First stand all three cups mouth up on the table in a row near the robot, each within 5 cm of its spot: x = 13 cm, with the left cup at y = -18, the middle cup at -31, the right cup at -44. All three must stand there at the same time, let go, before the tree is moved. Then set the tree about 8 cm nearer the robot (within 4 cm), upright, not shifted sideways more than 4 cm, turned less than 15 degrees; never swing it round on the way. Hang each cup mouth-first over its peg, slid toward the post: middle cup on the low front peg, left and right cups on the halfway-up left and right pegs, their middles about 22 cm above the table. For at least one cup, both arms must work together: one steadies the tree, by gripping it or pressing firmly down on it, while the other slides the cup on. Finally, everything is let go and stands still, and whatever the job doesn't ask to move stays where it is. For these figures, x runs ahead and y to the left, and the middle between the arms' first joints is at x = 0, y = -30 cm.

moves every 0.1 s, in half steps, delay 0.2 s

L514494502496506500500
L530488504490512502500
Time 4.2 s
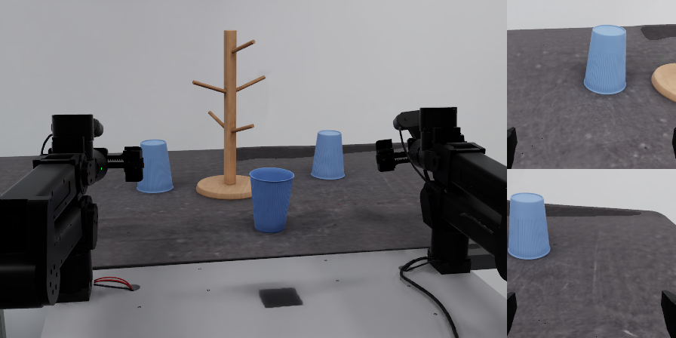C516 R584576553498515599599489504088 L435577528508517598600496493088

L553486506486522504500
L568492509485526505500
L549494506491518504500
L546496505495516504500
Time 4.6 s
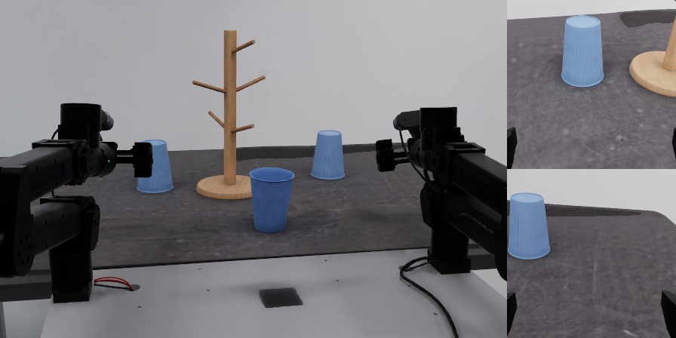C516 R584576553498515599599489504088 L443576528518526595598496482088

L558504507493520503500
L562504505493522503500
L561504503495520502500
L567508502495520502500
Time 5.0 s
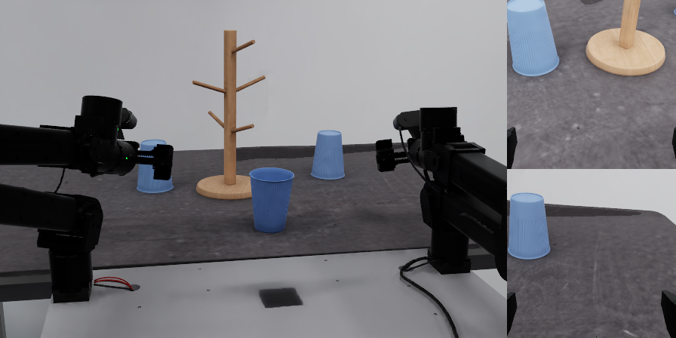C516 R584576553498515599599489504088 L455579529531534589595498468088

L569510502495522502500
L570508499496520502500
L571508496499520503500
L570508494498520501500
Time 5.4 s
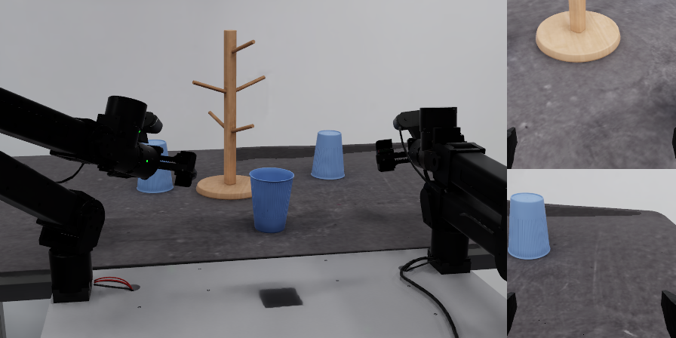C516 R584576553498515599599489504088 L468582528543540581589498454088

L570508494498518501500
L573508495498518501500
L570508494498516501500
L567508498498514501500
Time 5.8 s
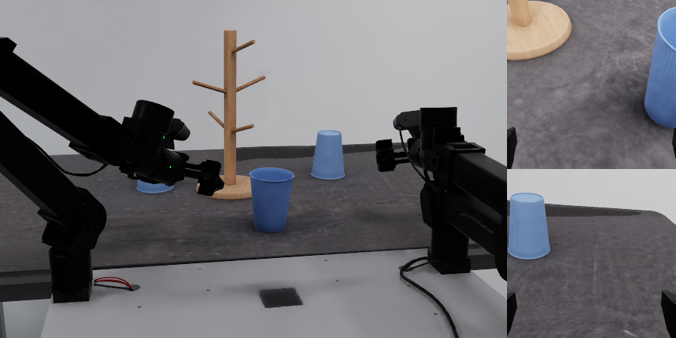C516 R584576553498515599599489504088 L481586526553545572581499442088

L559506499498512501500
L551506501500510500500
L542504501500508500500
L532502503499506498500
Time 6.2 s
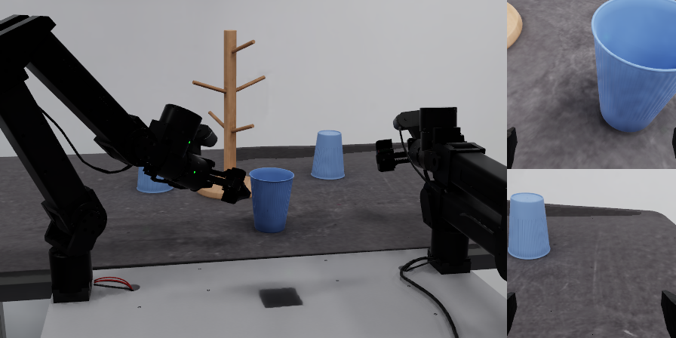C516 R584576553498515599599489504088 L493590525559548565575499433088

L526498504
L523500503501504497500
L521500503
L520500504502504499500
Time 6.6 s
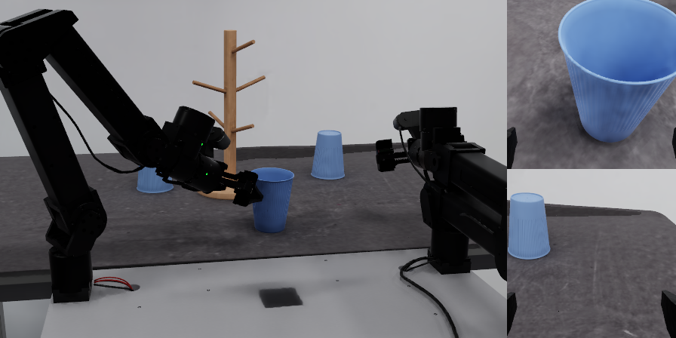C516 R584576553498515599599489504088 L499591525561549562572499431088

L520498504
L520500504
L517500503500502500500
L509498505
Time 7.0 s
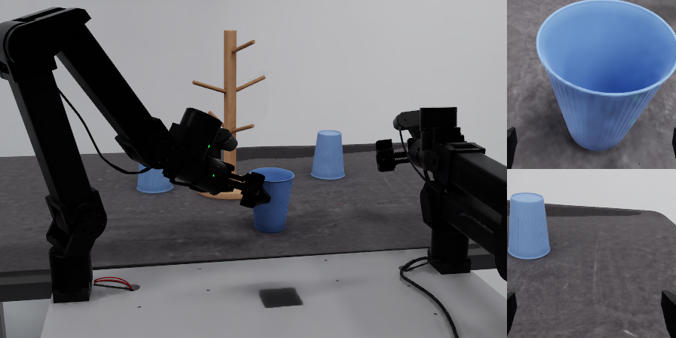C516 R584576553498515599599489504088 L502592525562549561571499429088

L504498505
hold
hold
hold
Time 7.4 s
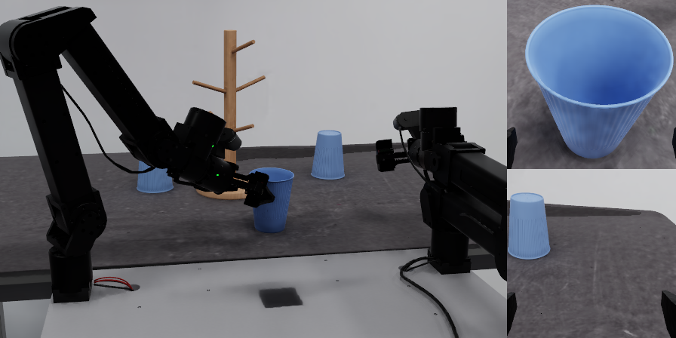C516 R584576553498515599599489504088 L504591525563549561570499429088

hold
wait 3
L514512516
L527520530
L522514525
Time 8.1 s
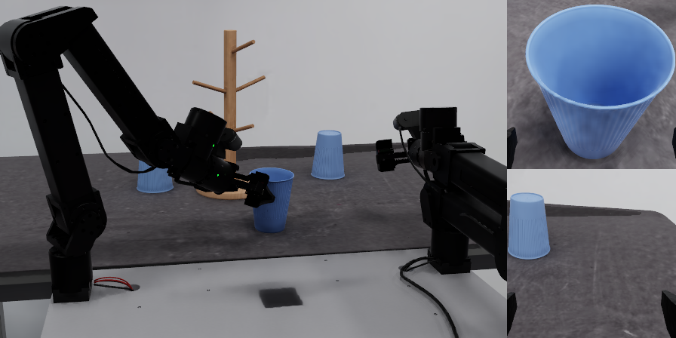C516 R584576553498515599599489504088 L504592526562549561570499429088

L523508520
L523510520
L522510519
L516508517
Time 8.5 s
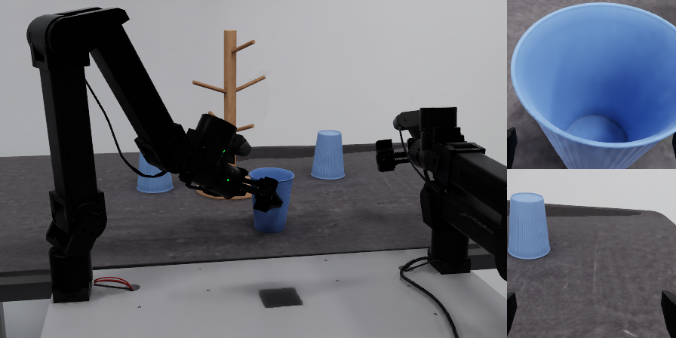C516 R584576553498515599599489504088 L508596531562550561571499429088

L515506513
L511506510
L510506508
L510506508
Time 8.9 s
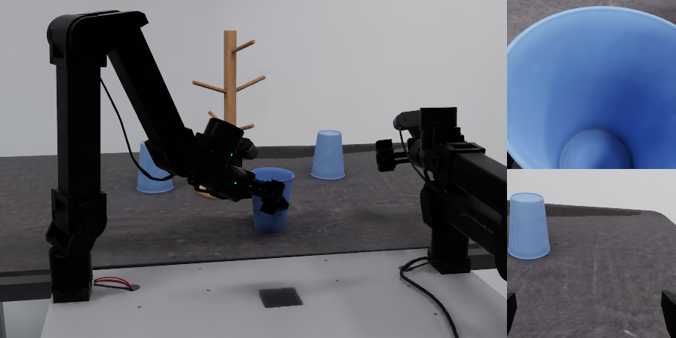C516 R584576553498515599599489504088 L511598534562550561571498429088

L511506510
L510504507
L505502502502502499473
L502500499500502500473
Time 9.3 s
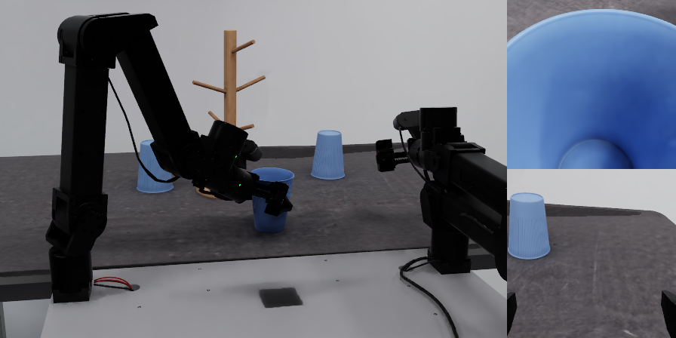C516 R584576553498515599599489504088 L513599536562549561571498429088

L502500499500502500485
L500502500500500500490
L500500500500500500490
L500500500500500500490
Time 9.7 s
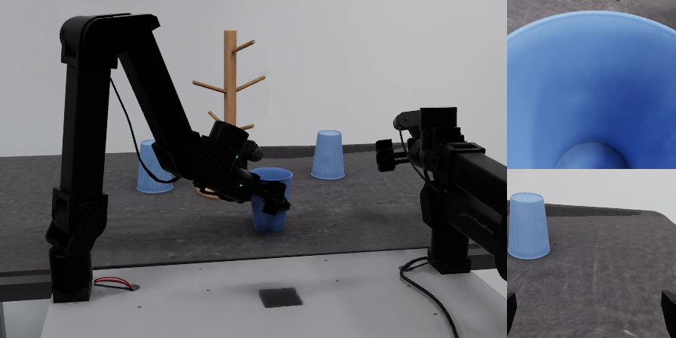C516 R584576553498515599599489504088 L513599536562549561570498429072

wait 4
L500488500
L501476502
L499462478500506500490
L494458454500512500490
L491472432499518503490
L490490421497520503490
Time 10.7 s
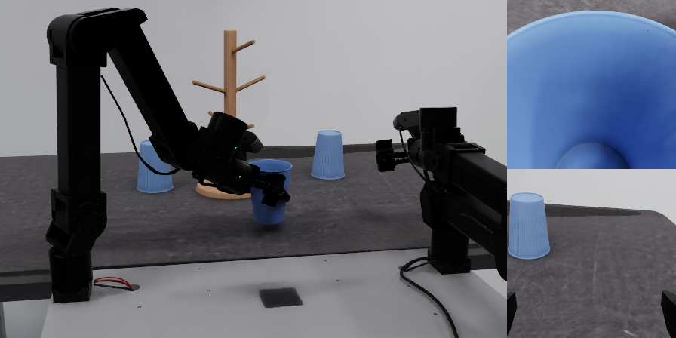C516 R584576553498515599599489504088 L513593534564548560569498428072

L491498427497518503490
L491508438498516501490
L492516449500514500490
L495518456500512500490
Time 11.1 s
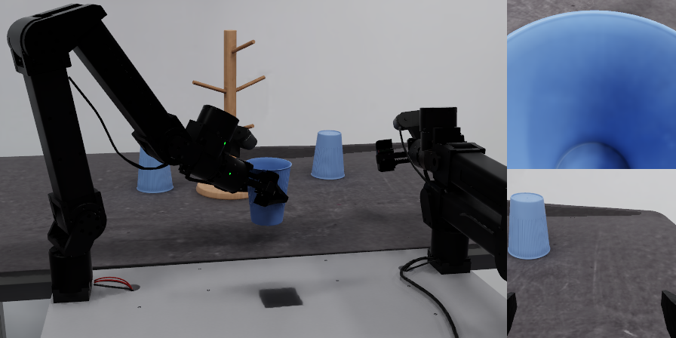C516 R584576553498515599599489504088 L512591521570549552560498420072

L500506467503510497490
L501508484503506497490
L503512497
L503514501
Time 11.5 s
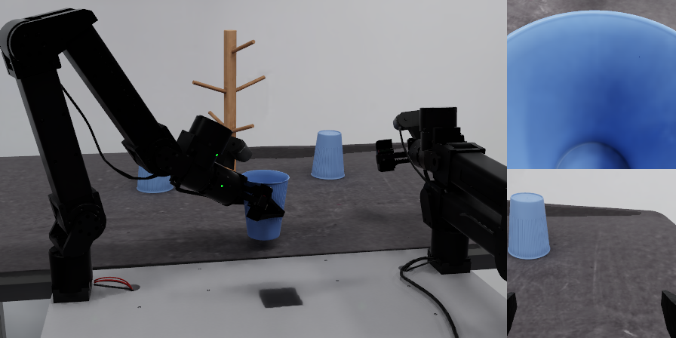C516 R584576553498515599599489504088 L510594513573550547555498416072

L503512501
L503510501
L500508500
L500510500
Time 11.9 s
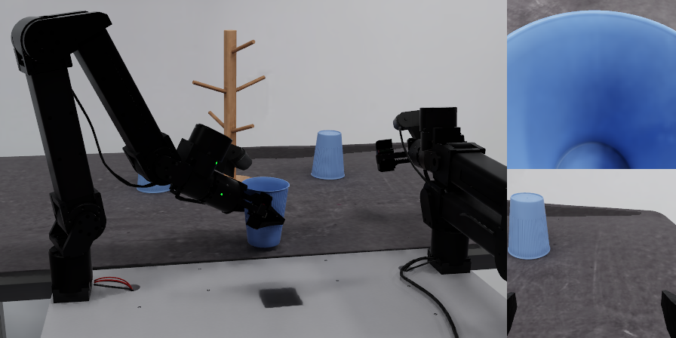C516 R584576553498515599599489504088 L511598513573550546554499416072

L500506500
hold
hold
hold
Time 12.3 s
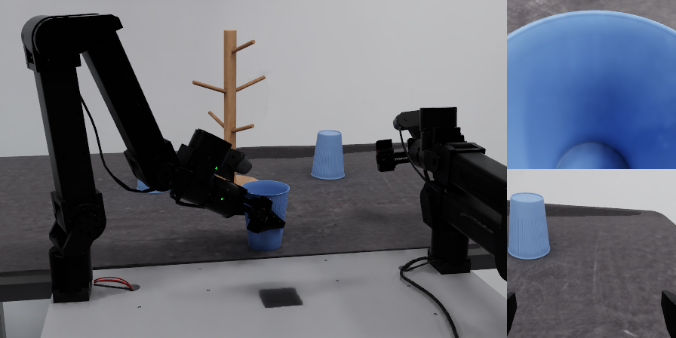C516 R584576553498515599599489504088 L511599513574549546554499416072

hold
R496492506496500500500 L499502498500500500516
R493484514492500501500 L499502498498500501516
R484480533490498502500 L490494493500500500512
R478482548488498503500 L481484487
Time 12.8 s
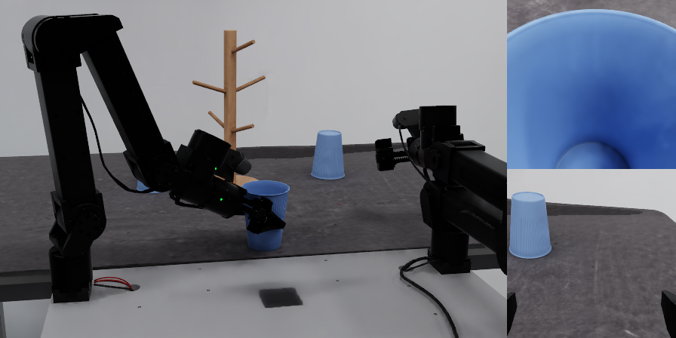C516 R584575554497517599599488505088 L511599513574549546554498416080

R473490561489498505500 L463472477
R472494568492500506500 L451464470500500500500
R481498546 L464480479
R481500544 L469474490498502495500
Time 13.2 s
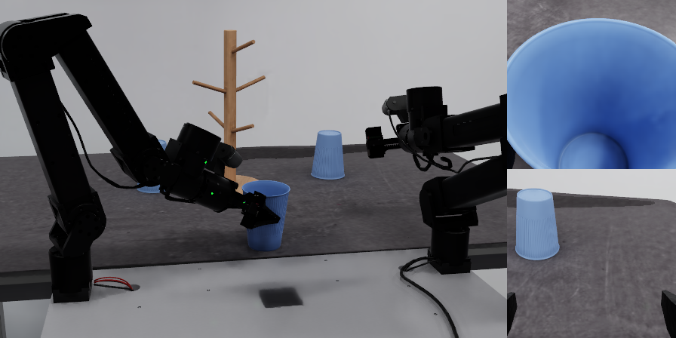C516 R580574563495526596599490507088 L506594510575547547554498416087

R476510553497500503500 L466456498500504487500
R474512554 L469446499503504483500
R474510554500500504500 L469462519502502486500
R472518559 L466470542500498487500
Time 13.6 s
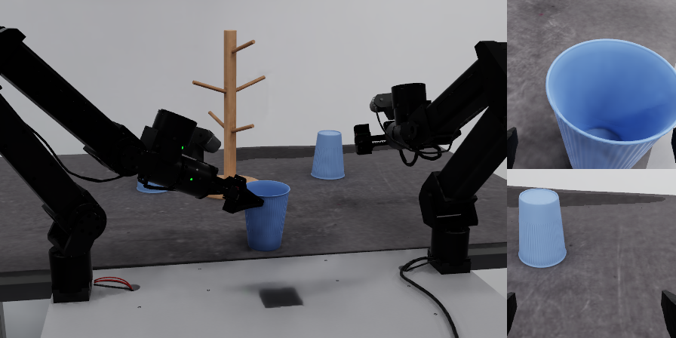C516 R576575572495528596599491508088 L500586509578541547553496415087

R472520559500502504500 L467470548504498485500
R470524560501502506500 L471476553508498488500
R469528562502502505500 L470484560507498490500
R467532563 L467490563507496492500
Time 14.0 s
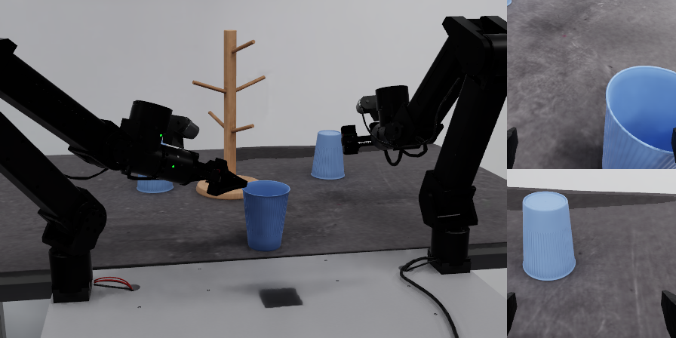C516 R571578583495529596599493508088 L492581517580534550555491417087

R467532563504502505500 L466490561510496493500
R469536562505502506500 L466492561511496495500
R468542561505502506500 L465494562509496496500
R480528538 L478492539509498496500
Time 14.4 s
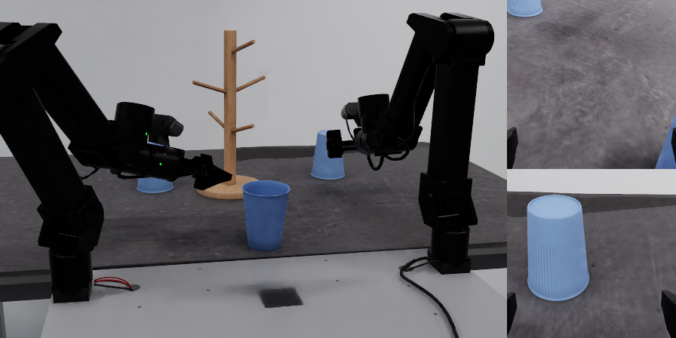C516 R565584595495527596600495507088 L485582529578531554559491420087

R479530536503500503500 L477494537509498496500
R476542548503500503500 L467500548506498495500
R470556555503500503500 L457504559506496495500
R480538533 L477496537507498497500
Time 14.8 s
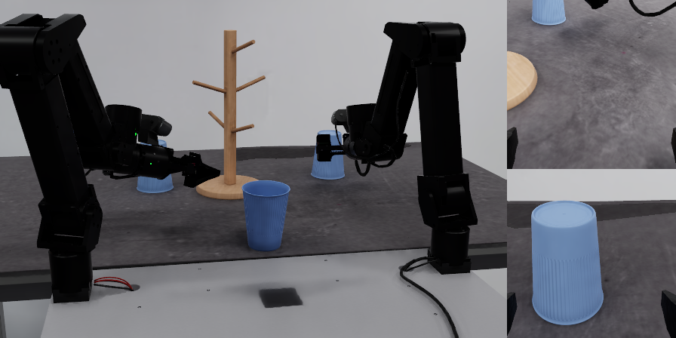C516 R561588605494523597600497506088 L479583538577527558562491422087

R486530522502502504500 L476498535508500499500
R485532525502502504500 L464504547507498497500
R484544527501500502500 L453510556507496497500
R489534514 L455508556509496496500
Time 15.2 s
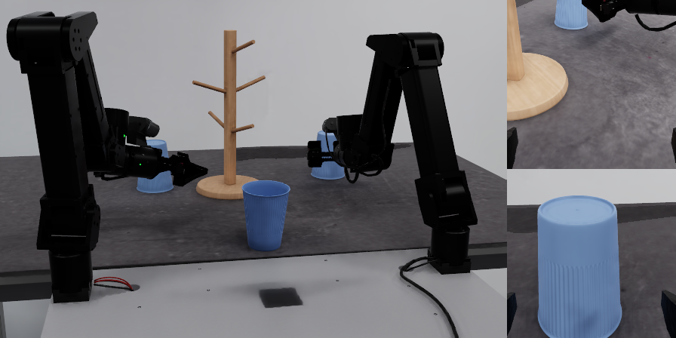C516 R557593612494519598600499506088 L472585547576524560564492423087

R496524502 L455510556509498496500
R497518499 L454510554509498496500
R498520496 L453512552509498496500
R498522496 L453514552509498496500
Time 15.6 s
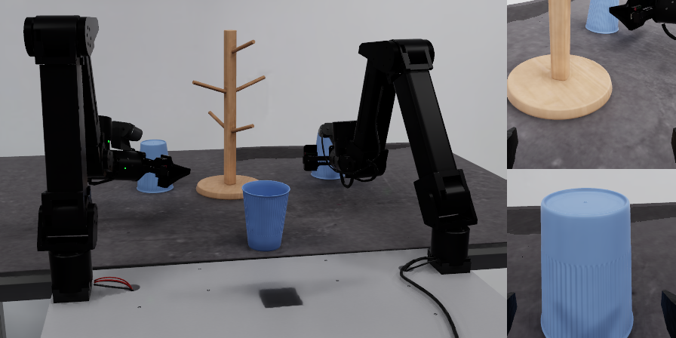C516 R555595615494517598600500506088 L463588558574520564566493426087

R498524496 L453516552509498496500
R498518496 L453518552509498496500
R501510497 L455518551508498494500
R502504499 L457520550508498494500
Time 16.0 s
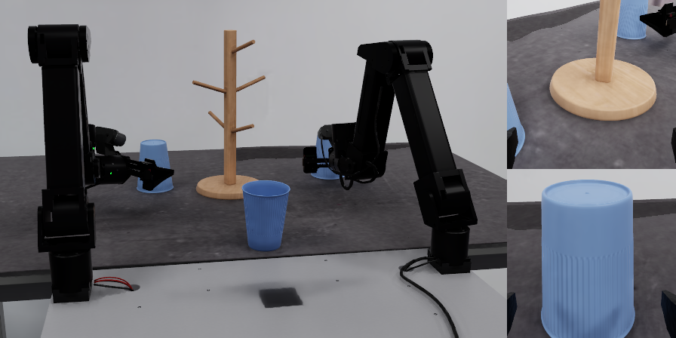C516 R555597615494519598600499506088 L453591568573515567568495427087

L461520551508498494500
L467520548506500495500
L474518540505500496500
L479516531
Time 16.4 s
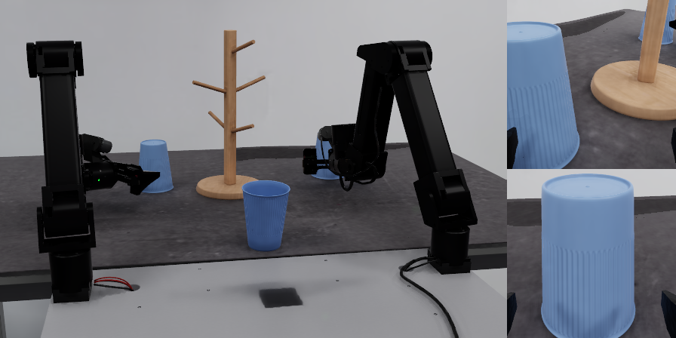C516 R555598615494519598600499506088 L445595579572509569570498428087

L486512522501500497500
L490512518501500497500
L494512516
L494512516500502496500
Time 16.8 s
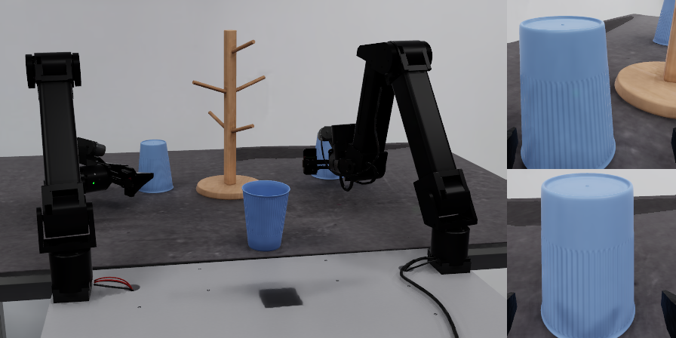C516 R555598615494519598600499506088 L441597585571506570570499429087

L495510513
L494512511
L495510513499500498500
L495512513
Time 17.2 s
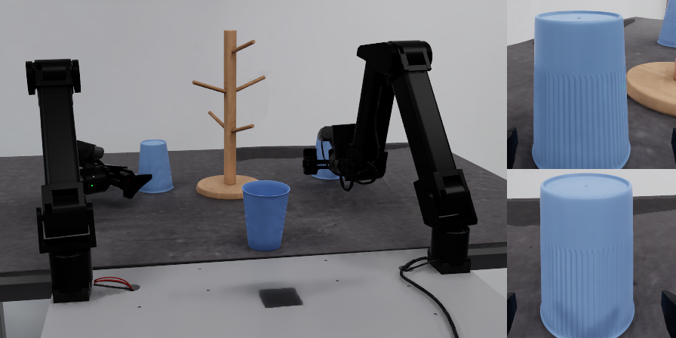C516 R555598615494519598600499506088 L440599588572504569570500428087

L497510508
L499508503
L500508500
L500508500
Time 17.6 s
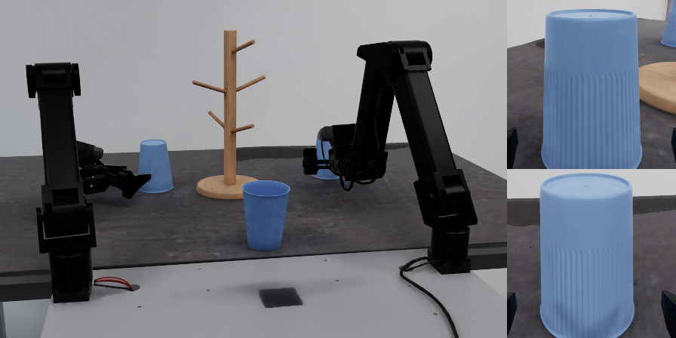C516 R555598615494519598600499506088 L439599590572503569569500428087

L500506500
L500506500
L500506500
L500504500
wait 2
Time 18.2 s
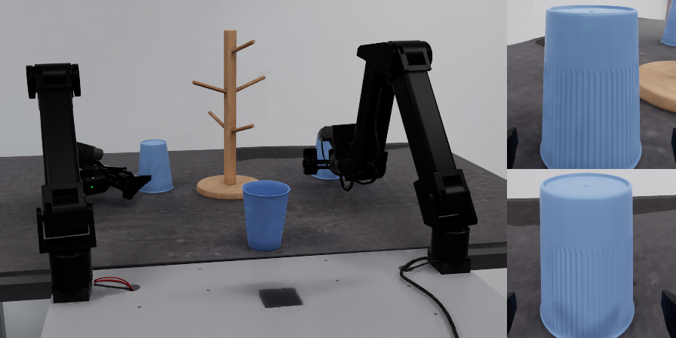C516 R555598615494519598600499506088 L439600590572503569570499428087

hold
R497508523506500499500 L515500519
R495512542512500501500 L528502533
R498508534512500501500 L527504530
R496498530512500501500 L523504522
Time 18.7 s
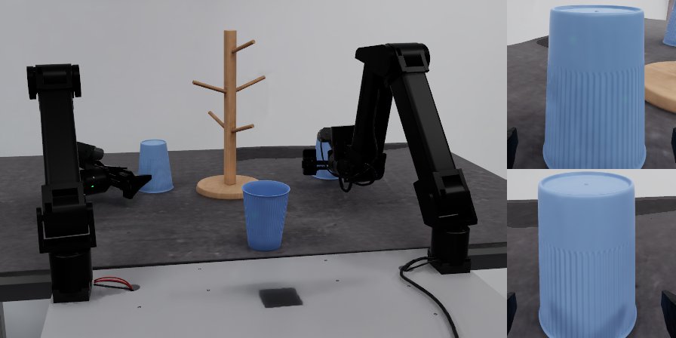C516 R555599618495518598600500505088 L440600592572503570570499428087

R494494531511498499500 L519502522
R495498528510498498500 L519502522
R497500523508500499500 L521502517
R498500519508500499500 L515504513
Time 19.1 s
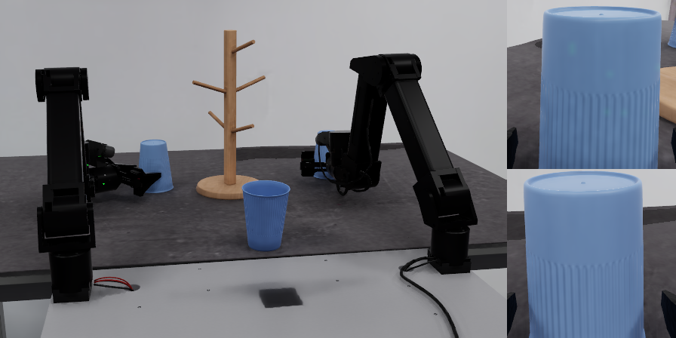C516 R555600624495512599600500505088 L444600597572503570570499428087

R499498516506500499500 L512502512
R500498513 L509502511
R498498514506498499500 L512502512
R498500514506498499500 L514502511
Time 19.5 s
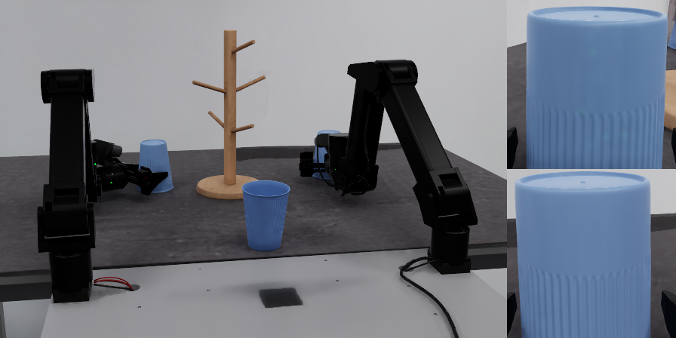C516 R555601628496508600600500504088 L447601599572504569569499428087

R498500510 L510502508
R498498505504498498477 L504502505502500499478
R498498501502498499477 L501502502502500499478
R498500501501500497487 L500500500502500499487
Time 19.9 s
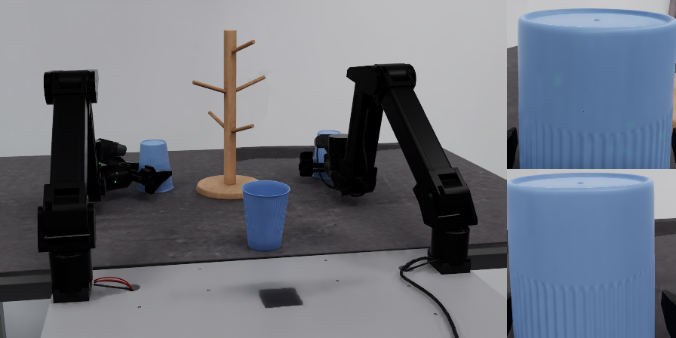C516 R555601630495505600600500505083 L449601601572504569569499428083

R498500501499500498490 L500500500500498500490
R497500499499500498490 L500500500501498502490
R497500499499500498490 L500500500501500502490
hold
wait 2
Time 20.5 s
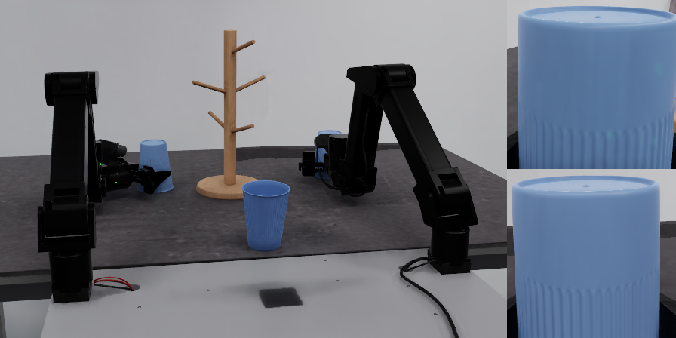C516 R555601630495505600600500505076 L449601601572503569569499428076

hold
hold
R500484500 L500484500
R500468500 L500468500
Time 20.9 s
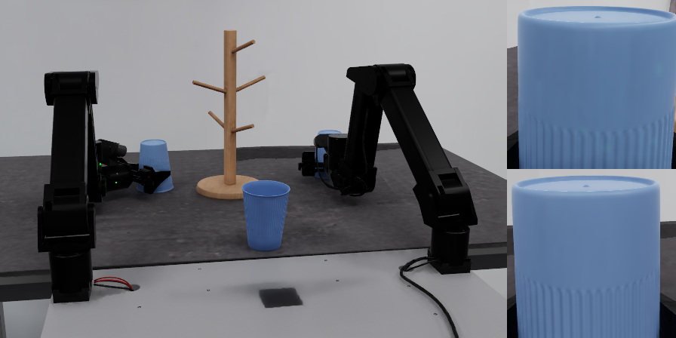C516 R554601630495505600600499505076 L449601601572503569569499428076

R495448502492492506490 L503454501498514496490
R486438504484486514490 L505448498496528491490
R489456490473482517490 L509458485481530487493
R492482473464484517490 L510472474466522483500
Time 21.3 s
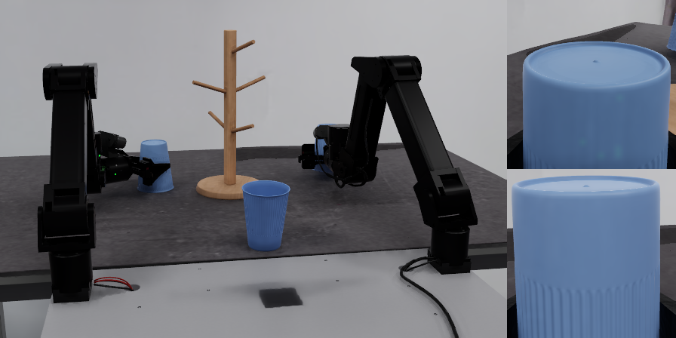C516 R554594630492509599600500508076 L450595601575503566566498425070

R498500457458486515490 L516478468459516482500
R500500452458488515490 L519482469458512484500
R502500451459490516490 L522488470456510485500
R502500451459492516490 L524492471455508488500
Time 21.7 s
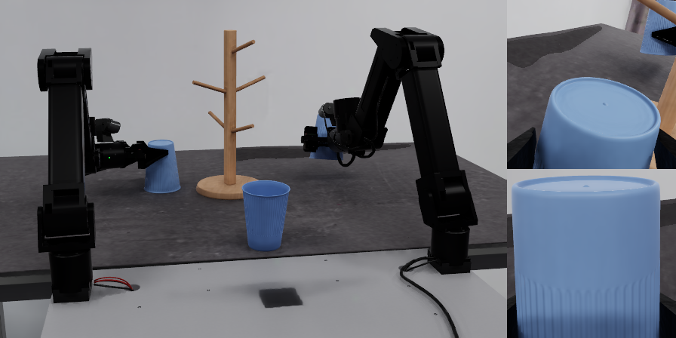C516 R552590624481530593598511516076 L451589598583507556556478420065

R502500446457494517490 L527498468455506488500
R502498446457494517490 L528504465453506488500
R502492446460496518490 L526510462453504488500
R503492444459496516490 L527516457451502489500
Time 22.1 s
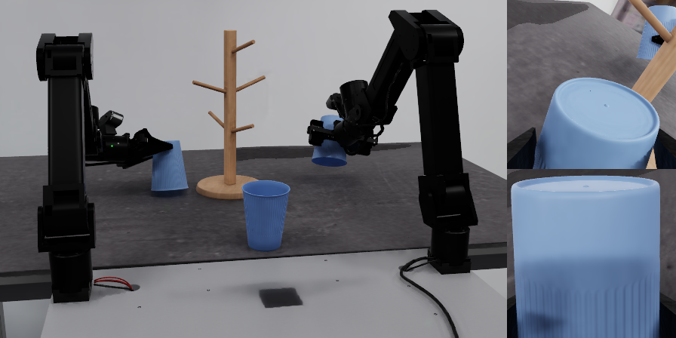C516 R552590614473552581595525517076 L455588593585515550551454427065

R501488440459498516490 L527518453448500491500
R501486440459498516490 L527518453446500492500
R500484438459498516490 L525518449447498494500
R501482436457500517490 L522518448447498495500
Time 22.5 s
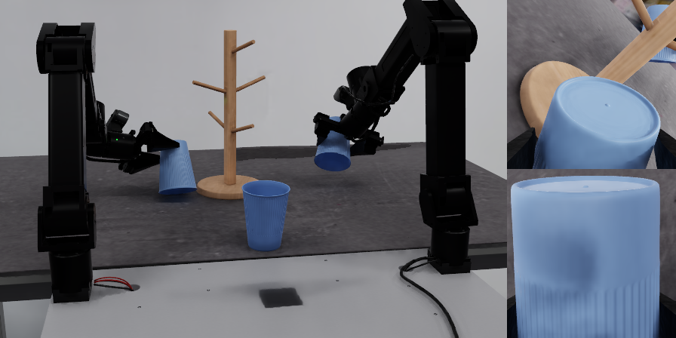C516 R553589603465569564592537511076 L460588585588522543546434441066

R501480434457500517490 L520518447447498495500
R501480434459500516490 L520516447450498496500
R500480432459500516490 L517514446452498496500
R500478432458500515490 L518502448455498494500
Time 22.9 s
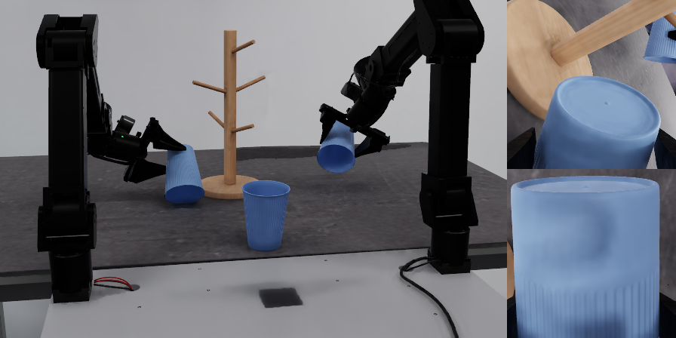C516 R553586590457580543588548499076 L464590575589531534543417465066

R499476430458502515490 L518500448457498493500
R500500500500500500490 L500500500500500500500
R500500500500500500490 L500500500500500500500
R501494506
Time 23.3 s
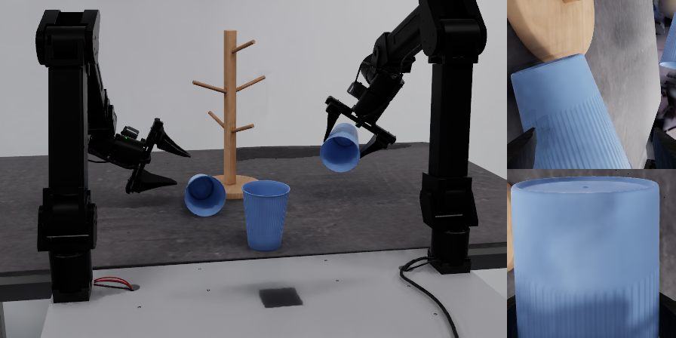C516 R553584578451584523584552488076 L467592565589537526541409489065

R501488497 L503494497
R499492503 L501494502
R498492505 L501494502
R498492505 L501494502
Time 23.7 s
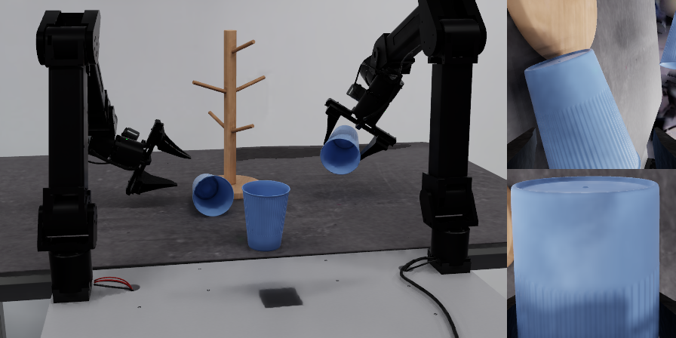C516 R553585578452585522585551487076 L467593565589538526541409490065

R497494493495502504490 L503492503501498508522
R493496479488502508490 L508490503499494516523
R489500457475506512490 L516490501497490528513
R486504440465508514490 L518492501494488536500
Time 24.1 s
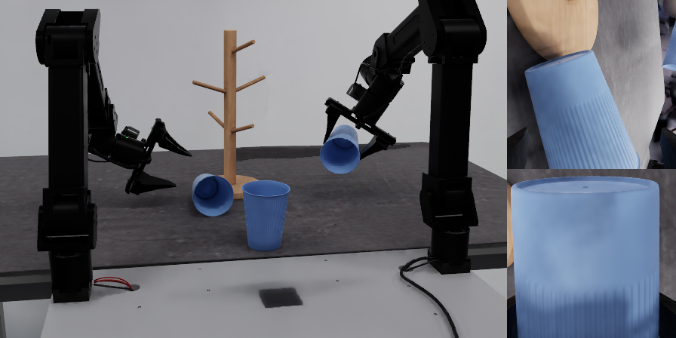C516 R552585577451584521584552486076 L467592565588540527544411490079

R486506431459508516490 L517496499493486538500
R484506430458508515490 L515498500493484538500
R485504432458508515490 L515496500494482540500
R484504430458508515490 L514494498496482539500
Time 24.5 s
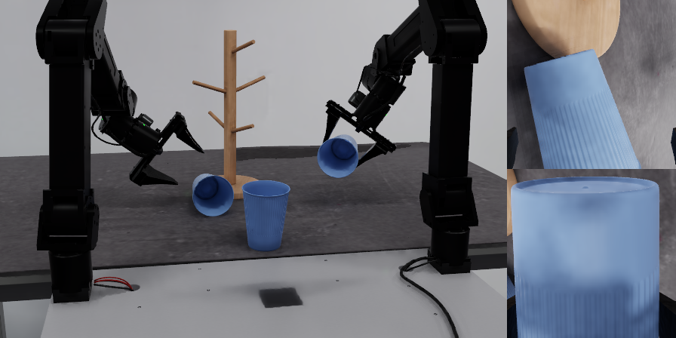C516 R550585567444583506579555472076 L471591564575559530563422496087

R482502431458508515490 L515496495496480539500
R483500433458508515490 L513498494496480539500
R483498433458506515490 L512498492499480540500
R482498431456506514490 L511498491499480540500
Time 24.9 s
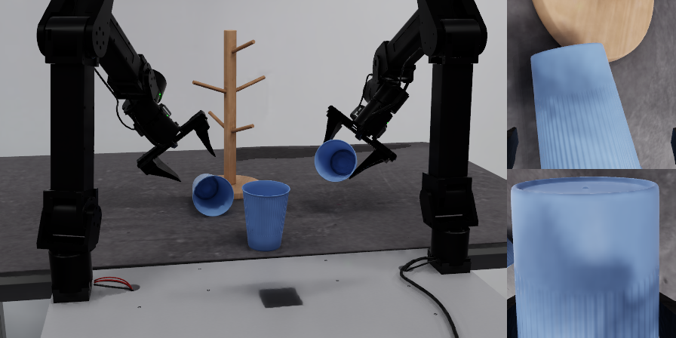C516 R547586555437577489572553456076 L475590563554577534581441505087

R482498431455506512490 L512498488499480540500
R482496431455508512490 L511500486500478539500
R483492433455508512490 L508506488501480535500
R482490436456508514490 L504508489502484528500
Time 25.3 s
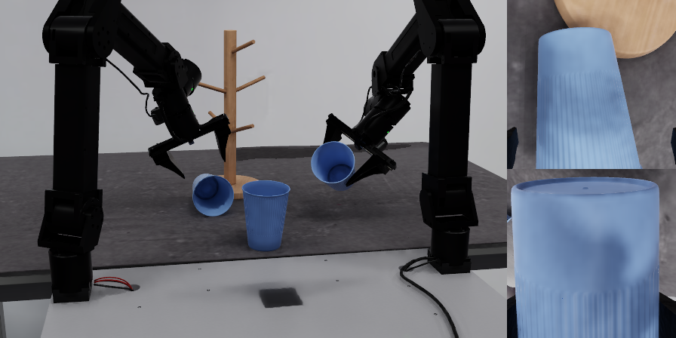C516 R544587543430566473566546441076 L479589560530588538592463514087

R482490436453508513490 L497504499500490515500
R482490436453508513490 L495500504501494506500
R482488436453508513490 L496498506
R483486438454508510490 L496498506
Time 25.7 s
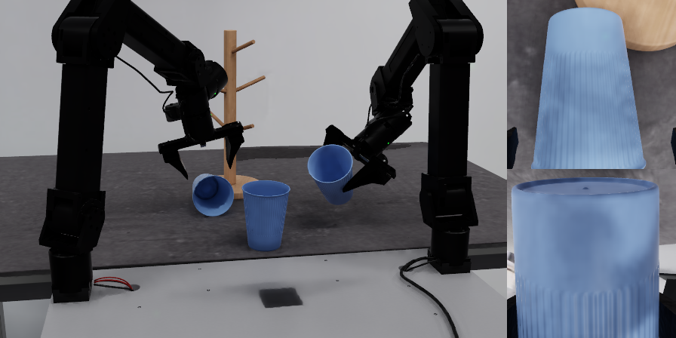C516 R541586532424552461561534428076 L480590557514591539595477519087

R483484438454508510490 L496498506
R483484439454508510490 L496498506
R483492444453508508490 L498498505
R485500452459508507490
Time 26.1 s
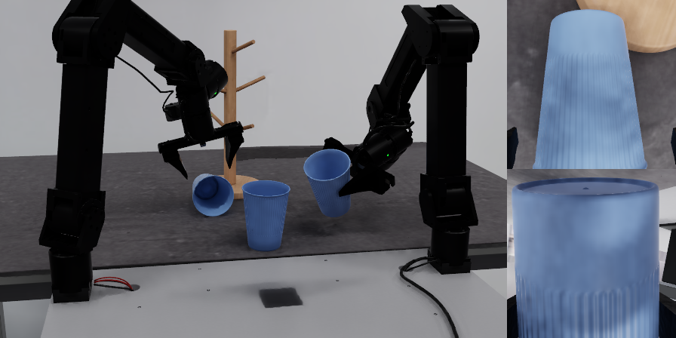C516 R537586521419535452556519419076 L480590557513591539595477520087

R488502464468508506490
R494508481482506504490
R497514493492504501490
R498516496494502501490
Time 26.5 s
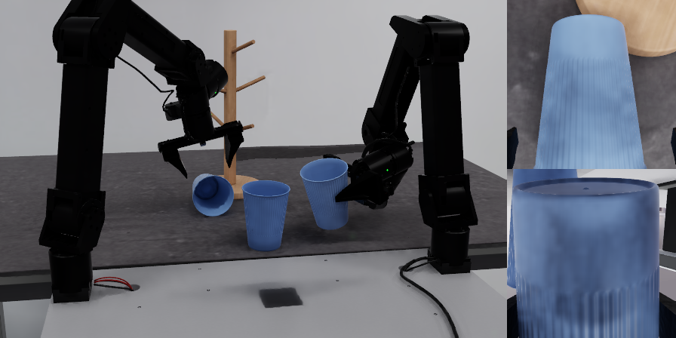C516 R535587513416521450552504415076 L480590558513591540595478520087

R498512496493500499490
R500510496493500499490
R500504496493502499490
R499506494493502499490
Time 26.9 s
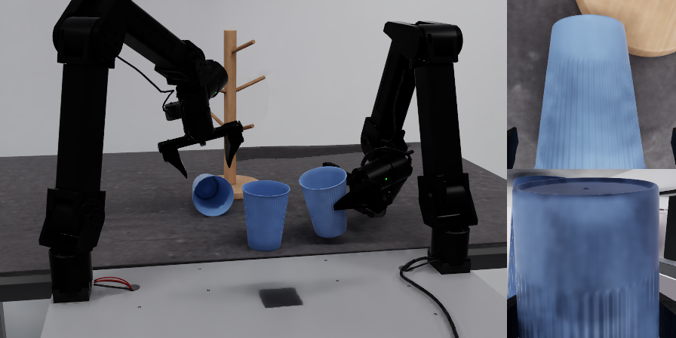C516 R535591513416520450552504415076 L480590558513591540595478520087

R500508496492502497490
R500506496492502497490
R500500496492502497490
R501496493490500498490
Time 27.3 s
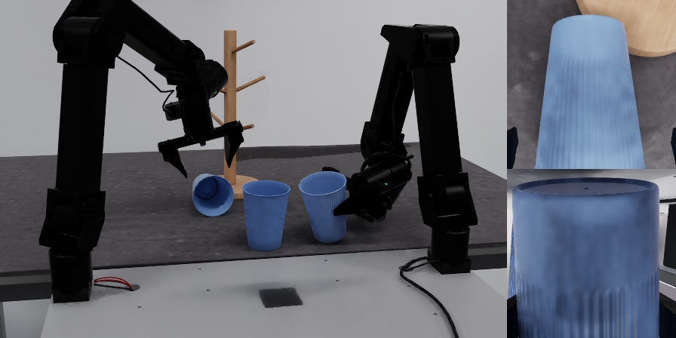C516 R534593513416520450552505415076 L480590558513591540595478520087

R501494493490500498490
R501494493490500498490
R501494493492500497490
R502494495493500499490
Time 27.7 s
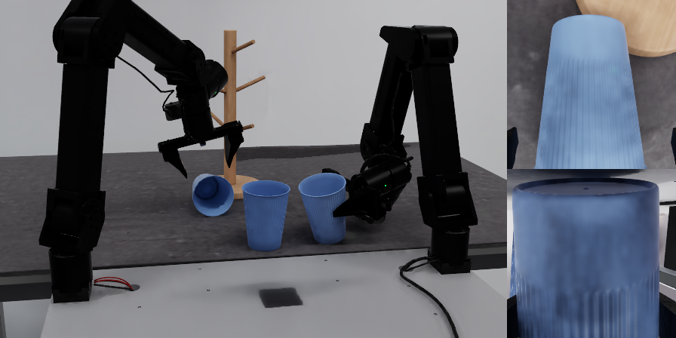C516 R534593513416520450552504415076 L480590558513591540595478520087

R501496497
hold
hold
hold
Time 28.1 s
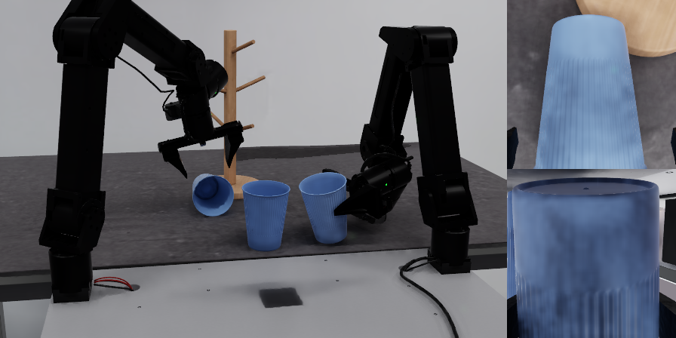C516 R535593512416519449552501415076 L480590558513591540595478520087

L499524507
L499544512500498500500
L499540512
L503532512
L505528515
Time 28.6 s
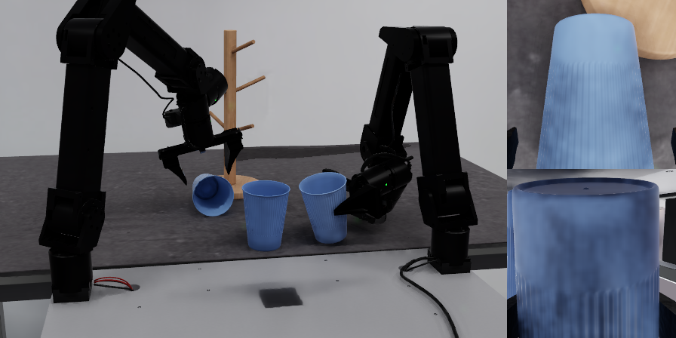C516 R535593512416519449552501415076 L479595559512591539595478521087

L506530513
L502524510502498499500
L504520509
L503518507
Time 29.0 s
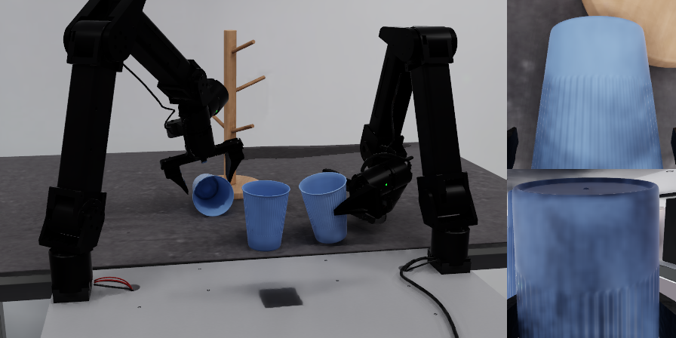C516 R535593512416519449552501415076 L480600561512591539595478522087

L502516505
L502514505
L501516506
L500514504
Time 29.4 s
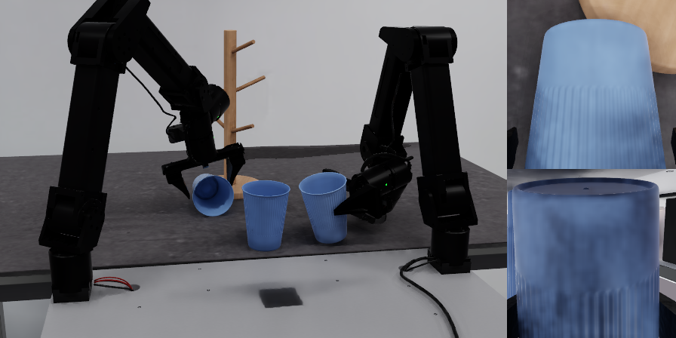C516 R535593512416519449552501414076 L481603563512591540595478522087

L501508502502500499476
L502504499500500500476
L502502499500500500486
L502502499500500500490
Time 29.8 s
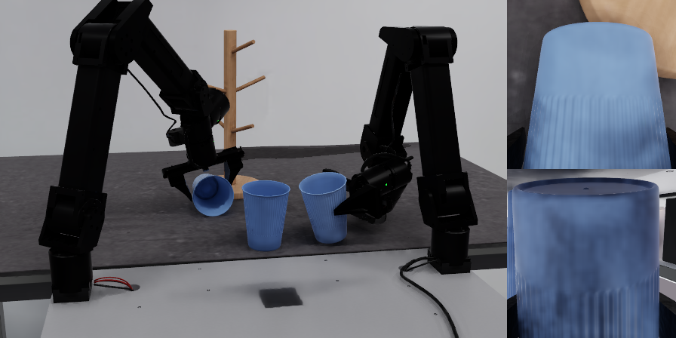C516 R535593512416519449552501414076 L481605563512591540595477522075

L501502497500500500490
L501502497500500500490
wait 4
L500488500
L500472500
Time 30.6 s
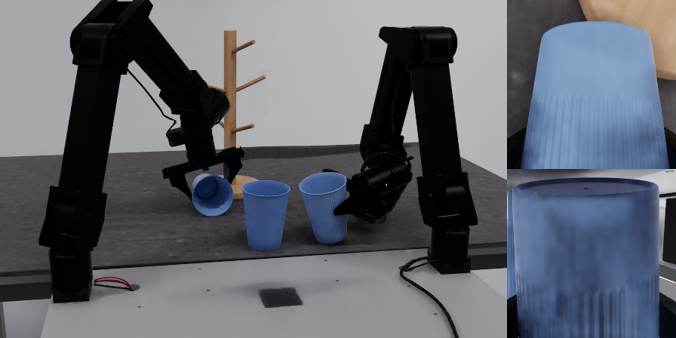C516 R535593512416519449552501414076 L481605563512590541595477523073

L498454481489496494490
L499440465480494485490
L500450447469492479490
L497464440464492479490
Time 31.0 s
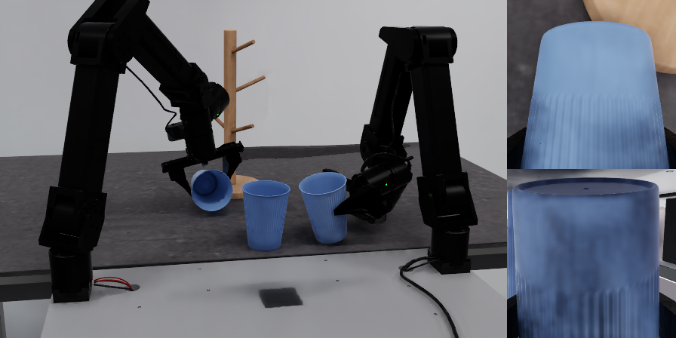C516 R535593512416519449552501414076 L480600561513592537594477525073

L498474437461492478490
L500476438461490478490
L501478440461490478490
L500478438462490480490
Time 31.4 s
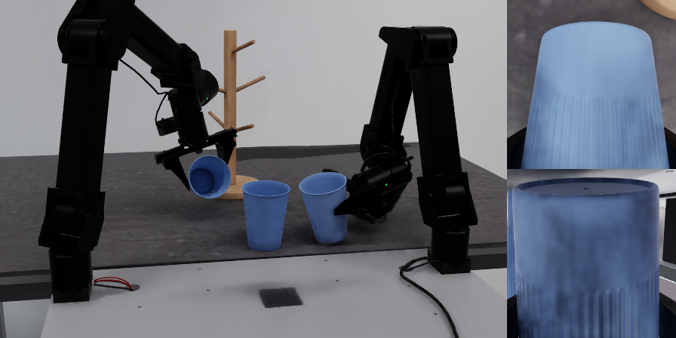C516 R535593512416519449552501414076 L480595551522596517589473536073

L500478438462490480490
L500478436462490480490
L500480436461490478490
L501482434461490478490
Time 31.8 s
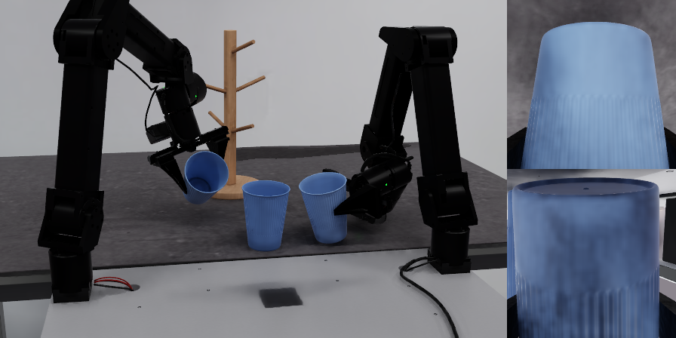C516 R535593512416519449552501414076 L479592540532595496584473548073

L500484432460490479490
L502482433460490479490
L501482436460488479490
L501482436460488479490
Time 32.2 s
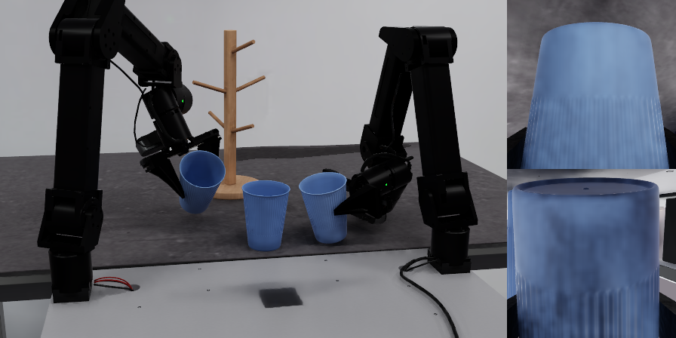C516 R535593512416519449552501414076 L478591528544587477577477559073

L501484436460488479490
L502484437460490479490
L503484439460490479490
L504486441458488480490
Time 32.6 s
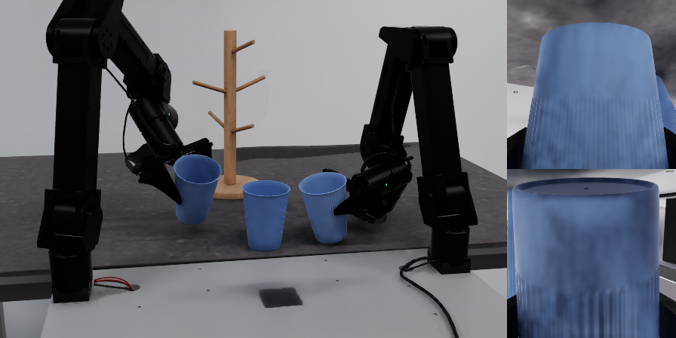C516 R535593512416519449552501414076 L478590517554574461570485569073

L505496443459488482490
L505502449464490483490
L506502464474492486490
L506504484484494490490
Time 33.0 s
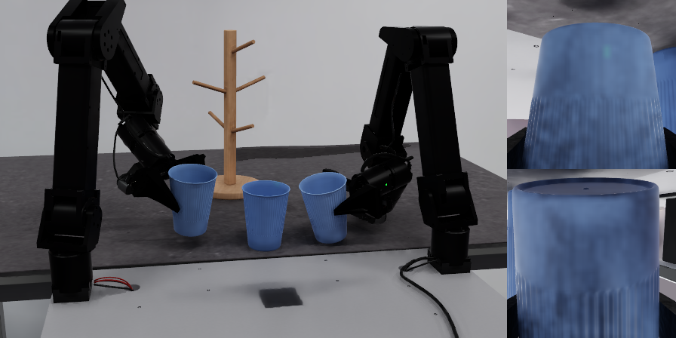C516 R535593512416519449552501414076 L477591506563558448565496576073

L506508493490494493490
L505510498496496495490
L504506500496496495490
L504504500496496495490
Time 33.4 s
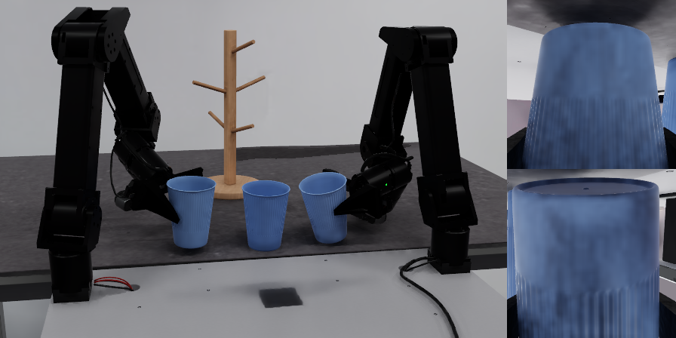C516 R535593512416519449552501414076 L477595503566551445564500577073

L504500498496496495490
L504500500496496495490
L504502500496496495490
L504504498
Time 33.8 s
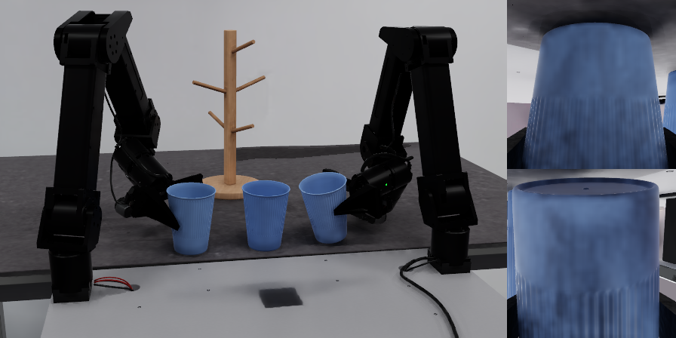C516 R535593512416519449552501414076 L477597503567551445564500577073

hold
hold
hold
hold
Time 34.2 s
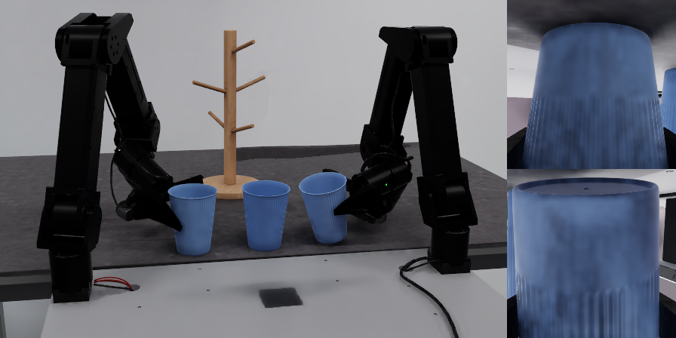C516 R535593512416519449552501414076 L478597503569548446562500578073

R500506500 L497502499500500500515
R500510500 L497502499501502502515
R500508500502500499514 L490490507498494501511
R498504501503500501513 L485476516497486497500
R509502505504502498510 L469464529497478499500
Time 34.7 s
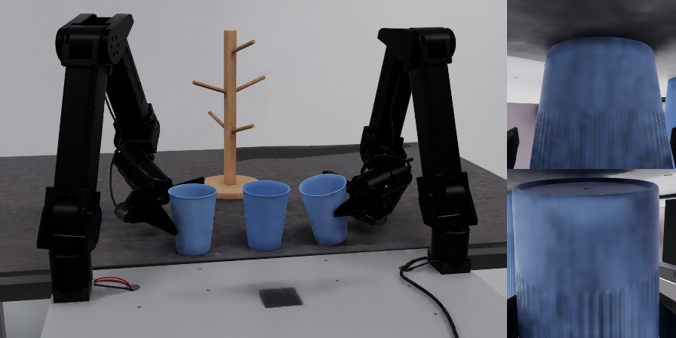C516 R535593512416519449552500414077 L477599503567550446563500578086

R518498510505504496500 L458456537499474498500
R519498507504504494500 L463462530497478499500
R528496509503504492500 L477462537496478502500
R540492515504506489500 L484458551498474501500
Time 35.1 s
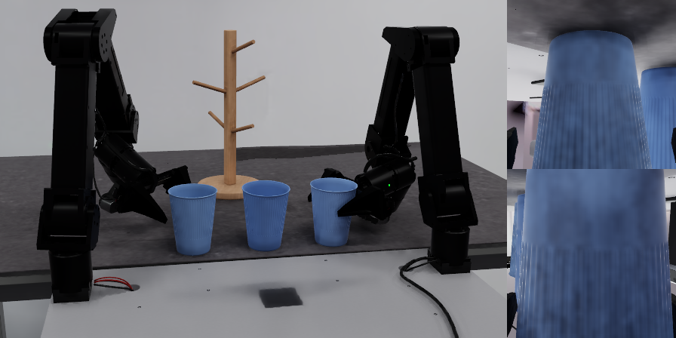C516 R536593514414520453549502413087 L471595509574550455552500586087

R542490516506506489500 L485456558498472501500
R542490514509502485500 L493456562496472502500
R542490514509500481500 L504454566496472502500
R542490516508498479500 L506452570496470500500
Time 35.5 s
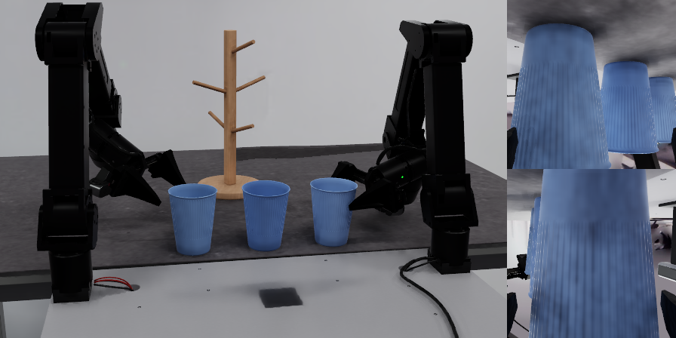C516 R543591517413527459543502410087 L467589518578553467540499592087

R530498508508494479500 L506454570497470499500
R518504501508488479500 L508454571497470499500
R512506501508486479500 L510454570497472499500
R507506501507488481500 L511454572497472499500
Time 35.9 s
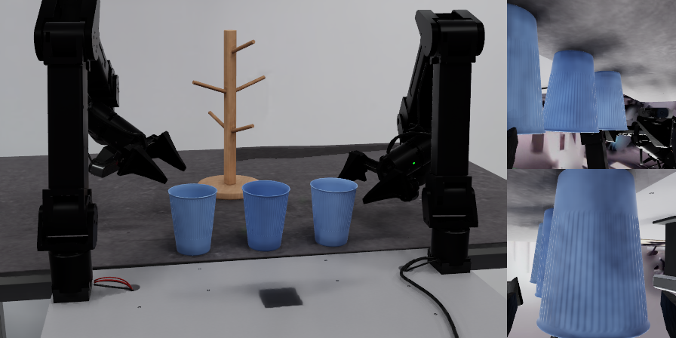C516 R549589520417539460545504411087 L467583531581555480524500597087

R504508500506490484500 L510454570497472497500
R504508500505490487500 L510454570497474497500
R505508502505494491500 L510454570497474497500
R505506502502496495500 L510454570497474497500
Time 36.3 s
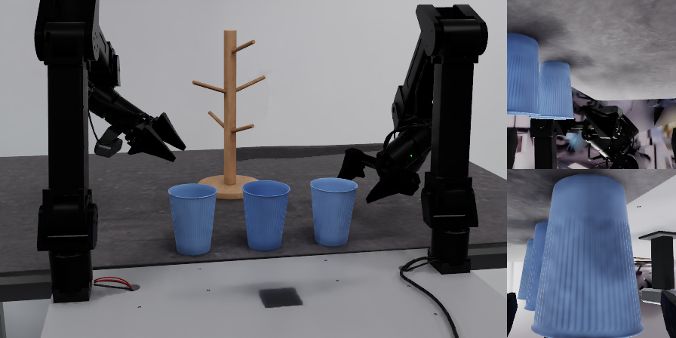C516 R549589520424548456551502414087 L468576545582557494508500600087

R503506501 L511454568498476495500
R503504501 L511452568498476495500
R503504501 L512450569498476495500
R503504501 L514450569498476495500
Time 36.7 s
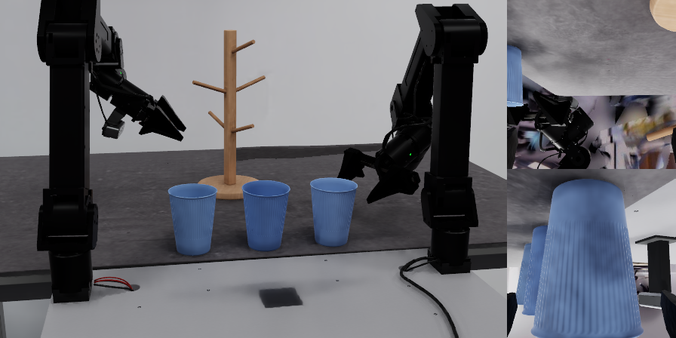C516 R550590521425549456552502415087 L469569558582557506493500600087

L514452564498476496500
L516450563498474496500
L516448563498476496500
L522442558500476496500
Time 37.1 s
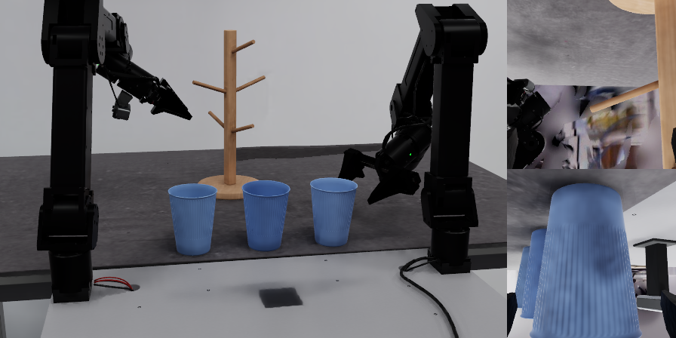C516 R550590521426550455553502415087 L471560570580557518478500597087

L525440550500476496500
L530438546501476493500
L532438541501478493500
L531444534501480493500
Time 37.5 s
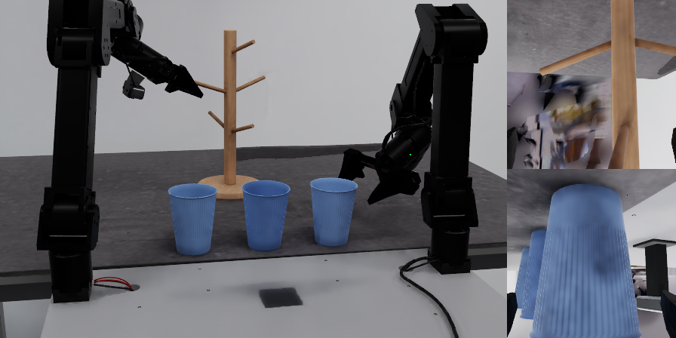C516 R550590521426550455553502415087 L475550581577556531463499593087

L527450525501484493500
L523460520502488495500
L518470516500490496500
L515474513500492496500
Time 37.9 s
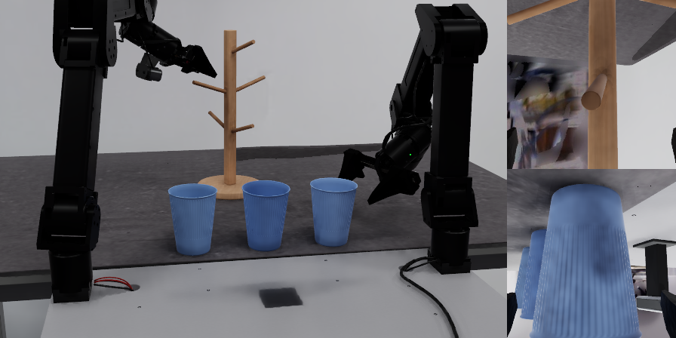C516 R550590521426550455553502415087 L481541586574554540453499588087

L515474509502494495500
L512476508502496495500
L514476507503496497500
L514478507503496497500
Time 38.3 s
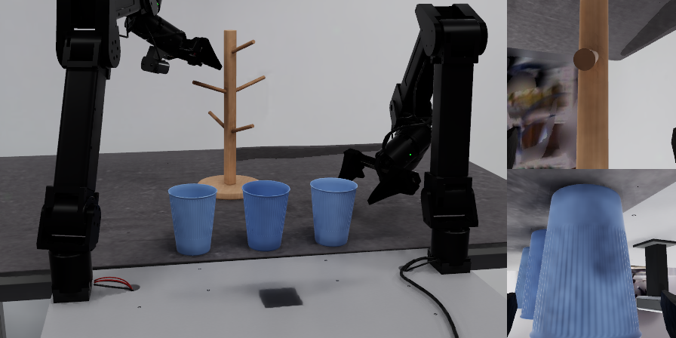C516 R550590521426550455553502415087 L483538589573553544448500586087

L512480508503496497500
L512480508502496495500
L509484505
L505488502
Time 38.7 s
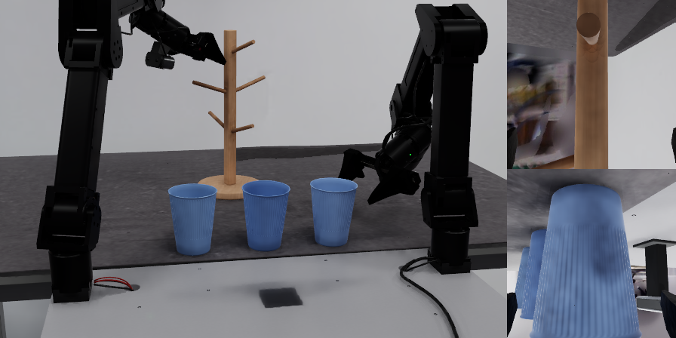C516 R550590521426550455553502415087 L484536590571552547446500584087

L504490500
L504490500
L504490500
L504492500
L504494500
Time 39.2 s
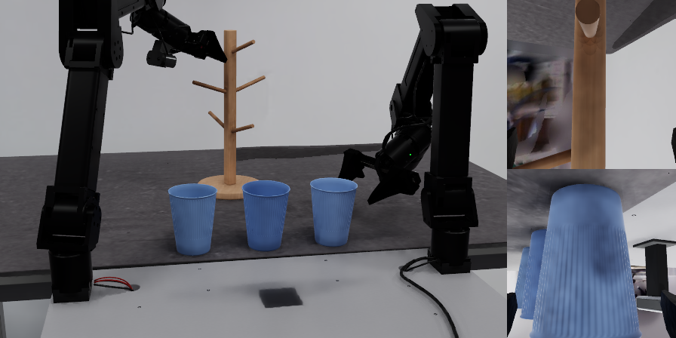C516 R550590521426550455553502415087 L485535590571552548444500583087

L504496498
hold
hold
hold
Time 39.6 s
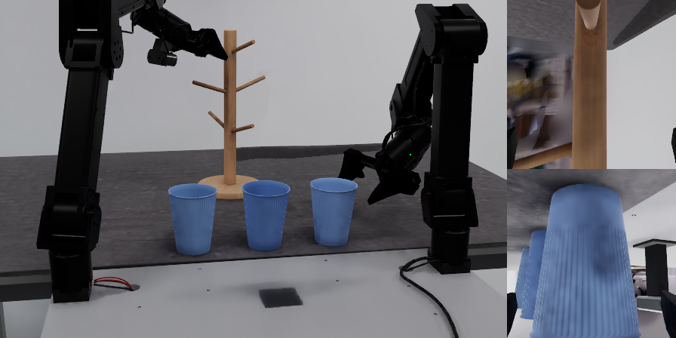C516 R550590521426550455553502415087 L485534590572550548445500583087

L516510506
L528518509
L524518509
L515516513501498502473
L512514517501496502473
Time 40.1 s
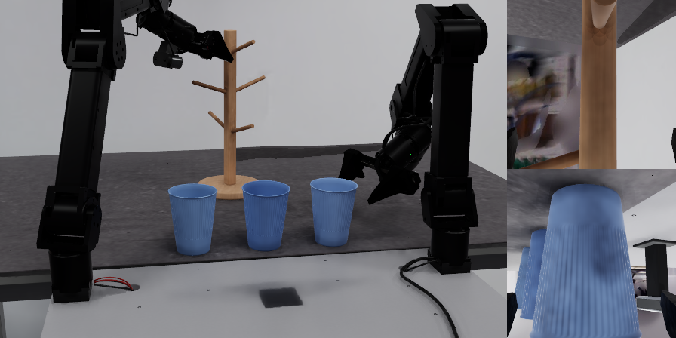C516 R550590521426550455553502415087 L489535591573550547446500584087

L512516517501496502484
L513512514
L509508511
L505508511
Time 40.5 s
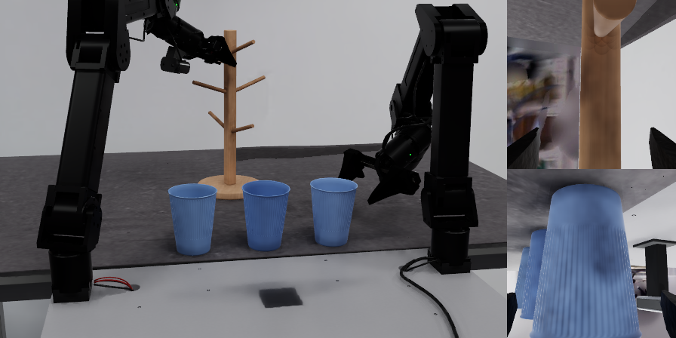C516 R550590521426550455553502415087 L492538593573550547445500584061

L507506510
L507506510
L507506510
L503502507501500502460
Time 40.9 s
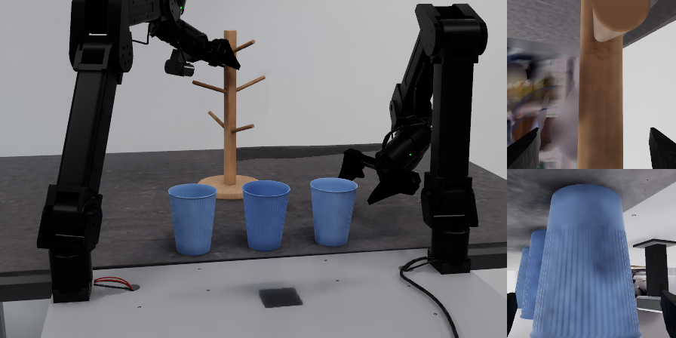C516 R550590521426550455553502415087 L494539594572550547445500584061

L500500504501498502460
L499502503500498500460
L496502502498498501471
L497502499498500501477
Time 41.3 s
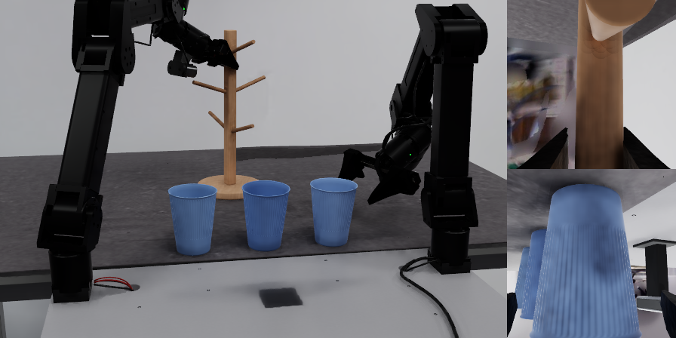C516 R550590521426550455553502415087 L495540595572550548445500584026

L499502498498500501476
L499502498498500501476
hold
hold
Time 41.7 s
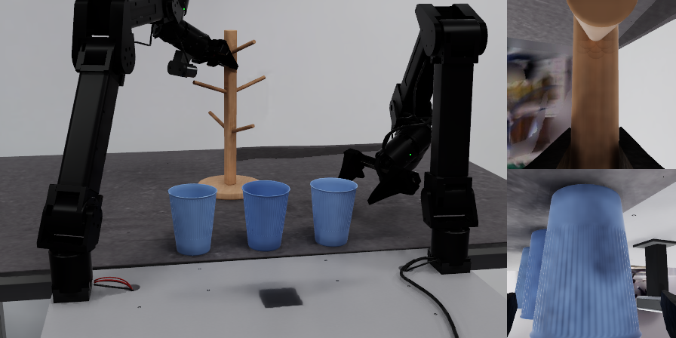C516 R550590521426550455553502415087 L495540595572550548445500583024

hold
hold
L501496497
L499490494
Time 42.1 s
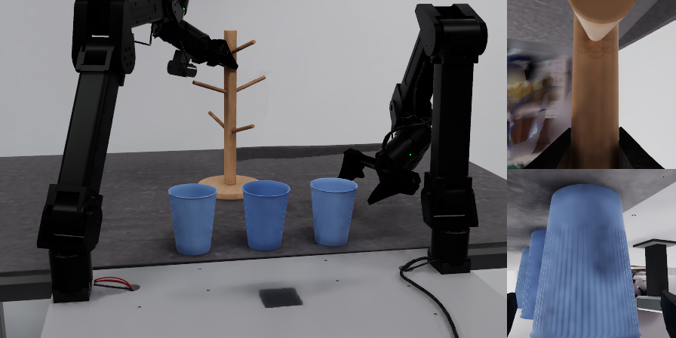C516 R550590521426550455553502415087 L495540595572550547445500584024

L501482478
L504476465
R482514490498500505500 L510478445
R466528483493500510500 L514478439
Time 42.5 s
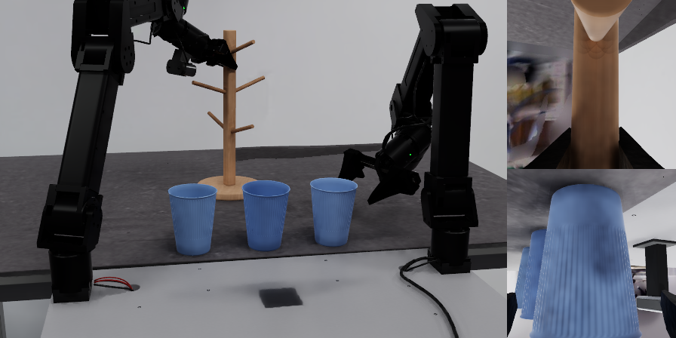C516 R550590521426550455553502415087 L494540593571552547445501583024

R471522489495502509500 L511478457505500496490
R473516493498504510500 L508480470506500495490
R471512489496504511500 L508482474507500497490
R470512487496504511500 L507482473507500497490
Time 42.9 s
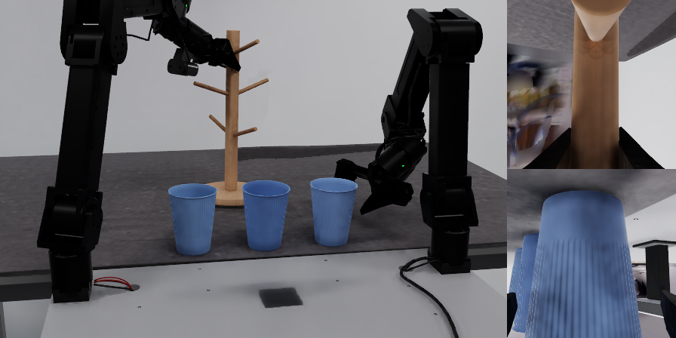C516 R546594518425546453554501416087 L496539583571554546445502583024

R474510492497504508500 L506482475506500495490
R482508495496502506500 L505482482505502496490
R485504496496502506500 L506486489505502496490
R487502495498502505500 L506492489505502496490
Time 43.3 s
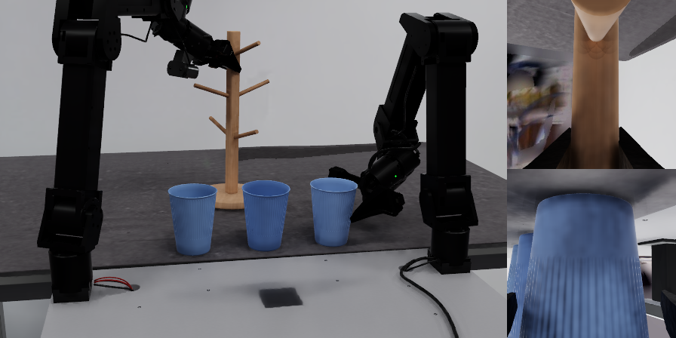C516 R541597515423542452553502415087 L497539578571553547444501583024

R487502495 L507496486505502496490
R488502497498502505500 L508498488
R491500500497502503476 L507500490
R496498500499502503476 L505504491
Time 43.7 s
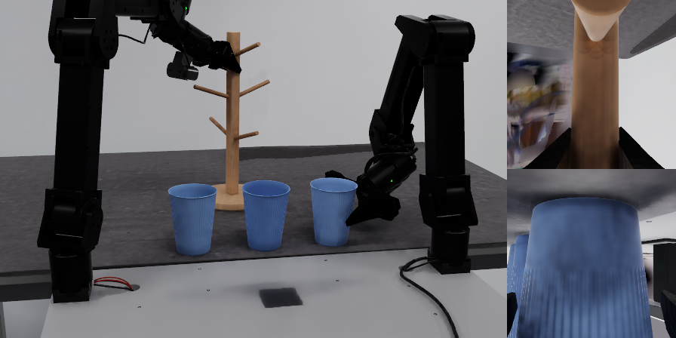C516 R539598514422540452553502415087 L497540577571552547445500583024

R498498501499502503486 L506502493
R498498501499502503491 L504502494
R498498501498502501491 L505504496
R498498501500502500491 L505504496
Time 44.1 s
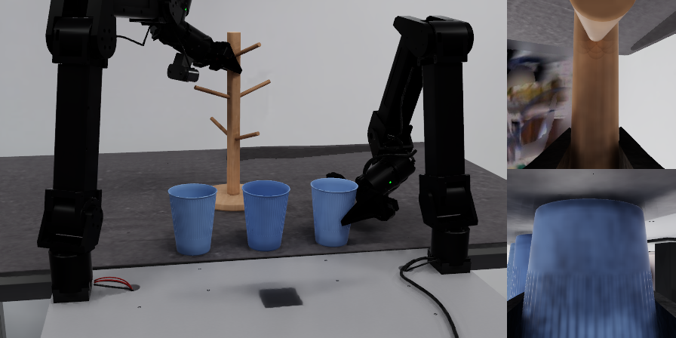C516 R538598514421539452553502415073 L497540576572551548444500583024

L505502496
L505502496
L504502494
L503502497
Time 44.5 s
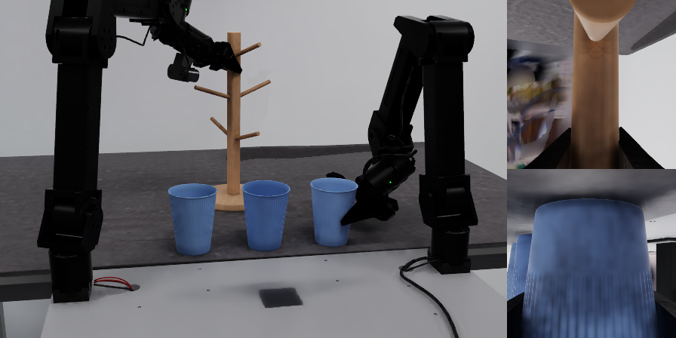C516 R538598514421539452553502415073 L497540576572551548444500583024

L501502497
hold
hold
hold
hold
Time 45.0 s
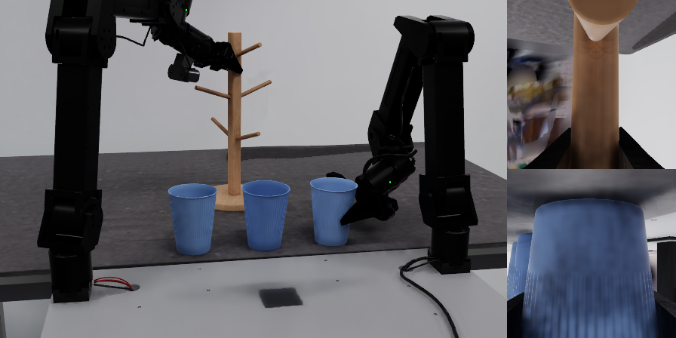C516 R538598514421538452552502415073 L497540575572550548445500584024

hold
R500486500
R500470500
R499454522513506499490
R499446542523510496490
R499456560533514496490
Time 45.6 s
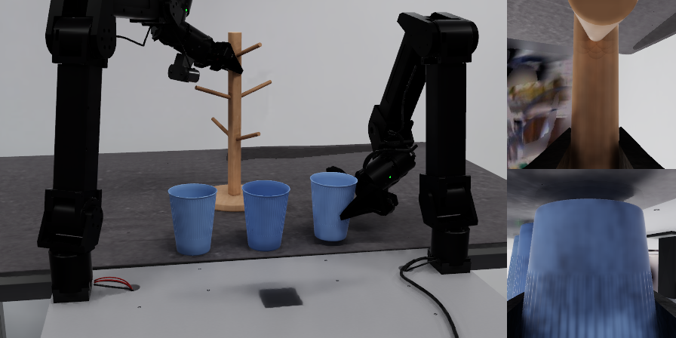C516 R538594515421539454552505415073 L497540575572550547445500584024

R500472564536514492490
R501482570538514492490
R502482576541516493490
R503482578542516492490
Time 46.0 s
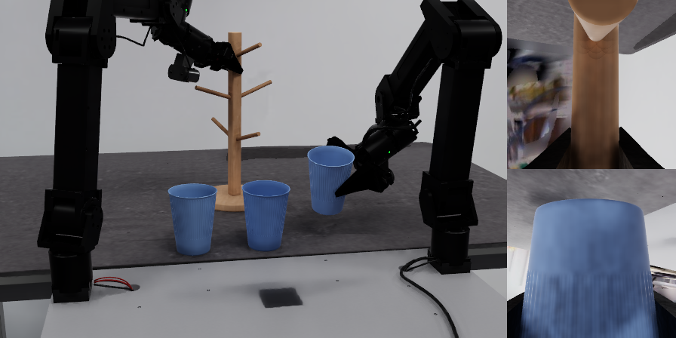C516 R537586525418549470545522414073 L498540575572550547445500584024

R501482579543516493490
R500480581543518493490
R501476583545518493490
R500472586548518494490
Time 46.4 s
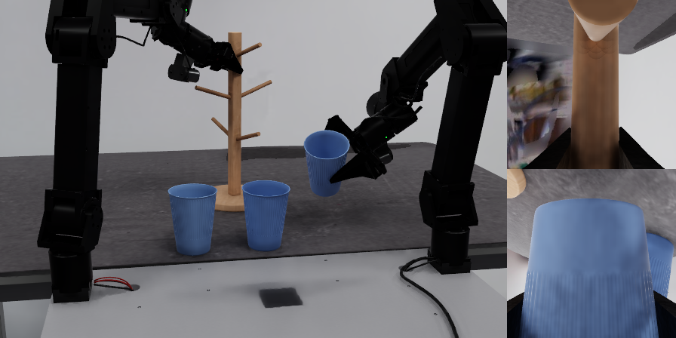C516 R537582538418556491538542417073 L498540575572550547445500584024

R500470586548518494490
R500468586546520494490
R500464586548520494490
R500460586548520495490
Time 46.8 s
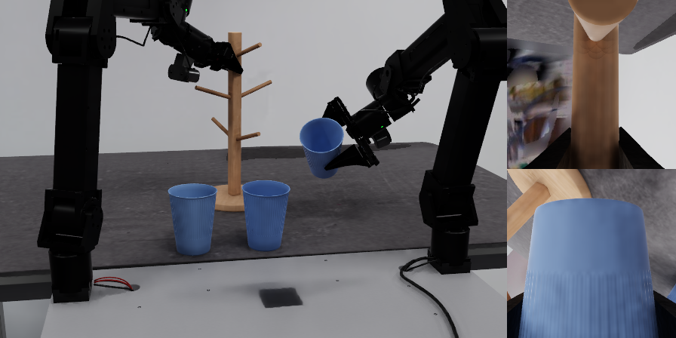C516 R537578551420559514531560426073 L498540575572550547445500584024

R500458586548520495490
R501458585548520495490
R501456583550522495490
R502452582551522496490
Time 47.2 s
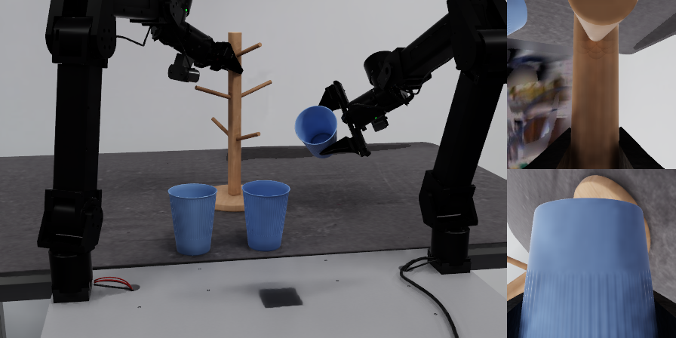C516 R537572564425555537526576440073 L498540575572550547445500584024

R502448582551522496490
R503444580549524497490
R503444578550524499490
R504442575550524499490
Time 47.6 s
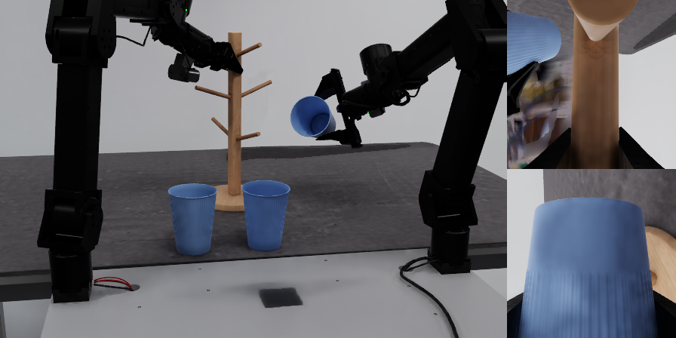C516 R537567576432545558522588458073 L498540575572550547445500584024

R503438573550524499490
R502434567552524498490
R503434565552524498490
R501432561553526500490
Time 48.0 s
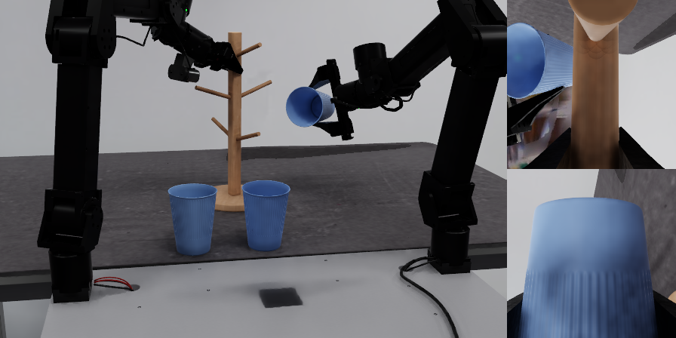C516 R536560587440529575520596478073 L498540575572550547445500584024

R499430555553526500490
R492428545553524500490
R487426539553524500490
R479428525553524500490
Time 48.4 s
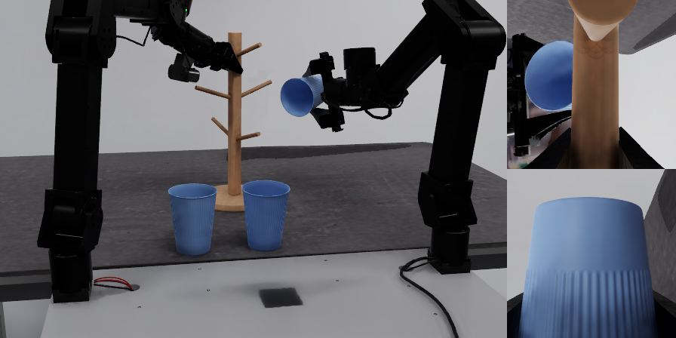C516 R535553597451510587520598500073 L498540575572550547445500584024

R472430515551524501490
R475440507545522502490
R483448501538520502490
R496462500525514502490
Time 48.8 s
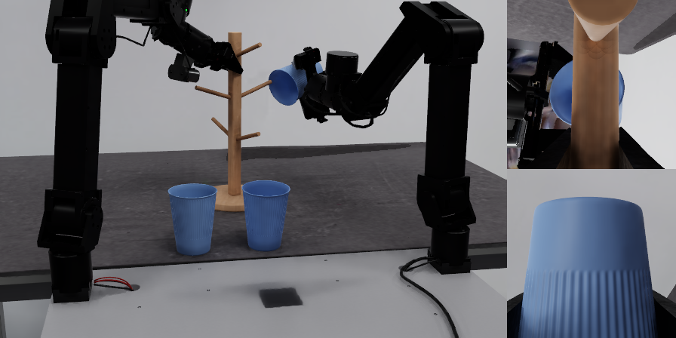C516 R529546601461487591522595523073 L498540575572550547445500584024

R504470500516508501490
R510478502510506502490
R508482503508506503490
R508484503507506501490
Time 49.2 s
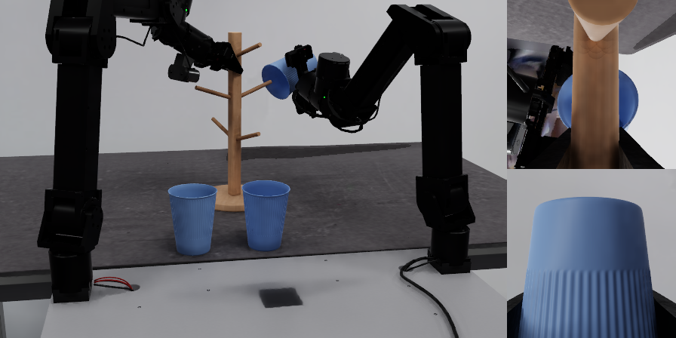C516 R526542601466477591524592532073 L498540575572550547445500584024

R508484503507504501490
R505488502
R504494500
hold
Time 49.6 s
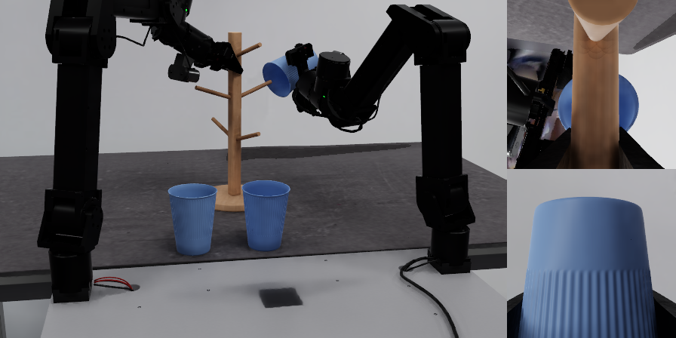C516 R527540601467475591524591534073 L498540575572550547445500584024

hold
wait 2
R491508495
R482516490
R469526479
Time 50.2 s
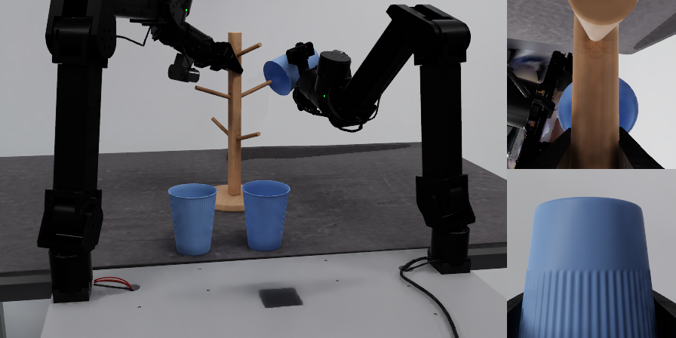C516 R527540601468473591524591535073 L498540575572550547445500584024

R461532472
R459532468
R462530469
R476518480
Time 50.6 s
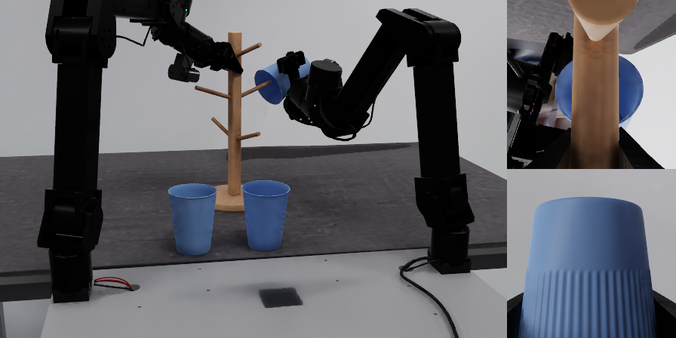C516 R521545597467474591524591534073 L498540575572550547445500584024

R479516483
R482516484
R478518481
R483514486
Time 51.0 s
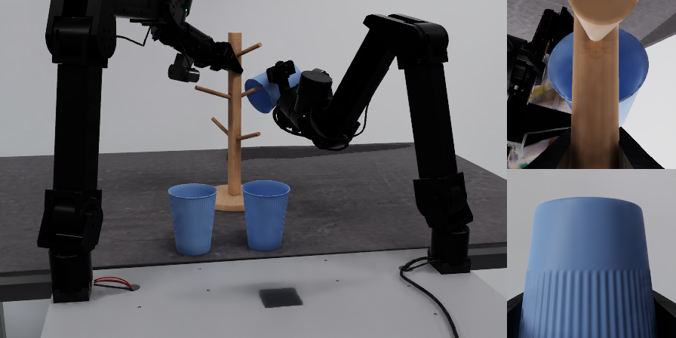C516 R516549593468473591524591535073 L498540575572550547445500584024

R486512489
R487512491
R487510491
R490508492
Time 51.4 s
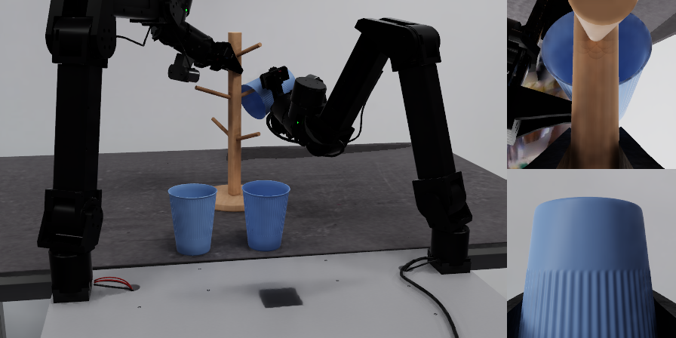C516 R513552591468473591524591535073 L498540575572550547445500584024

R490508492
R490510492
R490508493
R497504497
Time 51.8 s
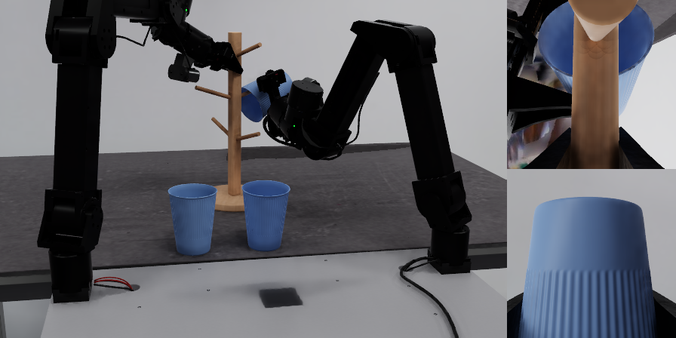C516 R511553590468473591524591535073 L498540575572550547445500584024

hold
hold
R497502499
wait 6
R500502500500500500516
R503504501501500502516
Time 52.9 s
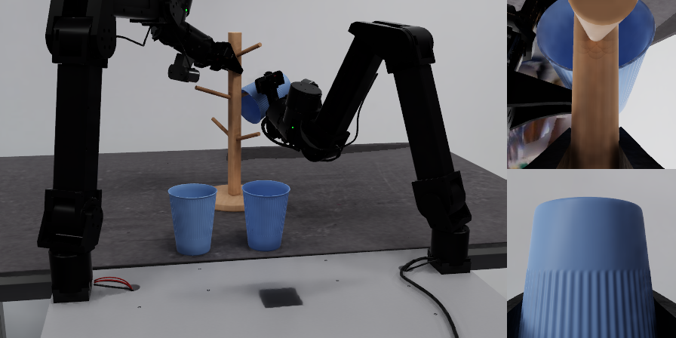C516 R511554589468473591524591535073 L498540575572550547445500584024

R503504501501500502512
R503504501
R508506488499496498500
R513510474498492496500
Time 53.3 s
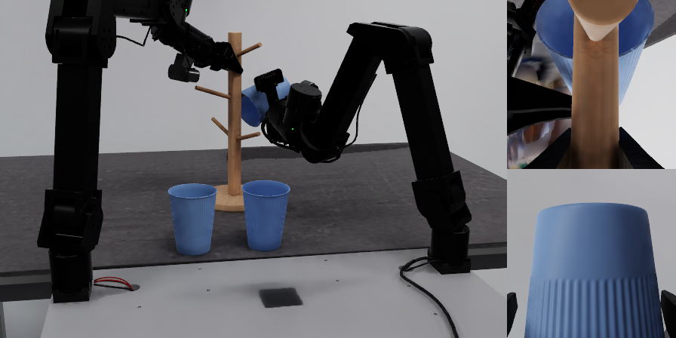C516 R511554589468473591524591535087 L498540575572550547445500584024

R521510455498484495500 L500500500500500500540
R528510441497478493500 L500500500500500500540
R524506452498480495500 L501498502503500501540
R517510455503478488500 L502490504506500499538
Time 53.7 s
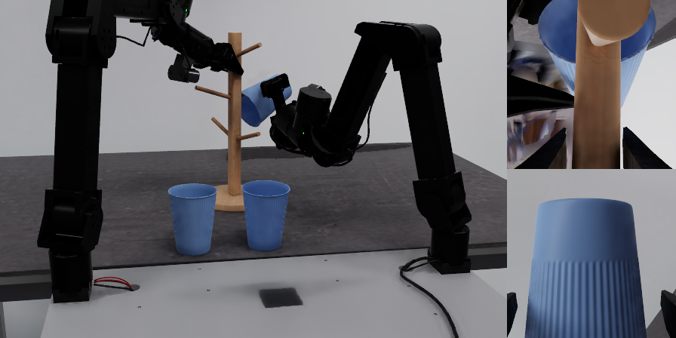C516 R514557583461476589525590535087 L497541575572552546445502583040

R514518448506472480500 L502488504506500499523
R511516447512470473500 L489484496504500500511
R506512451516470473500 L479478488
R502516457516472473500 L459482473500504500500
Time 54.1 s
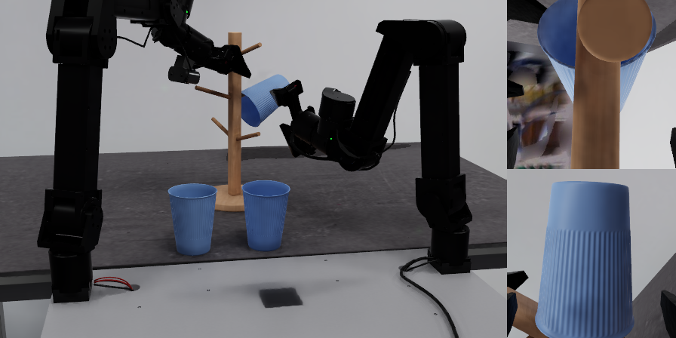C516 R517560573445480581528587540087 L497541575572552547445502583086

R501516460516472473500 L442490460500508500500
R501508473513480481500 L454498466498508501500
R500510476512484483500 L460512465499512503500
R502512475512484483500 L455528459499514503500
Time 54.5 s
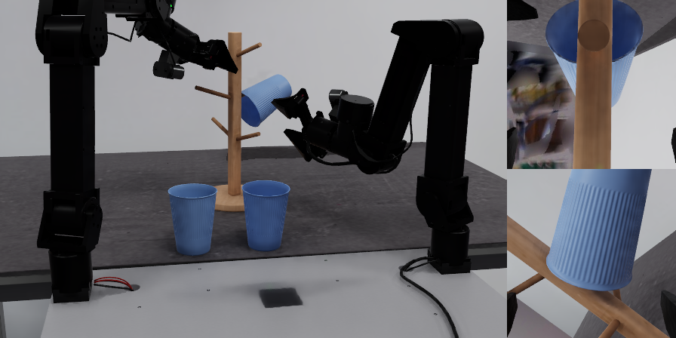C516 R518562565429484568534578553087 L489538571572552546446501584087

R504512474514482483500 L449532455498516501500
R503512472516482482500 L453534455500518500500
R504514470516480482500 L458538451500518500500
R505514472514480483500 L461540452500518500500
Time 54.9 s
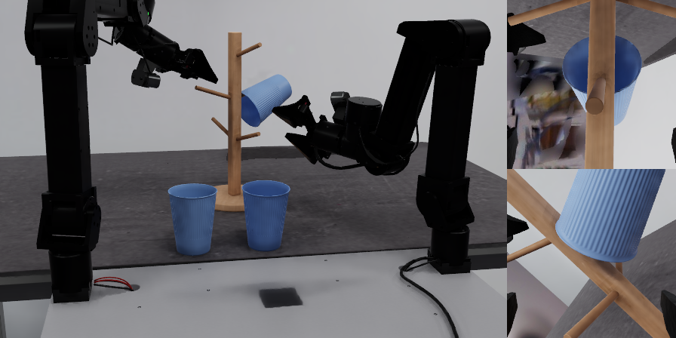C516 R518565561420488559535570562087 L480543564575553540452502588087

R505516472515480484500 L463538449500518500500
R505518472515480484500 L467542447502518499500
R505516472517482484500 L471542445502518499500
R505514472517482484500 L472540444503516497500
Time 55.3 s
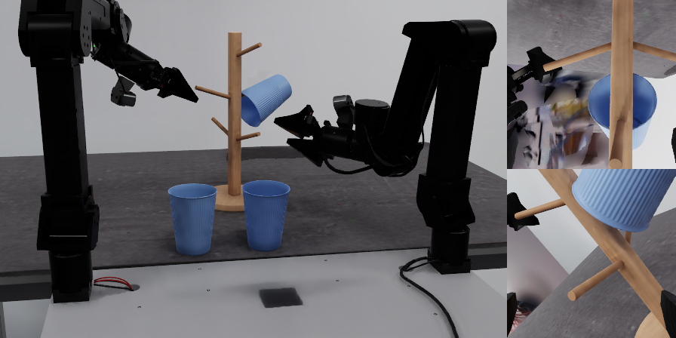C516 R519569556412493547534560572087 L472552555578554532461503592087

R505518472517480484500 L473540442503516497500
R506520471515480484500 L476538443503516497500
R508522470516480486500 L480540441503516497500
R508522470516478486500 L481542438502514495500
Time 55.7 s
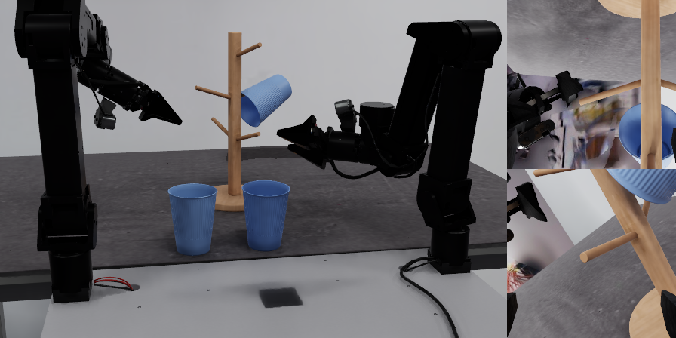C516 R520572550407499535530549582087 L466561545581554525469503595087

R506522471516478486500 L482540440502514495500
R507522468517478488500 L483538439504514494500
R509524467518478487500 L486538436504514494500
R510524469517480488500 L489538437503512492500
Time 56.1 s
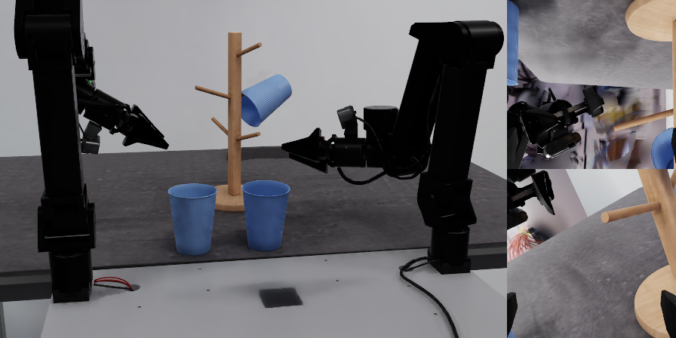C516 R521576545403505522522539589087 L462570535583552518477503597087

R509528467517478490500 L492536435503512492500
R510530465518476492500 L496538434505514491500
R510526465518476492500 L497536435502514490500
R509528463516476493500 L508532435503514488500
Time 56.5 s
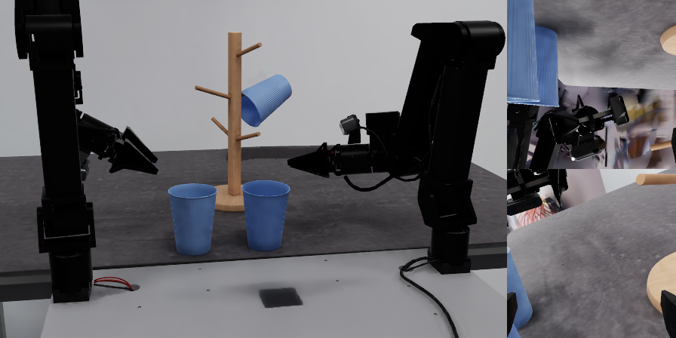C516 R522581539401510509512529595087 L459579523586549512484503599087

R509530461517476494500 L519530432504514485500
R507528462515476495500 L524524436503512483500
R503532453518472496500 L531516447502512481500
R498536448520468495500 L534508458502510481500
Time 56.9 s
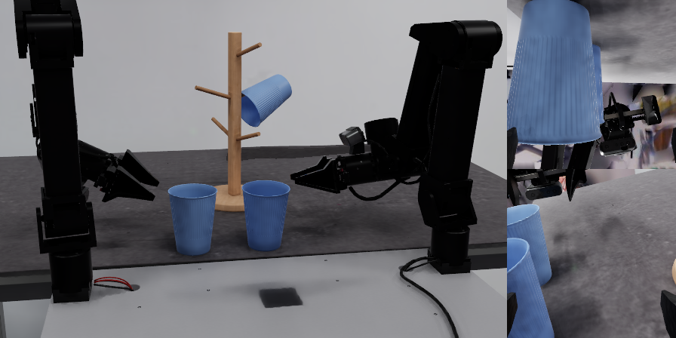C516 R524587532401515495498519598087 L461587511590543505494502600087

R499526459514476498500 L525500473502506486500
R497518464513480499500 L512496488503502492500
R491514467513480499500 L505494496
R491514467511480499500 L504494498
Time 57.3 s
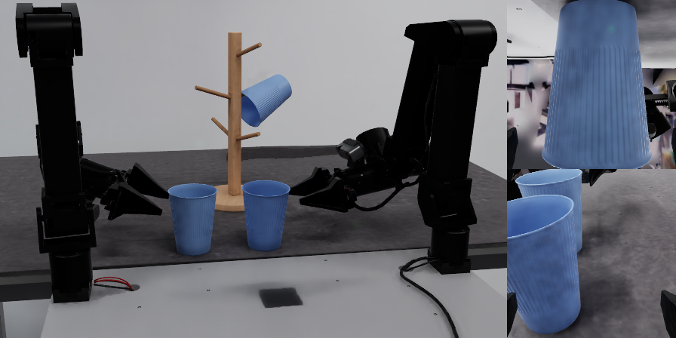C516 R523593524404519481482509598087 L465589504594535500500501600087

R494514472506484499500 L504492498
R497510479504488500500 L504492498
R496506482504490500500 L503492497
R496504482504492500500 L501494497
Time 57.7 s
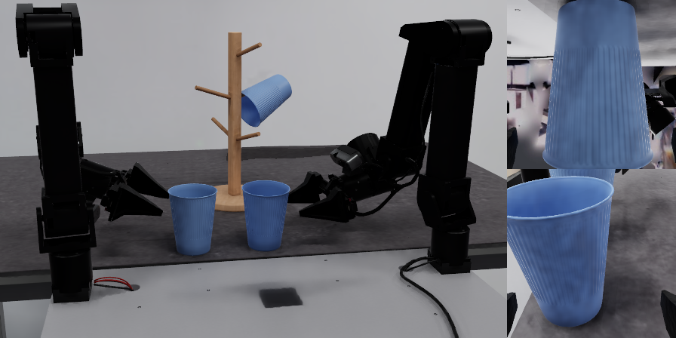C516 R521596519407522472472503596087 L466589504594535500500499600087

R495504485504492500500 L501496497
R496506486504492498500
R496508486504492498500
R498506490
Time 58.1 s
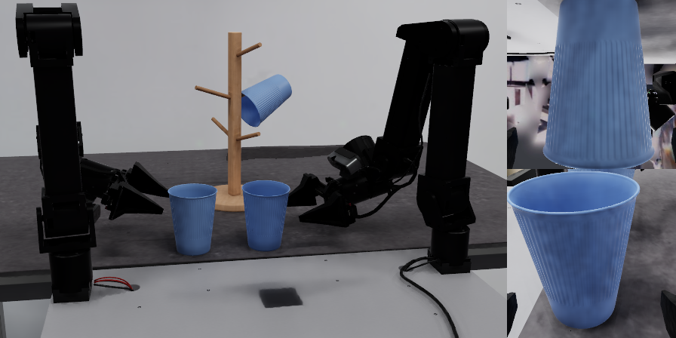C516 R520597516408523467466500594087 L466588503594534500500500600087

R500502496
hold
hold
hold
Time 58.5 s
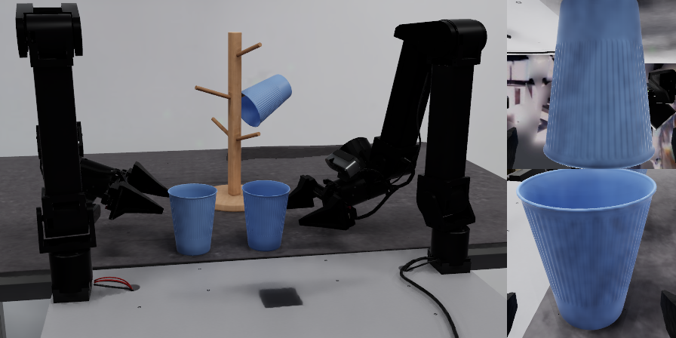C516 R520598515409524465463499593087 L466588503594534500500501600087

hold
R488504499496494502500
R478506495496486506500
R462506489496476511500 L521508503499506494500
R456504485495470513500 L540514506499512489500
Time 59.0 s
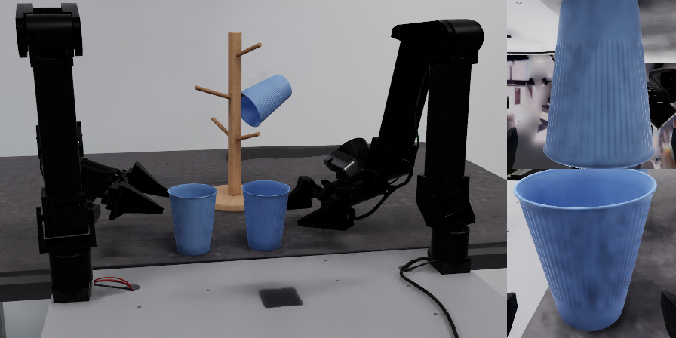C516 R519599515410523463461499592087 L466588503594534500500501600087

R468500488496478511500 L533514509500508491500
R481498487495484509500 L527510507501506493500
R484498485495484509500 L528510503499508492500
R484498485494486507500 L528510503499508492500
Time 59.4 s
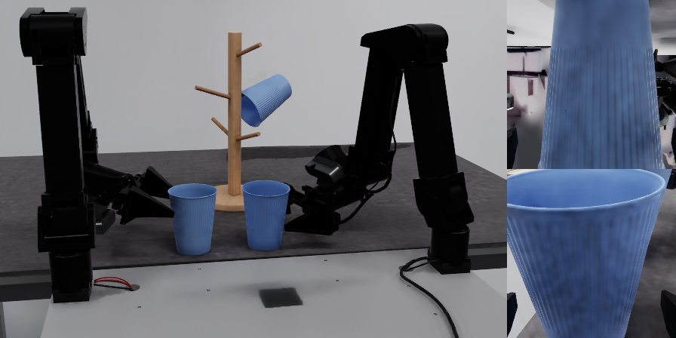C516 R512600513415518450449499586087 L472590504596529494506501600087

R487498486496488506500 L522508505501506493500
R491498489495490504500 L518506505502504495500
R492498493497492503500 L515506504500502496500
R493500490497492503500 L515506504500502496500
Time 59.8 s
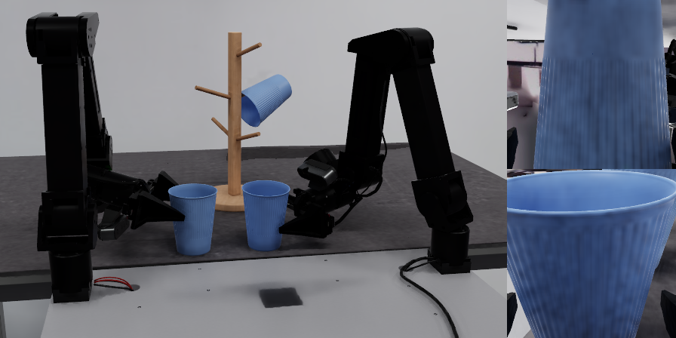C516 R508600511419514443442498582087 L476592503596524488512501599087

R494500487495490502500 L516506501500504496500
R492498488495490502500 L515504500500504496500
R496498491496492502500 L510502502
R501500493496496502473 L504502505499500498479
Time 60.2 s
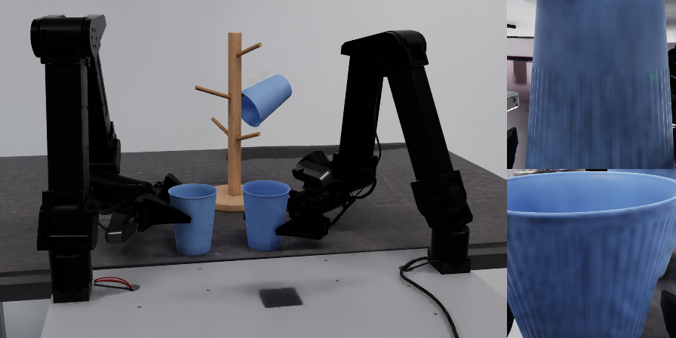C516 R507601510422512439439498579087 L479592503597521486515500599087

R502500495496498502473 L502502504499500498479
R503498497498498501484 L501502502500500500487
R501498497498498501491 L501502502500500500489
R503498497498498501491 L501502502500500500489
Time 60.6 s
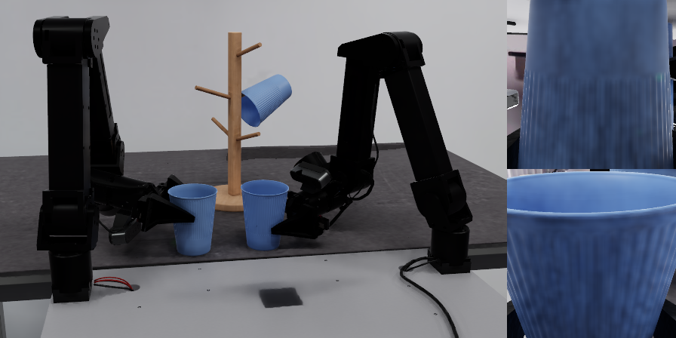C516 R506601509423511438437499578070 L480592503597520485515501599078

R501498497498498501491 L499502503501500502489
hold
hold
hold
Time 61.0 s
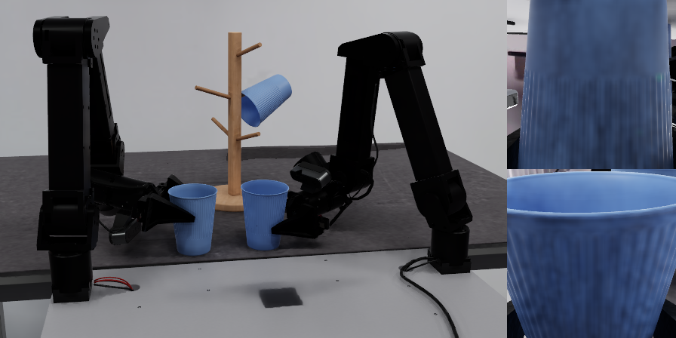C516 R506601509423510437437499577070 L480592503597520485515501599078

hold
R500484500 L500486500
R500468500 L500470500
R501452506488504492490 L490452518506494508490
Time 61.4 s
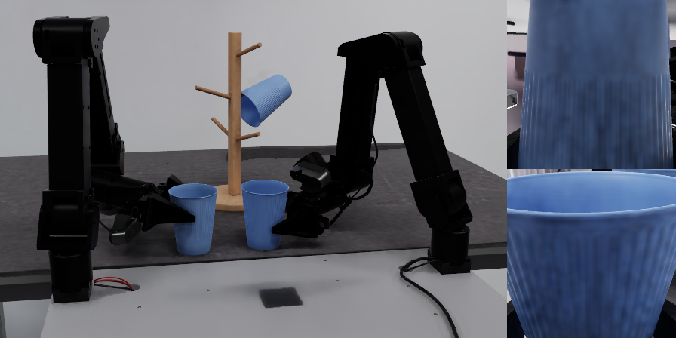C516 R506600509423510437436500577070 L480592504597521485515501599078

R501444513475506483490 L481446531515490518490
R502450519463510477490 L477458541522488523490
R501460522460510474490 L475472542521488528490
R502470523460510474490 L477482546524486529490
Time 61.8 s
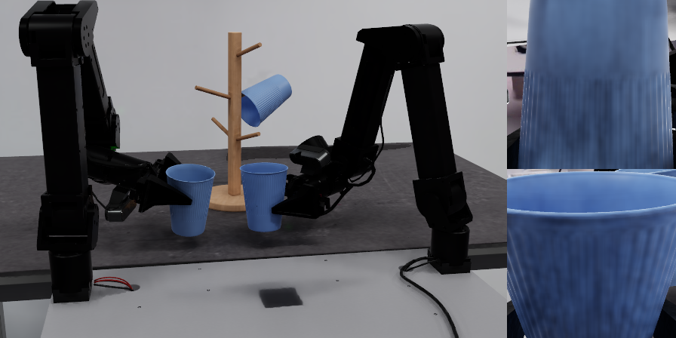C516 R506591510422509438438509578070 L478584508595530490513491599078

R500470524462510475490 L476484548526484528490
R500472524462510475490 L479484549528484527490
R500472524463510477490 L479484549529484529490
R501474526461512478490 L479482551529482529490
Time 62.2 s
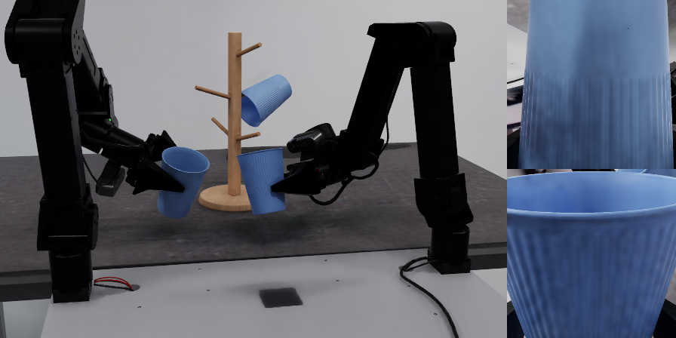C516 R507586513420506441447538576070 L474581516588547504508476597078

R501474526461512478490 L481482550530482528490
R499472527463512477490 L481480550530482528490
R498472525463510477490 L481478550532482527490
R499474527461512478490 L481476550532480527490
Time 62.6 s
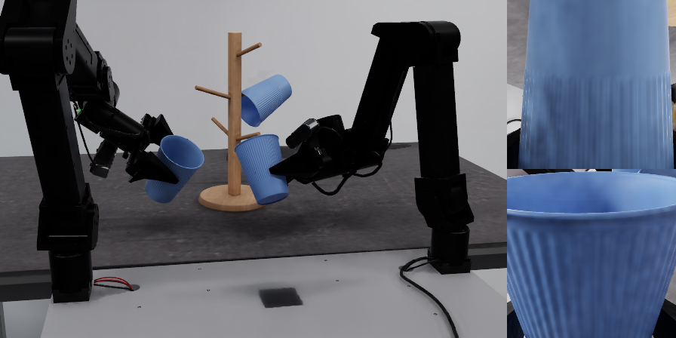C516 R507581517417503445459563566070 L470579524576561523504461592078

R499476527461512478490 L480474553534480526490
R499474527463512482490 L480472553534478526490
R499474527462514480490 L481470555534478526490
R500474529463514482490 L481468555536478525490
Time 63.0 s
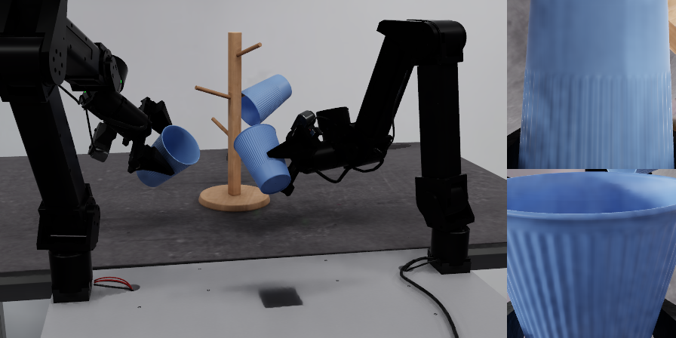C516 R508577521414502448472583549070 L467576532561567542503445583078

R498476529460514481490 L480468553535478524490
R496476530461516482490 L478464554535476524490
R496474530462516484490 L478468552535476524490
R499472531462516484490 L479464549536476525490
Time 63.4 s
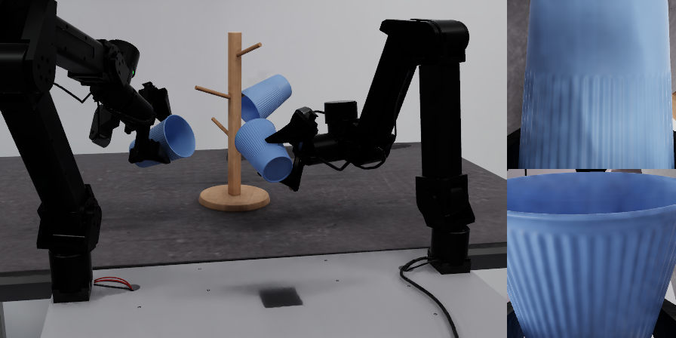C516 R508573524412500453486595527070 L464572540544566562503430572078

R499472531460516485490 L480462547536476525490
R497474532461514487490 L479458545536474525490
R497474532459514488490 L479458545535474524490
R496476530467514491490 L480458542533474524490
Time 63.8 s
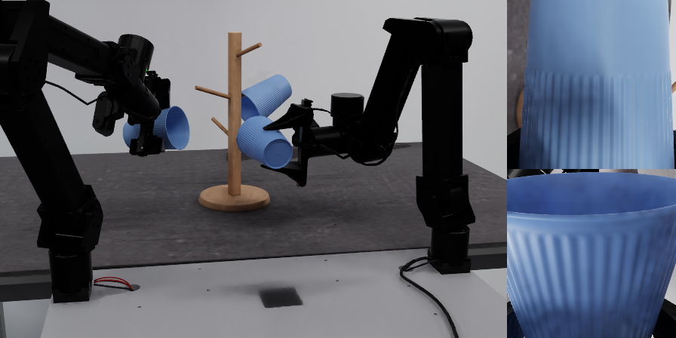C516 R509569528409498459497600502070 L461567547524558578507419558078

R496480526473512493490 L481456540534474526490
R496486520486510498490 L481452535534474526490
R498490514496508502490 L482450532533474524490
R497492512501506502490 L485450529533472524490
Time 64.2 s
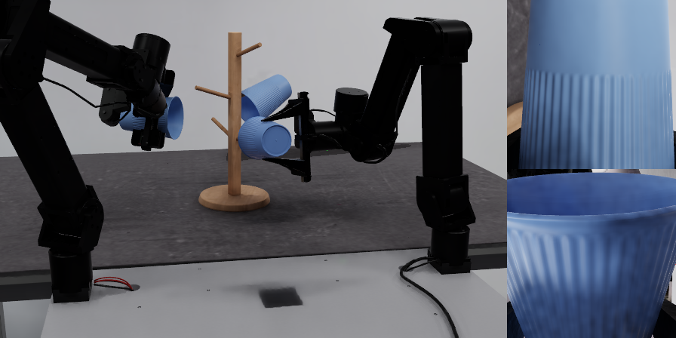C516 R509567531407497463504598481070 L458562554503544590513411544078

R497494512503506503490 L488448527533470524490
R497494512503506503490 L493446523531470525490
R498494510503506503490 L498446519528470522490
R499496507 L500456513522480514490
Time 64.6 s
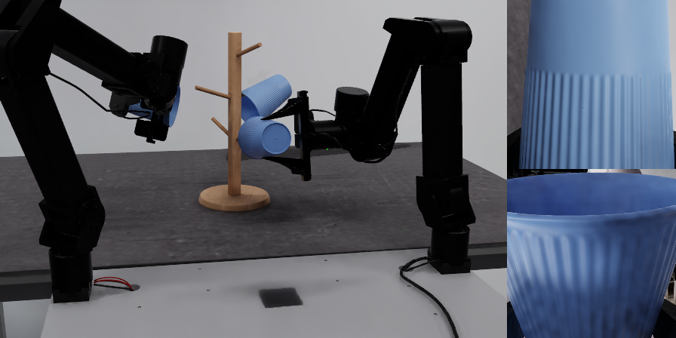C516 R509566531407497464505598479070 L456555559482527595521407530078

R500498504 L502462510518482511490
L506466508516484510490
L508468507514484511490
L505470506511486510490
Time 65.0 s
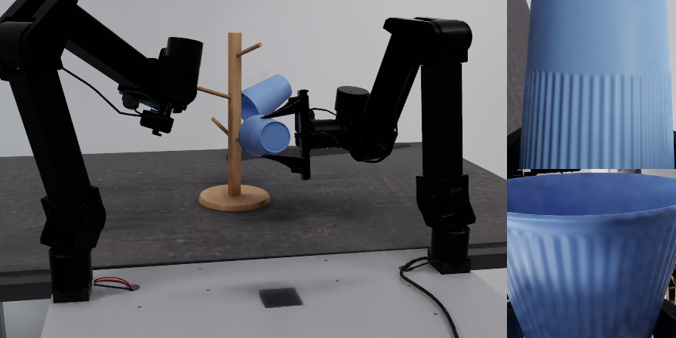C516 R508566532406496466503598480070 L457549562467513594528407522078

L502478504509490505490
L503482503507490506490
L509482505507490506490
L511482504507490506490
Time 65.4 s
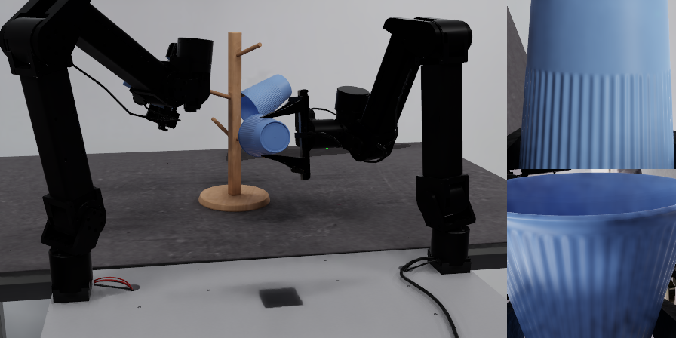C516 R508566532406496466503598480070 L458546563460506591531407520078

L509482505507490506490
L503488503506494504490
L501492502
L500494500
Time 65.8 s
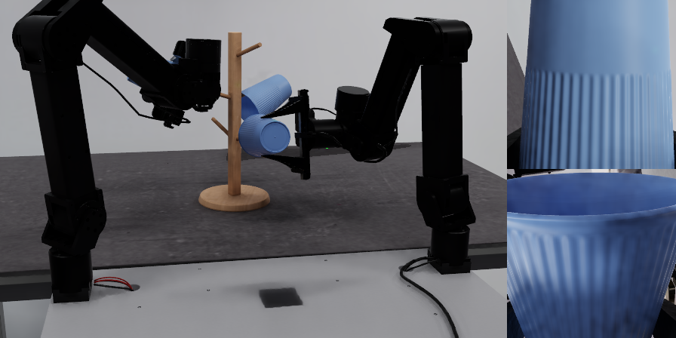C516 R508566532406496466503598480070 L460544563455501589534408518078

hold
hold
hold
hold
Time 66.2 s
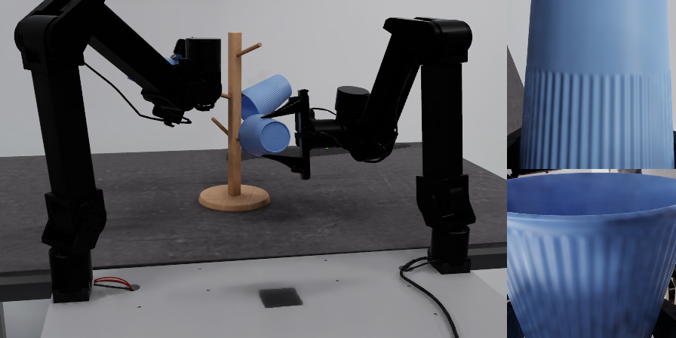C516 R508566532406496466503598480070 L460543563454500589534407517078

hold
R495504513497498499490 L508508503500498500490
R491510528 L518516505
R485518544 L532522512
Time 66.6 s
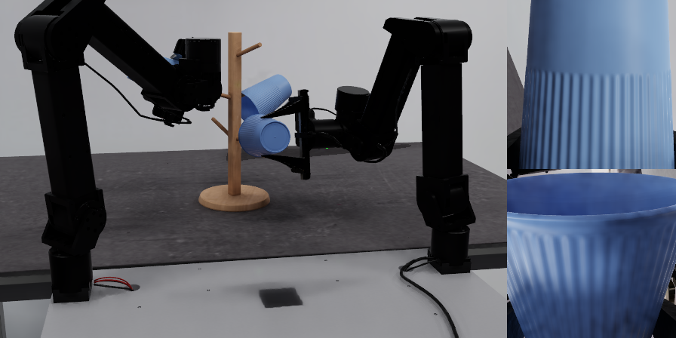C516 R508566533406496466503598480070 L460544563454500589534408517078

R483522554 L542522514502498499490
R482524557 L544524515
R484522551 L542522514
R487518534 L529514511
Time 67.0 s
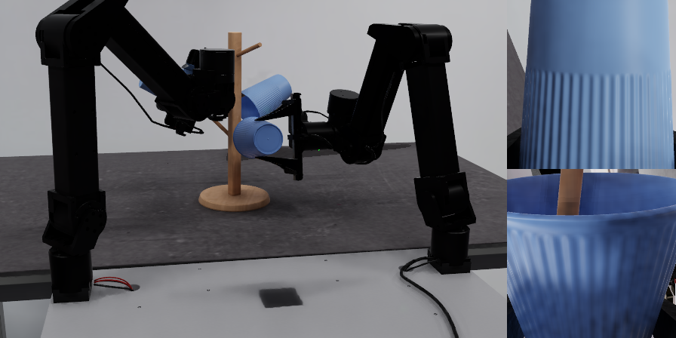C516 R505569542406496467503598480070 L467549566453500588535408519078

R491514524 L524512509
R495512518 L524510509
R494510516 L524512509
R497508512 L519510507
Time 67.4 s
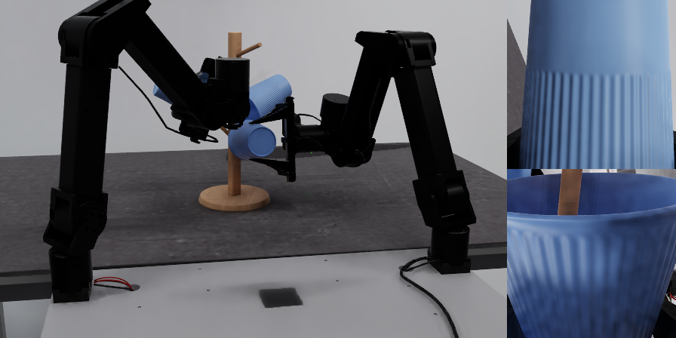C516 R503572550406496466503598480070 L473553568453500588535408518078

R497508508 L516508506
R497508508 L514506507
R497508508 L513506505
R498506505 L511504504
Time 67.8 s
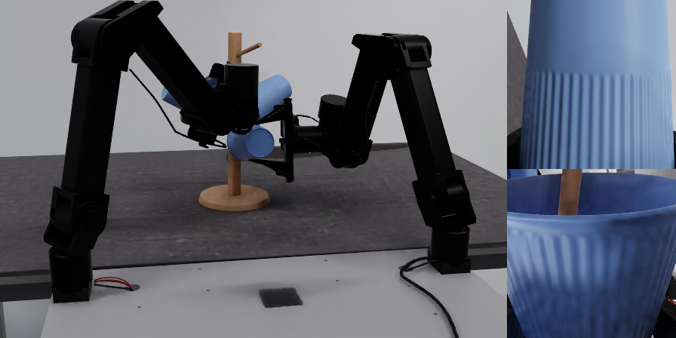C516 R502573552406496466503598480070 L476555569453500588535408518078

R499506503 L511504504
R500504500 L511504506
R501504497 L506502504
R501504497
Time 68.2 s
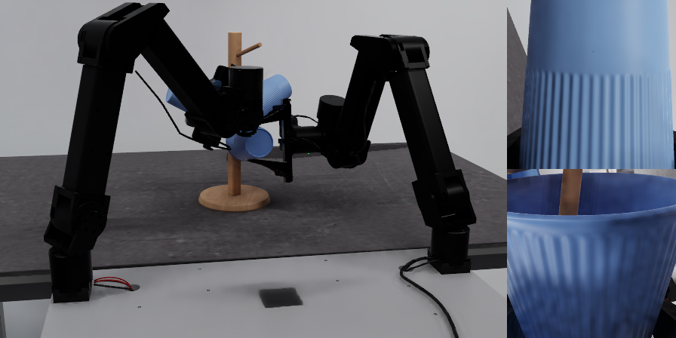C516 R502573553406496466503598480070 L478556569453500588535408518078

R499504498
hold
hold
hold
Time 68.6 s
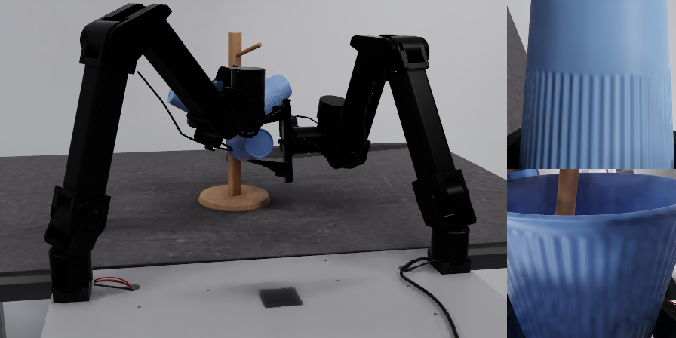C516 R502574553406496466503598479070 L479556570453500588535408518078

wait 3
R499504498500500500519 L500504500500500500514
R501508497501500502519 L497508499500500500510
R501510497501502502514 L497508497500500500508
R501510497 L497510497
R511506504502504499500 L503508488
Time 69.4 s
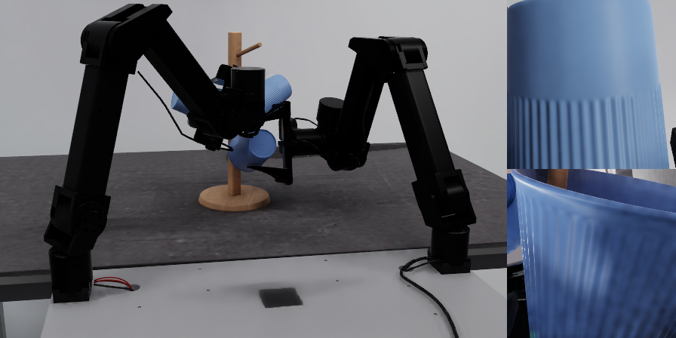C516 R502575553406496466503598479087 L479557570453499588534408518086

R521504508504508498500 L510506478
R540500515505514496500 L519504460
R547498516505514496500 L522500452
R544500515505514496500 L520498453
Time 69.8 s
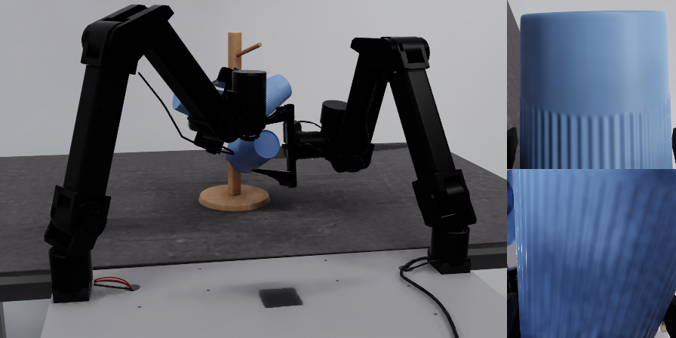C516 R505576553405497469504598479087 L480558567453500588535408518087

R525502506503508497500 L510498474
R521502503504508498500 L504500480498504501500
R524502504502510499500 L506502480498510501500
R526498508504514498500 L510502478498512501500
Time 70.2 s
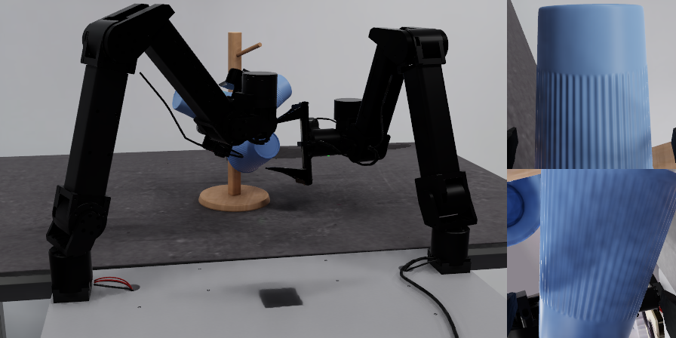C516 R511576556403500476505598479087 L484557560453499588534408518087

R519496509504512500500 L512502483501512502500
R517498508504510500500 L511502486501510502500
R517500508503510501500 L509500487500510500500
R514498507502508499500 L508500490498510501500
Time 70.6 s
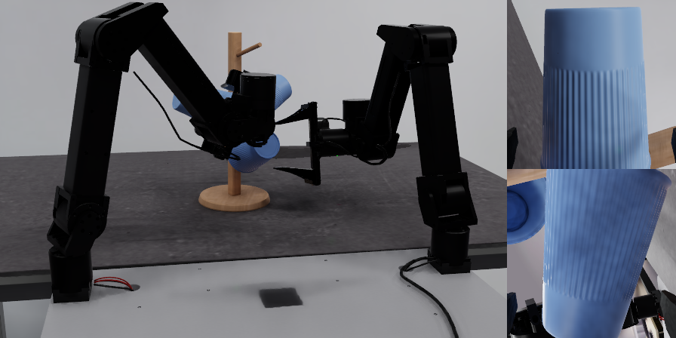C516 R515576556402501483505598479087 L485558556458499591535408516087

R512496508503512501500 L507500490498514501500
R512496508502516504500 L507502492499518503500
R510496507502512504500 L506502495499514503500
R504494505503506503500 L505500498501508502500
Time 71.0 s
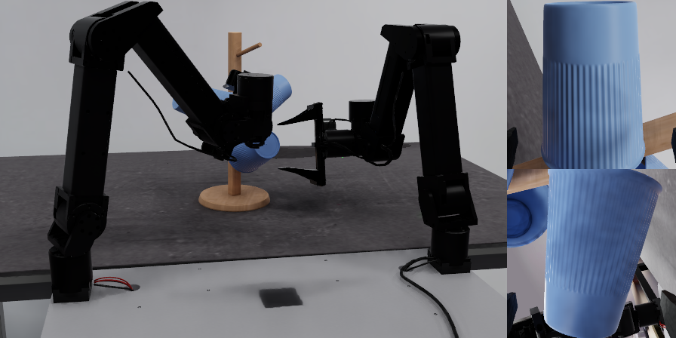C516 R518576557401501489503598479087 L486557555464500593536408513087

R502496504
hold
hold
hold
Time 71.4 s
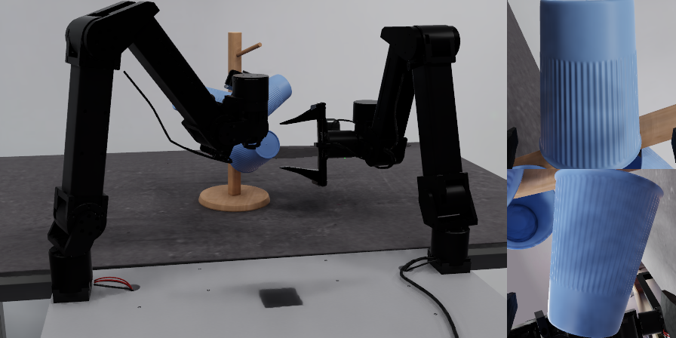C516 R519576558400500492501598479087 L487557554468499595536408511087

hold
hold
hold
hold
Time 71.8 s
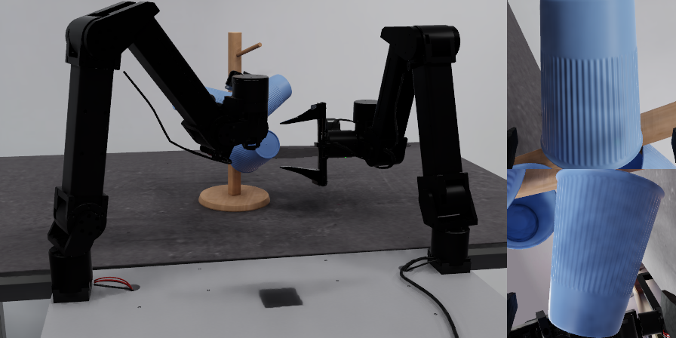C516 R519576558400500492501598480087 L487558554468499595537408511087

hold
hold
hold
hold
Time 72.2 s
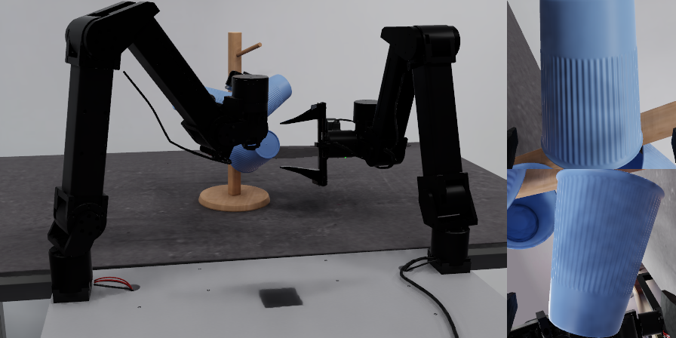C516 R519576558400500492501598480087 L487558554469499595537408511087

hold
hold
hold
hold
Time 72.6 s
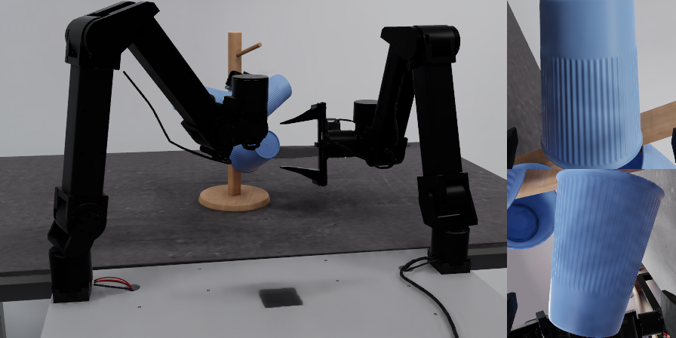C516 R519576558400500492501598480087 L487558554469499595537408511087

hold
hold
hold
hold
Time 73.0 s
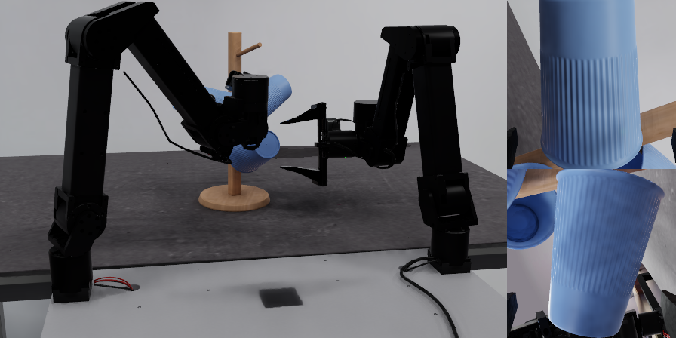C516 R519576558400500492501598480087 L487558554469499595537408511087

done
